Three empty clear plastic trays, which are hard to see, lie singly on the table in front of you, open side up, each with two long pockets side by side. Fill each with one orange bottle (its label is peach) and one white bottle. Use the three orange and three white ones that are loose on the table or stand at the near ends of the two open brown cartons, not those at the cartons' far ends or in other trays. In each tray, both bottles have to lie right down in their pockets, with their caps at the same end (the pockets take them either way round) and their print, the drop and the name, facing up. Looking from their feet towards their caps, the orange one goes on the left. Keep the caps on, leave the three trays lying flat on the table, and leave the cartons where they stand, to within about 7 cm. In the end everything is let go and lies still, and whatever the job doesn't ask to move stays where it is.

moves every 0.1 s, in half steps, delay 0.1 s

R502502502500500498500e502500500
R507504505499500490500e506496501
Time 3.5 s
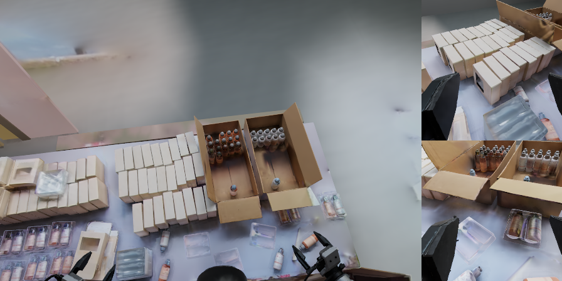C562 R564736287451527583586505550080e560742220 L413716272541522589591496459080e429726210

R515510510499498478500e514494502
R522516517496496463500e522488505
R530522522496494453500e526484505
R533526524495492443500e532480506
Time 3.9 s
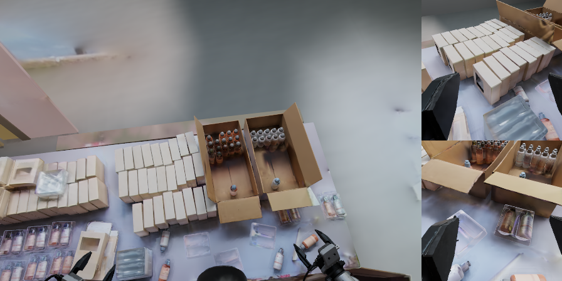C562 R567738289453535581585494552080e562741221 L413716272541522589591496459080e429726210

R537530527494488433500e534478506
R535534526493482425500e535474508
R535536526492474418500e537470510
R531540524490468416500e537468510
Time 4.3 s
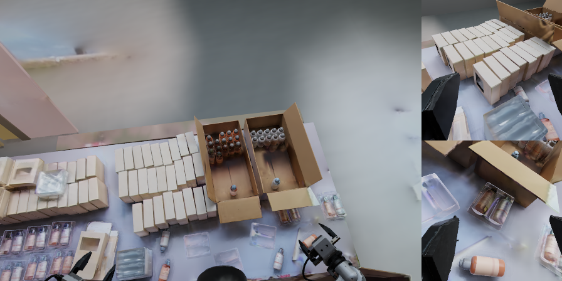C562 R573743294464554576572464559080e568737222 L413716272541522589591496459080e429726210

R528542521486462414500e537464514
R524548515484456415500e535464514
R523550509482450417500e532464516
R522554499479446421500e528464515
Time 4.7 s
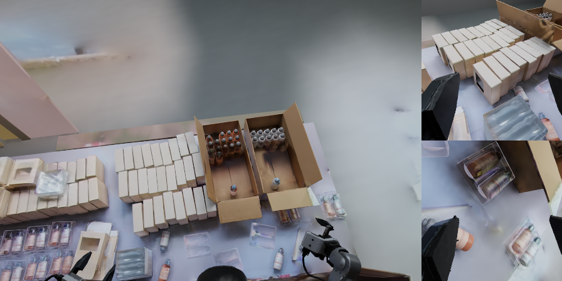C562 R577750297480574564531443576080e574731224 L413716272541522589591496459080e429726210

R521552490477444427500e526464515
R520550484474444432500e522466517
R522546481473448440500e520468517
R523542477474454451500e516472514
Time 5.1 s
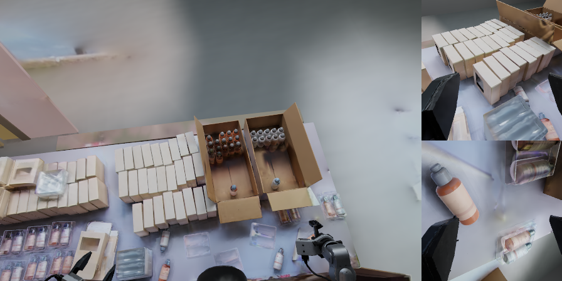C562 R580760295497588547481453586080e579725226 L413716272541522589591496459080e429726210

R523534477476460461500e513478512
R520524480481470472500e509484509
R516512488488482480500e505488505
R510502497495492489500e504494502
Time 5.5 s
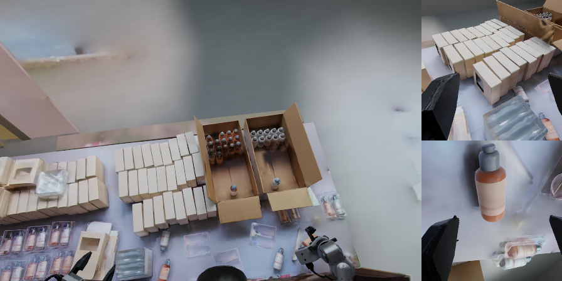C562 R583766291507594534453473584080e581721228 L413716272541522589591496459080e429726210

R508496501
R506494503
R505492505
R505492505
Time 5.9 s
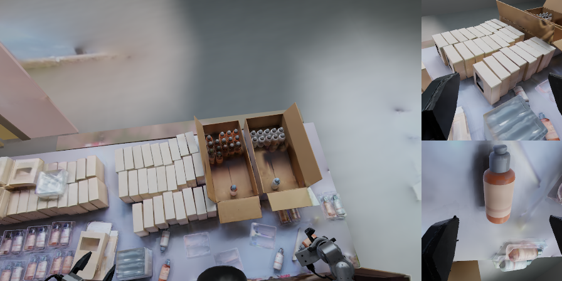C562 R584767290508594533450476583080e581721229 L413716272541522589591496459080e429726210

R505492505
R505492505
R505494505
R503496504
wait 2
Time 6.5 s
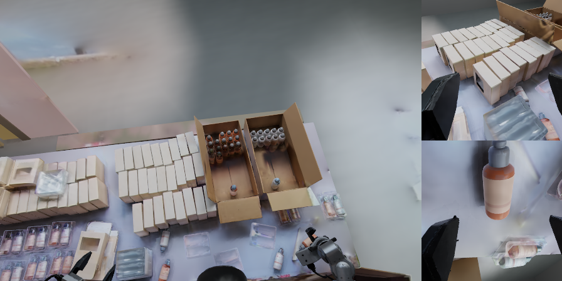C562 R584766290509594533450476583080e581721229 L413716272541522589591496459080e429726210

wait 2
R501506506502500500460
R503510510502500500460
R503518510502500500473
R502526504498500502492
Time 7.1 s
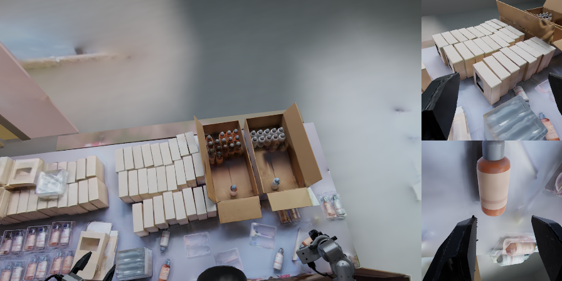C562 R585766292510593535450474583044e581721230 L413716272541522589591496459080e429726210

R500532502
R496538498
R497532496
R497528496
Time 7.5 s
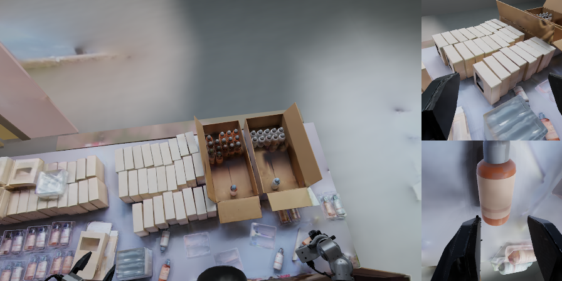C562 R585771293510593535450474583040e581723231 L413716272541522589591496459080e429726210

R496526498
R494522497
R494516497
R494510497500500502475
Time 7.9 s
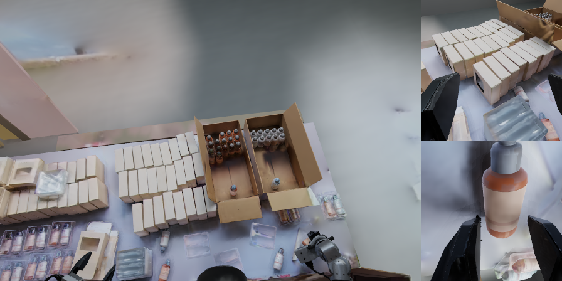C562 R586774293510593534450475583040e580724231 L413716272541522589591496459080e429726210

R494508497500500502475
R494506497500500502486
R494506497500500502489
R494506497500500502489
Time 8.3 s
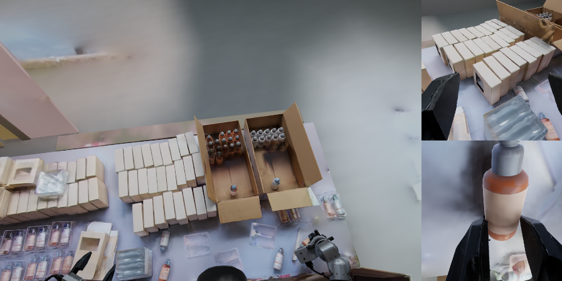C562 R586774293510593535450475583027e580724231 L413716272541522589591496459080e429726210

R494506497500500502489
R494490497
R494474497
R493442495
R490416499
R482420498
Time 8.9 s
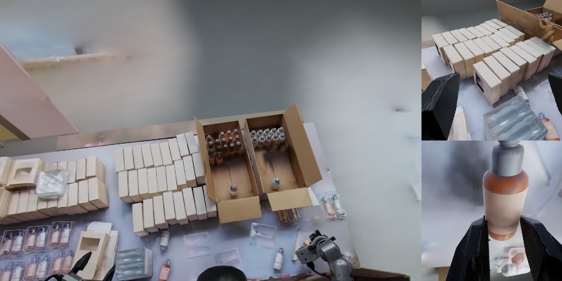C562 R586769292511594533450476583027e581722230 L413716272541522589591496459080e429726210

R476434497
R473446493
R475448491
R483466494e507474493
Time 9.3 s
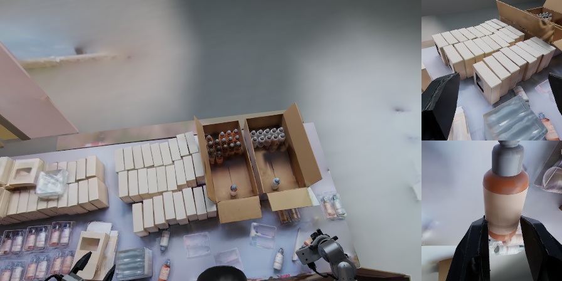C562 R582758291510593534450475583024e582718229 L413716272541522589591496459080e429726210

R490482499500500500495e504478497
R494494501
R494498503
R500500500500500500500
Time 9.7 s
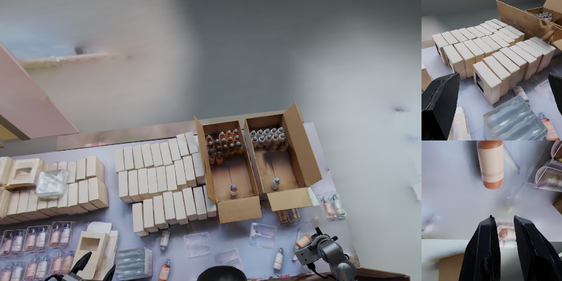C562 R581755290511593534450475583016e582715228 L413716272541522589591496459080e429726210

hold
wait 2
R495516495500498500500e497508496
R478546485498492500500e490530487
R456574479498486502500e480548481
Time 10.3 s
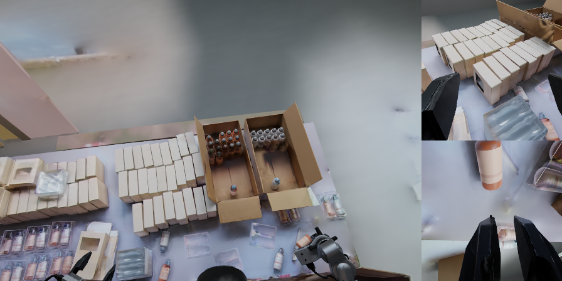C562 R581756290510593535450475583016e582716228 L413716272541522589591496459080e429726210

R452568480498482502500e480546483
R467540488498488500500e487526492
R485516494498492498500
R494504499
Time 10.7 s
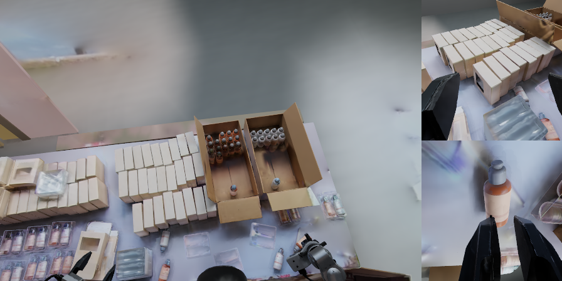C562 R575765287507594534445475579016e579722225 L413716272541522589591496459080e429726210

R496502500
R496502500
R496502500
hold
hold
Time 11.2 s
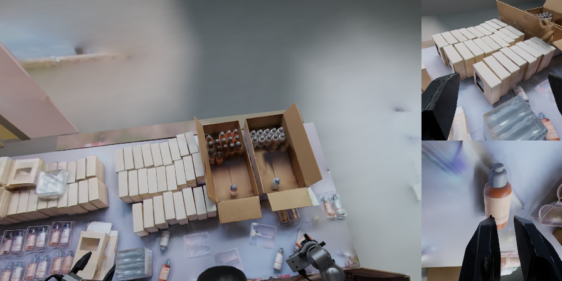C562 R574766287507594534444476579016e579722225 L413716272541522589591496459080e429726210

hold
hold
hold
R500500500500500500533
R500500500500500500533
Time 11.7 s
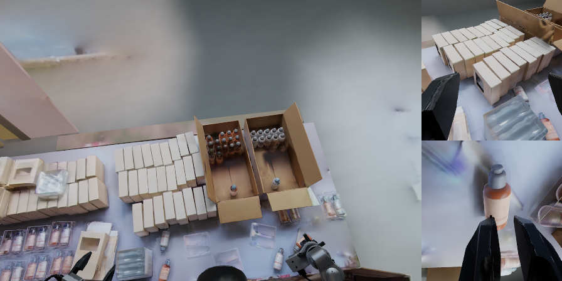C562 R574766287507594534443476579022e579723225 L413716272541522589591496459080e429726210

R500500500500500500521
hold
hold
hold
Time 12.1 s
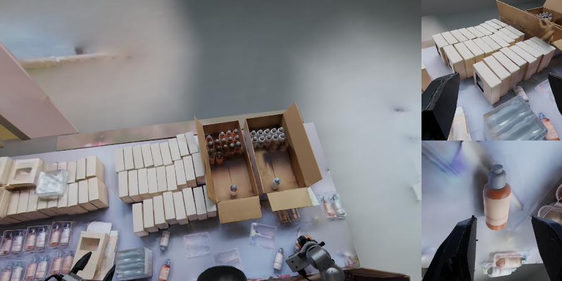C562 R574766287507594534443475579048e579723225 L413716272541522589591496459080e429726210

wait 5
R502510504500502502492
R503520510502502502492
R505530509500502500494
R506536503
R504530500
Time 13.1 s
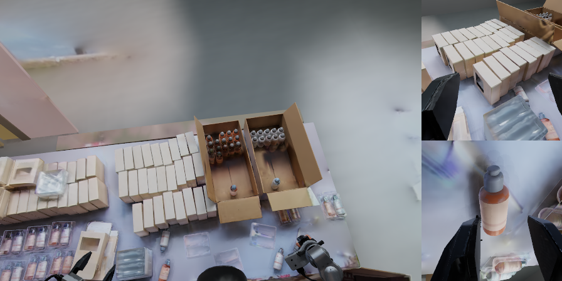C562 R574769289506593535444474579040e579724226 L413716272541522589591496459080e429726210

R504528498
R502526498
R502522498
R502516498
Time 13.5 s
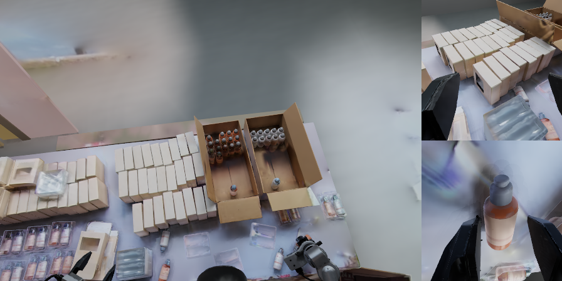C562 R574773289507593535444474579040e578726227 L413716272541522589591496459080e429726210

R502510498
R502506500
R500502500500500500475
R500502500500500502475
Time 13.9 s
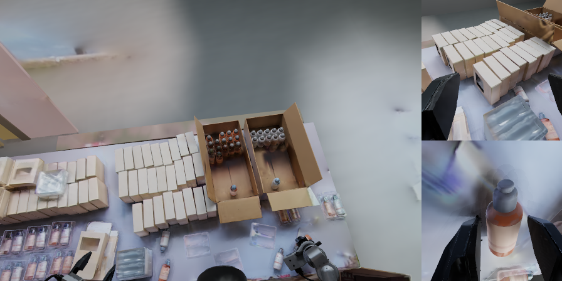C562 R574775289507593535444475579035e578727227 L413716272541522589591496459080e429726210

R500500498500500500486
R502502498500500500489
R502500498500500500489
R502500498500500500489
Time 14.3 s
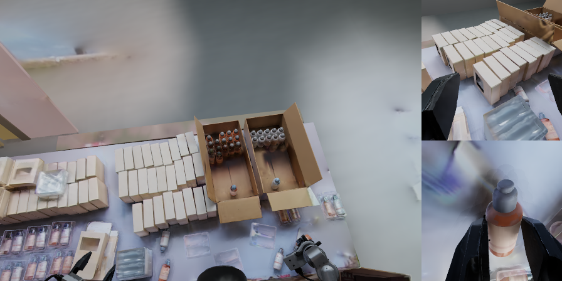C562 R574775289507593535444474579027e578727227 L413716272541522589591496459080e429726210

R502484498
R502468498
R500442500
R495424505
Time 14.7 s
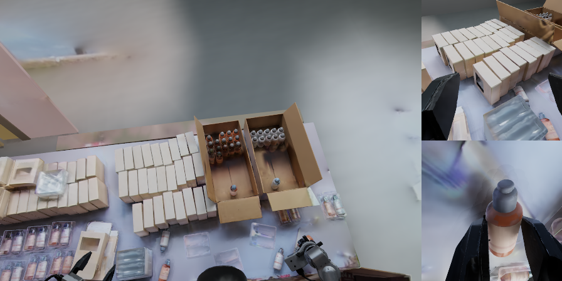C562 R575772288507594534444476579027e578725226 L413716272541522589591496459080e429726210

R497428506
R495438505
R498462504
R498478504e508480503
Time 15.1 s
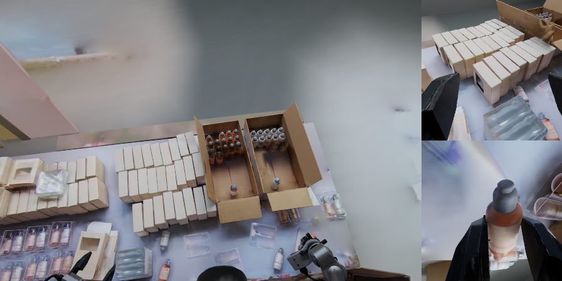C562 R575762288507594534444475579027e580721227 L413716272541522589591496459080e429726210

R500492502e506486501
R498494504
R495494505
R498496504
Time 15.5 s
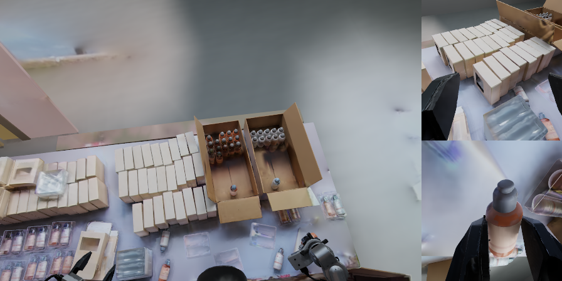C562 R575761288507594534444476579027e581719227 L413716272541522589591496459080e429726210

R500496504
hold
hold
hold
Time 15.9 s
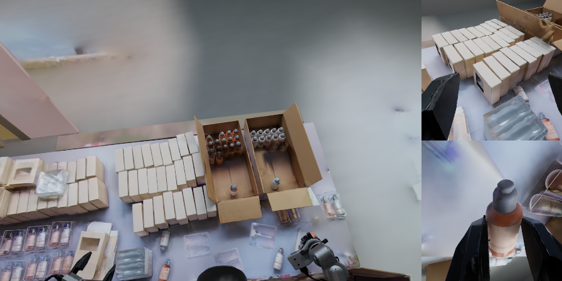C562 R575760289507594535444475579027e581719227 L413716272541522589591496459080e429726210

hold
hold
R488496501498500504490 L499494506500502500468
R478492501497500508490 L498488514500504500468
R468490500495498509490 L496484520500504500481
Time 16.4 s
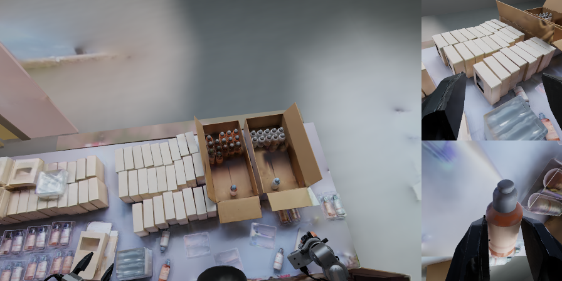C562 R574759289506593535444474579027e581718227 L413715273541522588591496459060e429725210

R462492497495498511490e509480511 L496486520500504500500e488470501
R462494497495498511490e509474511 L496486520500504500500e490468499
R462494497495498511490 L498484520502506500500
R462494499495498511490 L497478522506506501500
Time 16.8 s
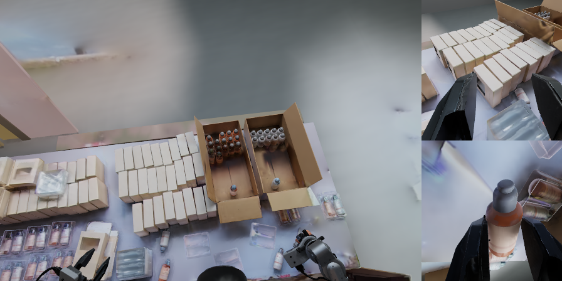C562 R569757290501594533445472579027e583716229 L413713276544524587590496456049e427721211

R474496497495498507490 L497486512
R474498495495498507490 L501490512
R472496497495498509490e507476511 L504492515502504500500e496480500
R464494498495498511490e508472515 L508490519e494476501
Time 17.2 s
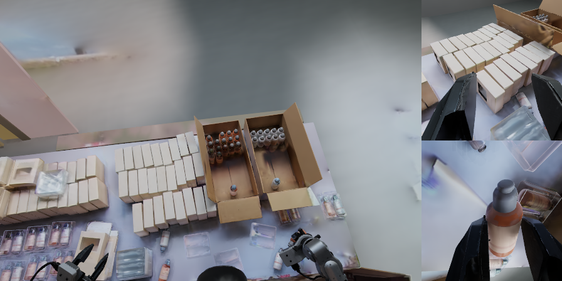C562 R564756290495595532446470579027e583715231 L412711279545523586589497454049e425719213

R464492498493498511490 L510486521502508500500
R462494497494498513490 L508484521504506500500
R464492500495498511490 L506486521504506500500
R468496496493498509490 L504490517
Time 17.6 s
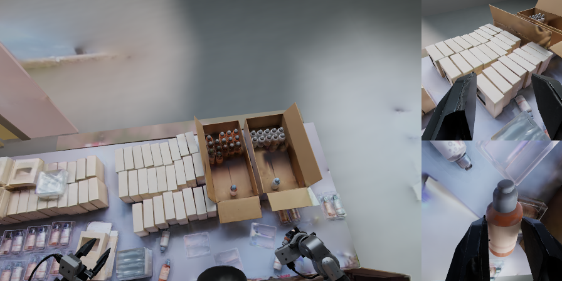C562 R558754291489595530447469579027e584711234 L414710282548524584587497451049e424715214

R470496496493498511490 L508490517504504500500
R468496494493498511490e502482514 L512492516502506500500
R466494496493498511490e502480514 L518492518504506500500e498486504
R464492498495498511490 L518494518504506500500e498486502
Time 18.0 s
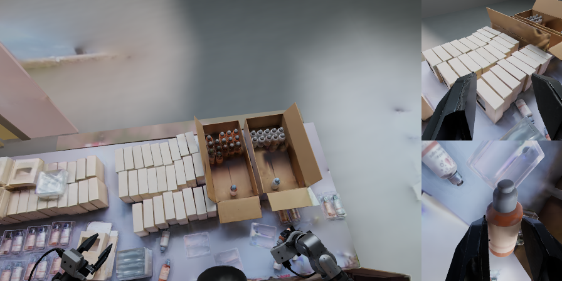C562 R553752291483595528448468579027e584710237 L415709285550523583586498449049e423714216

R464494498494498515490 L520492519504508502500
R466494498494498513490 L522488521506508503500
R476498497495498509490 L514490514504506500500
R476496497495498509490 L517494512504506500500
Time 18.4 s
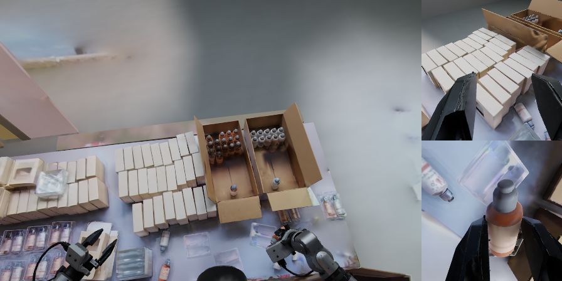C562 R547750292476594526449465579027e585708240 L418708288553523581584498446049e423712217

R472496497495498509490 L520496515504506500500
R466492500495498511490 L526496517506506503500
R466494498492498513490 L530496518506508503500
R466494498492498513490 L530496518506508503500
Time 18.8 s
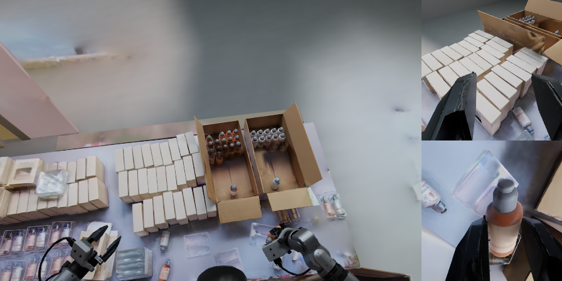C562 R542748292470592524451464579027e584707243 L422709290556523580582499443049e422713218

R472496497493498511490e498486516 L526496515504508500500
R474496497493498511490e498484516 L527498513504508500500
R472496497492498513490 L529498513506508501500
R468494500494498515490 L533500512506508501500
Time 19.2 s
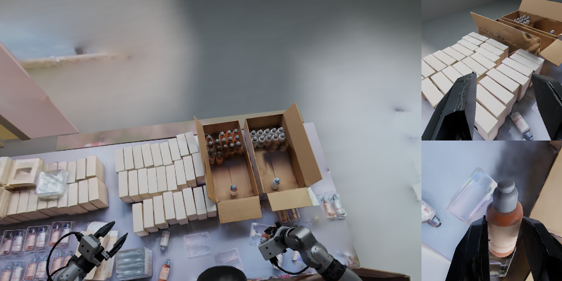C562 R537747292464591520452463579027e584705246 L426709293559522578580500439049e422713219

R470494500492500513490 L533500512506508503500
R472496501493500511490 L533500512506508501500
R478498499493500509490 L527498511506506501500
R478498499493500511490 L529500510506506501500
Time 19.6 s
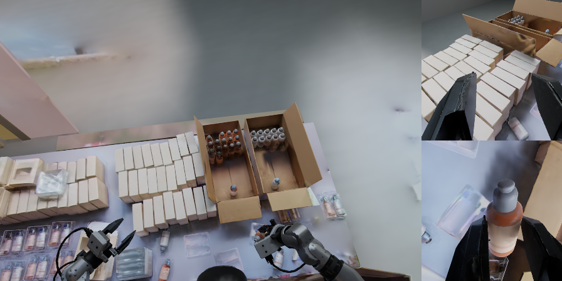C562 R532745293456588518454461580027e584705249 L432711295562522575577502436049e422714220

R476496499493500511490 L529502508506508501500
R474494501492500513490 L533502508508508501500
R476496501492498513490 L533502508508508501500
R474496499492498513490 L533502508506508501500
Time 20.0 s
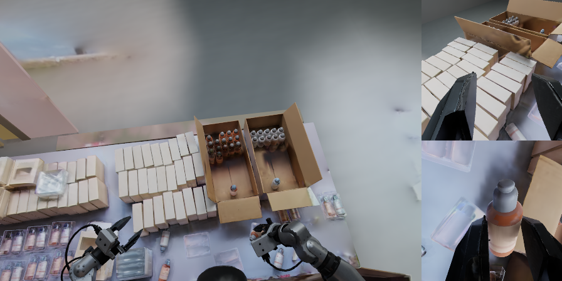C562 R527743293451586515456460580027e583706252 L437712297565521573574504433049e422714220

R478496499495498511490 L531502508506508501500
R478496499495498511490 L529502508506508499500
R476496501495498511490 L532502506508508501500
R475494503494498513490 L534504506508508501500
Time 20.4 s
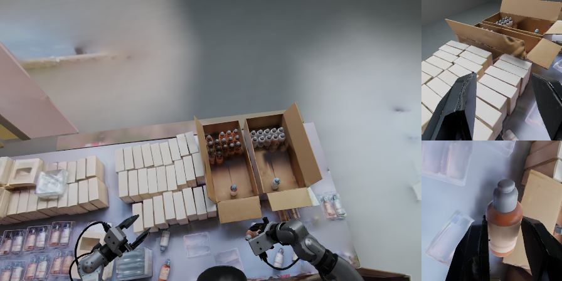C562 R523742293444582513458459581027e582708254 L442714298569520570571505429049e422715221

R476494501493498511490 L534504504508508501500
R478494499493498511490 L532504504508508499500
R478494499495498511490 L530504504506506499500
R480496500495498511490 L530504504508506501500
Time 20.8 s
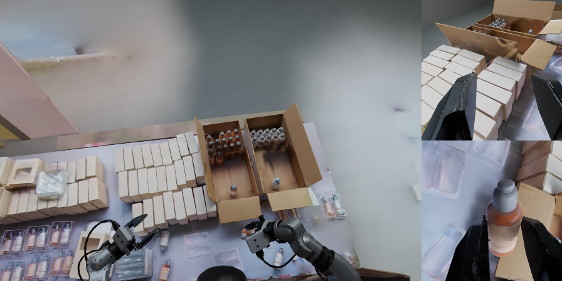C562 R519740294438578510460458581027e581711256 L448716298572519567567507426049e422716221

R478494501494498513490 L532506504508508501500
R475492503494498513490 L532506504508508501500
R475492503494498513490 L532508504508508501500
R475492503496498514490 L532508502508508501500
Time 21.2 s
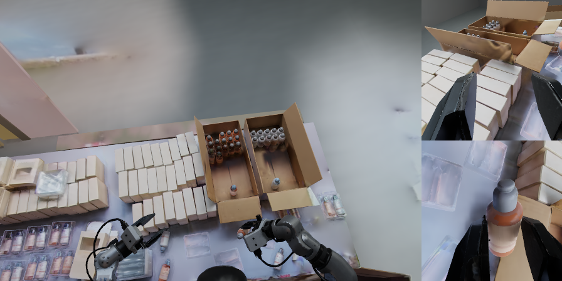C562 R515739294433574507462458582027e580713258 L453718299575518564564509423049e422718222

R480494502497498512490 L528506501508508501500
R480494502497496512490 L526506501508508501500
R478492501496496514490 L528506501508508501500
R476492501496496514490 L530508502508508501500
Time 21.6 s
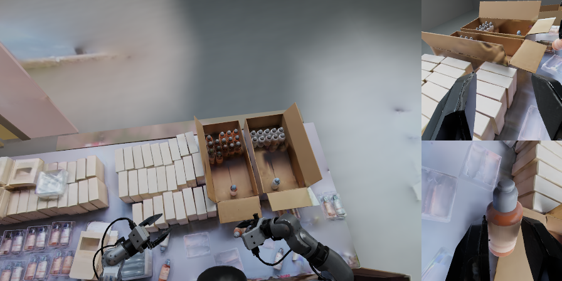C562 R512738294428569505465457583027e579716260 L458720299578517561560511420049e422719223

R476490501496496514490 L532510500508508501500
R476490501496496514490 L532510500508508501500
R482492500497496512490 L524506501508508501500
R482492500497496512490 L524504501508508499500
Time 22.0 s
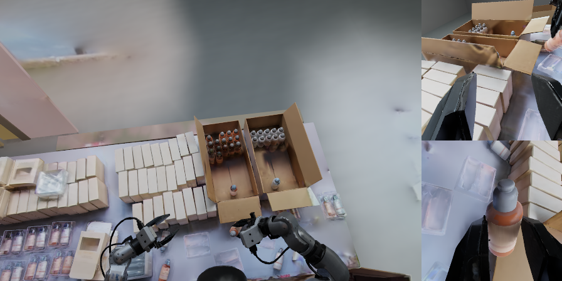C562 R509737294423564502467457584027e578718261 L464723299581516557556513418049e422720225

R480492500496496514490 L524506499508508499500
R476490499496494516490 L528510499508510499500
R476490499496494518490 L532510498510510501500
R478490499498494516490 L531510498510510501500
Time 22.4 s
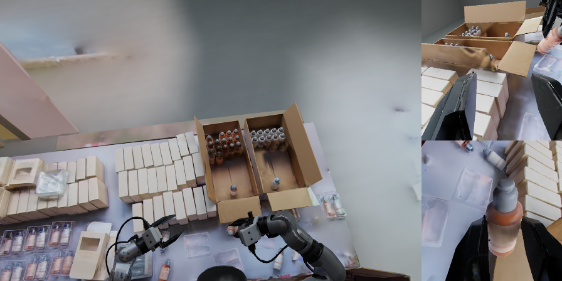C562 R506736295418558500469457585027e576721262 L468725299583514553551516416049e422722227

R478490499498496516490 L529512497510510501500
R478490499496496518490 L531510498510512499500
R478490499496494520490 L531512498510512499500
R480490498494494519490 L529514497508512499500
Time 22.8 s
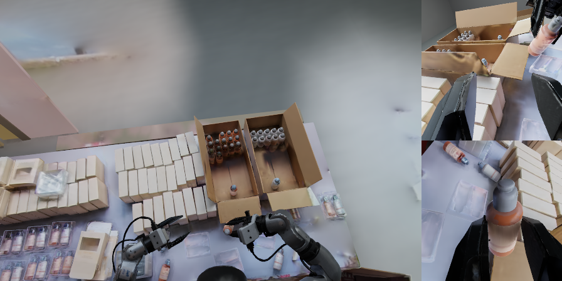C562 R503735295413550498472456586027e575724263 L473727298587511549546519413049e423725229

R484494496497494512490 L521508496508510501500
R484494496497494512490 L519506496508510501500
R484492496496494514490 L518506498508510499500
R482490496496494518490 L520506498510510499500
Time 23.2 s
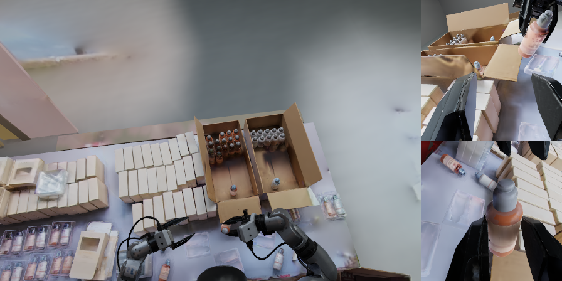C562 R501734296410543495475457587027e573726263 L477730297589510544541522411049e424728231

R485492494496494516490 L520506498508510499500
R485494494496494514490 L519506496508510501500
R489494495499494510490 L514502498506508499500
R489494493499494512490 L512500497508508499500
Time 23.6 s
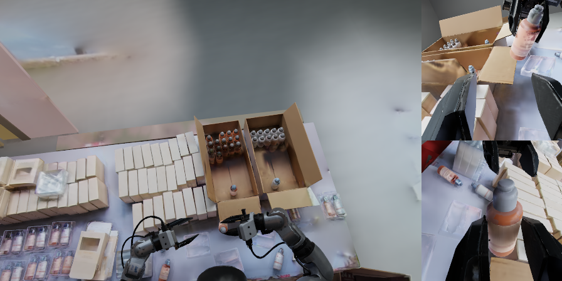C562 R499733296407535494478457587027e571729263 L480732297592509539536524410049e426731233

R489494493497494512490 L512500499508508499500
R487492492496494514490 L512500499510510499500
R487492492497494512490 L512500499508510499500
R487494492499494512490 L512500499508508499500
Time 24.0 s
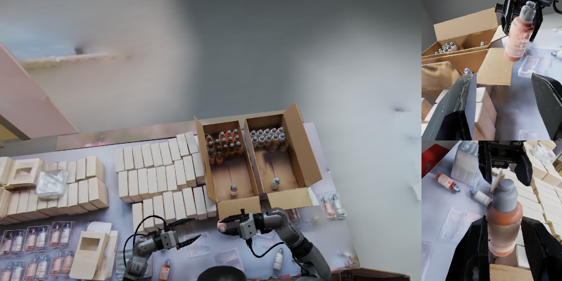C562 R498733296405530492480458588027e570731263 L481733297593507535532527409049e427733234

R489494493499494512490 L512500497508508499500
R489494491499492512490 L512498497508508499500
R489494491496492514490 L512498497508510499500
R489492491496492516490 L512498499510512499500
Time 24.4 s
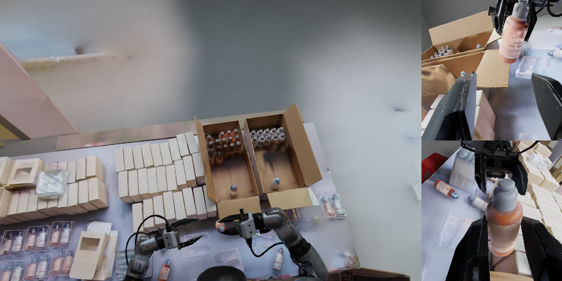C562 R497732296403524491481458589027e569732263 L483734296595506531528529409049e428735235

R489492493496492518490 L512498497510512497500
R489492491496492518490 L512500497510512497500
R489494491498494516490 L510498497510510497500
R491492491495492522490 L510498499514516498500
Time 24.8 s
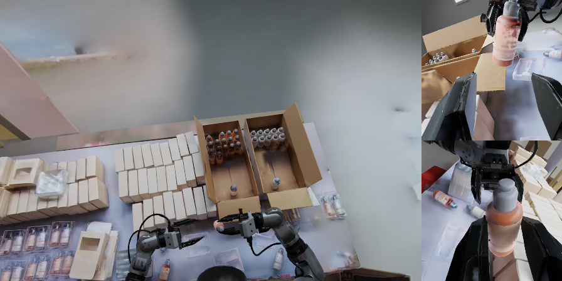C562 R496732296402515489484459590027e566735262 L485735296597504526523532408049e430737238

R489490491492490529490 L510496497517524496500
R491490491495490524490 L508496499512518497500
R493494491498494514490 L504498498506510499500
R495494491502494504490 L504496497
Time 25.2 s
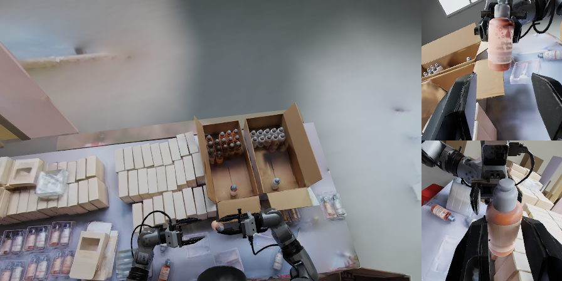C562 R495732296401503487487461591027e563738261 L486735295599501516515537408049e432739241

R493494489502494504490 L504492498
R493494489502494504490 L504490500
R493492489503494504490 L504490500
R493494491 L504492498
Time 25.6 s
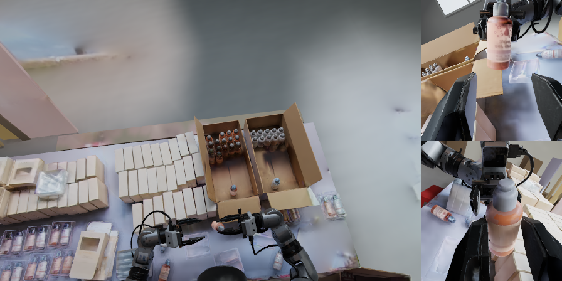C562 R495731296401501486487461591027e563738261 L486736295599501516514537408049e432739242

R495496495 L504496498
R496496498 L502496498
hold
hold
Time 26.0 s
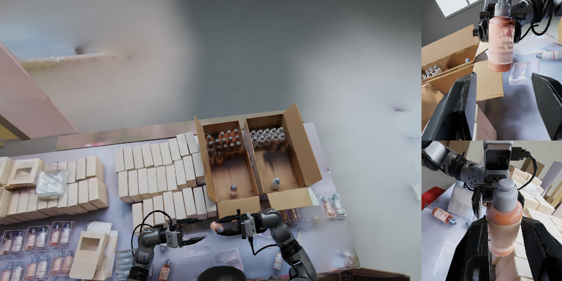C562 R494731295401500484485460590027e563739262 L486735295599501515514538409049e432739241

hold
L507500495507488495500
L513500490511474489500
L520500488516466488500
L519496492520464488500
L517496496520464488500
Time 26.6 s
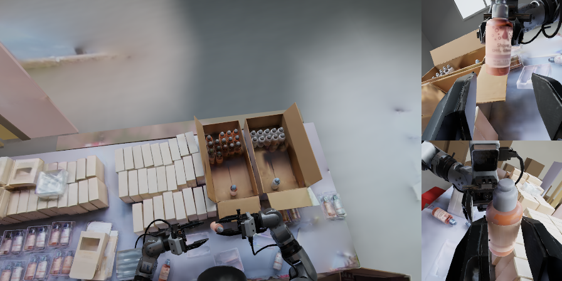C562 R494731295401500484485460590027e563739262 L488735294595493529529541414049e434742234

L514498498520464488500
L514496500517464490500
L514498502517466490500
L519498506511478495500
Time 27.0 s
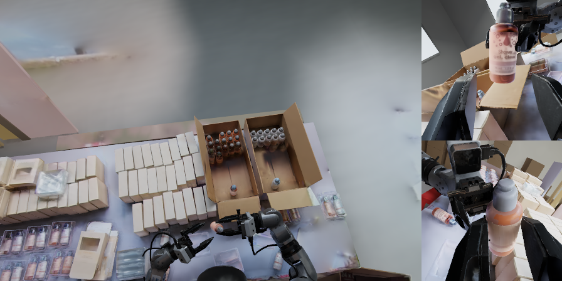C562 R494731295401500484485460590027e563739262 L490735294585481549551546428049e440746227

L527496509506492499500
L527500507
L525502507
L523504507
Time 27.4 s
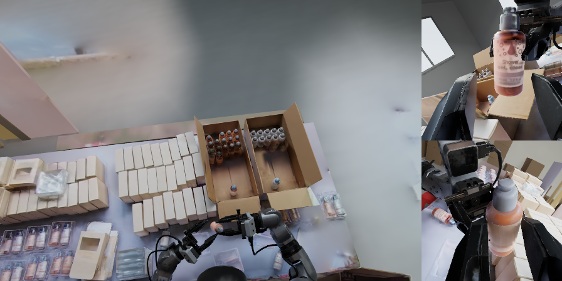C562 R494731295401500484485460590027e563739262 L493733296581477553557549434049e444749227

L520504504
L516506502
L510506497496500502466
L508506497496500500466
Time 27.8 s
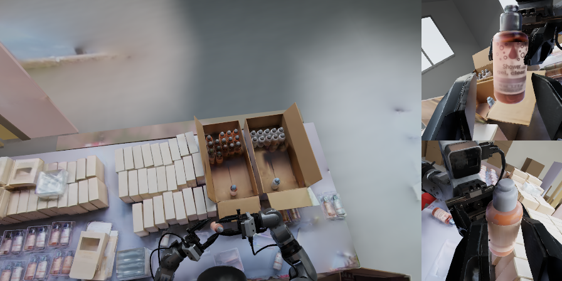C562 R494731295401500484485460590027e563739262 L495733298581478554557549434043e444750228

L507506495498502500479
L504504498498500500489
L504504498498500500489
L504504498498500500489
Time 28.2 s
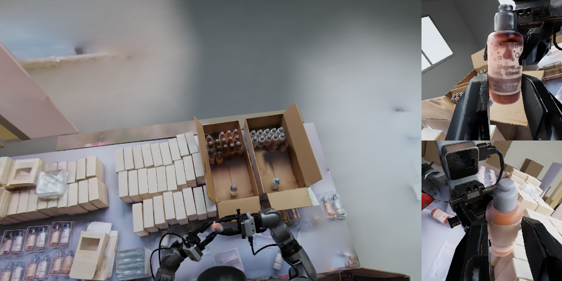C562 R494730295401500485486459590027e563739262 L496733297582478553556549433027e445750228

R500502500498500498517 L504504498
R500502500498500498517 L502502498
R500502500500500500513
hold
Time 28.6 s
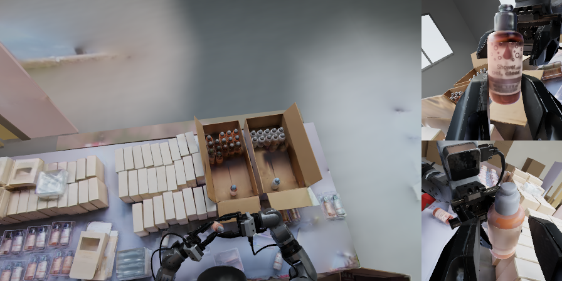C562 R494731295401501484485460590042e563739262 L496734297582479554557548433027e445750228

hold
hold
hold
R512502501498502500505
R524502503498502500505
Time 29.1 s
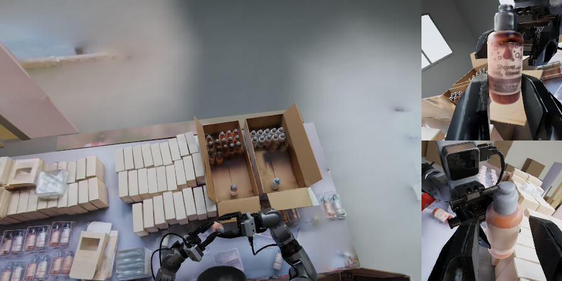C562 R494731295401500484485460590044e563738262 L496734297582479554556548433027e445750228

R532500506
R535494508
R535496508
R537496508
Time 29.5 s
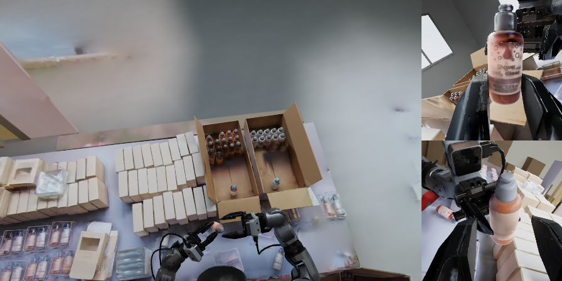C562 R499731295401501484485461591047e564738261 L496733297582479554556548433027e445750228

R537496508
R529496508
R522500515500504498500 L496508500496500503490
R519506522499506494500e513482510 L490514499493500507490
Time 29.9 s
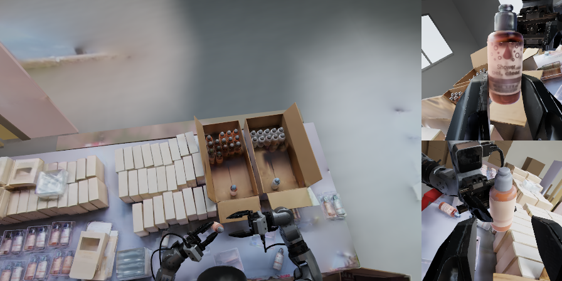C562 R504731296401501484485461591047e566737260 L496733297582479553556548433027e444749228

R521508531497508492500e514478514 L486520500491500511490
R519510530495508491500 L484520502491500511490
R517510530493508493500 L484520502489500511490
R517510528495508493500 L484518500491500509490
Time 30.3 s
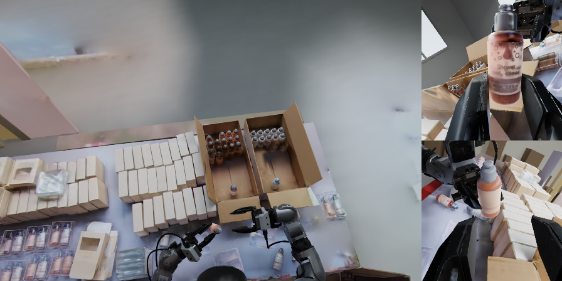C562 R507733301401505488487463592047e568734262 L494736297583486554553549430027e442748227

R515510528493508491500 L484520500489500511490
R513512530493510489500 L482522500489500511490
R512514534493510487500 L480524502488500513490
R512516536493510487500 L480524502488498513490
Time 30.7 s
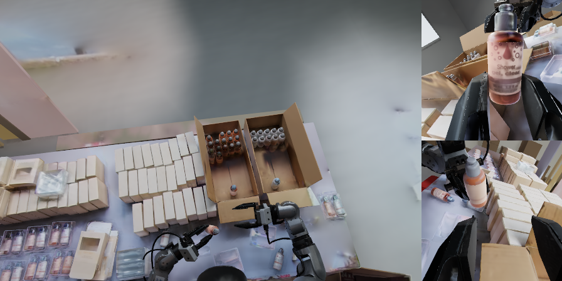C562 R509735305401510492489467594047e568733264 L492740296584495553549548427027e440746226

R512514532495510487500e506480515 L482522502488498513490
R511516529493510487500e507478513 L482522502486498512490
R508514531493512487500 L480522502488500515490
R506510535493512489500 L478524501486500516490
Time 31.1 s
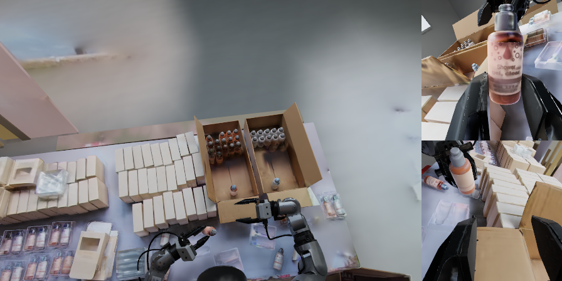C562 R510738310402517496491472595047e568730266 L489744296585505553545546424027e437744225

R508512535491512487500 L478524501486498516490
R508516537492514485500 L478524501484498516490
R508518537492514483500 L478526501484498518490
R508516537492516483500 L475526503484498518490
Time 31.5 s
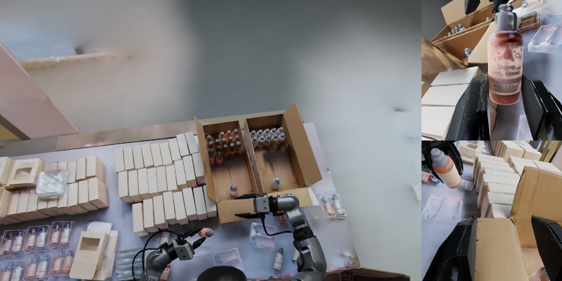C562 R511741315403524501495477597047e567728269 L486748295584517551540544420027e434741225

R508512531494512485500 L479520504488498515490
R508512531494514485500 L477520503486498516490
R506514535492514483500 L476522501486500518490
R505516539492516481500 L473524503483500522490
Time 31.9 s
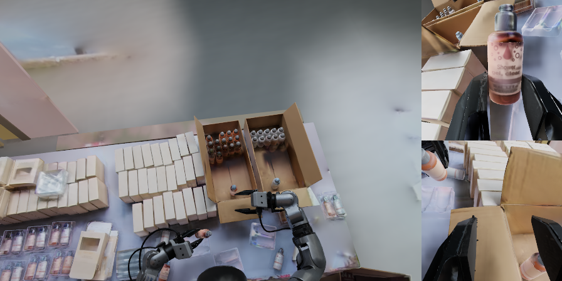C562 R511743320405532506500482598047e567727271 L483752294582530549535540416027e431738226

R505516539490518479500 L473524503481498522490
R506516537490518479500 L473524503481498524490
R506514533490516481500 L475522503483498522490
R506510531492516481500 L477520505483498522490
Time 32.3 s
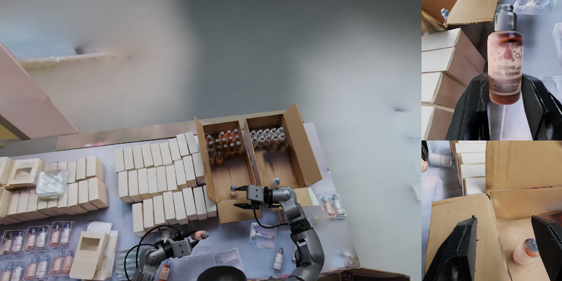C562 R511746325410543512507487599047e565724274 L480756294578545543529535411027e428735228

R507510529492516481500 L479520504483498520490
R505510527492516483500 L480520502483496520490
R506504521495512487500 L482516502488496515490
R506502521495512487500 L481514504488498515490
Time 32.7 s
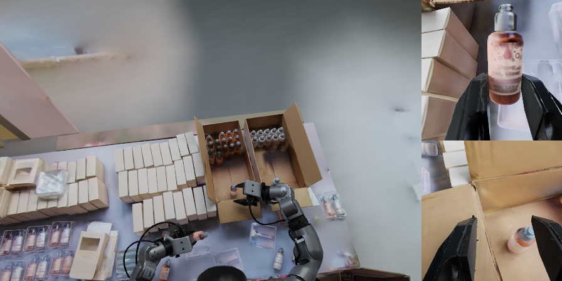C562 R512749329416552516514492599047e564722276 L477759293573557538525530408027e426732231

R504502521496512485500 L481512506488498517490
R504500521496512485500 L481512506486498518490
R502502518495510487500 L481514504486496516490
R502498514497508492500 L483510504491496511490
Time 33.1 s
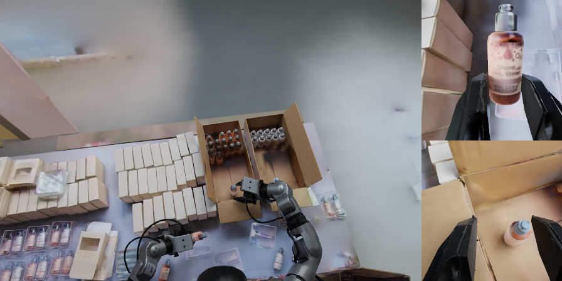C562 R512750331421559518519495598047e563720278 L476760293568566533521525406027e425730234

R502498514497508490500 L483510504492496513490
R506500517497510488500 L483508506492496515490
R506498519498512486500 L483508506490496517490
R506500519495512487500 L481510506488496519490
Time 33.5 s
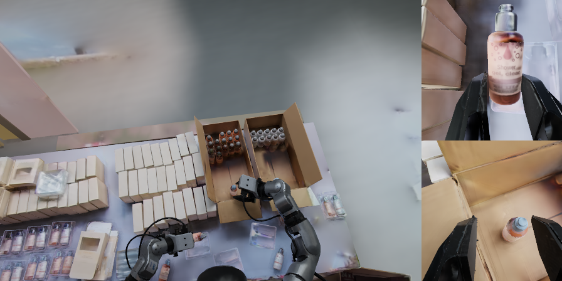C562 R513751332426564519523497597047e562719279 L475762293564571529520521404027e425729237

R506498517497510490500 L483508506490496515490
R504498517497510488500 L481510506490496517490
R508498517496514483500 L479510506487496521490
R508500517494516481500 L479510508487496525490
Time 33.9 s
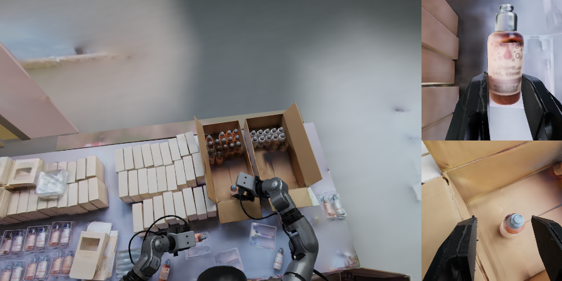C562 R513752334431570520528499596047e560717281 L475763292559578522517515403027e425728241

R508500515495512487500 L481508508490496519490
R506498515494514483500 L479510506485496522490
R508498517490518479500 L479508508481496528490
R508498515489524473500 L477508509476494533490
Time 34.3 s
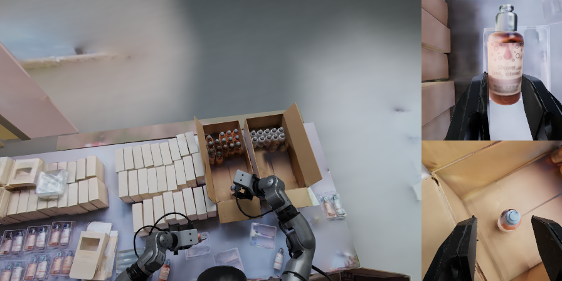C562 R513753335439577521534501594047e557715283 L474764291550586514513509401027e425726248

R513502512487526470500 L477514503474494535490
R513500510492518479500 L479512504481492526490
R513498510497510488500 L481508506492492515490
R511496509503506494500 L485504510499490506490
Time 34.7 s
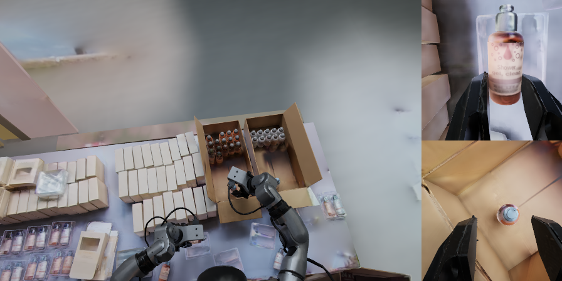C562 R513753336452585521544503590047e552712286 L473765291536593502511498401027e428723257

R505490511 L488496517504492502490
R503488510 L488496519506492503490
R503488510 L490494519506494503490
R503490508 L492494517506494503490
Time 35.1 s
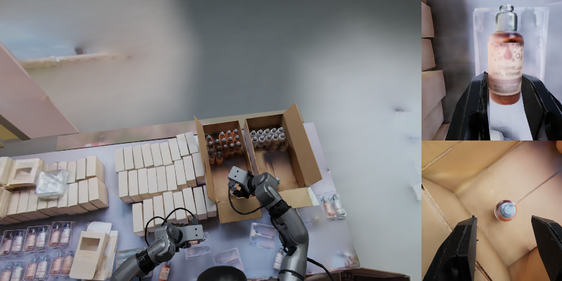C562 R514753336454586521545502589047e552712286 L472766290534594501513497401027e428723257

R501494506 L495496511
R502496504 L497498506
hold
hold
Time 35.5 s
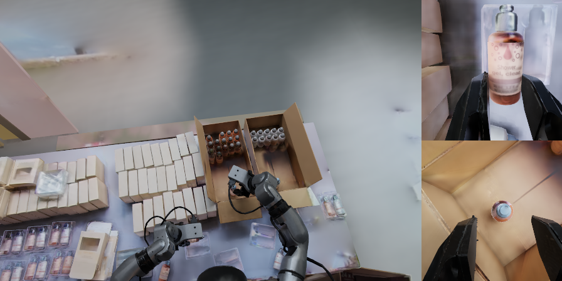C562 R514753337454586523545501589047e552711286 L471765292533594503515498401027e428723257

hold
hold
R498508504500506502489 L510506503
R495518507500514502489 L519512506498502500490
R496518503498514502493 L518512504
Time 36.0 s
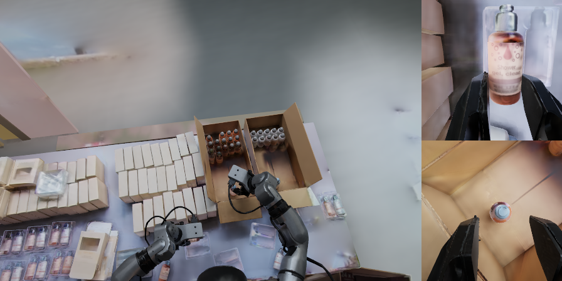C562 R514753338454586524547500588041e551712286 L472766293534594504515499401027e428723258

R496526500496514502500 L506518501
R496530502498514502500 L500522498
R492532499498514504500 L502522498
R494530499498508502500 L500516496
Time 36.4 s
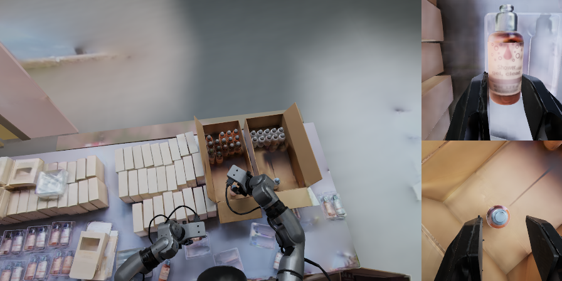C562 R514757339457586529554500584037e550714286 L473768293533594503515498401027e430725259

R494528499 L498512498
R492524497 L493512495
R496522498 L486514496
R498516496 L488512497
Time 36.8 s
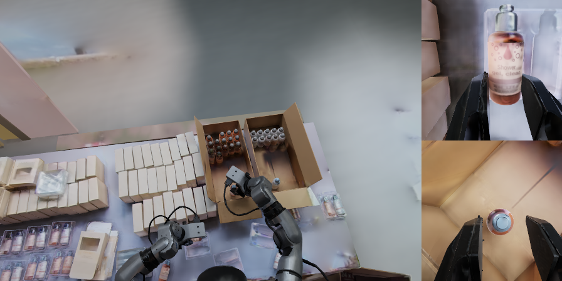C562 R513760339456585529557501582037e549716286 L473771293533594503515498401027e430726259

R500512496 L494508499
R500510496 L498504498
R500510496
R500510496498500500470 L498500498500502498514
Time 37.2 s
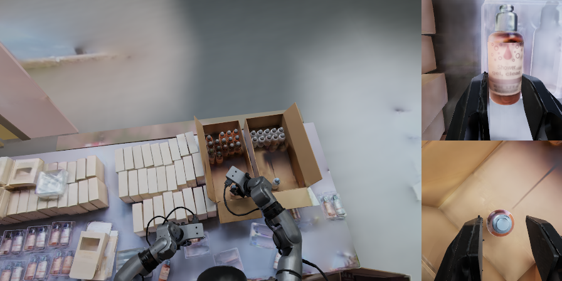C562 R513761340456585529557501582037e548717286 L472772293533594503515498401027e429726257

R499508494498500500470 L500502498500502498508
R498506496498500500483 L500502498500502500505
R498506496498500500492
R498504496498500500492
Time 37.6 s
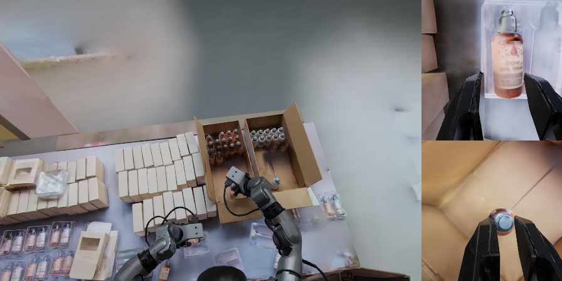C562 R513761339457585529557501582017e548717286 L471772293534594503514498401035e429726257

R498504496498500500492
R500504496
R500504498 L500488498
R500504498 L500476500
R500504498 L500476500
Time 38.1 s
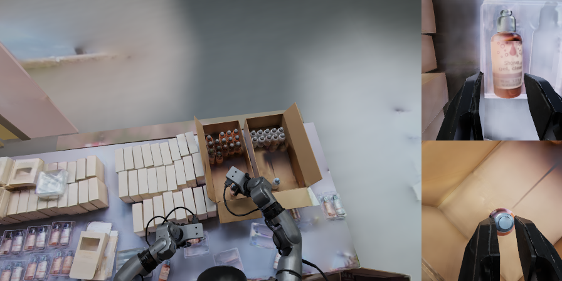C562 R513761339457585530557501582017e548717286 L471771293533594503514498401035e429726257

R500504498 L500476500
R500504498 L500476498
R500504498 L500474500
R500504498 L500476500
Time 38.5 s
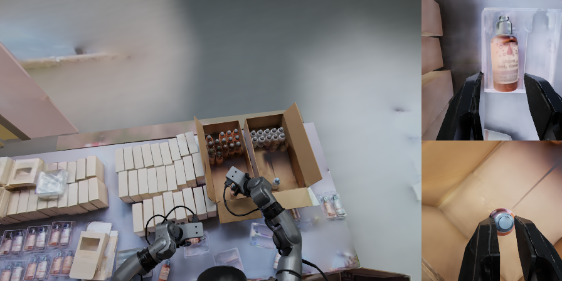C562 R512761339457585529557501582017e548717286 L472767293533594503513498401035e429724258

R500504498 L498478500
R500504498 L498480500
R502504498 L498482500
R500504498 L498484500500498498513
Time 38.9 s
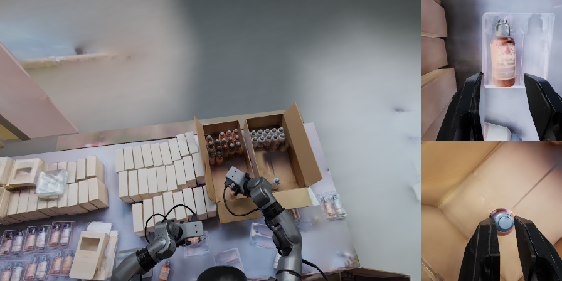C562 R512761339457585529557501582017e548717286 L472764293533594503513498401035e429722259

R500504498 L498484500500498498513
R502504498 L500484500500500500508
R500504498 L500486500
R502504498 L498488500
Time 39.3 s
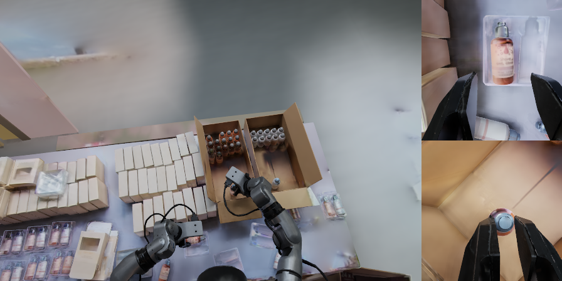C562 R512761339457585530557501582017e548717286 L472761293534594503514498401048e428721259

R502504498 L498490498
R502504498 L498488500e496480502
R502504498 L498488500e496480502
R502504498 L498490496
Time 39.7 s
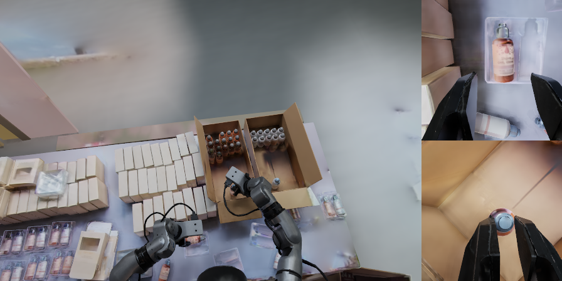C562 R512761339457585530557501582017e548717286 L472759293534594503513499401048e428719260

R502504498 L500492496
L498490500
R502504498 L498488500
R502504498 L498492500
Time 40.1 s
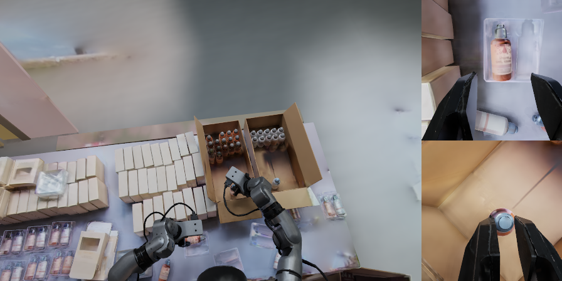C562 R512761339457585530557501582017e548717286 L472757293534594503513498401048e428717260

R502504498 L498496500
R502504498
R502504498
R502504498
R502504498
R502504498
R502504498
R502494498
R502482498
R502472498500500500490
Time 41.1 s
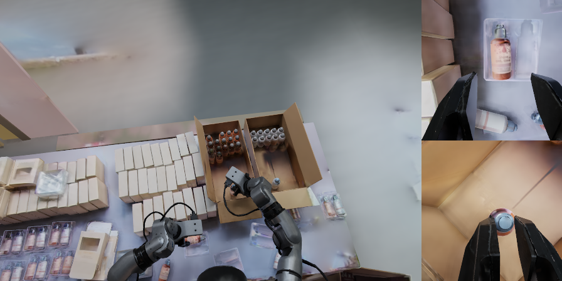C562 R513761339457585529557501582017e549717286 L472757293534594503513498401048e428717260

R502462502503500504490
R497450506507498507490
R493444507507498509490
R493456509507498507490
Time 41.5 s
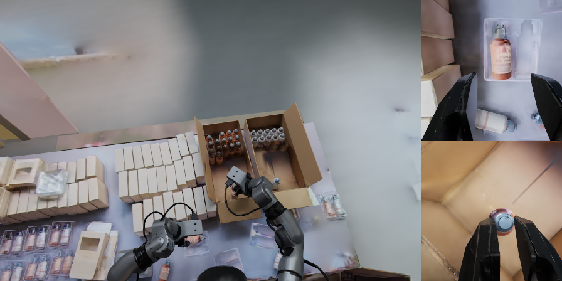C562 R514758338457586529558501582017e550716286 L472757293534594503513498401048e428717260

R495458507509500509490
R497454506511500511490
R499446506512500514490
R501448506512500516490 Le498488500
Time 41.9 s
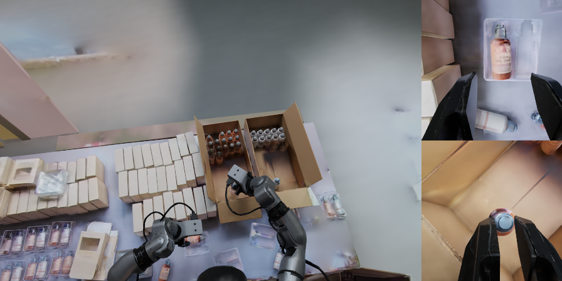C562 R513753338453583531557502582017e552714286 L472757293534594503513498401048e428716260

R500448504512500516490 Le498488500
R499458506509500511490
R500458504510500513490
R503456504512500516490
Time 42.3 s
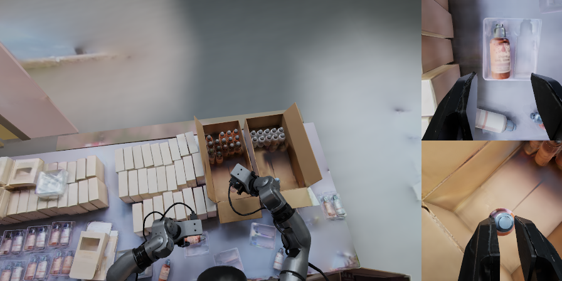C562 R513748338449579533557502582017e555714284 L471756293534594502514498401048e427715260

R504446502518500520490
R504444502518500520490
R502446504518500518490
R503444504518500520490
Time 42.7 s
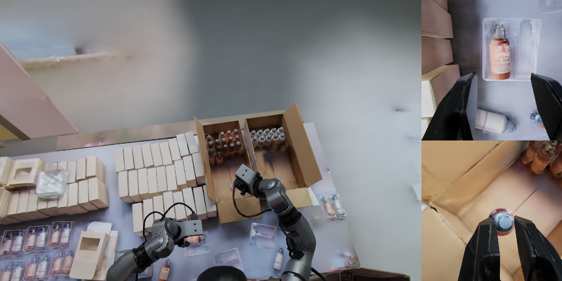C562 R514744337443573538557503582017e559716282 L472757293534594502513498401048e427715260

R506446501519500522490
R510444499521500525490
R508442501521498523490
R505450493516498520490 L505498509502504498500
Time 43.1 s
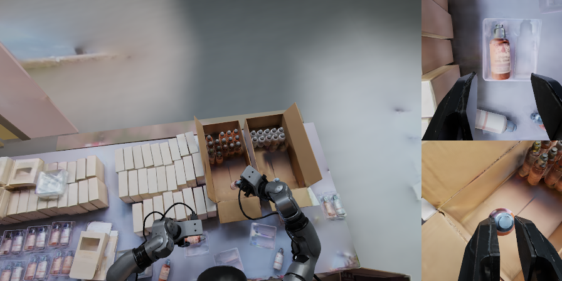C562 R516739336435564542557503582017e563718279 L472757293534594502513498401048e427715260

R502462482510498517490 L510496515503508494500
R501472472506498515490 L516496520505512495500
R503476472507498513490 L515496522505514495500
R502476482507498509490 L510496515504510497500
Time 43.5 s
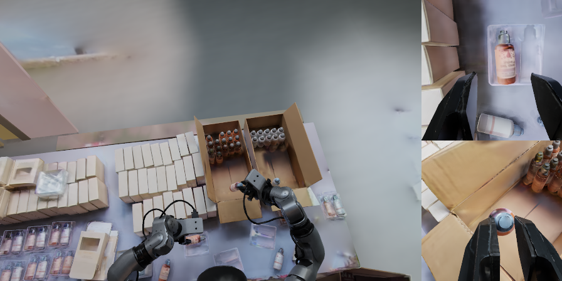C562 R516737332430557543556506583017e566721275 L473756295536593503509499400048e428715261

R504476482507498511490 L512496514505510495500
R507476479505500511490 L516496514505512493500
R507478473505500513490e509522477 L520494519505514491500
R505476474507498511490e506520481 L520494519505514491500
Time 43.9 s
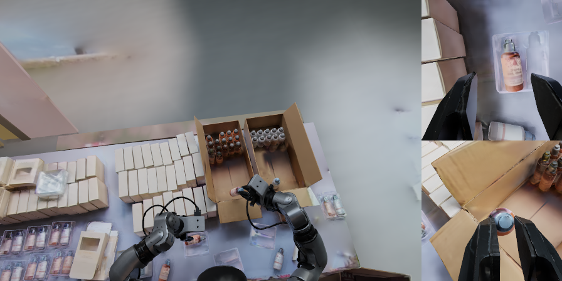C562 R516736328427553542555509583017e568723272 L476756297540592502502501400048e429716262

R507478475507500511490 L522492517507512489500
R511478475507500511490 L524490515507512489500
R510478471507500513490 L526490515508512487500
R505478476505498511490 L523492511505510489500
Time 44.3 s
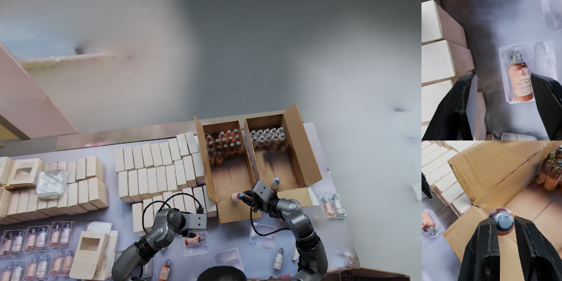C562 R518735322424549542554512583017e569727268 L479755300546589502495504400048e430717264

R505478476505498511490 L525490509508510487500
R507480475505498511490 L529488508508510483500
R510482469505498511490 L533488508508512481500
R505480478505498509490 L525490507506510485500e503500504
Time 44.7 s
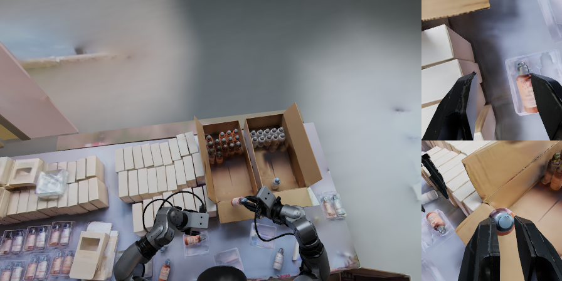C562 R519734318421545542553515583017e570729264 L483754302552585502490509401048e431719264

R505480478505498509490 L526488505504508484500
R507482477505498509490 L530488502504508482500
R510484471505498511490 L536484500505510478500
R508482471505498511490 L538480501507510475500
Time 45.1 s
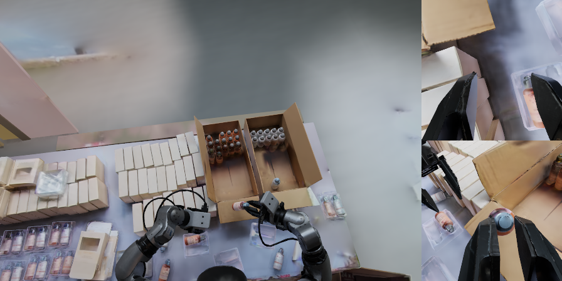C562 R520733314419541542552517584017e571731260 L487752303560580502486513402048e432720265

R507480473507498509490 L536478500507508475500
R507480473507498509490 L536478498507506475500
R506484481505498507490 L526482499504504480500
R504484482505498507490 L527480497504504480500
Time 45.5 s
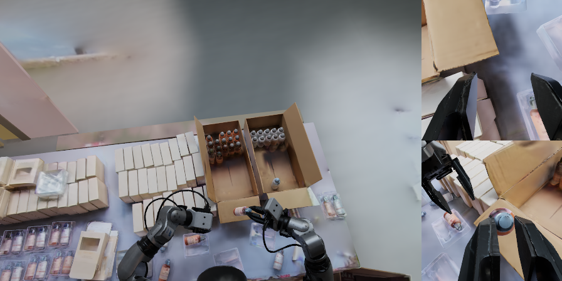C562 R521732309417537542551519584017e572733255 L493750303570572502485518403048e432722264

R504484482505498505490 L529478495505502476500
R507484477505498505490 L533474492505504472500
R504486482503498504490 L525478493504504480500
R504488482 L527474493507504479500
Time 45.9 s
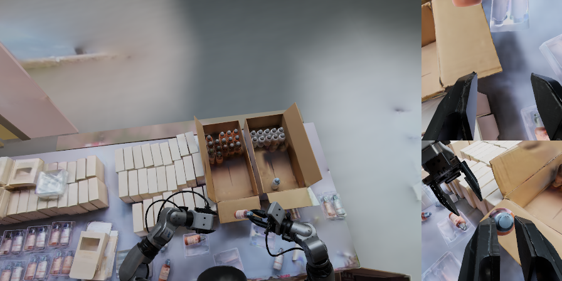C562 R522731306416535542550519585017e573734252 L497748303578563503487522403048e433725263

R504490482503498504490 L527474491505502476500
R507490479 L532472488505502472500
R504490484 L523476491505502478500
R502488486 L521476490504500480500
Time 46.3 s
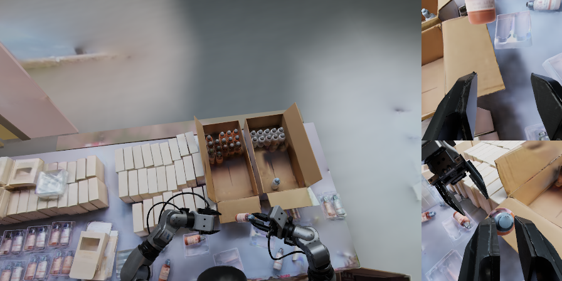C562 R523730303416533542550519585017e573734250 L500745302584553505490525404048e433727262

R502490486502498502490 L522474488505500478500
R504494486 L522472486505500476500
R504494486502498502490 L522472488505500476500
R501494490 L515476490504500482500e507520491
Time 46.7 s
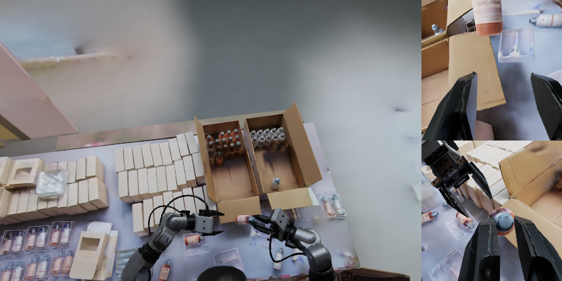C562 R523729301415532542549519585017e573734249 L503742301589544508494528404048e433730260

R501492490 L515478490502500484500
R501494492e509492489 L511478491504500484500
R501496490 L509482491502498484500
R501494492502498502490 L511480489502498484500
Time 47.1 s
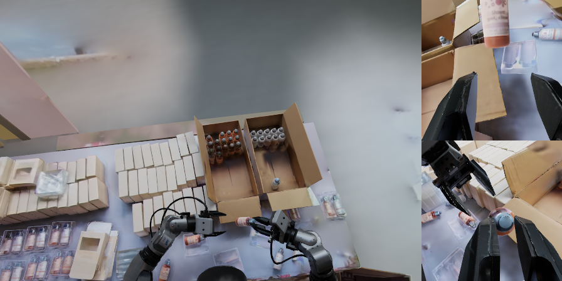C562 R523729300415532541548519585017e574734247 L504740300593536510498529404048e434733258

R499492494 L514480488502500484500
R501494494 L511480489504500486500
R501494492 L511482489502500486500
R501496492 L509482489502500486500
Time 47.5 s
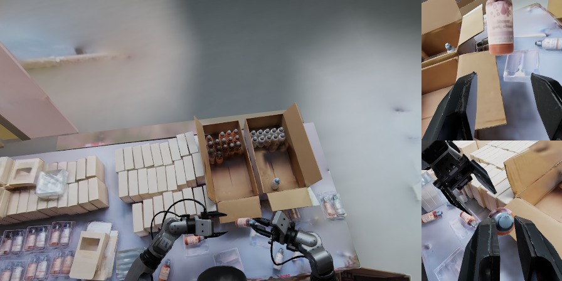C562 R523728299414531541548519586017e574734246 L505738300595530512503530405048e434734256

R499494494502496500490 L510482487502500484500
R499496494 L508482487502500484500
R501496494 L508480487502500484500
R501496494 L508480487502498484500
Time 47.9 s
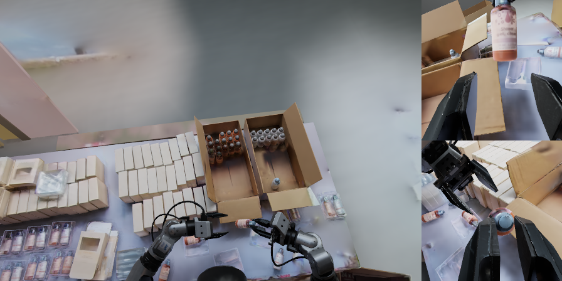C562 R523728298414531540547519586017e574734246 L506736299596523514507530405048e434736255

R501496494 L510480487502498484500
R501496494e511486491 L510480487502498484500
R501498494e511486491 L507482489502500486500
R500496496 L505486489501502492500
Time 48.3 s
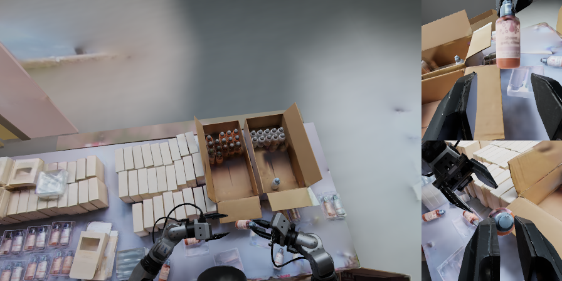C562 R523728297414531540547518586017e575733245 L507734299597516517512530405048e435738253

R498496498 L505490491501504494500
L505492491
L505494491
L505496493
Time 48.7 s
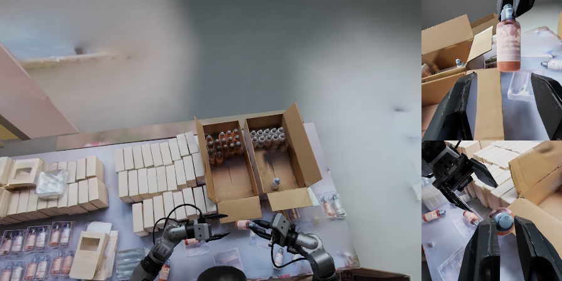C562 R522728297414531540547518587017e576733244 L507733298598514517512531406048e435738252

L505496493
L503496494
L502498496
hold
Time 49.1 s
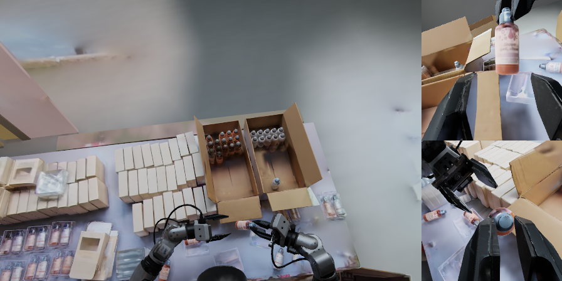C562 R522727297414531540546518587017e576732244 L507733297598513516512530405048e435738252

hold
L509502491506492499500
L516504484512484497500
L516504486512486499500
L519502494512486499500
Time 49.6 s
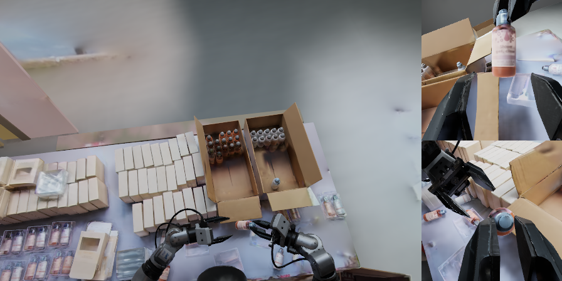C562 R522727297414531540546518587017e576732244 L509733296597510522517533407048e435740250

L522504501512482497500
L528508503510486499500
L531508508506492501500
L527510509
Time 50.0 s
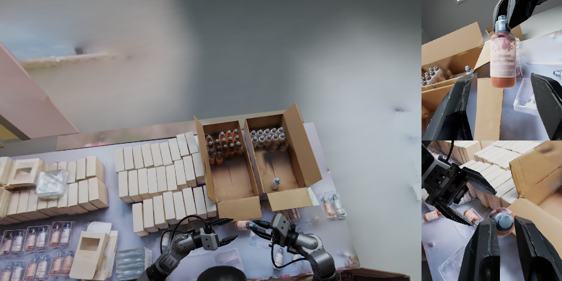C562 R522727297414531540546518587017e576732244 L513733296595506530525539411048e437742248

Re506490499 L525512509
Re506490499 L521514511
L517512508
L509512505
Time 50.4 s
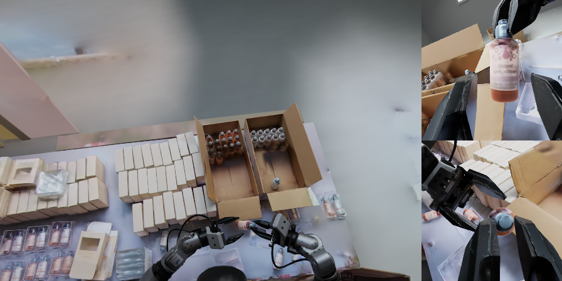C562 R523728297414531540547518587017e576731243 L517733297595506530526539412048e440743251

L504510502500500504468
L502506502500500502468
L502506502500500502480
L502506502500500502489
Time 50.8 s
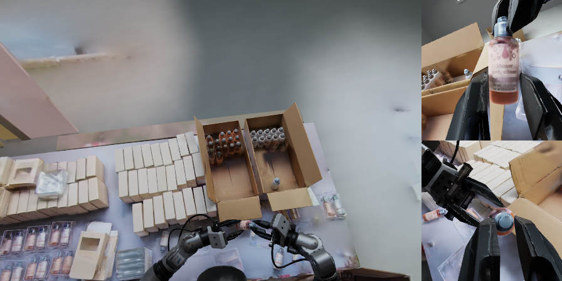C562 R523728297414531540547518587017e576731243 L518734297595507530525539412027e440744251

L502504502500500502489
L502504502500500502489
R500498500500498498528 L500504500
R500498500500498498528 L500504500
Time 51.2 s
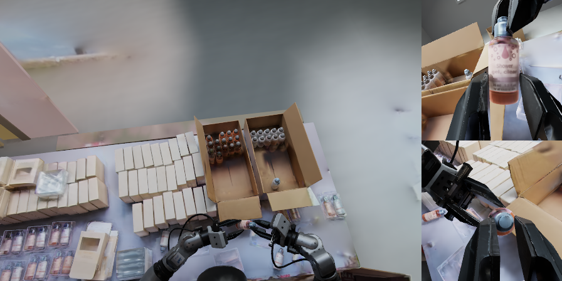C562 R523728297414531540547518586020e576731243 L518734297595507530525539412027e440744252

R500500500500498498521
hold
hold
R502502502
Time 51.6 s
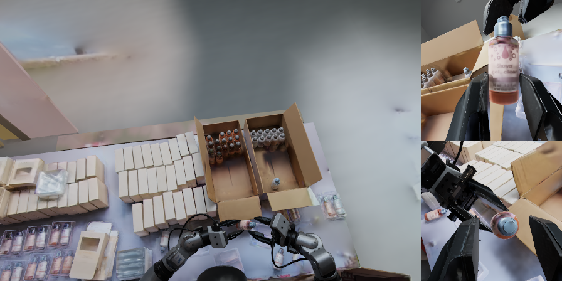C562 R522727297413531539545518587043e577731243 L518734297595508530525539411027e441744252

R502502502
R513502495500502500505
R523502491500502500505
R532498488
R525492491
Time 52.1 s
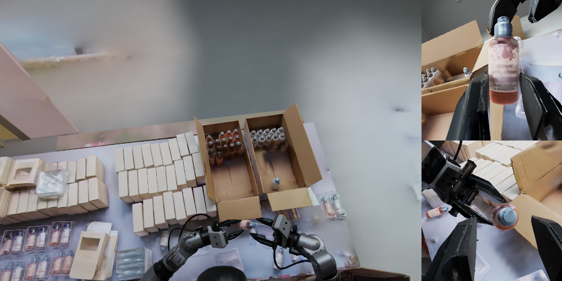C562 R524728295413531539546520587047e577731241 L518734297595508530525539411027e441744252

R525492491
R527494489
R534494488
R534494488
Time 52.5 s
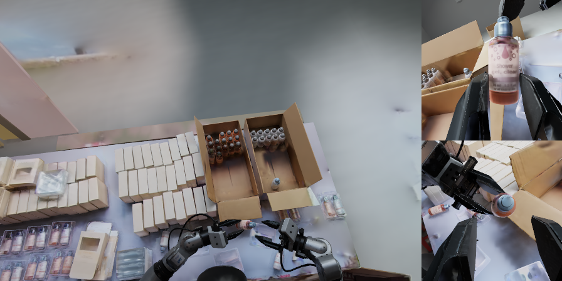C562 R529728293413531539546520587047e578730237 L518734297595508530525539412027e440744252

R534494488
R523496491
R520490504500504496500 L499496494498502500490
R518484516497508494500 L497494488494504499490
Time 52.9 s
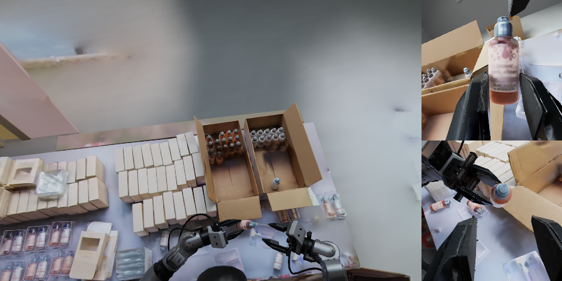C562 R533727291413531539546519587047e578728234 L518734297595508530525539412027e440743252

R522482521493512491500 L498492482492508499490
R521482523491514493500 L499492478490508499490
R523486525491514493500 L497492477490508499490
R519488522493514493500 L496492479490506499490
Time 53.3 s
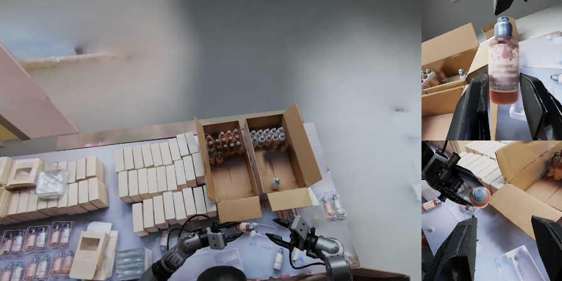C562 R537725295418538543552519583047e580724237 L517733295596508527522536409027e439743251

R519492522493514493500 L496494479488506501490
R519494524493514493500e510472513 L498494480488508503490
R517496524493512493500 L498496482489506505490
R515500524493512495500 L498498482489506505490
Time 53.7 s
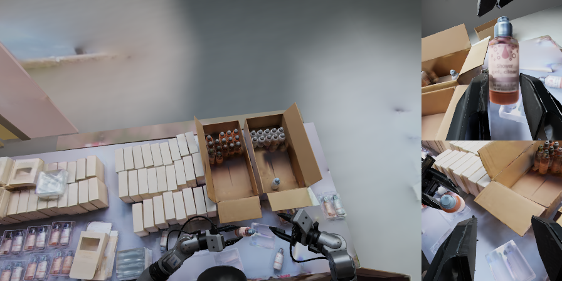C562 R540724299424544548560519578047e582720240 L516732291597510522518531407027e438742251

R515502526493514495500 L496500481487506507490
R513504524493512493500 L496500483489504505490
R513508524491512493500 L496500483489504507490
R513510526491514493500 L496502483489504507490
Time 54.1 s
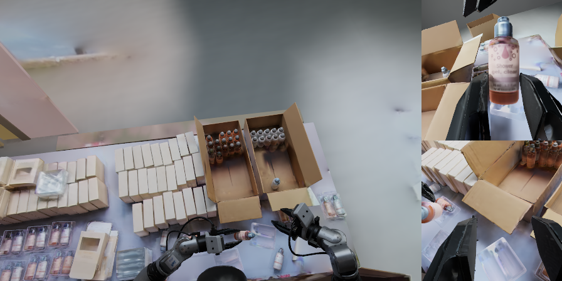C562 R543724303429549551566519573047e583717243 L516731288597514519515526405027e436740251

R511510525491512493500 L496504485489502509490
R511512525491512493500 L496504485489502509490
R513514526491512493500e503474510 L496506485489500511490
R511516525491512493500e503476508 L493508487487500510490
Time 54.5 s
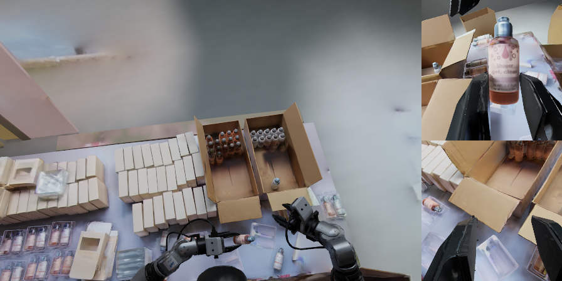C562 R545726308436555554572519567047e583714246 L515732285597520516512521403027e435739252

R509514527495512493500 L493510487489500511490
R507514527495512495500 L493512489488500513490
R509514527495512493500 L493512489488500513490
R511516527493512493500 L491516489488498515490
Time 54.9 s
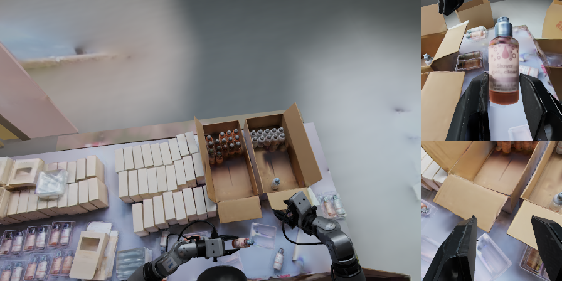C562 R546730312442560555577518561047e583711249 L514733283595527514510516402027e434737253

R511518527493512491500 L491518491488498515490
R509520527493512493500 L491518491488498515490e489478509
R506514519495510495500 L493514495491498509490e489480507
R506514517495510495500 L493516493491498511490
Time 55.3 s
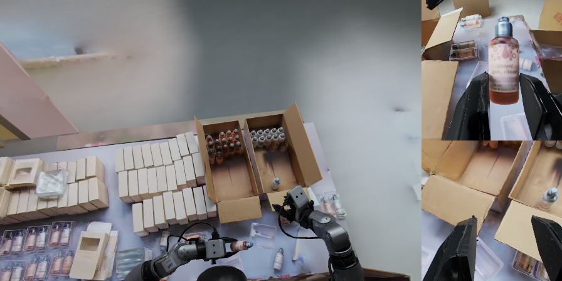C562 R548733317449565556582516555047e583710253 L513735281593535513510512401027e433734255

R506514521495510493500e496490516 L493516493491498511490
R507516525495510493500e493490521 L491520493490496515490
R506514519495508495500 L490520497490496513490
R506512521496508498500 L490518497492496513490
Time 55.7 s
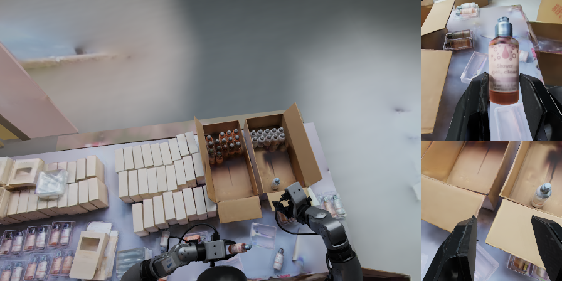C562 R549736320455569556585514550047e582709256 L512737280590541512510508401027e432732256

R505514523497510496500 L488520497492494513490
R507518527495512493500 L486524496492494515490
R508514521495510493500 L488520499492496513490e493482507
R508514519495510493500 L488522501492496513490e493480509
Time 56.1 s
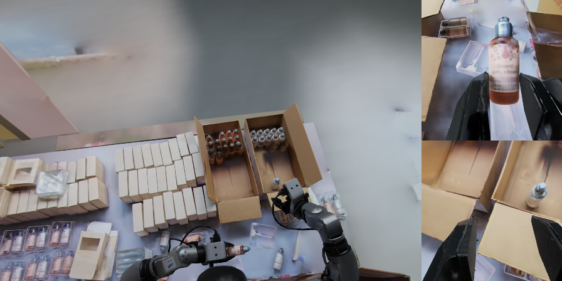C562 R549739324460572556588514545047e580710260 L510740278587548513511506401027e432731257

R512516522495510491500 L488526497490494515490
R509516527495510491500 L488528497490492515490
R509512523497510494500 L488526499492494515490
R510514521497510494500e492492515 L488526499492496515490
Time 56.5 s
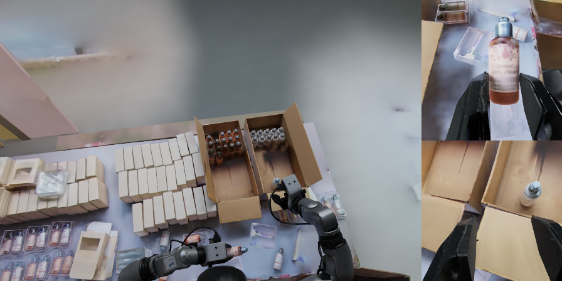C562 R550742327465576555591512540047e578711264 L508743278582555513513504401027e431728258

R511514524497510494500e492492517 L488528499492494515490
R507512529497510494500 L484534498492492519490
R503508523498508496500 L486528498492494515490
R507508523499510494500 L486530500492494515490
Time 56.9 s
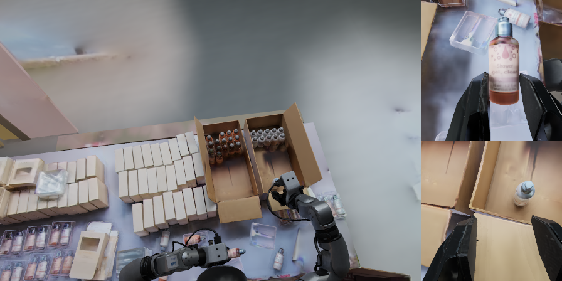C562 R551746331471579554593510535047e576710267 L507747277577562513515502401027e432728260

R509508525497510492500 L486532502492492515490
R507508529497510492500 L484536500492492519490e501488510
R509508523497510492500 L486530500492494515490e499486508
R510506519497508494500 L486530498492494515490
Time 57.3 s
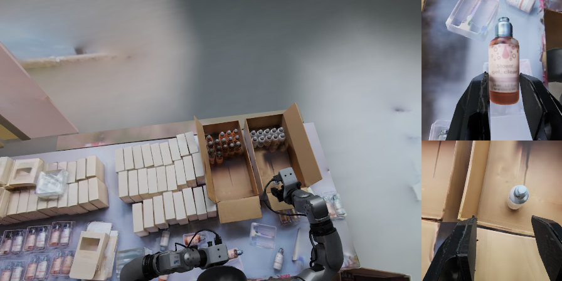C562 R553749334477582553595507530047e573711271 L505752276571569514518501402027e433728261

R508502519498508496500e490488515 L490526499493492511490
R506500519498506496500 L488528501494492513490
R502500518500506496500 L488528501494494513490
R500498518500504496500 L488524501495496511490
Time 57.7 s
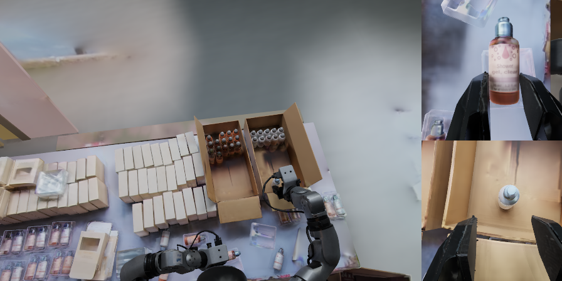C562 R555751337483584552597504525047e571710274 L503756276566574514521500402027e433727262

R500498518500504496500 L490522501495496509490e497490506
R502492516 L492516503497496508490e496486503
R500492514 L494514503497496506490
R498492514502502498500 L496514500495496505490
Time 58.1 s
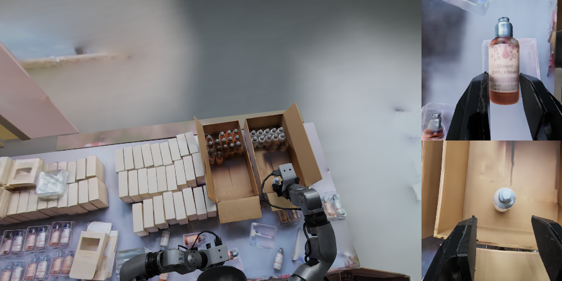C562 R556752338487585551598502522047e569710276 L502759276562577514522500402027e433726263

R496492516 L492516503497494508490
R496490516504502498500 L492516501497496508490
R498490514504502498500 L492516501497496508490
R496488514504502498500 L494516501497496508490
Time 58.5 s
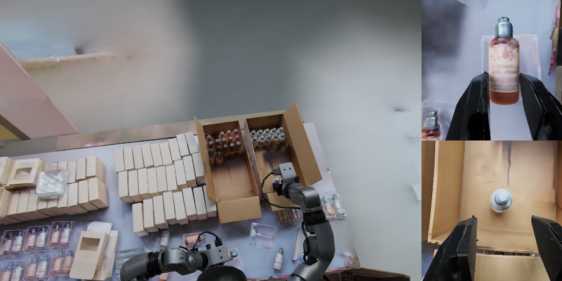C562 R556753339488586550598502520047e568710277 L501761275560579514523500403027e433726263

R498488516502502498500 L494516501497496508490
R498488516 L492516501495496507490e500492504
R498490514502502498500 L492516503497496508490e498490504
R496492514 L492514501497496506490
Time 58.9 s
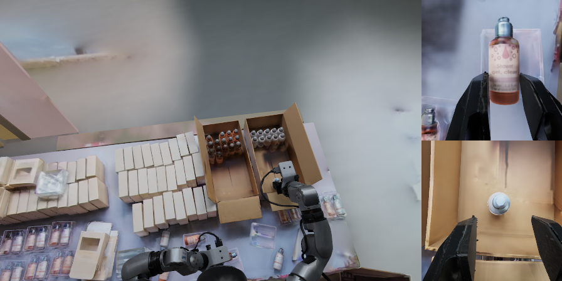C562 R557754340491586549598500518047e567709278 L501763275557581515525500403027e434726264

R494490515502502498500 L494514499497496506490
R496490516 L494514501497496506490
R496490514 L494512501495498505490
R497488510 L496510502
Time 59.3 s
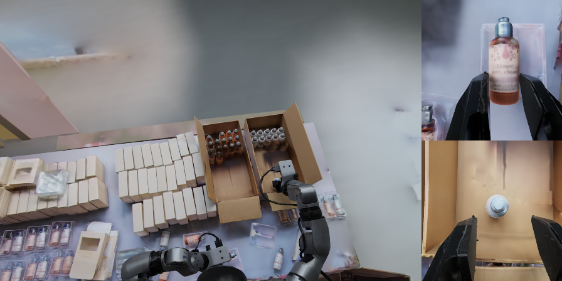C562 R557754341492587549599500517047e565709279 L500764275555582515526500403027e434726264

R495486509 L496506502
R491486509 L496504503
R491484509 L496504503
R491486509 L496504503
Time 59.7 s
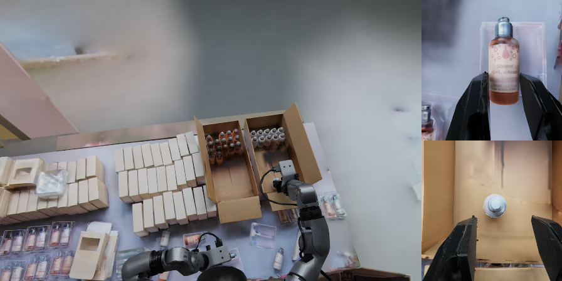C562 R557754342493587549599499516047e565709280 L500765275555582514526499403027e434726264

R493488507 L496504503
R495492505
R496494503
R498496502
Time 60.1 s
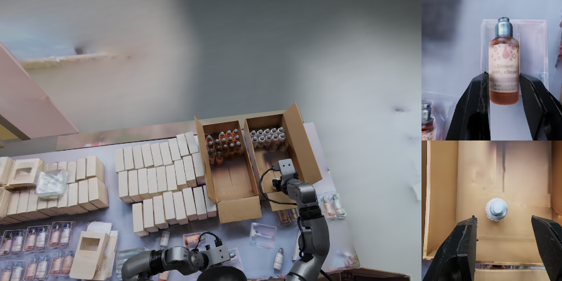C562 R557753343492586550599499517047e565709280 L500765275554583514526499404027e434726264

hold
hold
hold
R498506504500504500489 L509506505
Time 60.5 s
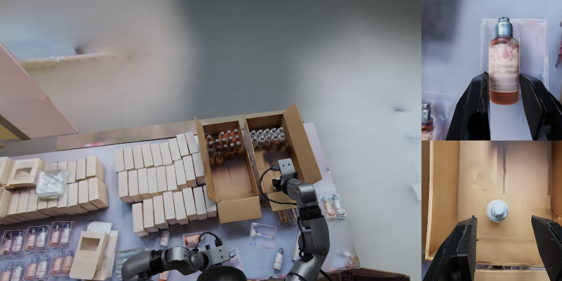C562 R556753343492586550598499517047e565709280 L499765275554583514526499404027e434726264

R495514507500506500489 L519512510
R495518507500506500493 L521512511
R501522506500506500500 L513516512
R501530506500508500500 L505520507502500500490
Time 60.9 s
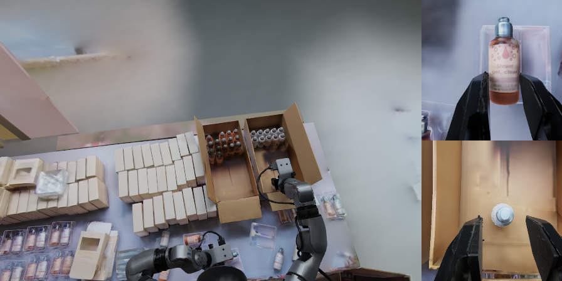C562 R555754344492586551599500516037e563710281 L502767276554583513526498404027e437728266

R503530504500506500500 L503518504
R505526505 L504512502
R507524505 L502508502
R506524501 L496508498
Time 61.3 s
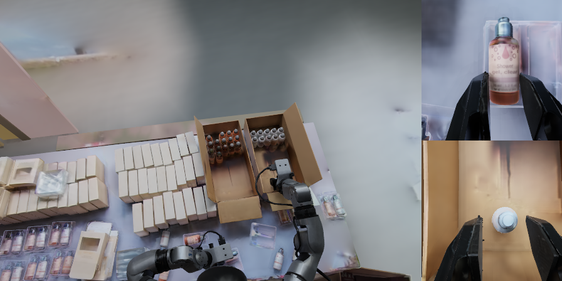C562 R554758345493585552599500513037e562712281 L502770277553584514526499404027e437729265

R506524499 L490510497
R506516497 L494506497
R506512497 L500504496
R506508497 L504500497
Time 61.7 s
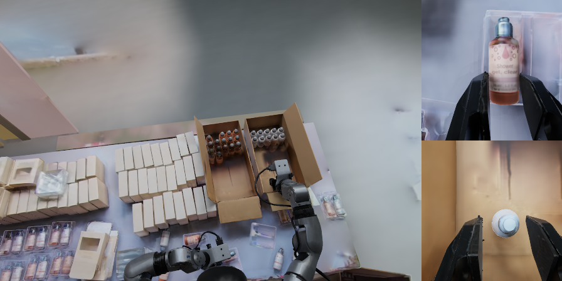C562 R554760346493585552599500513037e562713281 L500772277553584514527499404027e435729263

R506508497 L502500496
R506508497496502498470 L502500496500502498514
R504508497498502498470 L502500496500502498508
R502506496498500498483 L502500496500502498505
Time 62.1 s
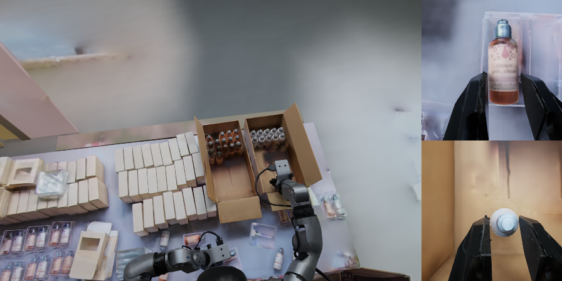C562 R555761346494585552599500512021e562713281 L500772277554583514527499404033e435729263

R500502498500500500492 L500500496
R500502498498500500492 L500498496
R502502498498500500492
R502502498
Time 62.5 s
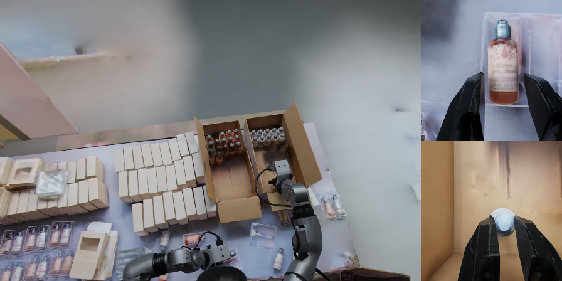C562 R555761346494586551599499513017e562713281 L500772277554583514526499404035e435729262

L502488498
L500476500
L500476500
L502474500
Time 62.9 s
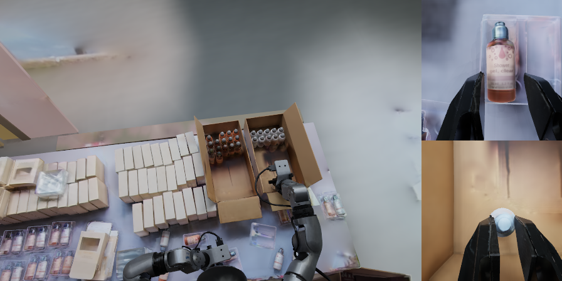C562 R555761346494586551599499512017e561713281 L500770277554583514526499403035e435728263

L500476502
L502472502
L502474500
L500476500
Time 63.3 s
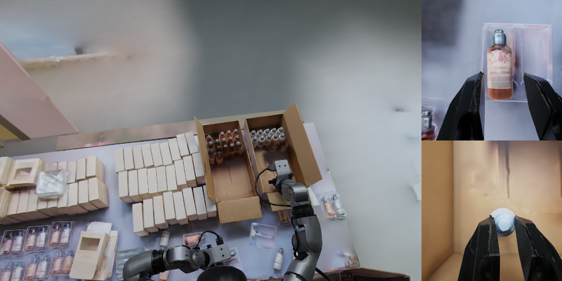C562 R555761346494586551599499513017e561713281 L501766277554583514526499403035e435727265

L502480500
L500482502
L500484502500500500514e499478510
L500484502500498500514e497478510
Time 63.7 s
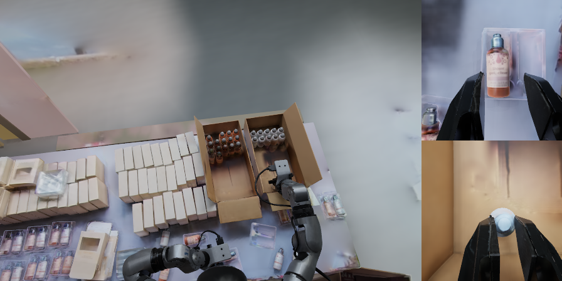C562 R555761346494586551599499513017e561713281 L501763276554583513525499403038e435725266

L502486500500498500508
L504486498
L502486500
L502486502
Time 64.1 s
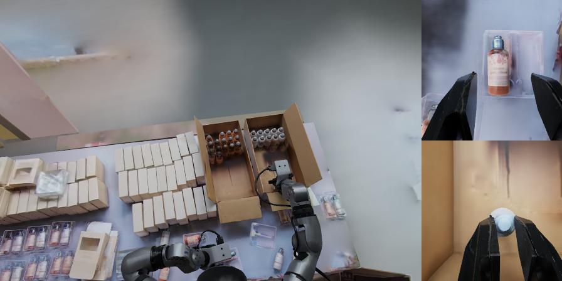C562 R555761346494586551599499513017e561713281 L500761276554583514525500403048e435722267

L502486504
L502486504
L501484506
L501484506
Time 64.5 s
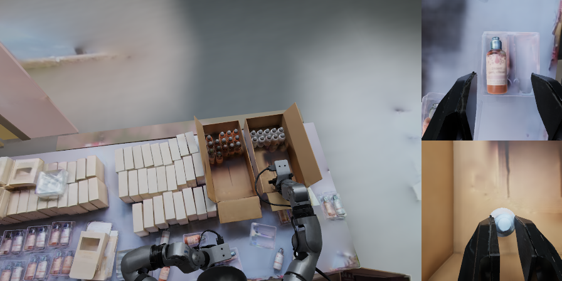C562 R555761346494586551599499513017e561713281 L500759276554583513525499403048e435720268

L502484504
L501486506
L501488506e496478503
L503492506e496480502
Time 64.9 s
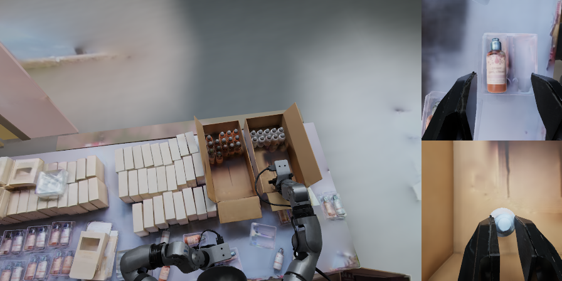C562 R555761346494586551599499513017e561713281 L500757276554583514525500403048e435718269

L502496502
L504498500
L502496504
L501496506
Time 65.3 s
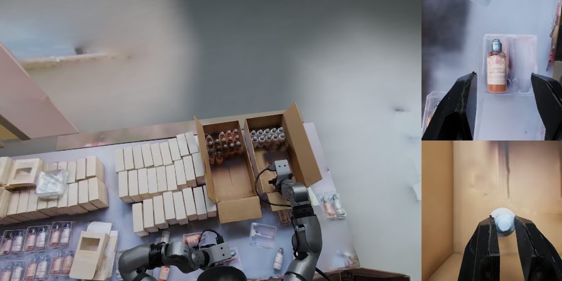C562 R555761346494586551599499513017e561713281 L500757276554583514525499403048e434716269

L501498506
L502498504
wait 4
R500490500
R500476500
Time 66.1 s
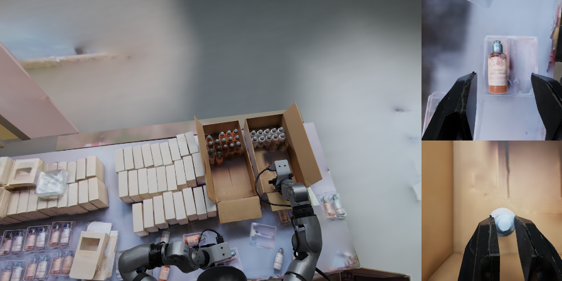C562 R555761345494586551599499513017e561712281 L501757276554583514526500403048e434716269

R500466500502500500490
R499456506508500503490
R495448511511500505490
R490444513513500506490
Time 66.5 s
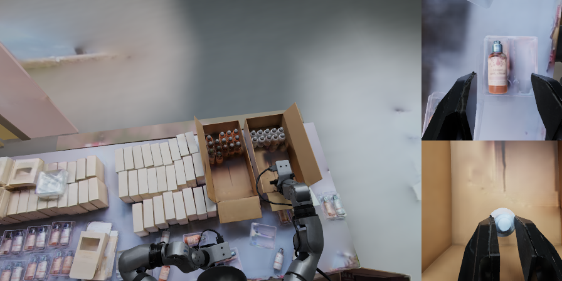C562 R556759344496587549599498512017e562711281 L501757276554583514526499403048e434716269

R493448511512500503490
R493448511515498506490 Le496486500
R493448509517498506490 Le496484500
R493446509519498506490
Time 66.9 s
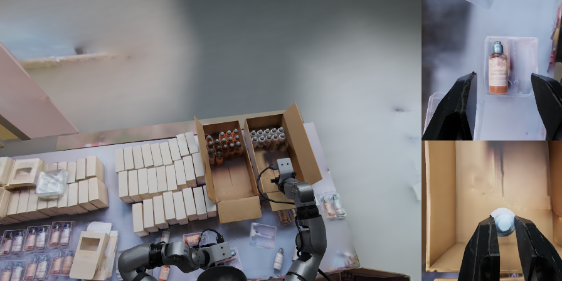C562 R556753344495585552599498512017e564710280 L501756277554583514526500403048e434715269

R491448505517500506490
R493448505517500506490
R491448505517500506490
R494446503521500507490
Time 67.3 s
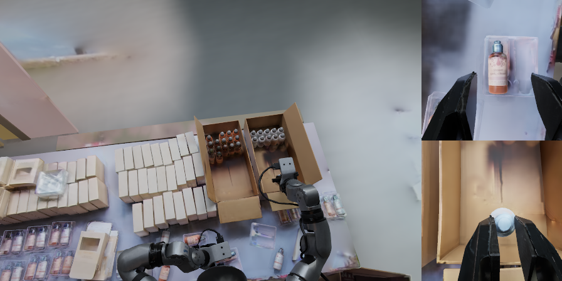C562 R556747344495581558599498512017e567710278 L501757277554583514526499404048e434714269

R494446501523498507490
R496444502525498507490
R493440505527498507490
R492440503525500507490
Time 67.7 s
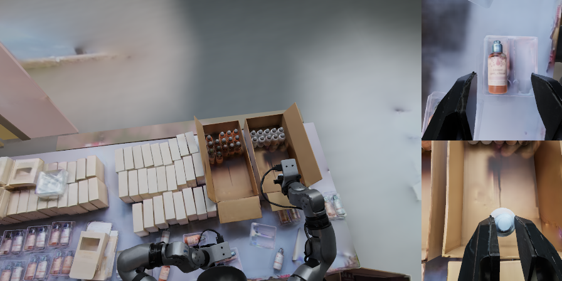C562 R556742343494576564599497513017e570711275 L501757276554583514526499403048e434714269

R494448503521500507490 Le498486500
R494448501523500509490 Le498486500
R498448498527500507490
R498442498529500508490
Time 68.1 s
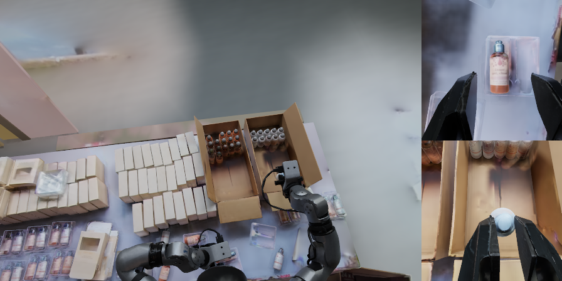C562 R556737342492570571599498513017e572712272 L501756277554583514526500403048e434712269

R496436498531500508490
R496442500527500507490
R486458498528492501490
R474472499529484493490
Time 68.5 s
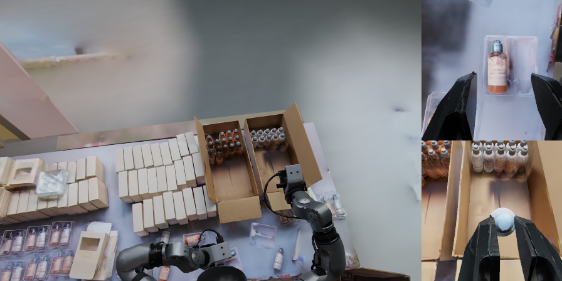C562 R555733340491562578599497514017e575713267 L501757276554583514526499403048e434712269

R478476501527484489490
R476474501530482487490
R476478497532480488490
R480480496528482487490
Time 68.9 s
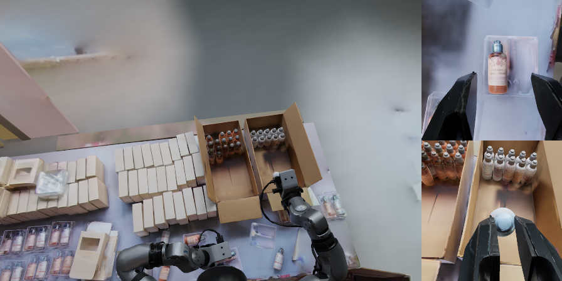C562 R551734339485554583597489524017e577716264 L501757277554583514526499403048e434712269

R478474495530480487490 Le498488500
R477474493532478486490 Le498486500
R479480491528480487490
R477478491530480487490
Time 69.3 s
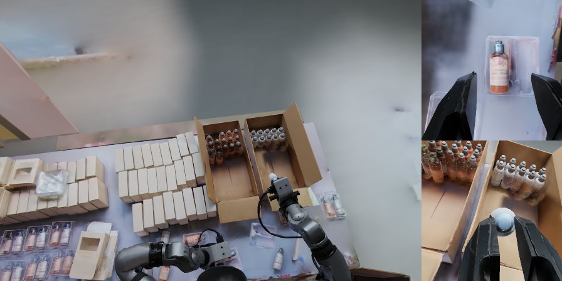C562 R547735337478546586592479534017e579718259 L501756277554583514526500404048e433711269

R475478489530478485490
R479480487528480485490
R477478487530478485490
R476480483530476485490
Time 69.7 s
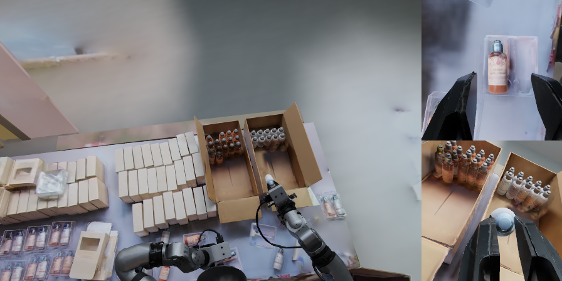C562 R544735334471538588585467542017e580719254 L501757276554583514526499404048e433711269

R478480483528478487490
R479478487525482489490 L507494509500502498500
R481480488521484490490 L514488516
R483482488519484490490 L522482521498502496500
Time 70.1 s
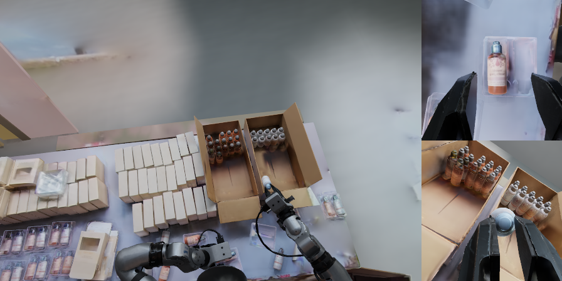C562 R541735331464530588577457546017e581720250 L501756277555583513525499403048e434710270

R484484486519484490490 L521482523499500494500
R485484488519486492490 L518484518
R486486486519486492490 L516482520500502496500
R486486486519486492490 L518476520500502496500
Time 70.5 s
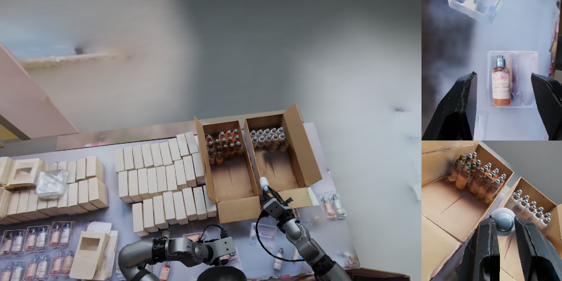C562 R539736329459526587571449548017e581720248 L505753280558581512524498403048e436709272

R486486484517486490490 L518476520500502496500
R486488484517486490490 L518474520499502494500
R488488484515486492490 L516478518
R486488484517484492490 L514474520500502496500
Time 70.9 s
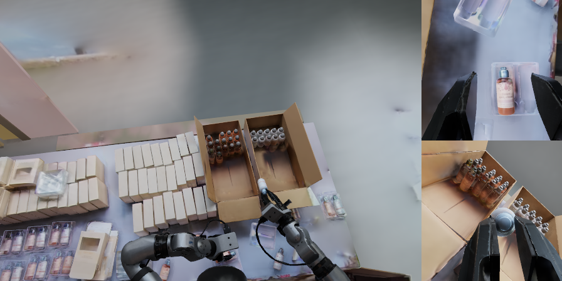C562 R537736327454522586565442549017e582720246 L508750282560579511522497402048e438708274

R488490484517484492490 L514472520500502496500
R486490482519484490490 L514470520501502494500
R486490480517484490490 L516470520501502494500
R488490484515486494490 L512474518
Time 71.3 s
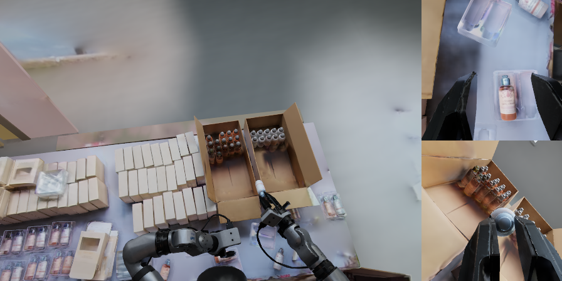C562 R535736324448518584557434550017e582720245 L510746285562578509519495402048e440706275

R488492482515486494490 L512474518502502496500
R486492480517484492490 L512470518503502494500
R485494476517482490490 L514466520503504494500
R485492478517482490490 L512466520501504494500
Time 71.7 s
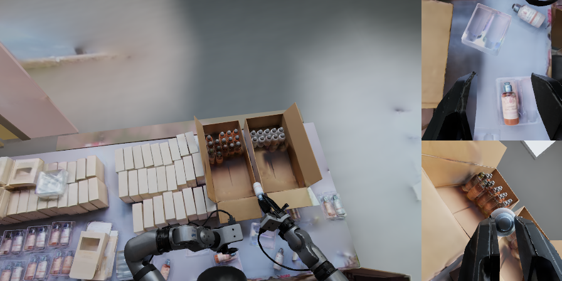C562 R533736322443515581550428549017e582720244 L513742287564576508517496402048e441704276

R485494476517482490490 L512466520501504494500
R485496474520480488490 L510466519503504494500
R485496472520478488490 L512464520503504494500
R488494478517484492490 L508472517503502494500
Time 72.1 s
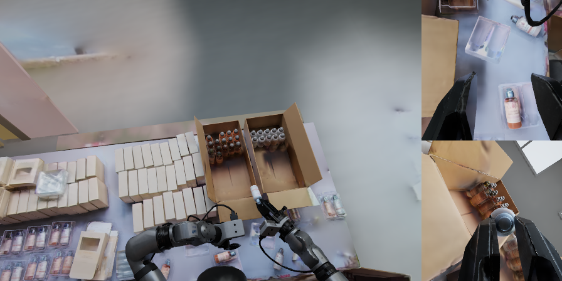C562 R531737319436512576539420546017e582720243 L514737289567574505513495401048e443702277

R487494474517482490490 L506470517503504494500
R485496470522478488490 L506468517503506494500
R485496472520478488490 L506468519503506494500
R487496470522478486490 L506472517503506494500
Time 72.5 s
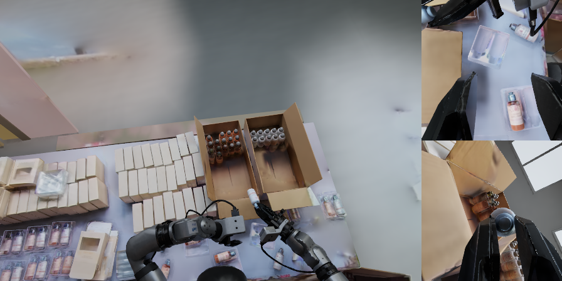C562 R529737315429510569528413541017e582720243 L516733291569573503509495401048e443700277

R484494468524476487490 L504470517503508494500
R487494472520478488490 L504474515505506495500
R487494470522476486490 L504474515505508495500e504502502
R488494468524474485490 L503478512505510495500
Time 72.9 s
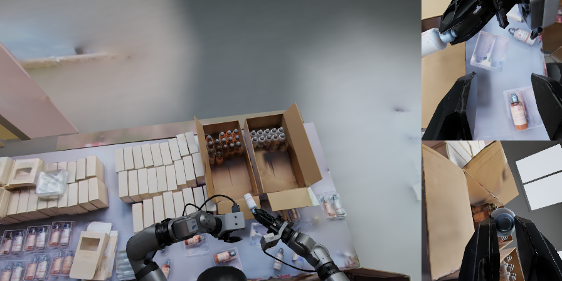C562 R527738311422510561515407534017e582720243 L516730292570571500504495400048e444699277

R491494475520480488490 L500480514505506495500
R491492475522478486490e498504502 L496486514502506496500
R491492473524476487490 L498484514503508494500
R493490477519480490490 L498488514502506496500
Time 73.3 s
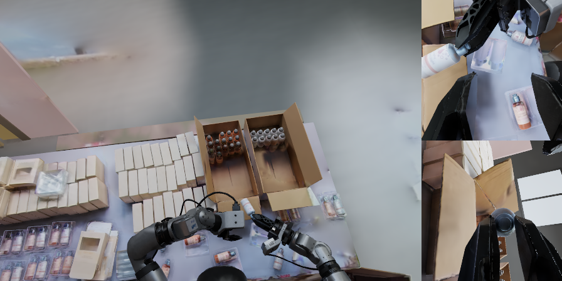C562 R525739306415511552502403524017e582720243 L516728293571570496498496400048e444699277

R493492477520480488490 L497492512504506498500
R493490477522478488490 L497492510504508498500
R492492479520480488490 L497492510504506498500
R494494479520480488490 L497494512504506498500
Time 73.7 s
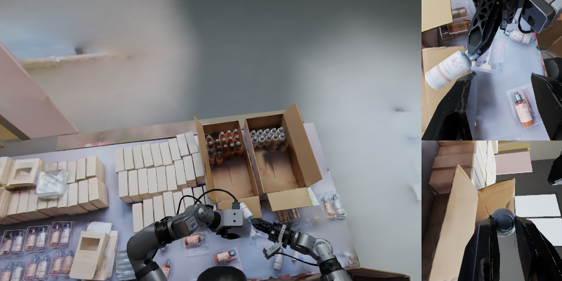C562 R523739303410513543492401512017e582721245 L515728294571570492492497400048e444699277

R494492479520480488490 L495496511504508498500
R496492479520478488490 L495496511506508499500
R496494479518480488490 L495496511506508499500
R498494482518480488490 L497498510504508500500
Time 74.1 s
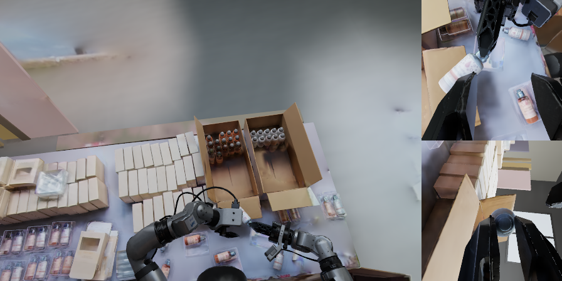C562 R522740300407516533483402500017e581720246 L515728294570570489487498401048e444699277

R498492484518480488490 L497498510504506500500
R498492486513484491490 L497498508
R499494488513486491490 L497496506504504500500
R499492488515486492490 L497498508502506500500
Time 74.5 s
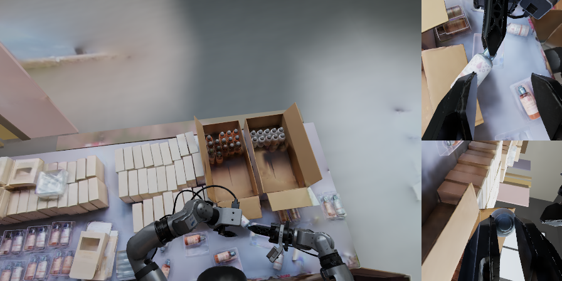C562 R521740297406521525476404490017e581720248 L514729295569571487483499402048e444699277

R498490486517482490490 L497500508502508502500
R498492486513484491490 L499496508504506500500
R498492486515482490490 L497498506504506502500
R498492484518480488490 L497498508504508502500
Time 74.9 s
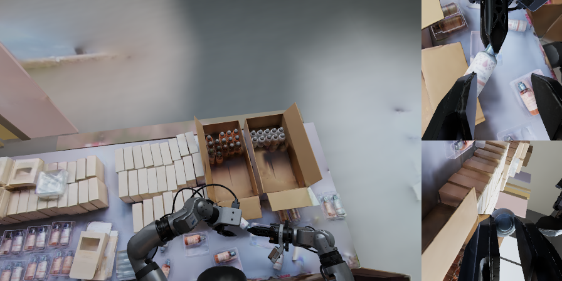C562 R521740296405525519471407479017e581720250 L513730295567572484478499402048e444699277

R498492484520478488490 L497498508504508502500
R498494484522476485490 L497500508505510505500
R498496484524472483490 L497500508505510507500
R498496484527470479490 L497500508505512509500
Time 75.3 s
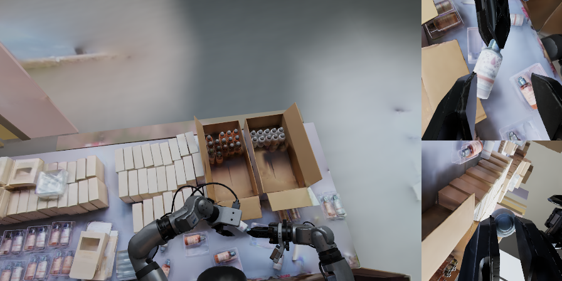C562 R520740294406532510467413464017e581719252 L512731295564575481472499404048e445699278

R500498486527468477490 L497500508503512510500
R502500486527468477490 L499498506503512510500
R503502488525468477490 L499496506503510512500
R505504491514480484490 L499494506503506508500
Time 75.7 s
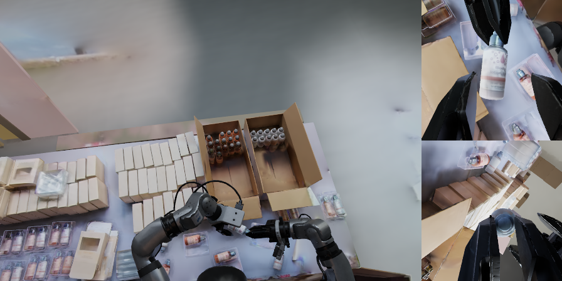C562 R519740293409542500465425443017e580717256 L512732295557579476464497407048e448698279

R505502493505492493490 L499494508
R503502492 L501494508
R503496494 L503492506
R502494498 L503492504
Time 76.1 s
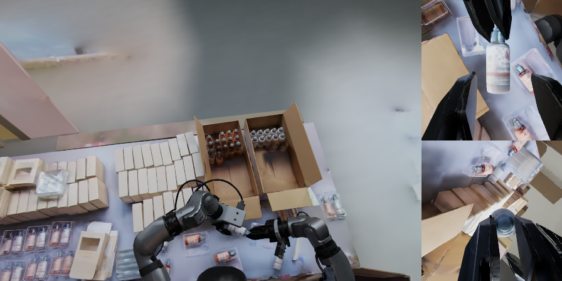C562 R520741292412547496465430438017e580716258 L511733295553581475462496408048e449697279

R502494498 L502492504
R500494498 L502492504
R500496496 L502492504
R500496496 L502494502
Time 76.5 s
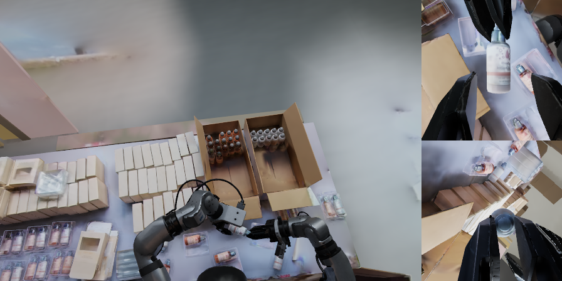C562 R520740292412547497465430438017e580716257 L511732295554581476462497407048e449697279

hold
hold
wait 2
L501506492513498493500
L502512486525496489500
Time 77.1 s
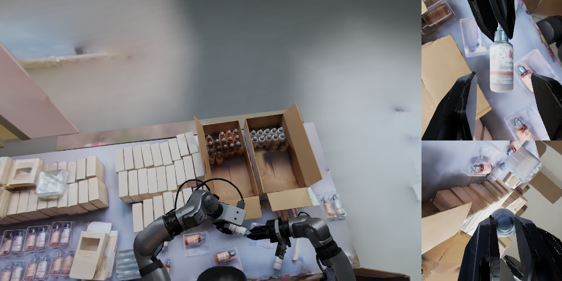C562 R520740291412547496465430438017e580715257 L511732296555581478463499407048e449697279

L503516478532498486500
L509514475534500486500
L509512479534498486500
L508512483534498486500
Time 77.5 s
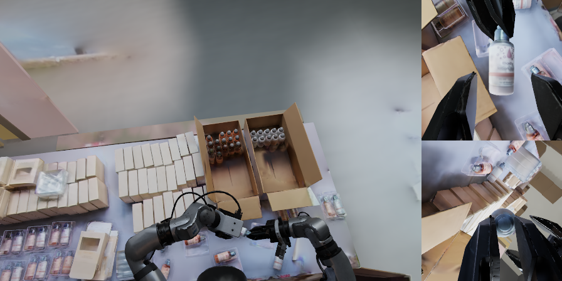C562 R520740291412547496465430438017e580715257 L512734294561579494466519408048e443699276

L508512485534498486500
L508512487534498486500
L507510493536496484500
L507510495536496484500
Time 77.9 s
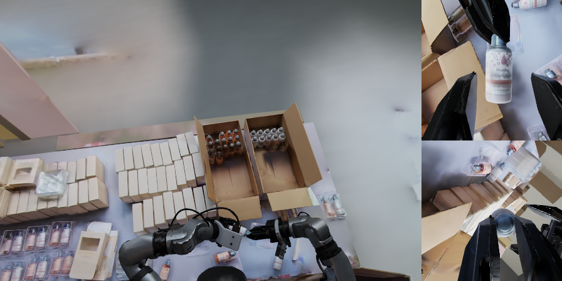C562 R520740291412547496465430438017e580715257 L513736292567573511471540413048e438702274

L506508497536496486500
L506506499536496486500
L512514503523498493500
L517522506512500497500
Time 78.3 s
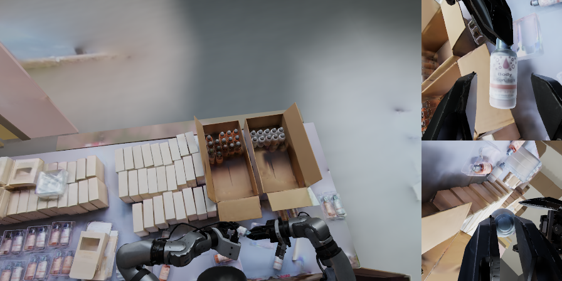C562 R520740291412547496465430438017e580715257 L514736292573563528478560423048e436705272

L515522506
L511522509
L509520509
L509518505
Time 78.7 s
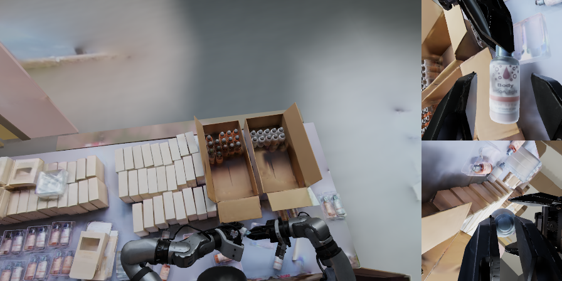C562 R520740291412547496465430438017e580715257 L517739293573561529477563426048e438707274

L503514504
L500510500498500500467
L500508500498500500467
L500508498498500500479
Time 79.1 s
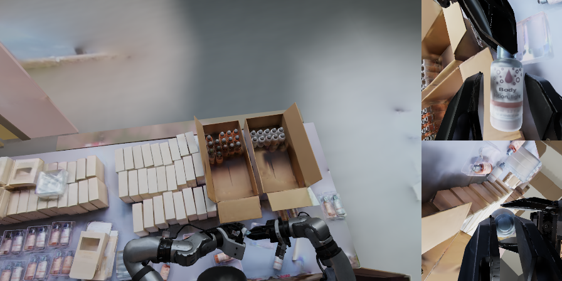C562 R520740291412547496465430438017e580715257 L518740294573562529477562425032e439708275

L500504500500500498489
L500502500500500500489
L500502500500500500489
R498500500500498500528
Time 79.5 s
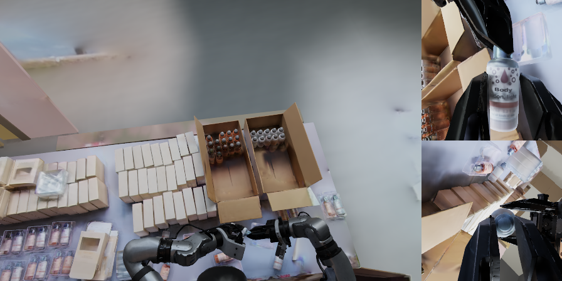C562 R520740292412547497465430438017e580715257 L518740293573561529478562425027e439708275

R498500500500498500528
R500502502500500498520
R502506502
R502504502
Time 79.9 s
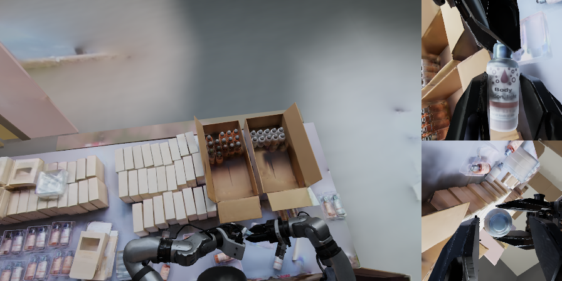C562 R520740291412547496466429438043e580715257 L518741294573561529478562425027e439708275

hold
hold
R510494503500500500506
R517486506500500500506
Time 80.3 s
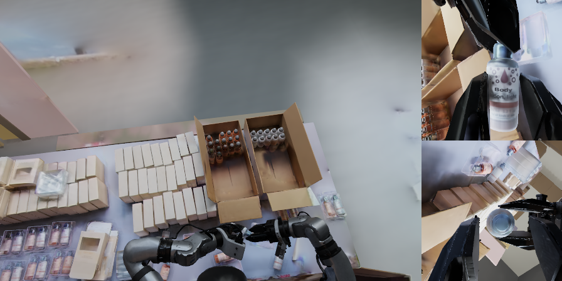C562 R520740291412547496465430438044e580715257 L518741294573561529478562425027e439708275

R527482509
R523484509
R523482511
R525480511
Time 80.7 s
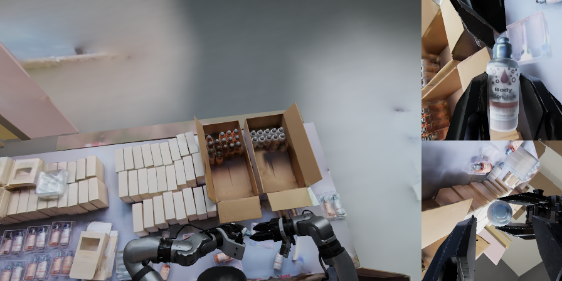C562 R523738292412547495465429439048e581712257 L518741294573562529478562425027e439708275

R529478513
R529478512e504464497
R529478512e504460497
R521486509
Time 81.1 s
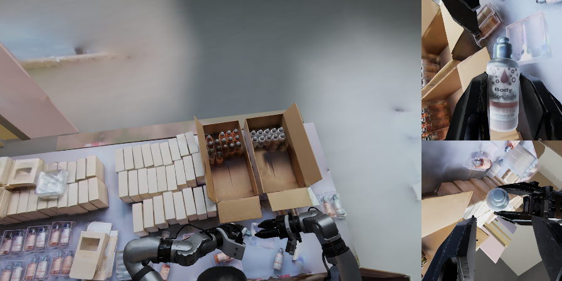C562 R528734294412548496465430438048e581708257 L518741294573562529478562425027e439708275

R516498500493506493500 L492500497496498502490
R519508494488510482500 L482500496492494501490
R523510491483514474500 L474500495488492503490
R522512488481514474500 L475500491486494502490
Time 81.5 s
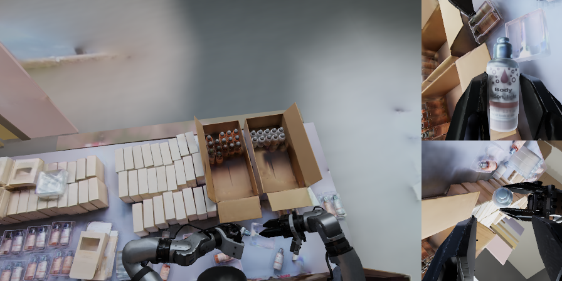C562 R531734294415553497458430443048e582704257 L516741294572563530479560423027e438708274

R522514486481514474500 L477502491486494502490
R520516484479516473500e498466498 L477504491488494501490
R520516484479516473500e496464498 L477504491488494501490
R518516484479516475500 L475504491488494503490
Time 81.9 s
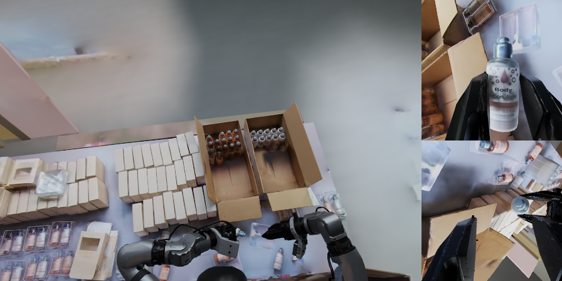C562 R535736292425566497442433453048e581700257 L511741293570566528482554417027e435707271

R516522482477516477500 L479504489486494500490
R518520482477516475500 L477506489486494500490
R516520482477518475500 L477508489486494500490e484488482
R517520480477518475500 L479506489486496502490e486486482
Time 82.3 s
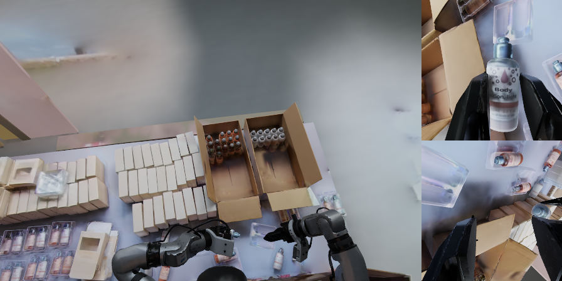C562 R537740290436577495429439466048e581697257 L507743292567569526486547413027e432706268

R515522480477518475500 L479510487486496502490
R513522479477518475500 L477512489486494502490
R513522479477518475500 L475512491486492502490
R513524479477518475500 L477514489484494500490
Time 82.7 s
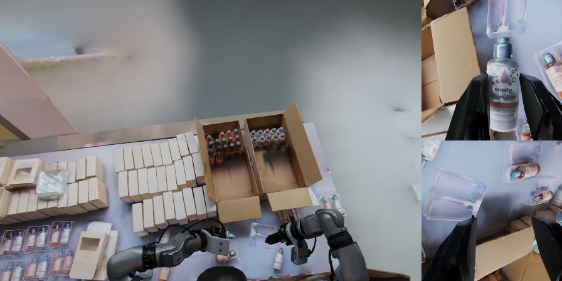C562 R540743287449586491417449479048e580694258 L503744291565572524488541409027e430705265

R511524477477518475500 L477514489484494500490
R509524477477518475500 L477514489486494500490
R509524477477518477500 L477516491486494502490
R509524479477518477500 L477518491486494502490
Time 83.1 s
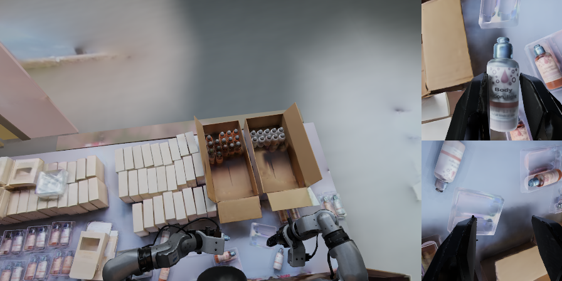C562 R542747284463592486408462492048e579693259 L499746290564574521491534406027e428705262

R507524479477518475500 L477520491486492502490
R504524480479518475500 L475520493486492500490
R506524481479518475500 L475520491484492500490
R506524481479516475500 L475520493484492500490
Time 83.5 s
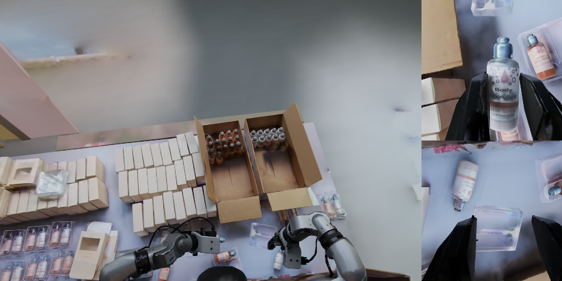C562 R544752281476594477403476505048e579693261 L494749288562577518495526404027e426705259

R506522481479516473500 L477520493486494502490
R506522481479516473500 L475522493486494502490
R508522481479518473500 L475524493486492502490
R508522481479518473500 L475524493486492502490
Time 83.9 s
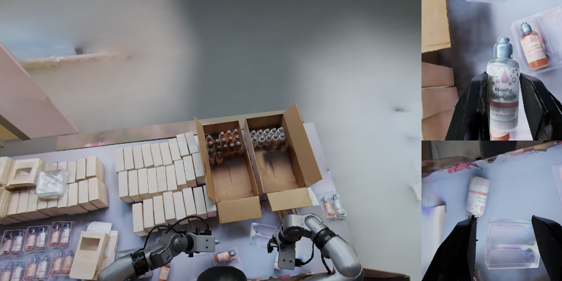C562 R545756278488594468402493516048e578695263 L490753287560579514499518402027e425705257

R506514487486512482500 L485516494490496501490
R503512488488510484500 L485516494492496501490
R505514489488510484500 L485518494492494501490
R503514488488510484500 L483518494492494501490
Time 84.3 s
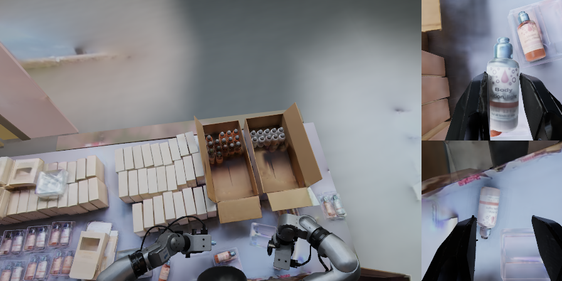C562 R547759275496592461403506523048e577696265 L487756287559580511502512401027e424705255

R505512489488510484500 L485516494490496501490
R506512487488510484500 L485516494490496501490
R504512486488510484500e488496517 L485516494492496501490
R503510488490508487500e488492515 L487514494492496499490
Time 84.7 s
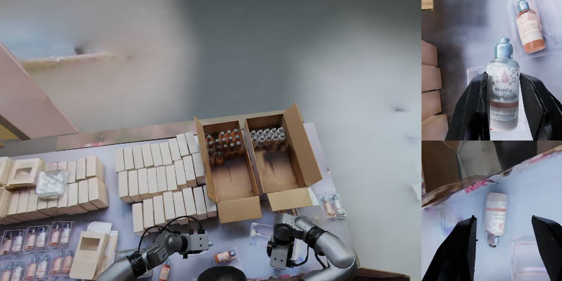C562 R548761274503589455405516527048e576698267 L484759286558581509504508400027e424706254

R506510487489508489500 L489512495494496499490
R506512485489508489500 L491512495494496499490
R505508491491506491500 L491512495494496501490
R505508493491506491500 L491510495494498499490
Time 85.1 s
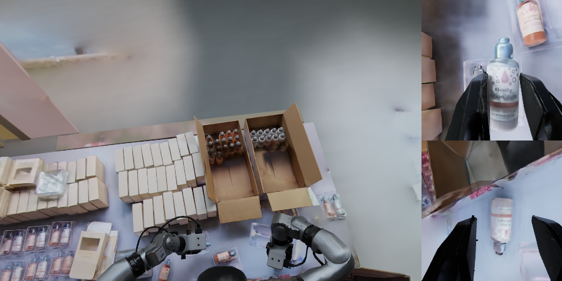C562 R548762272507587451408524530048e574697270 L482761286557581508507505400027e423706253

R505506493493506491500 L491510495494498499490
R505508493493506491500 L493510495494498499490
R503504494495504493500e491492511 L495508495
R503504492493504493500e488490513 L495508495
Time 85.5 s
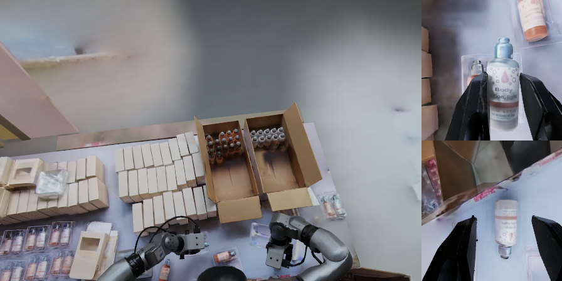C562 R549763271509585448410529531048e574698271 L481762286557582507508503400027e423706253

R505506493493506493500 L495508493494498499490
R505510489491508491500 L493508495494496499490
R505508495495506491500 L493510495494496501490
R505506493493506491500 L493510493494498501490
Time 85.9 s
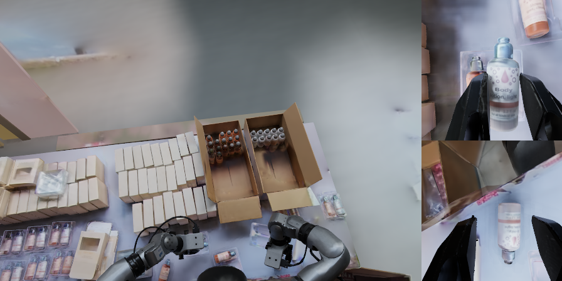C562 R549764271512583445411534532048e572697273 L480763286557582507509502400027e423707253

R505506493493506491500 L493510493494498499490
R505506493493506491500e486496514 L491512493494498499490
R505506495495504493500e486492512 L495508493
R504504497497504496500 L497504496
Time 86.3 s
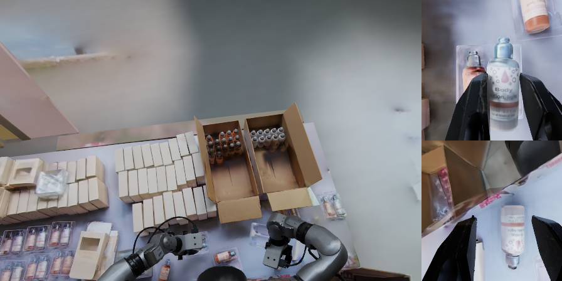C562 R550765270514580442414538533048e571697274 L479765285556582505510500401027e423707253

R503504494 L498500496
L498500496
L498500496
hold
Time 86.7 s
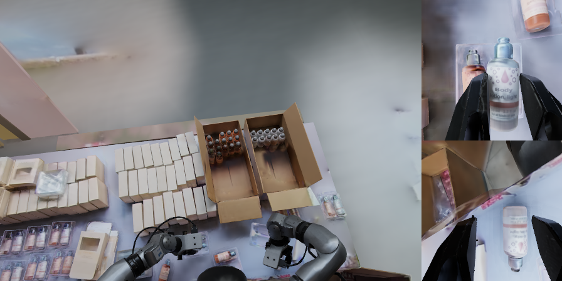C562 R550765269514579441415540533048e570697275 L479765285556583505510499401027e423707252

hold
hold
hold
R505502511500500500492 L511506495498498500490
R510504521500500500492 L519514492498496500490
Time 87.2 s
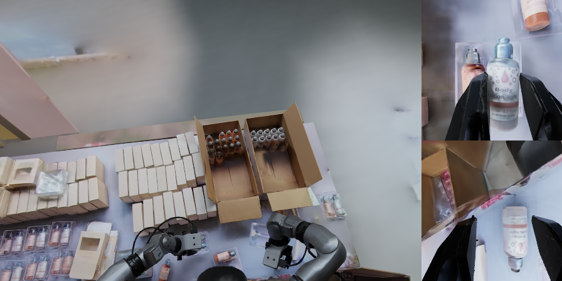C562 R550765270514579441415540534047e570697275 L479765285556583505510499401027e423707252

R510504521500498500494 L519514490
R510508519 L511520491496496502490
R508510519 L505524495498496502490
R506514517498500502500 L503522494
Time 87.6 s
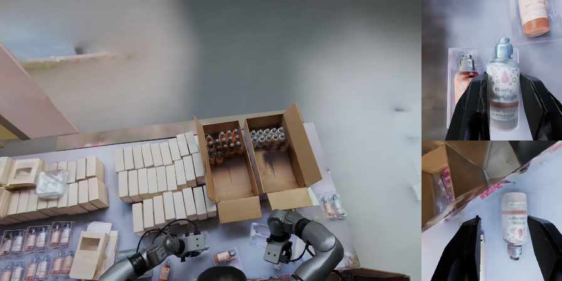C562 R552767273515580441415540533040e569698277 L481768284556583505512498401027e424709254

R505514513e486504514 L496516500
R501520506e484506514 L494512501
R504528500 L490510501
R504528497 L490508501
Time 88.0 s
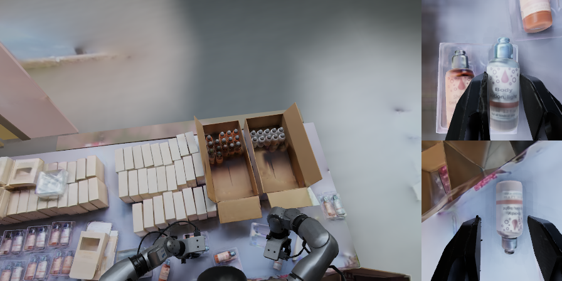C562 R552769275514579441414540533040e566700279 L481771283556583505514497401027e424710254

R506526499 L492508499
R508524501 L496508500
R506518499 L498504500
R506510499
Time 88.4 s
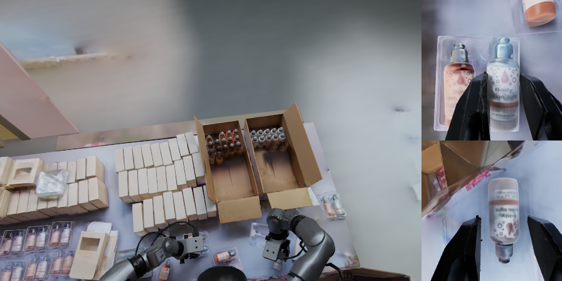C562 R551774275513579440415540534040e565703280 L479772283556583505514497401027e423710253

R506504499502500498475 L500502500500500500514
R506504499500500498475 L500502500500500500508
R506502499500500498486 L500502500500500500505
R506502499500498498489
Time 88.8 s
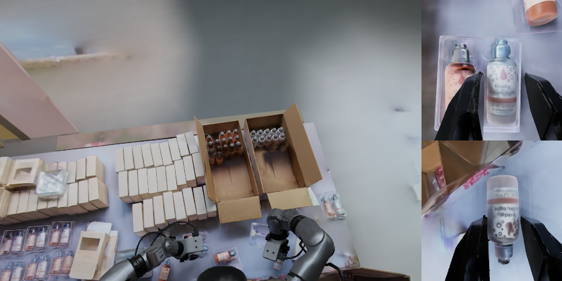C562 R552774275513579441415539534028e565703280 L479772283556583506514497401036e423710253

R504502498500498500489
R504502498500498500489
R504502498
R504486498 L500486500
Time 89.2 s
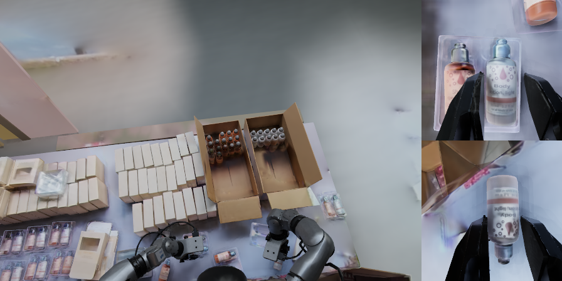C562 R552774275513579441414539533028e565703280 L479772283556583505514497401035e423710253

R502470498 L500474500
R500448498 L500450500
R496436498 L502436498
R497454496 L502448498498500500513
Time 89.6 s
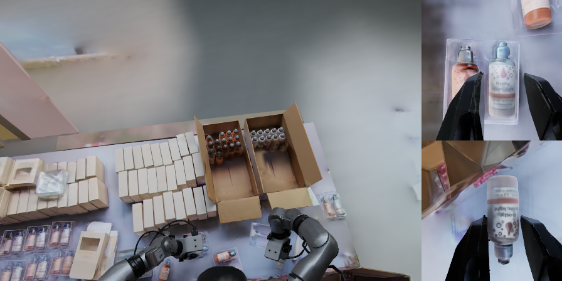C562 R553769276514580442415540534028e566699279 L479767284556583506514498401035e423708252

R497478494 L504468497498500498513
R497494496e489488507 L502484496498500498508
R496496500e487486509 L500484500
R496496498 L502484502
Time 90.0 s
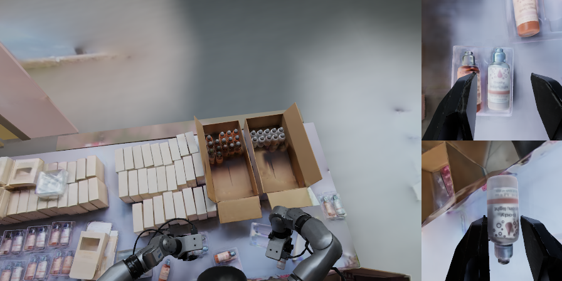C562 R553765275515580442415540533028e567696278 L479762283556583505514497401048e423705251

R497498496 L502484502
L500486500
L500486500
L500486500
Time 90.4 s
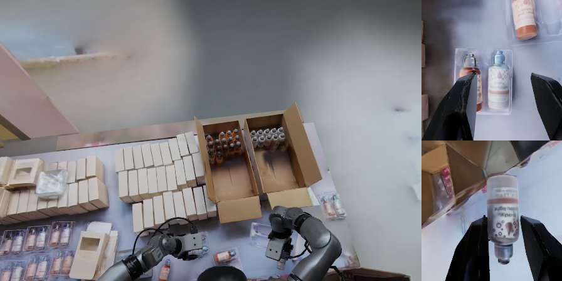C562 R552765275514579441415540534028e566695278 L479760283556582505514497401048e423704251

L500486502
L500484502
L500484502
L500490500
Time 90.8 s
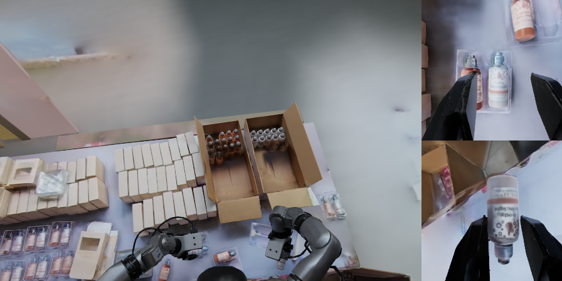C562 R552765275513579441415540534028e566695278 L479758283556582505513497401048e423703250

L500494500
hold
L500496502
L500496502
hold
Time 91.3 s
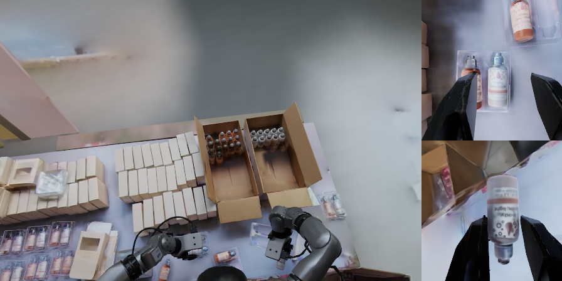C562 R552765275514579441415540534028e566695278 L479757283556582505514497401048e423703250

hold
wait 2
R492500499502506500490 L488504503503508506500
R484500498504510500490 L477506505505518511500
R478502497506514501490 L467510510509524513500
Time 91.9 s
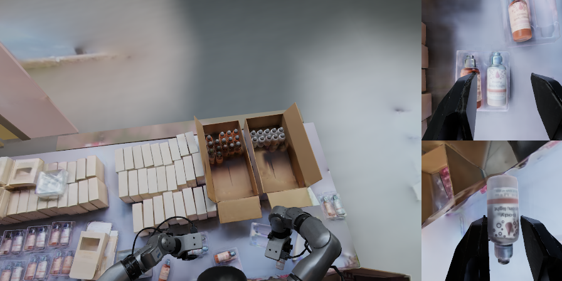C562 R551765275513580441415539535028e566695278 L479757283556583504511497401048e423702250

R476502497506516503490 L464510512509526513500
R476502497506518503490 L465512510510528515500
R476500497506516503490 L467512508508528515500
R476500497506516503490 L467512508508528515500
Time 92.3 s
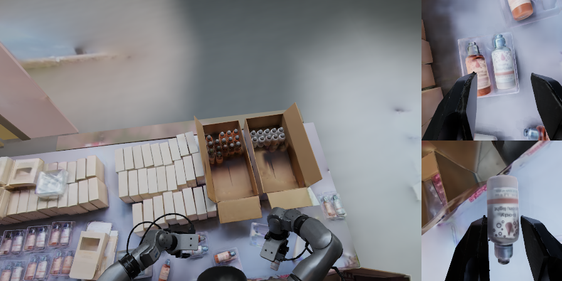C562 R547765274507582443417537543028e566693278 L474758284550587500495502400048e422702250

R474500497506516503490 L465512510508530515500
R476500497506516503490 L471510509509526513500
R474500497506516503490 L471510509508528515500
R472502497508518503490 L469510508508532515500
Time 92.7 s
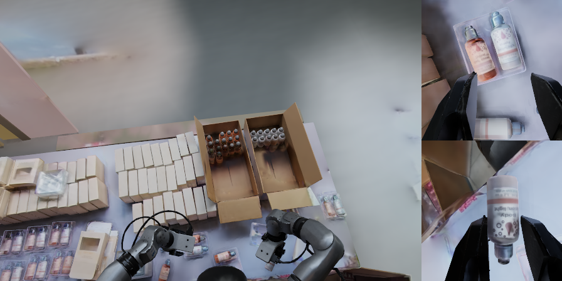C562 R543765274501584445421534551028e567692277 L468759285542591496479506402048e423703250

R476502499506514503490 L473510509509526513500
R474500499506516503490 L471510509508528515500
R470500498507518505490 L469510506510532517500
R474498499505514505490 L475508505507526513500
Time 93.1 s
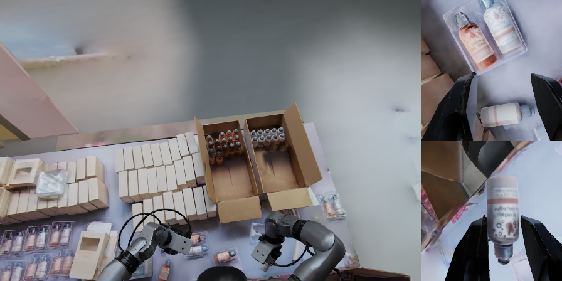C562 R539765273495585448425531559028e567691277 L464761286534594494462508408048e423703251

R474500499506514503490 L475508507509528513500
R470500498508516503490 L473508507508532515500
R474500499506512503490 L477506505509526513500
R474500497506514503490 L477506505508526515500
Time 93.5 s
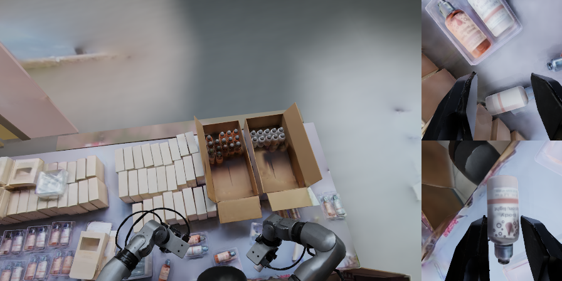C562 R535765273489587452430527566028e567691276 L459762287525597494447509416048e423703252

R470500498507516505490 L475508507508530517500
R474498497505512505490 L479508508506526515500
R474498499508514503490 L479508506507528513500
R472498501508516503490 L477506505508530515500e500512502
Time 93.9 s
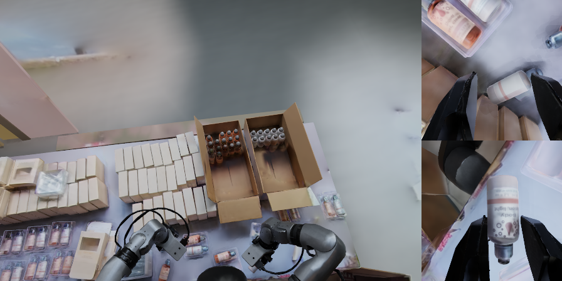C562 R530765272483588456435524572028e567690276 L456763288516599495433507426048e423704252

R476498499506514503490 L481504504507524513500e500512500
R474500497505514505490 L483502508510526513500
R470500496507516505490 L482500512512532516500
R474500497506512503490 L485504506509526513500
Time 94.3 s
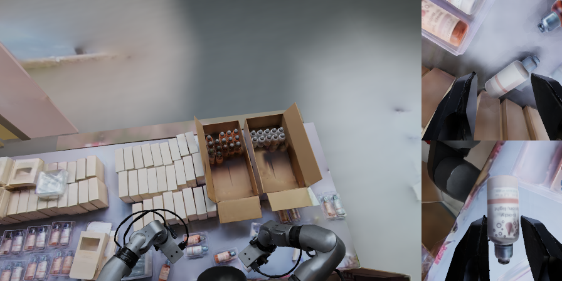C562 R526765272478590461442520579028e567690276 L453764289508600498422504437048e423705252

R474498497506512503490 L485504506509528513500
R470500498508514503490 L483504506508530515500
R476498497506512503490 L487502507507526513500
R474498497506512503490e500510504 L487504505507526513500
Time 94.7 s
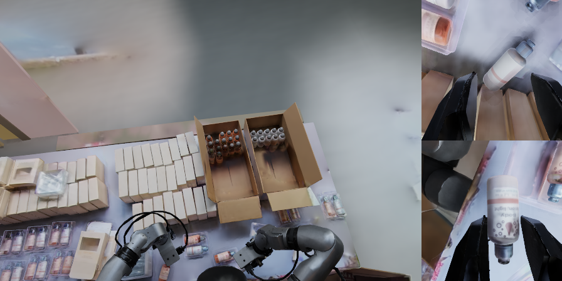C562 R522765271474591466448516584028e566690277 L450764290499600502412501452048e423705253

R472498499507516505490e500510504 L485504504508530515500
R476500499505512505490 L488504503507524513500
R476498497506512503490 L490504503507526513500
R474500497506512503490 L492504501507526513500
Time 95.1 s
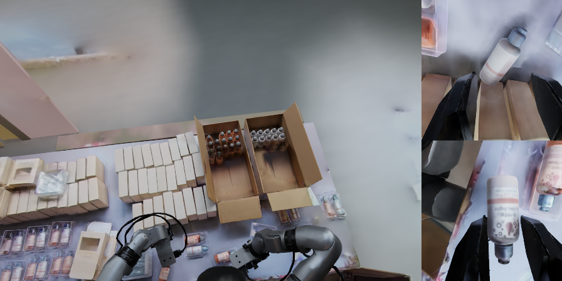C562 R518765271470591472455513588028e565691278 L448765291493599507407495465048e423705253

R475500493506512503490 L492502501507528513500
R476500495505512505490 L494502501507526513500
R478500495503512504490 L494502501507524513500
R480498496503510504490 L494502501507522513500
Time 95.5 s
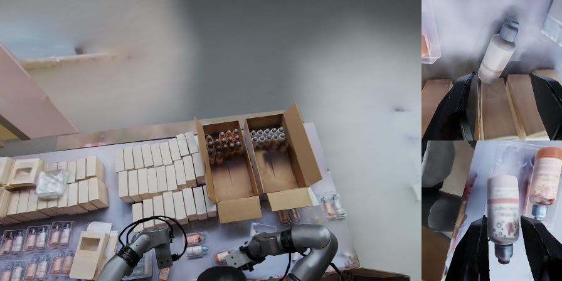C562 R514765271467591477461509592028e563691280 L446765291487598513403490478048e423705253

R482498496504508502490 L494502499505520511500
R484500496504508502490 L494502499503518508500
R485500494502508502490 L496504500503516508500
R484500496502508502490 L496504500503516508500
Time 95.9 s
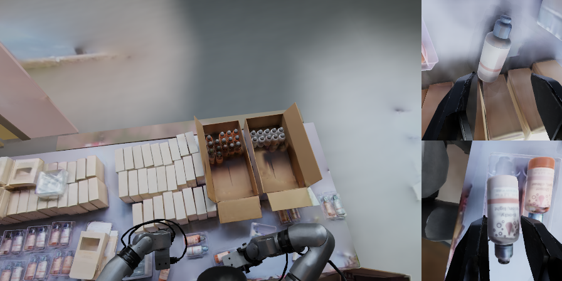C562 R512765270464592481466506594028e561692281 L446765291483597518402485489048e423705253

R487500494502506502490 L498502500503514508500
R486500496502506502490 L498504498501514506500
R486498496502506502490 L498504498501514506500
R486498496502506502490 L498504498503514506500
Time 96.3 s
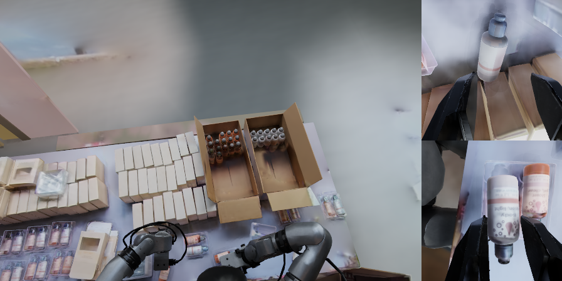C562 R509765270463592484471505595028e560692282 L445765292481596521402481497048e423705253

R487498494502504502490 L498504498503514508500
R487500494504504502490 L497504496501514508500
R487500494502506502490 L497504496501514508500
R489500495502506502490 L498504496501514506500
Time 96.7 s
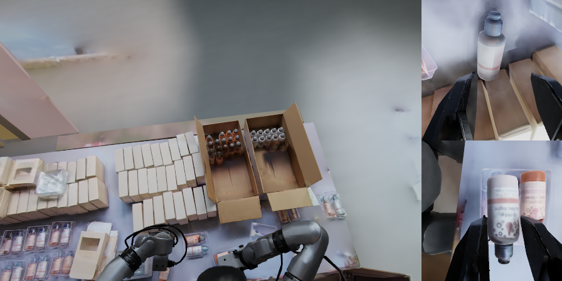C562 R507765270462592487474503596028e558693283 L445765292479595525403478504048e423705253

R486498496502506504490 L498504498501514506500
R488498497 L497504496501510506500
R492498497 L497504496500506504500
R495498495 L498504496
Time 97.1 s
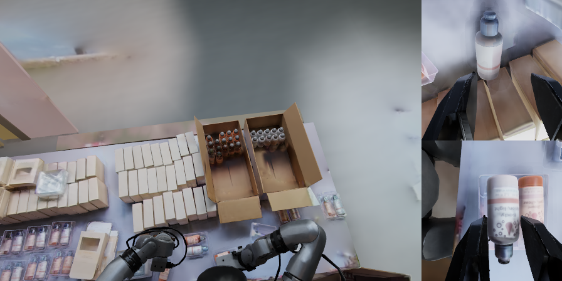C562 R506765270461591489477502597028e557693284 L445765292478593528404474510048e423705253

R497500496 L498504498
R497500496 L498504498
R496498498 L498504498
R496498500 L498504498
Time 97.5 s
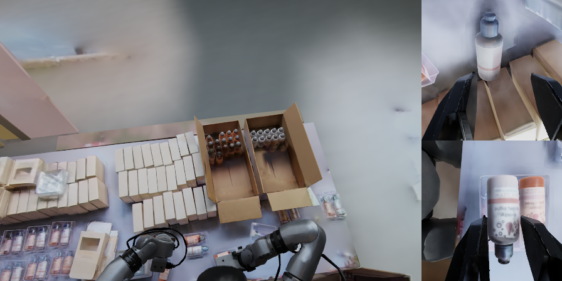C562 R506766269461591489477502597028e557694284 L445765292478593528404474511048e423705253

L498502498
hold
hold
hold
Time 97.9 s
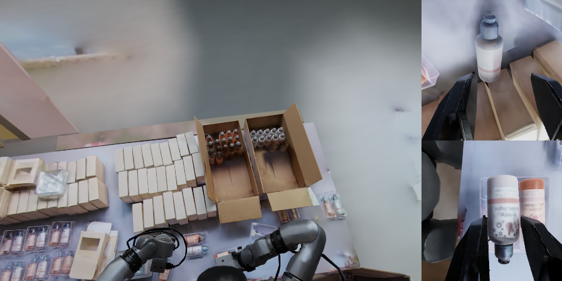C562 R505765269460591489477502597028e557694284 L445765291478593528404474511048e424705254

R504508500 L502506496486498502492
R510514501 L505512493471496505492
R508524501502500500490 L505518491459494505495
R506530503 L497522488457490505500
R502526502 L495526491471492505500
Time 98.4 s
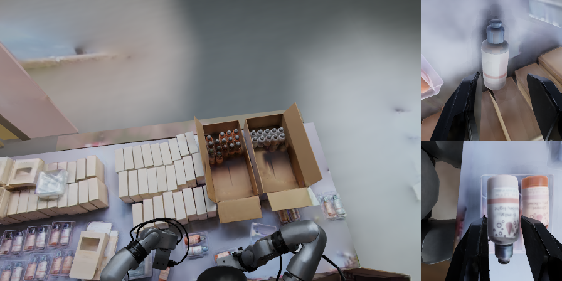C562 R506768269459591489476502597028e558696284 L446768291475596513405473514041e426707259

R500516504 L495530495486494502500
R500510504 L496526500
R496512500 L498524502
R492514499 L500520504
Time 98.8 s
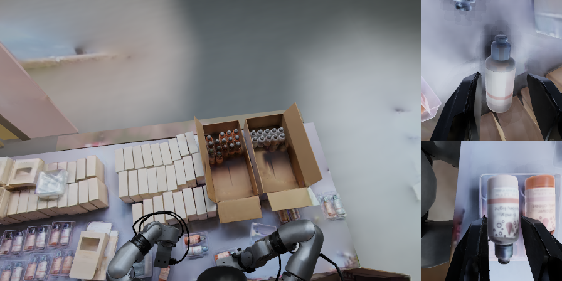C562 R505770269459591489476501597028e557698285 L446773290474596502405474514041e428710263

R492512499 L500514504
R496510502 L500508504
R500506502 L500502504
R502504500
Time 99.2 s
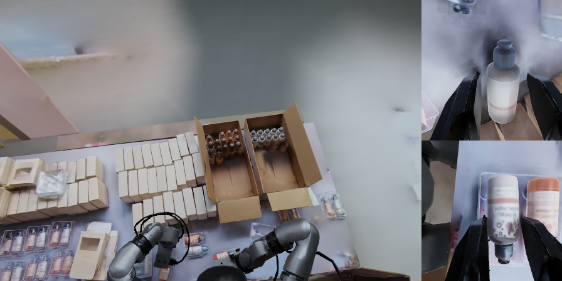C562 R504772268459591490476500597028e555700286 L445776289473596502405473515041e429711263

R502502500500500498514 L502500502502500498475
R502502500500500500507 L502500502502500498475
L502498504502500500486
R504502502 L502498502502500500489
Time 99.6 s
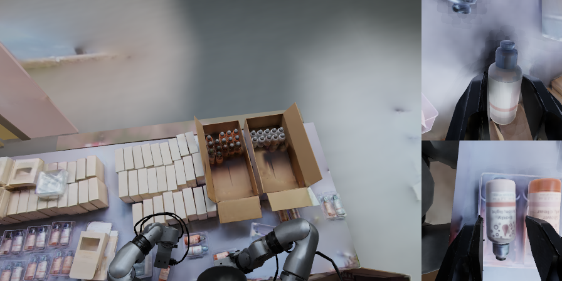C562 R504772268459591490475500597036e555700286 L445776289474596502405474514027e429711263

R504502502 L502498502502500500489
L502498502500500500489
hold
R500488500 L500482500
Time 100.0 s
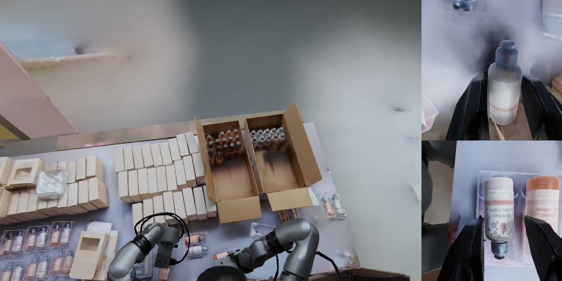C562 R504772269459591490476500597035e555700286 L446776290473596503405473514027e429711263

R500474500 L500466500
R500450498 L502444500
R499436494 L508432497
R499430490496500500514 L519436496
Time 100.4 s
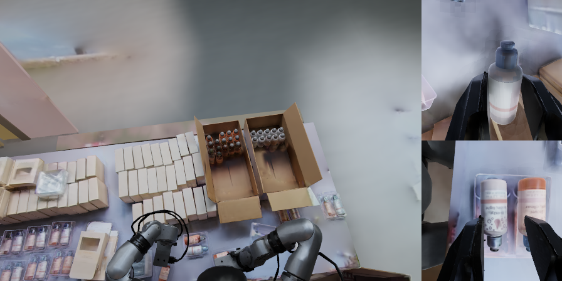C562 R504767270459591492476498597035e556696285 L445769291473596504405472512027e428708263

R499430488496500498514 L525450493
R501454488496500498508 L521474492
R501480490 L513490495
R501498492 L504498497
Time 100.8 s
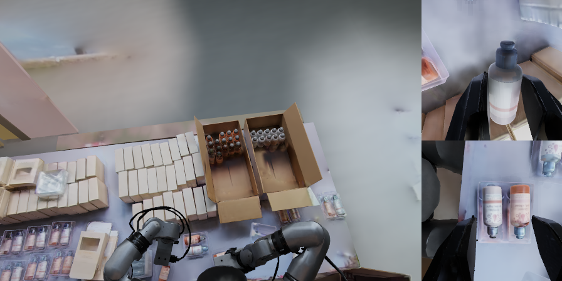C562 R504757270459591492477498597048e557687282 L448761291473596503405473514027e429704263

hold
hold
hold
R500498502498502504500 L514500498499496494490
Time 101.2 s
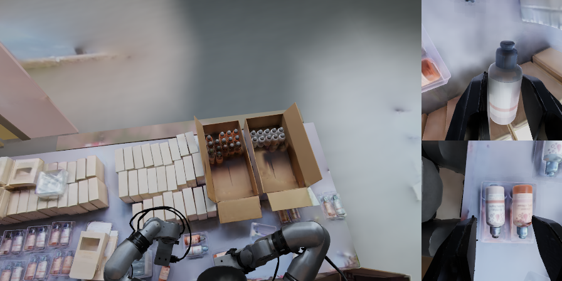C562 R504757269460591491477499597048e558687282 L448761290473596503405473514027e429704263

R499496508497504508500 L527500497499492490490
R496494516499504510500 L535502496498490486490
R494494517501504510500 L539502495498488484490
R496496518501504510500 L537500494498488484490e503488504
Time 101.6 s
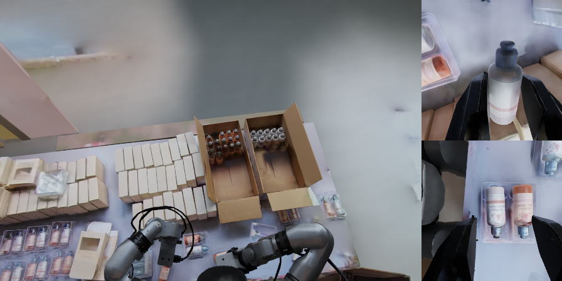C562 R504757270457589490479501598048e560688281 L452761290478598501403478510027e429704264

R496496518499504512500 L537498494496488483490e505484505
R498496518501504512500 L535496494496488483490
R498496518501506510500 L535500490492488483490
R498496518501506510500 L539496495494488483490
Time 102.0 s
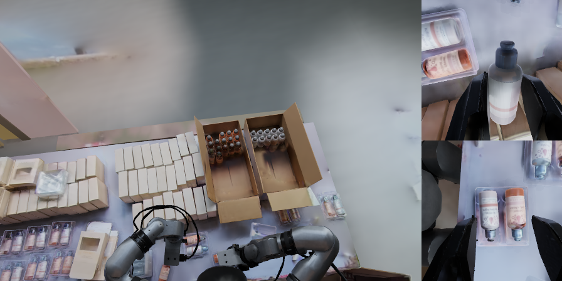C562 R504756272451586490482501598048e564689279 L458760289487599498401487503027e430702265

R498496516499504510500 L535494496496490485490
R498496516499504510500 L532490500496488485490
R498496516499504510500 L534486500496488483490
R498496516501506510500 L538484503496486481490
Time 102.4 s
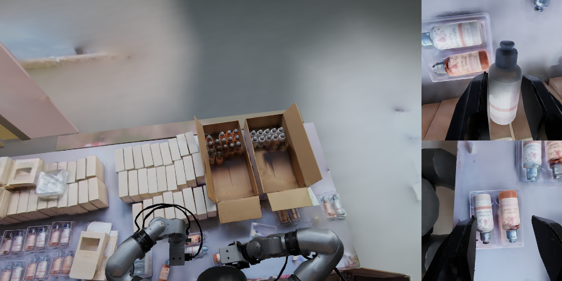C562 R504755274446583490485501599048e566690277 L463759288495600494400495497027e430702265

R498494518501506510500 L538482503496486481490
R498496514501504508500 L530486502498488486490e504486502
R498496514499504510500 L530484502496488485490e504486502
R500496514499506512500 L528484501494486483490
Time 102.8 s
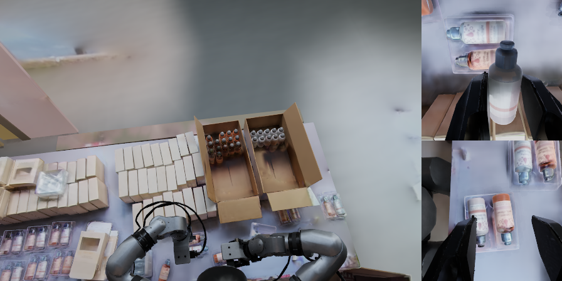C562 R503754276441580491488502599048e568691275 L469756289505600493401504490027e431701266

R500494518499506512500 L532484498490486481490
R498494518501506512500 L534480504492484481490
R498494518501506512500 L533476508492484481490
R498494516500508514500 L533474508492482479490
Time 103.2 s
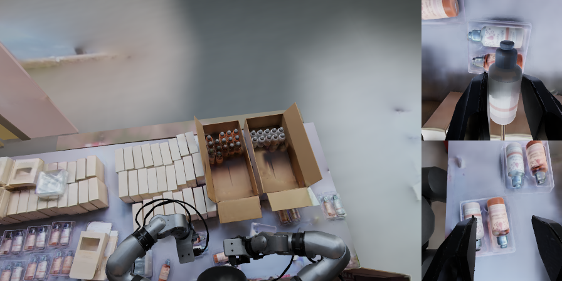C562 R503754278435576493492503600048e570692273 L474754288515598488403512481027e431700266

R498492516498508514500 L531474510492482479490
R498494514499506512500 L527476509494484481490
R498492516501506512500 L527474511492482481490
R500492516500506514500 L529472512490480479490
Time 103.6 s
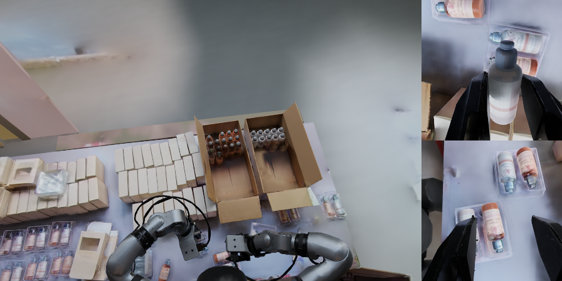C562 R503753281430571495496504600048e572693271 L478751289526595485407521471027e431700266

R500492518498508516500 L531470514489478476490
R499494512501504510500 L523478511494486483490
R499492512501506512500 L521476511492484481490
R500492514500508514500 L523474513488482478490
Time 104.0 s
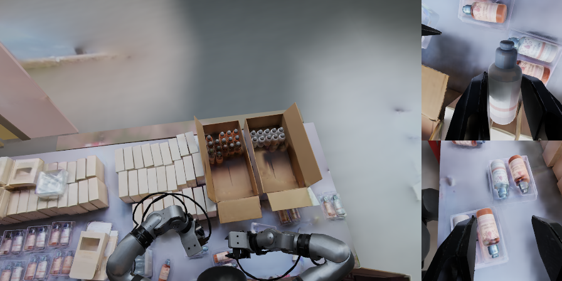C562 R502752283424565497500505600048e574694270 L482747290537591483412528460027e431700266

R500492516498508516500 L523472513487480476490
R500490516498508518500 L522472515485476476490
R500488518498510520500 L524470515481474472490
R500490514500508514500 L518476514486478478490
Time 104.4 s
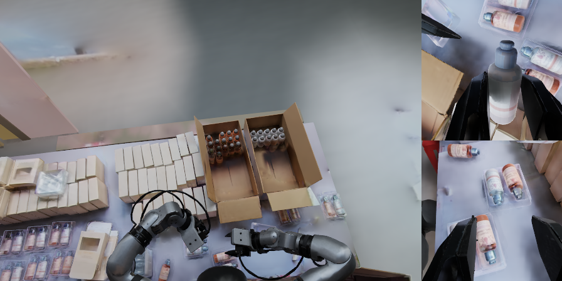C562 R502751285419558499505508600048e575696269 L485744291549585480421533448027e431700266

R498488514500508516500 L518474514485478476490
R498488514498510520500 L520472515481476474490
R500488516497514524500 L522472517476470469490
R500484518497514524500 L520472517473470471490
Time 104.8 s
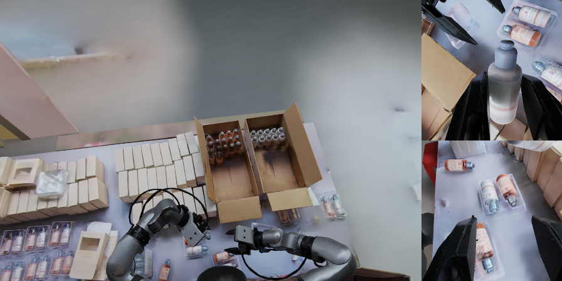C562 R502750287413550503510510599048e576697268 L488740293562575478434536434027e431702266

R500482516497514524500 L518472514473470471490
R500482516497514526500 L518472514471470470490
R499484512495514526500 L516476514471470470490
R499482512497512526500 L516476514469472470490
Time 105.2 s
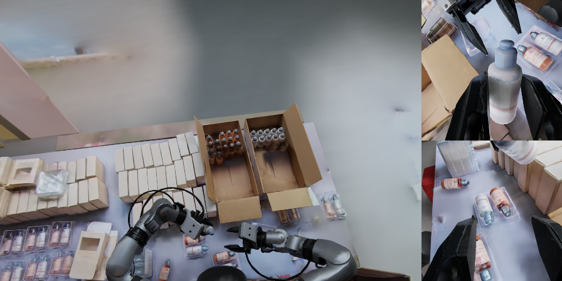C562 R502748289408538510516515598048e576700267 L491737294577560478452532419027e430703265

R501482510497514526500 L513478512469474472490
R501482510497514526500 L513478512469474472490
R501482508497514526500 L513480510467474474490
R501482508497514524500 L513482510467476474490
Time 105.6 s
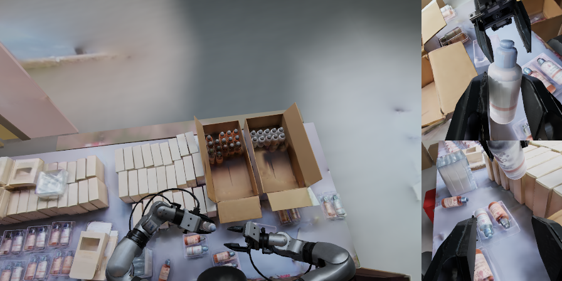C562 R502746291404524516521520596048e577704267 L493735296588544481469521407027e429706264

R501482506495514524500 L511482505465478474490e495524491
R501482506495514526500 L509484505465480474490e493526489
R502484504495514526500 L511480505467482474490
R503484504497514526500 L511476507469482474490
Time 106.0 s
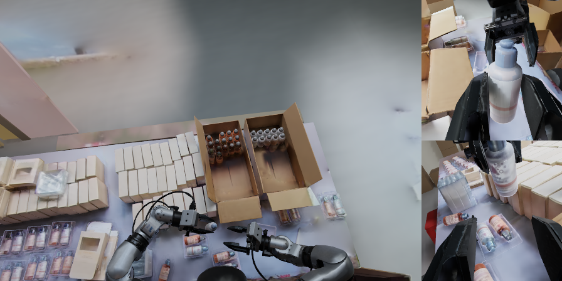C562 R502744291403512523525527593048e577708266 L495734296595527485484502401027e428710263

R503482504499516524500 L512482503467484476490
R504480502499516524500e504530484 L510484503465486476490
R504478500499514524500e504530484 L506484503465486476490
R502478496499512524500 L506486503465488476490
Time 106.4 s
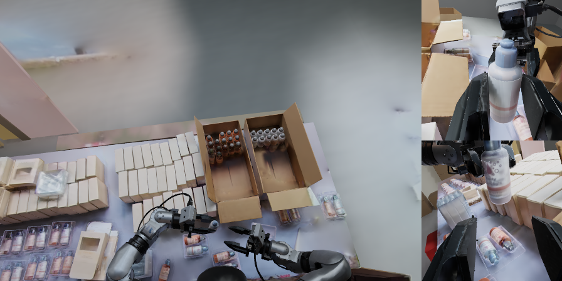C562 R503742292405500532530535589048e577713265 L496732297599512490492483402027e428712262

R500480498502506518500 L504488500476492483490
R500484496500506516500 L504490502478494485490
R503484494500508516500 L504492500476494483490
R501486492500508516500 L502494502478494485490
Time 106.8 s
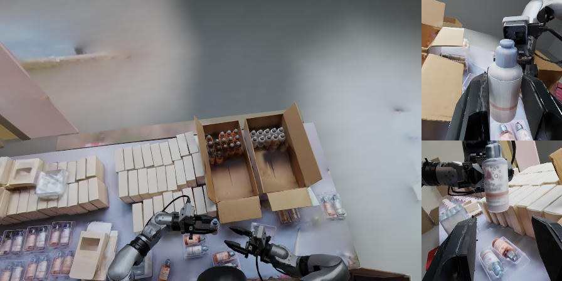C562 R503740292408490538531539587048e577717263 L497731297600500494495468406027e428713261

R501486492500508516500 L502494500478494483490
R501486490500508516500 L502494500478496483490e501522492
R503486490498508516500 L502494500478496483490
R501488492501504510500 L502490502489498489490
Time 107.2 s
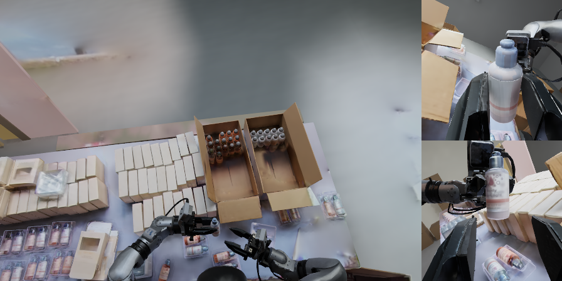C562 R503739291411483543533543584048e576720262 L497731297600491499494454412027e428716260

R501490494501500506500 L500486504
R499494494 L502492502
R499496494 L500494502
R499496494 L500494502
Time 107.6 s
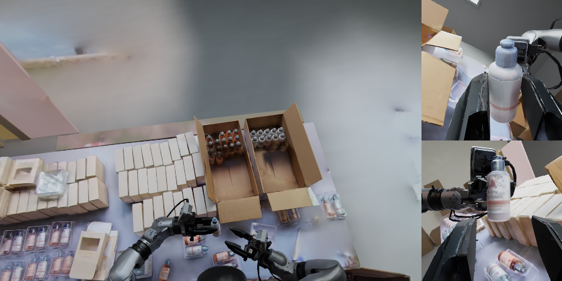C562 R504738291413480544532544584048e576721261 L497730297599488499494451413027e428717260

R499496494 L500494502
R499496494
R498498496
hold
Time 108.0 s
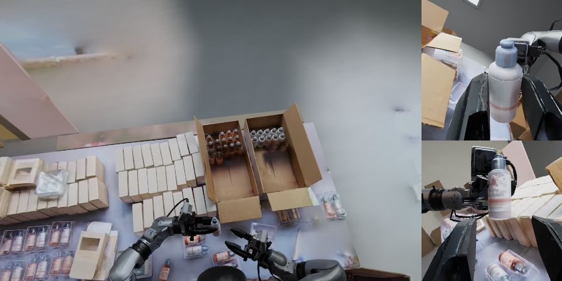C562 R503737291413479544532544584048e576721261 L497730297599487500494452413027e428717260

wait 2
R493498495503512494500
R485496492503524488500
R479490491506530485500
R476486495510532483500
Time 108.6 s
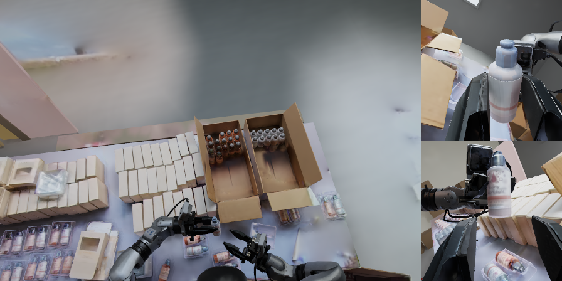C562 R502738290416483552541543580048e576723260 L497730297599487500494452413027e428717260

R479488504510532483500
R481490508510534483500
R480492516508522487500
R478494519505510493500
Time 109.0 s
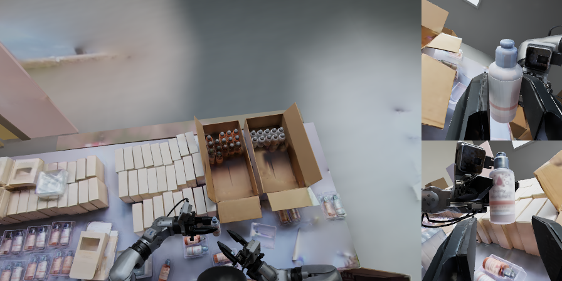C562 R499736290426488566560535572048e575727259 L497730297599487500494452413027e428717260

R479496522
R481498522 Le501512494
R483500524 Le501512494
R488502519
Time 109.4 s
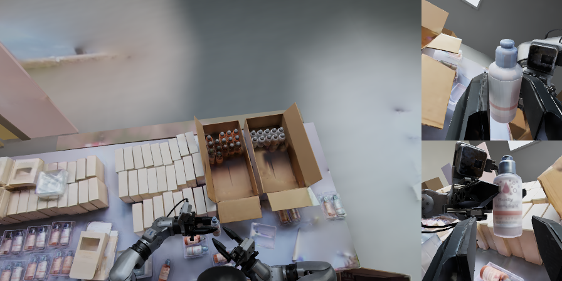C562 R495735293427488567561532572048e572729261 L497730297599486500493451413027e428718260

R492502515
R499502510500502500468
R499500508500502500468 L500504500
R499498506500502500480
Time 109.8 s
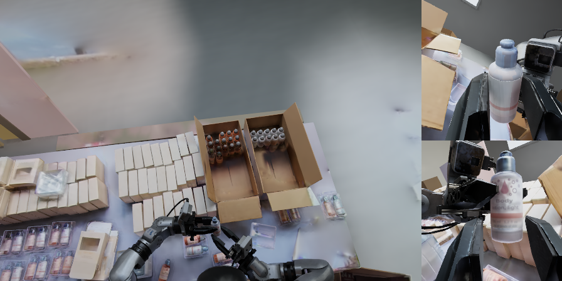C562 R494736295428489568562532571032e571729262 L497729297599487499493452413027e428719259

R496494500502498500488
R496494500502498500489
R496494500500500500489
R498496500 L500502500498500502517
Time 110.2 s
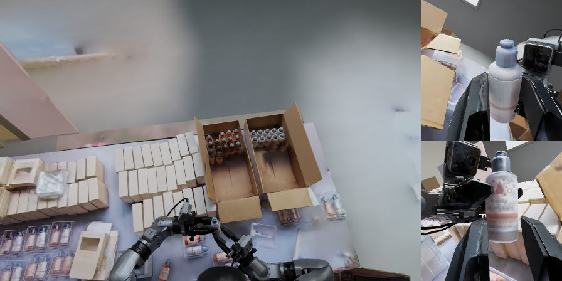C562 R494736295428490569563532571028e571729262 L497729297599487499493452412027e428719259

R498496500 L500502500498500502517
R498496500 L500502500500500500512
hold
hold
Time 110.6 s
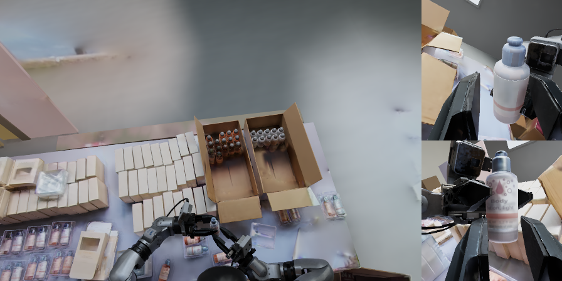C562 R494736295428490568562532571028e571729263 L497730297599488500494451413043e428719259

hold
hold
L486502500500500500506
L476504499500500500506
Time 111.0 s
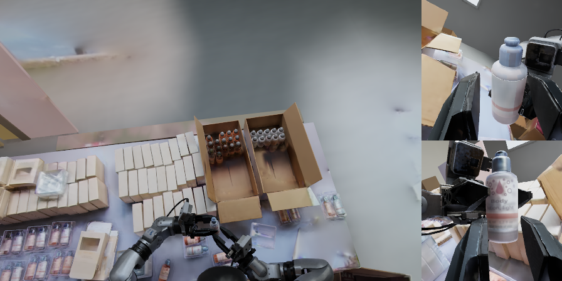C562 R494736295428490569563532571028e571730263 L497730297599487499493452413044e428719259

L470504500
L470504500
L468504502
L466504502
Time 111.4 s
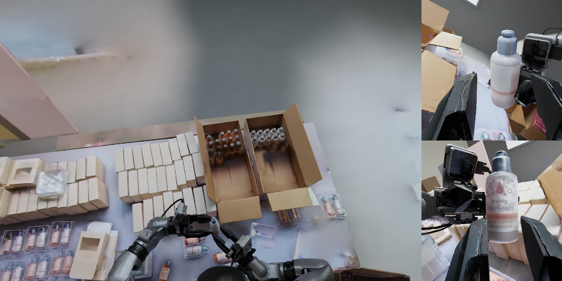C562 R494736295428490569563532571028e571730263 L492730297599487499493452413048e427718258

L464504502
L473502503e497508490
R504502498500498498490 L483506494502502502500e497508488
R509504495500496496490 L488510482505506507500
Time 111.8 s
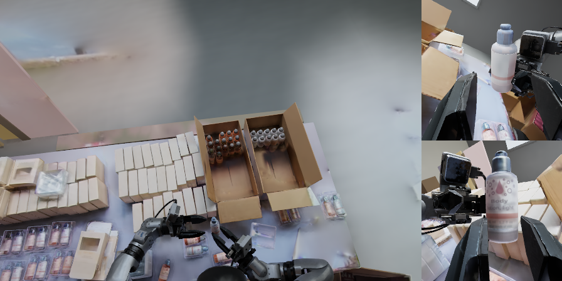C562 R494736295428490569563532571028e571729263 L487732297599487499493451413048e426718256

R513506493499494494490 L489512475509510509500
R511510491497494492490 L489514473509510509500
R511514491495494491490 L489514471509510507500
R507510491497496494490 L491514475507508507500
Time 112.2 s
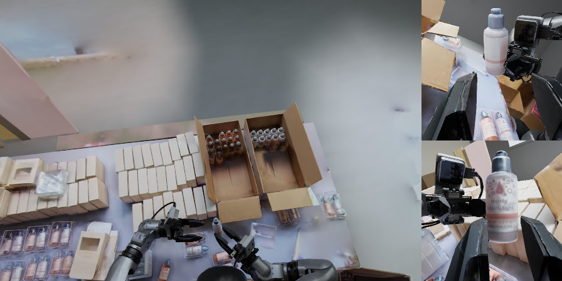C562 R496736294426492567562530572028e573727262 L485734293599492494491455411048e425718254

R509510493497496494490 L491514473507510507500
R511510491497494492490 L491514471509512507500
R513514491495494489490 L490516469509512509500
R513514491495494491490 L490516469509512509500
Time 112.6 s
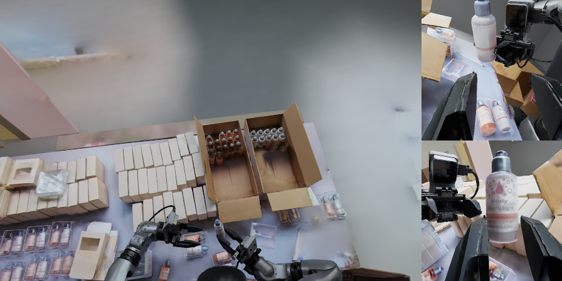C562 R498737293424495565562527574028e575724261 L484736289599496488488459410048e424718253

R511512491495494491490 L490516469509512509500
R513512491497494492490 L490516469509512509500
R515512492495494491490e514482486 L488514466511514509500
R515514492495494491490 L488514466511514509500
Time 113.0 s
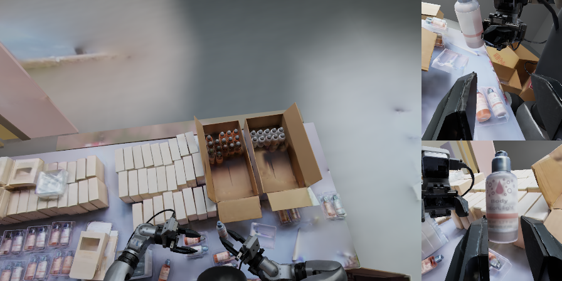C562 R500739292422500563561525575028e577720260 L482739283598502481483464408048e423717251

R517514494495496489490 L488514466511514509500
R511510495497496490490 L489514471507512507500
R513512493497496490490 L489514473507512507500
R515516494495494489490 L487514470509514509500
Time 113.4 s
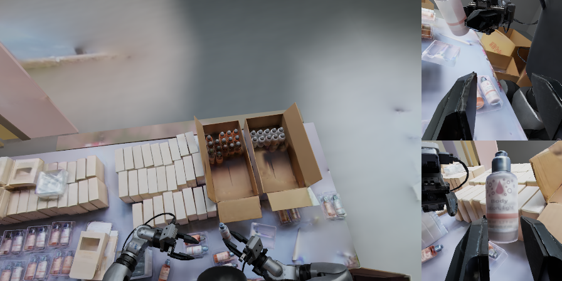C562 R503740291421504561560523577028e579717258 L480741278596509474478469408048e423715250

R519518492495494487490 L484514468511516509500
R519516494495494489490 L484514468511516509500
R519516494495494489490 L484516468511516509500
R519516494495494489490 L481516470513518512500
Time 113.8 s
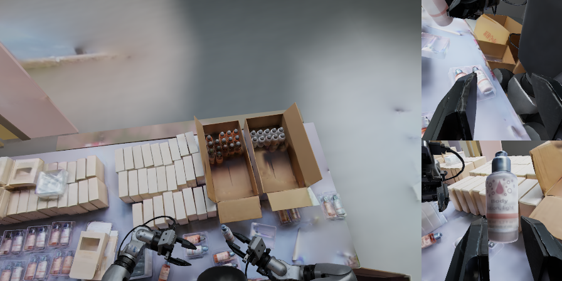C562 R505741290419510557558520579028e581713257 L477743274593516467471474408048e422714248

R523518495494494485490 L482516468513520512500
R519516496495496487490 L485514474509516509500
R521518496493496487490 L483514476511516509500
R519522494493494487490 L481516476511518509500
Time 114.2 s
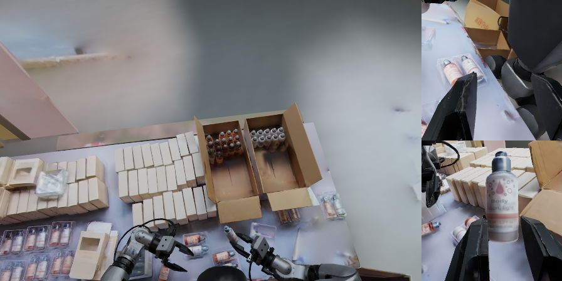C562 R508743289417515554556517581028e582708256 L475745269588524459463479410048e422713248

R527524495494494485490 L477518473513520512500
R519518496495496489490 L484512480509514509500
R524520499493498487490 L480514483509516509500
R524522499494496485490 L478514483513520510500
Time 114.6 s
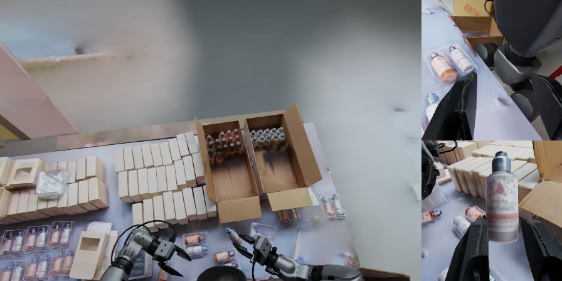C562 R511744288416521551554516583028e582705255 L471747265581532452455483412048e422713247

R528524499494496483490 L478516485515522512500
R530526500494494481490 L475518487517524512500
R534528500492494479490 L472520485514526514500
R532526502494496481490 L472522483509522511500
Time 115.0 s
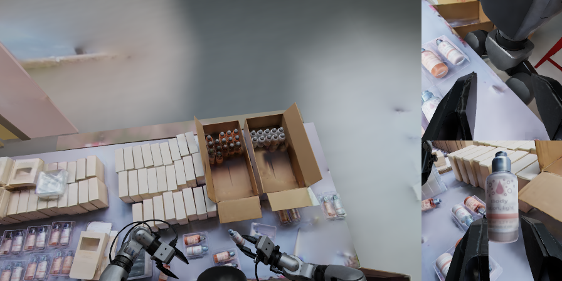C562 R514746288416528546551513585028e582701254 L468749264572542445443490419048e422711249

R532526502492496483490 L470524480507522513500
R534526502492494481490 L470526484510526513500
R532524504494496483490 L475522487509522511500
R534524506494496481490 L475522489509522513500
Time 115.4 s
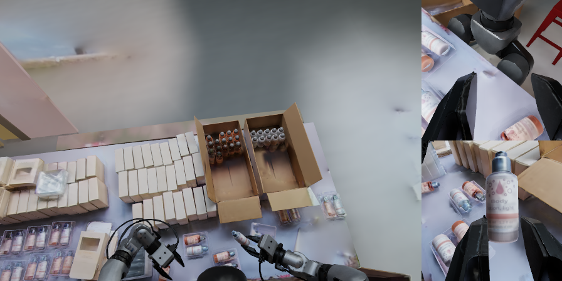C562 R518749288416537541548510587028e582698252 L464752262559552439432492427048e423708252

R536524506494496481490 L473522493510526513500
R533520510496498483490 L478518495509522511500
R533522510496498483490 L476520495509524511500
R537522510494496481490 L474520497510528513500
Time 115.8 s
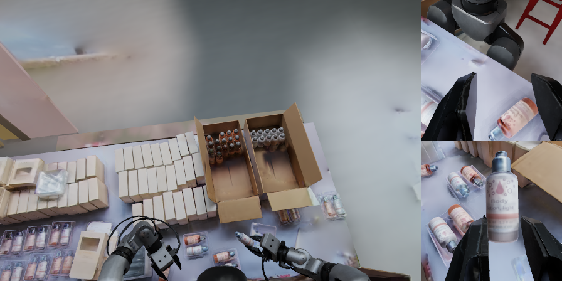C562 R521751287418544536544508589028e582695252 L460755261546560435422492438048e424707255

R535520510496498481490 L480516500509524511500
R535520512496498481490 L480516500509524513500
R537520514496496481490 L478518501510526513500
R535518514496498483490 L481514504509524511500
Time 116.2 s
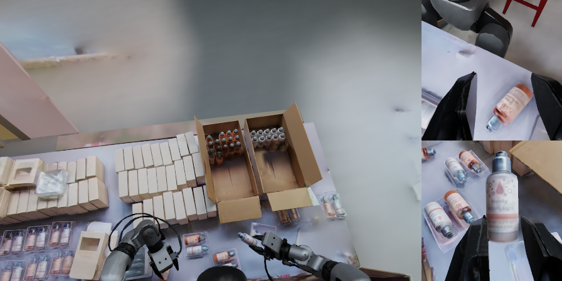C562 R525754288420551532540506591028e582694251 L456758262532568434414491450048e425706257

R537518514496498483490 L481514504509526513500e512486522
R538520517496498481490 L481516504510528515500e513484524
R536516518498500482490 L482516500507522513500
R538518519496498481490 L482516496505524513500
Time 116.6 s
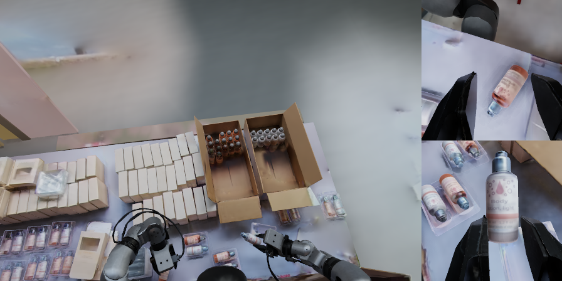C562 R529756289423558527536505593028e582694252 L453760264515575435408487464048e427704261

R538518517496496481490 L484514502509528513500
R536516518498498484490 L488510503509526511500
R534516518498498484490 L489510505509526511500e516484520
R534516518498496482490 L491510507509526513500e517480524
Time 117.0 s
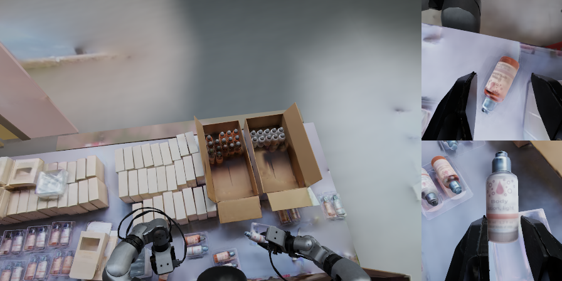C562 R533759290427565523533504594028e581694252 L451762264500579438404483478048e428704263

R534516520498498482490 L488510501504524515500
R534514520498498484490 L485512494502522514500
R534512520498498486490 L490508499505520513500
R534512520498498486490 L492506501505522513500
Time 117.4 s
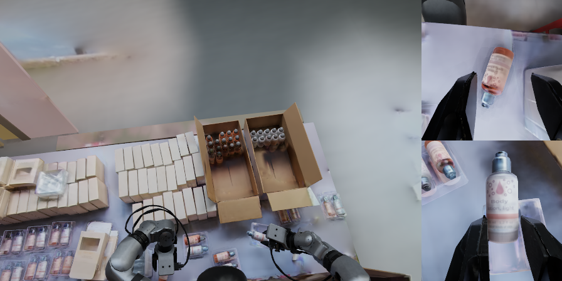C562 R536761292432571518529503596028e581694253 L449763265486581443403477492048e431701266

R530510520500500486490 L494504501505518511500e518480518
R528508519499500488490 L494504501503516510500e522478519
R526508519499500488490 L490504497501514510500
R526506519499502488490 L491508493499512510500
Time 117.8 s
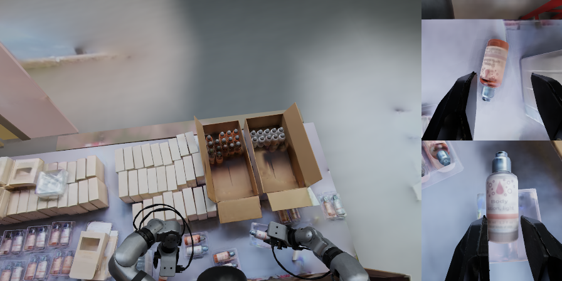C562 R539763293435575515525503597028e581695254 L449763266475582448404472502048e434699269

R524506519501502490490 L492504497501512508500
R524504519501502490490 L494504499503510508500
R524504519501502490490 L494502499503510508500e517484512
R520502517501502492490 L494502499501508506500e519482512
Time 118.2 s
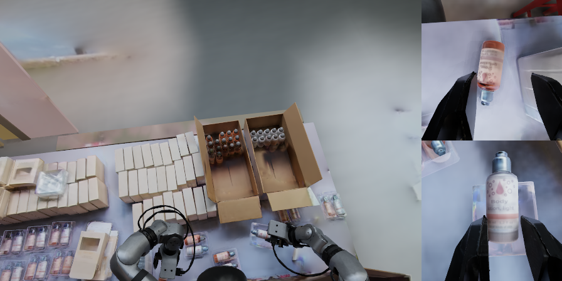C562 R540764294438578513523503597028e581696256 L448764266468581451406468509048e435698270

R520502517501502494490 L492502497499508508500
R520502519501502492490 L491504493499506508500
R522502521501502492490 L494502497501508508500
R522502519501502492490 L494502499503508508500
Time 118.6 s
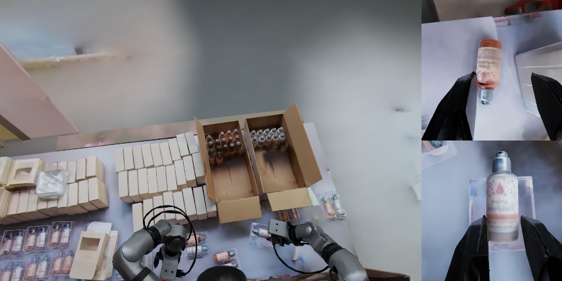C562 R542765295440579511521503598028e581696256 L448764266463581454407466514048e437696272

R524504519501504492490 L494502499501510508500
R522502521503504490490 L494502499501510508500
R522502521503502490490 L494500499503510508500
R520500519501502492490 L494500499503508508500
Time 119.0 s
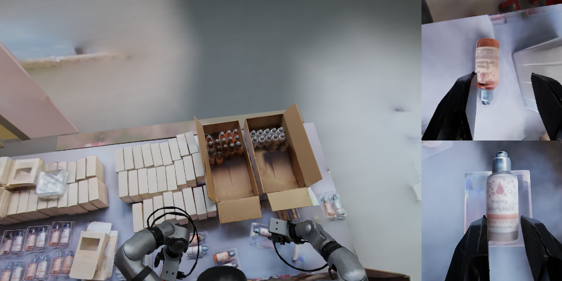C562 R543766296443581510520502598028e581697257 L448764266458580458409463519048e438696273

R518500516501504494490 L494500499501506506500
R516498516502506496490 L494500499
R514496514502506498490 L494500499
R512496514502506498490 L496500500
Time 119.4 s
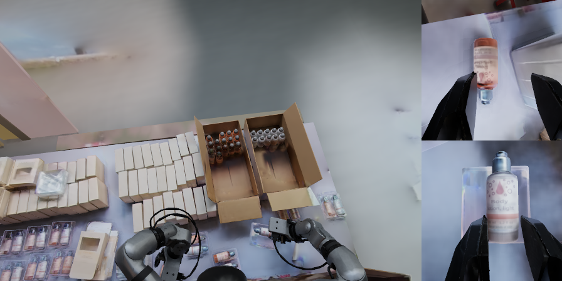C562 R544766297444583509519503598028e581697258 L448764266455580460411461521048e439696273

R512496514 L496500500
R509496511 L496500500
R505496507
R503498504
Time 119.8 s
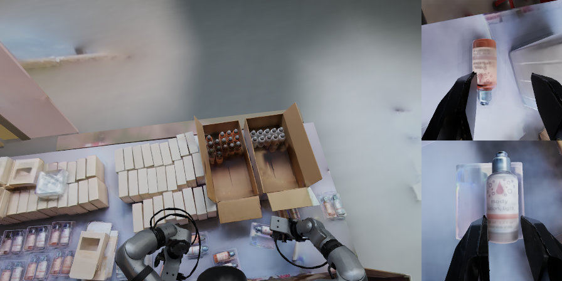C562 R545766298445583510521501598028e581697258 L447764266455579460411460522048e439696273

hold
hold
hold
hold
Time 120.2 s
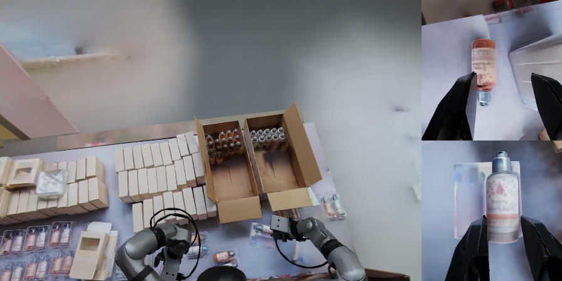C562 R546766298445583511522501598028e580697258 L447764266454579460411460522048e439696273

R491506505502498500490 L504510497500498500491
R485514508 L507522493500498500491
R487520509 L507532493500498500495
R495524505502496498490 L506534497
R502522502 L504528500
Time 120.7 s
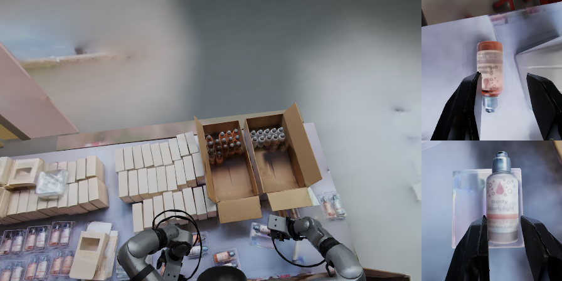C562 R543767299444582510520502598028e580699259 L448768265454579459411460522040e440698274

R504520498 L502526502
R506516497 L502526502
R511518493 L502522502
R515518492 L502518502
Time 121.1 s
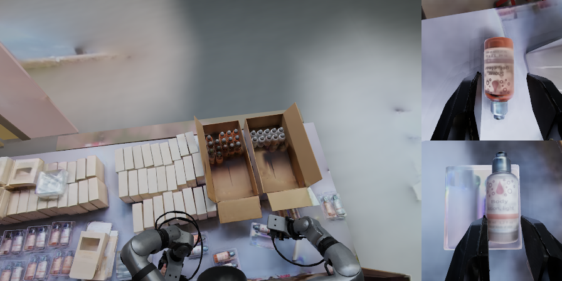C562 R544770300444582511520501598028e580700260 L448772265454579459411459522040e441701276

R513518491 L502510502
R509516493 L502506500
R505512493
R503510492
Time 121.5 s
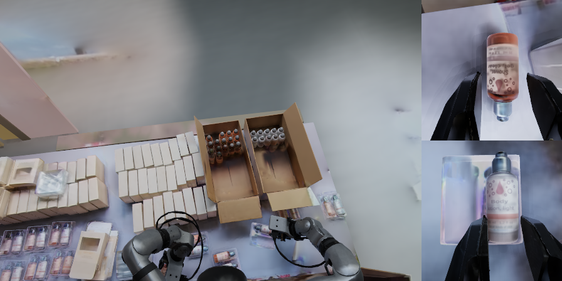C562 R545771300444582511520500598028e580701260 L448774265454579459411459521040e441703276

R503508492498498498514 L500502500500500500475
R503508492496498498507 L500502500500500500475
R503508492 L500502500500500500486
R503506494 L500502500500500498489
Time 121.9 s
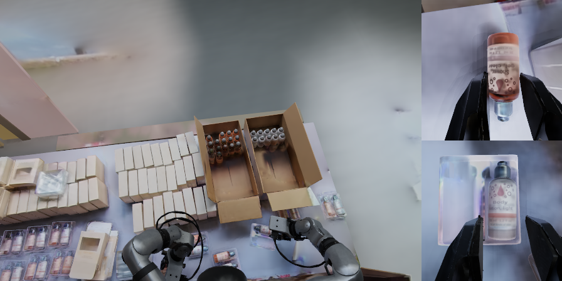C562 R546772300444582511519500598036e580701261 L448774265454579459411459521028e441703276

R502504496 L500502498500500498489
L500502498500498500489
hold
R500488500 L500486500
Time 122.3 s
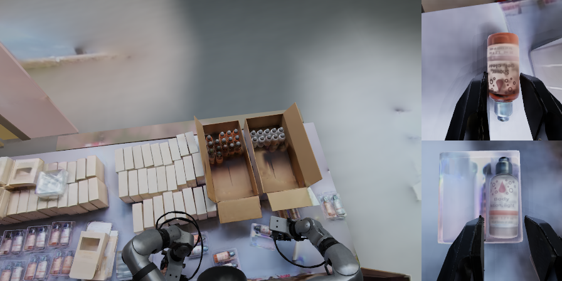C562 R546772299445583510519501598035e580701260 L448774265454579459411459521028e441702276

R500474500 L500468498
R498450500 L500448498
R496434502 L501434494
R492444503502502502514 L501454492
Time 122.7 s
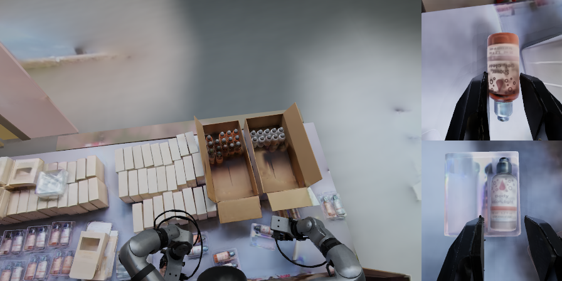C562 R547768299447584510519501598035e580699259 L448769266455580461411459519028e440699275

R492466501502500504514 L501476490494502499490
R492480501500500504508 L499494492
R496480503 L498496496
R495478505 L498496498
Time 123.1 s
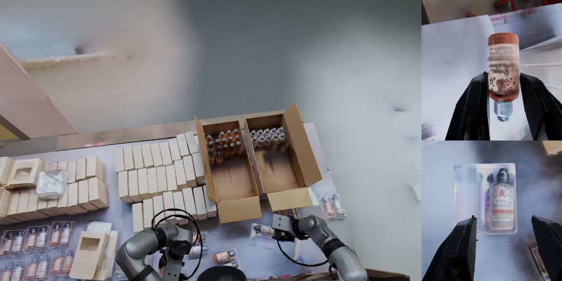C562 R547763299446584509519501598048e581695257 L449765266455579459411459520028e440696274

R495480505 L498496498e506490503
R493480505 L498496498e506490503
R495480505
R495480505
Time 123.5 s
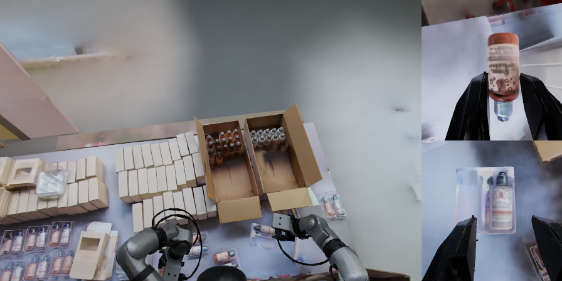C562 R547761299446584509519502598048e581694256 L448764266454579459411459520028e440695274

R495480505
R496480503
R496480503
R496484503
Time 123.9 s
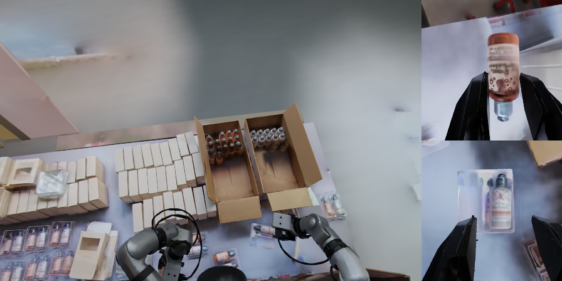C562 R547759299446584509519502598048e581694256 L448764265455579459411459520028e440695274

R495488505
R495490505
R495490505
R495492505
R495492505
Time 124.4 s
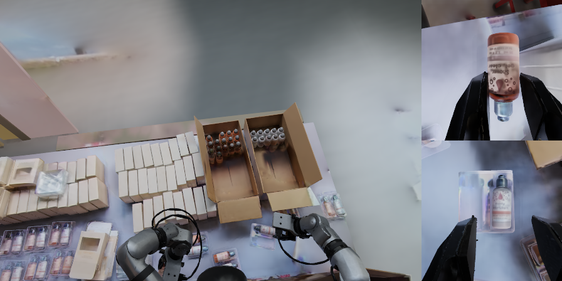C562 R547758299446584509519502598048e581693255 L448764265455579459411459520028e440695274

R498494504
R498496502
hold
hold
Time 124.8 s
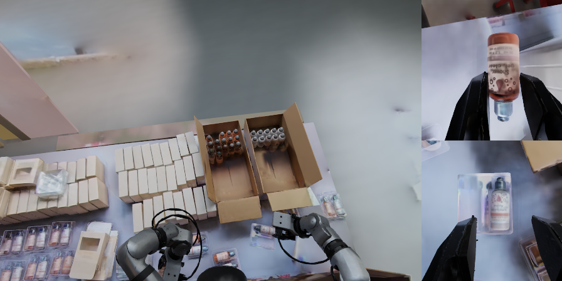C562 R546757299445583510520501598048e581693255 L448764265455579459411459520028e440695274

hold
R502496500 L512498501502496498490
R504492500 L524496505507492495490
R504490502 L534494506509488493490
R504492502 L537492507509486493490
R506492503 L537492507507486493490
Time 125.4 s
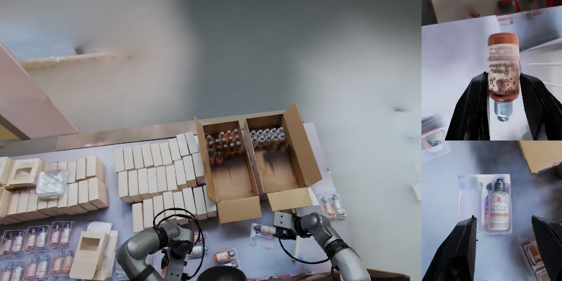C562 R546756299445583510519501598048e581693255 L452763266458581460409461516028e441694274

R508494503 L534494506507488493490
R508494503 L531494508507488493490
R508494503 L533494508507488493490
R510492503 L537494508509486493490
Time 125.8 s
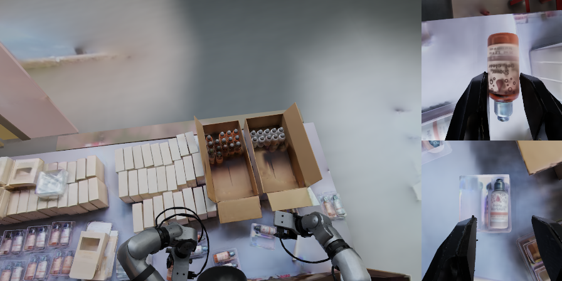C562 R547755299445583510519501598048e581692255 L457762267464584460407464508028e442692274

R508492503 L539496509509486493490
R508492503500502502500 L537496508509486491490
R507492505 L535496510507488493490
R507492505 L535494510507488493490
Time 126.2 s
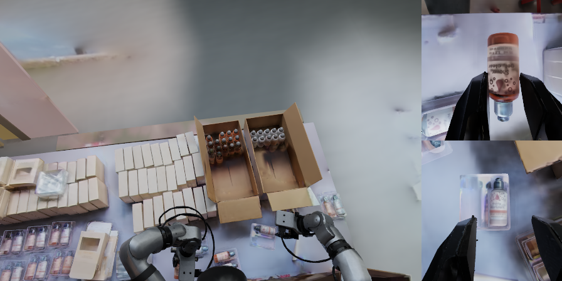C562 R548753300445583510519502598048e581692254 L463761268470587461405467500028e443691275

R510494503 L537496510507488493490
R508494503 L537496512507486491490
R508492503 L539496511507486491490
R508492503 L539496513509486491490
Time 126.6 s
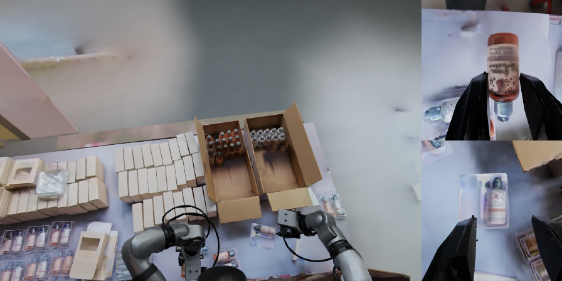C562 R549752300444582509519502598048e581691254 L469761269476589462404471493028e444691275

R510492503 L537496512509488491490
R508494503 L537496512507488491490
R507494505 L537496512507486491490
R507494505 L539496515507486491490
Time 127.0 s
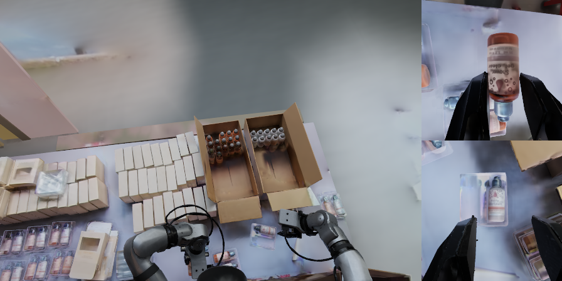C562 R550751300444582509519502598048e581691253 L474761270483592464404476485028e446690276

R509494505 L539496515507486491490
R510494503 L541496515507486491490
R510494503 L539496515507486491490
R510494503 L538494517507486491490
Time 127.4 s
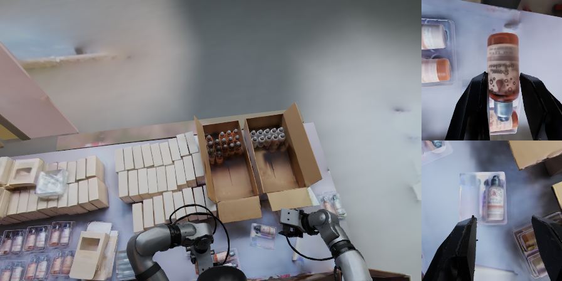C562 R550750300444582509519502598048e580691253 L480760271489593465404480478028e448690277

R508494503 L538494517507486491490
R508494503 L540496519509486491490
R507494505 L540496519509484491490e503510506
R509494505 L540496521509484491490e503512506
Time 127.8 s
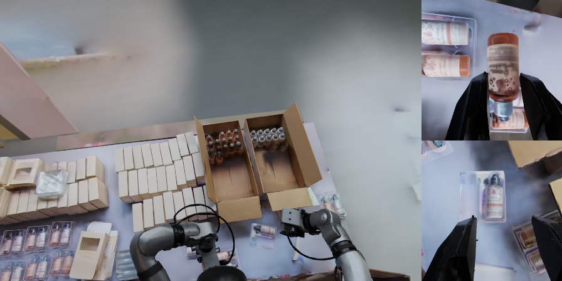C562 R551749300444582509519502598048e580691253 L486760273495594467405485471028e450690278

R510494503 L536494518507486491490
R508494503 L536494518507486491490
R508494503500502500500 L538496517505484489490
R510494503 L540496517505484489490
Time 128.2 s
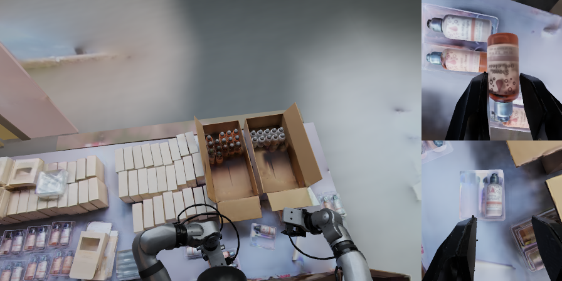C562 R552748300444582509519502598048e580690253 L491760274501595470407489464028e451691279

R510496503 L540496519505484491490
R510496503 L542496519505484491490
R508496503 L534496518505486491490
R510496503 L534496518505486491490
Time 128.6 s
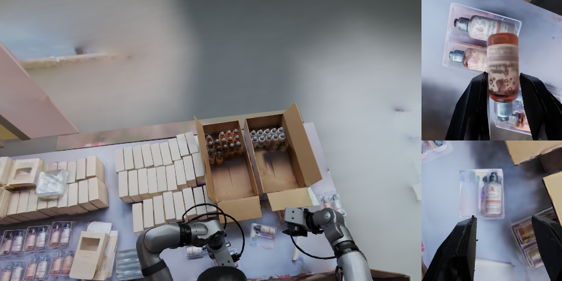C562 R553747300444582509519502598048e580690253 L497760276507596472410494457028e453692280

R510496503 L536496518505486491490
R510494503 L540496519505484489490
R510494503 L540494519505482489490
R510494503 L542494519505482489490
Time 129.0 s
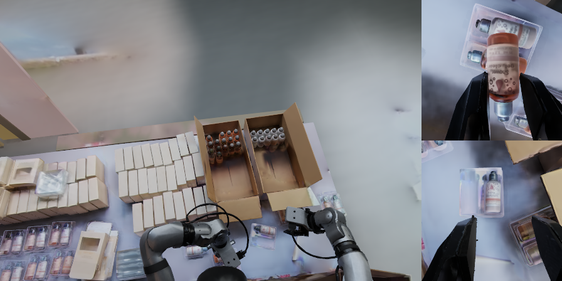C562 R554747300444582509519502598048e580690252 L502760278513596474413498451028e455693281

R509496505 L532494516505486491490
R508496503 L532494518505486491490e503516504
R510498503 L534494520505484491490e505518505
R510498503 L540494523505484489490
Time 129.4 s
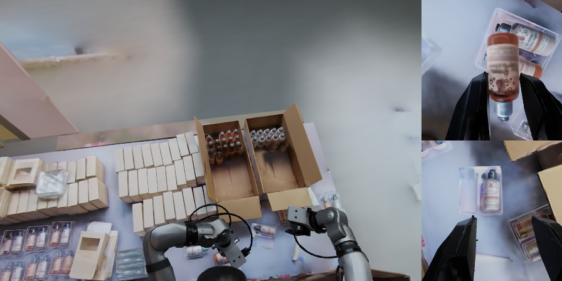C562 R555746301444582509520502598048e580690252 L507760279518595476417502444028e457694281

R512496503 L541492525505482489490
R510498501 L540492523505484489490
R510498501 L540492521503482490490
R512498501 L538494521503482490490
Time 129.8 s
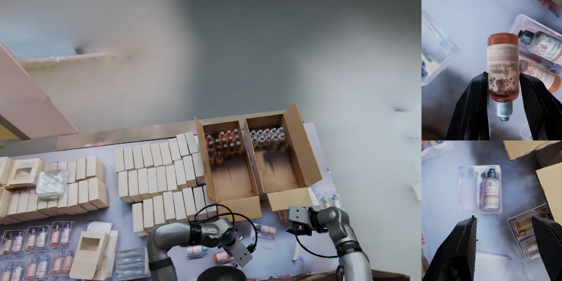C562 R556746301444582509519502598048e580690252 L513761281524595479422506438028e460696282

R514498502 L540494521503480488490
R514498502 L540494523503480488490
R512500501 L534492520503484490490
R512502499 L534492520503482490490
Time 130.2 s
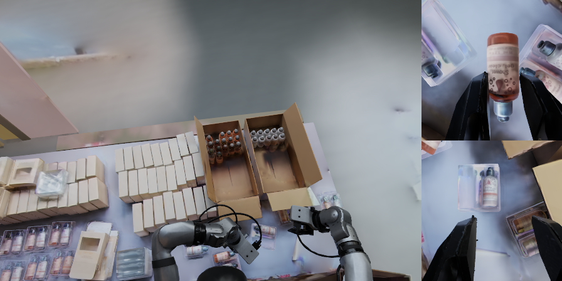C562 R557745301444582510519502598048e580690252 L518761283529594482428509431028e462698283

R512502499 L536492520501480490490
R512502499 L540494521501478490490
R514502500 L538492523501480490490
R514504498 L538494523501478490490
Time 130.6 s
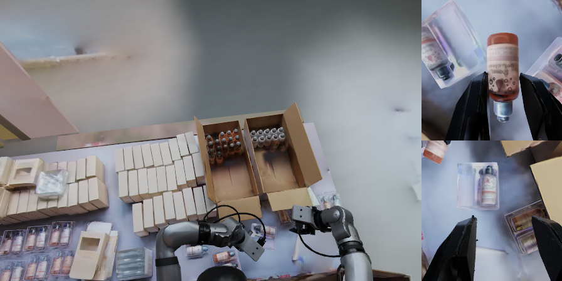C562 R559744301444582510519501598048e580690252 L523762284533593485435511425028e466700284

R516504498 L540494523499476490490
R515504496 L540494523499476490490
R512506497 L530492522499480490490e510520501
R512506497 L528492519499480492490e508520501
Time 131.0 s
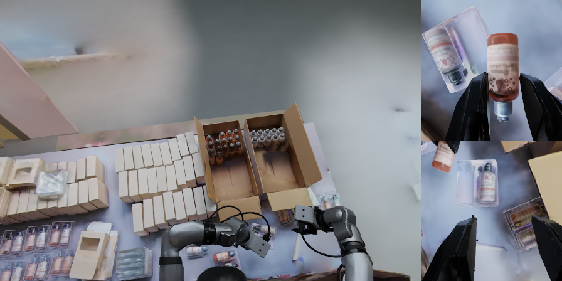C562 R560744301444582510519501598048e581690252 L528763286538592487445512418028e469702284

R514506498 L528492519499480492490
R515508496 L530492522501480494490
R513508495 L526494519499482494490
R510508497 L520492515501488494490
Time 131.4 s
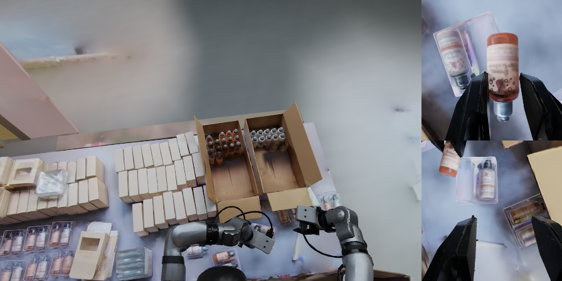C562 R562744301444582510519501598048e581690252 L532763288541591490453511412028e471705284

R508508497 L518492514499486494490
R510508497 L519494512498486496490
R510508497 L521496511497484496490
R510508497 L519494512497484496490
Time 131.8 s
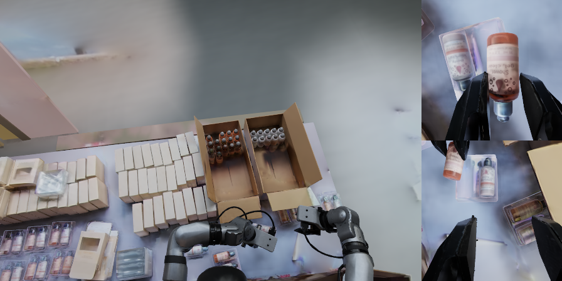C562 R563744301444582510519501598048e581690252 L534764288542590491459510410028e473706284

R511508495 L516494514497484496490
R509508495 L515492512498488496490
R510508497 L513494510498488496490
R510508497 L515494508497488496490
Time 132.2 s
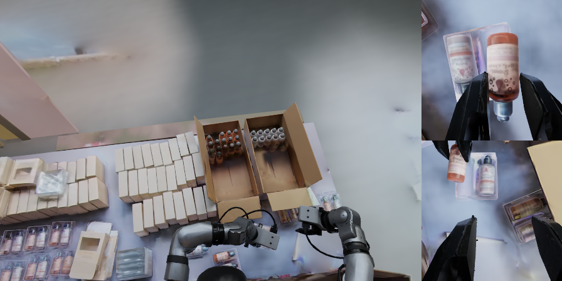C562 R564744301444582510519501598048e581691252 L536764289542590492465508407028e475708283

R512510497498502498500 L515494508494486497490
R513510495 L517494510494486497490
R513510495 L515496510494486497490
R515512496 L515496508494484499490
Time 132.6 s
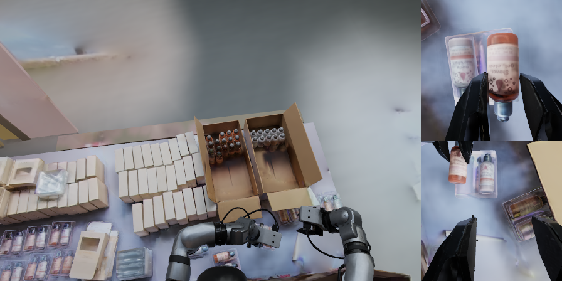C562 R565745301444582511519500598048e581691253 L538765289543590491470505405028e477709283

R515512496 L513496506492484499490
R515512494 L514496504492482501490
R513510495 L513496506492484499490
R511510495 L509494505496488500490
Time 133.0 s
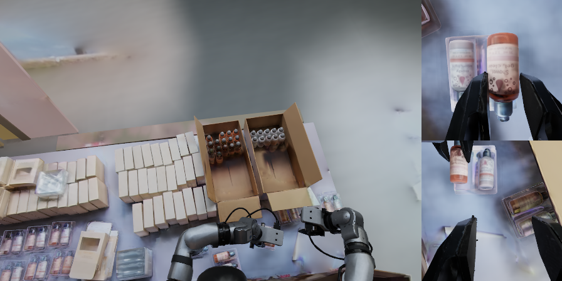C562 R566746301444582511519500598048e581691253 L540766289542590491477500403028e480709282

R506508497 L505494509498494498490
R504506497 L503494506
R504506497 L505492505
R504506497 L505492505
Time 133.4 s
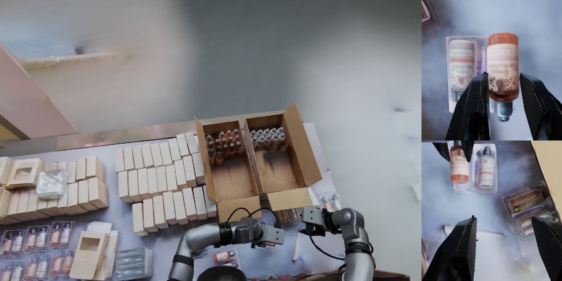C562 R567746300444582511519500598048e581691253 L540766289541590491481499402028e481710282

R504506497 L503494504
R504504498 L502496502
hold
hold
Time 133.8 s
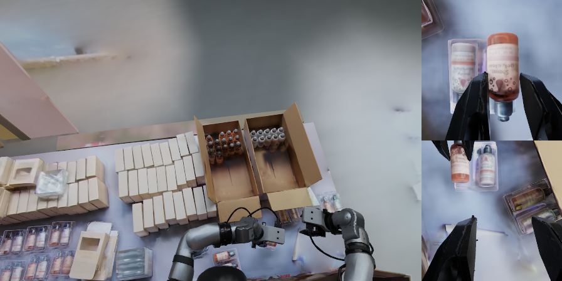C562 R567747300445583510520501598048e581692253 L541765289543590490481498402028e481710282

hold
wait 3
L493508505
L485516508
L487524507500502498490
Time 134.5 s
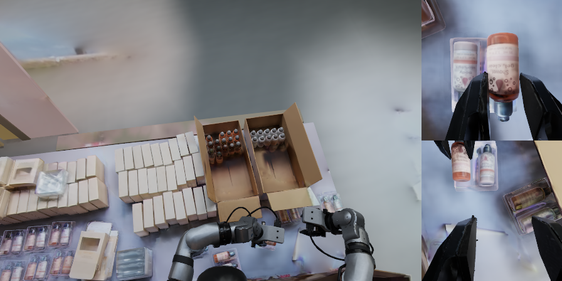C562 R567747300445583510520501598048e581692253 L540766290543590491482499402027e480710282

L494528501
L504522497
L506516499
L510512497
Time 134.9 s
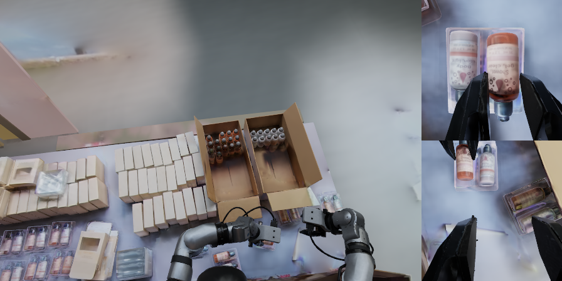C562 R567747300445583510520501598048e581692253 L539770291544589490481499402027e479713282

L513514495
L513512495
L508510499
L502506500
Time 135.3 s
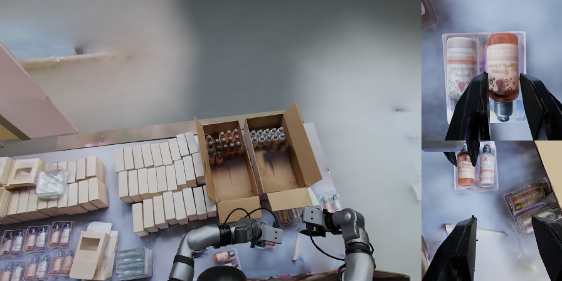C562 R567747300445583510520501598048e581692253 L541771290544589491481499402027e481714281

L502504498
L500502498498502500514
L500502498498502500508
hold
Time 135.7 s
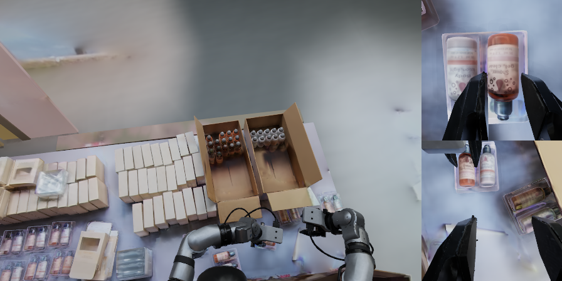C562 R567747300445583510520501598048e581692253 L541772290544589490481498402033e481714281

hold
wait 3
L500488498
L500474498
L500442500
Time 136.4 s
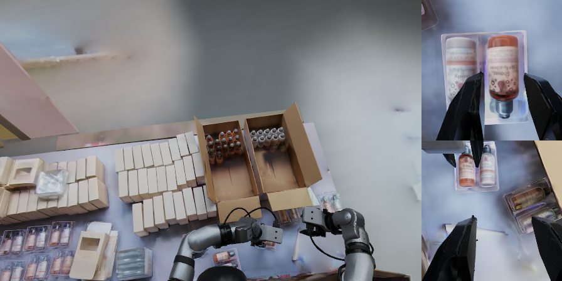C562 R567747300445583510520501598048e581692253 L541771291544589490481499402035e481713281

L502418498
L501420494498500500514
L501434492498500500514
L501444492498500500508
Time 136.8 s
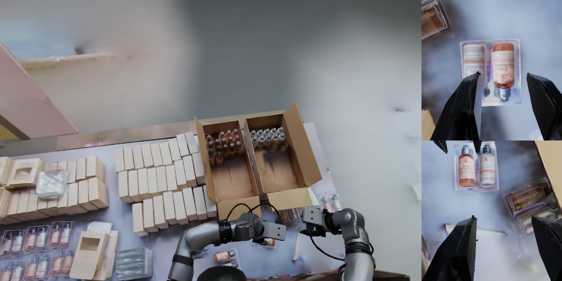C562 R567747300445583510520501598048e581692253 L541759291544590491480500402044e481706282

L500444496
L500444498
L498444498
L500462498
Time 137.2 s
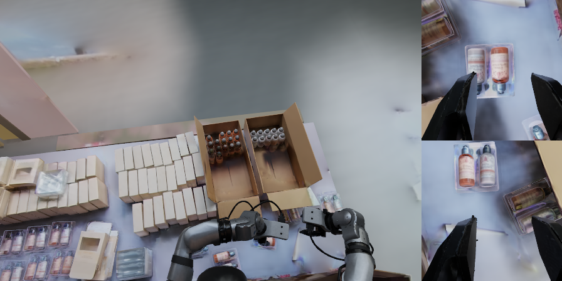C562 R567747300445583510520501598048e581692253 L541750291543590491480500402048e481701282

L498480500e500500500
L500494500e500508502
L500496502
L500496502
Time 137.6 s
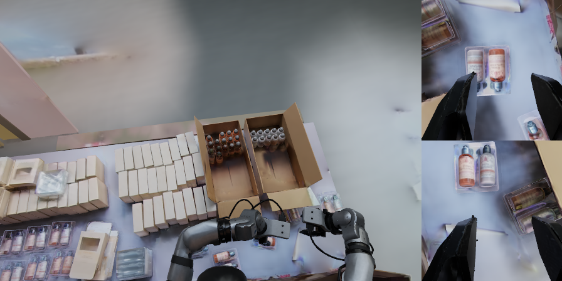C562 R567747300445583510520501598048e581692253 L541747290544589490480498402048e481699282

hold
hold
hold
hold
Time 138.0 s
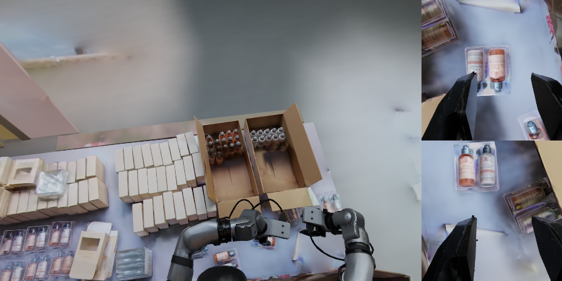C562 R567747300445583510520501598048e581692253 L541747290544589490480498402048e481699282

hold
hold
hold
hold
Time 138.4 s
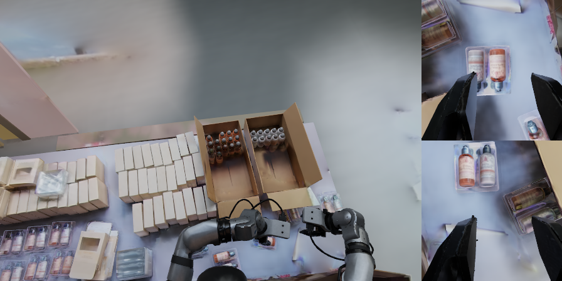C562 R567747300445583510520501598048e581692253 L541747290544589490480499402048e481699282

hold
hold
hold
hold
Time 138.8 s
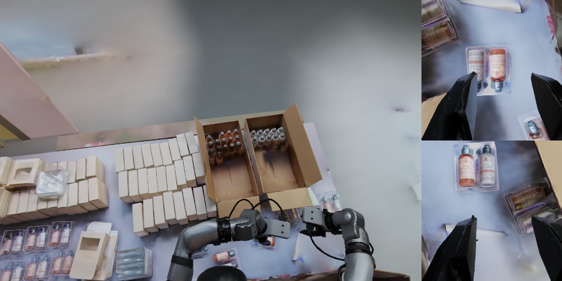C562 R567747300445583510520501598048e581692253 L541747290544589490480499402048e481699282

hold
hold
hold
hold
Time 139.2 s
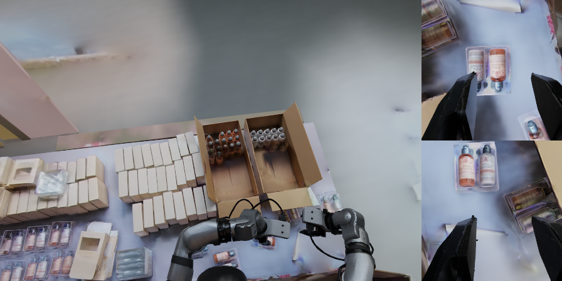C562 R567747300445583510520501598048e581692253 L541747290544589490480499402048e481699282

done
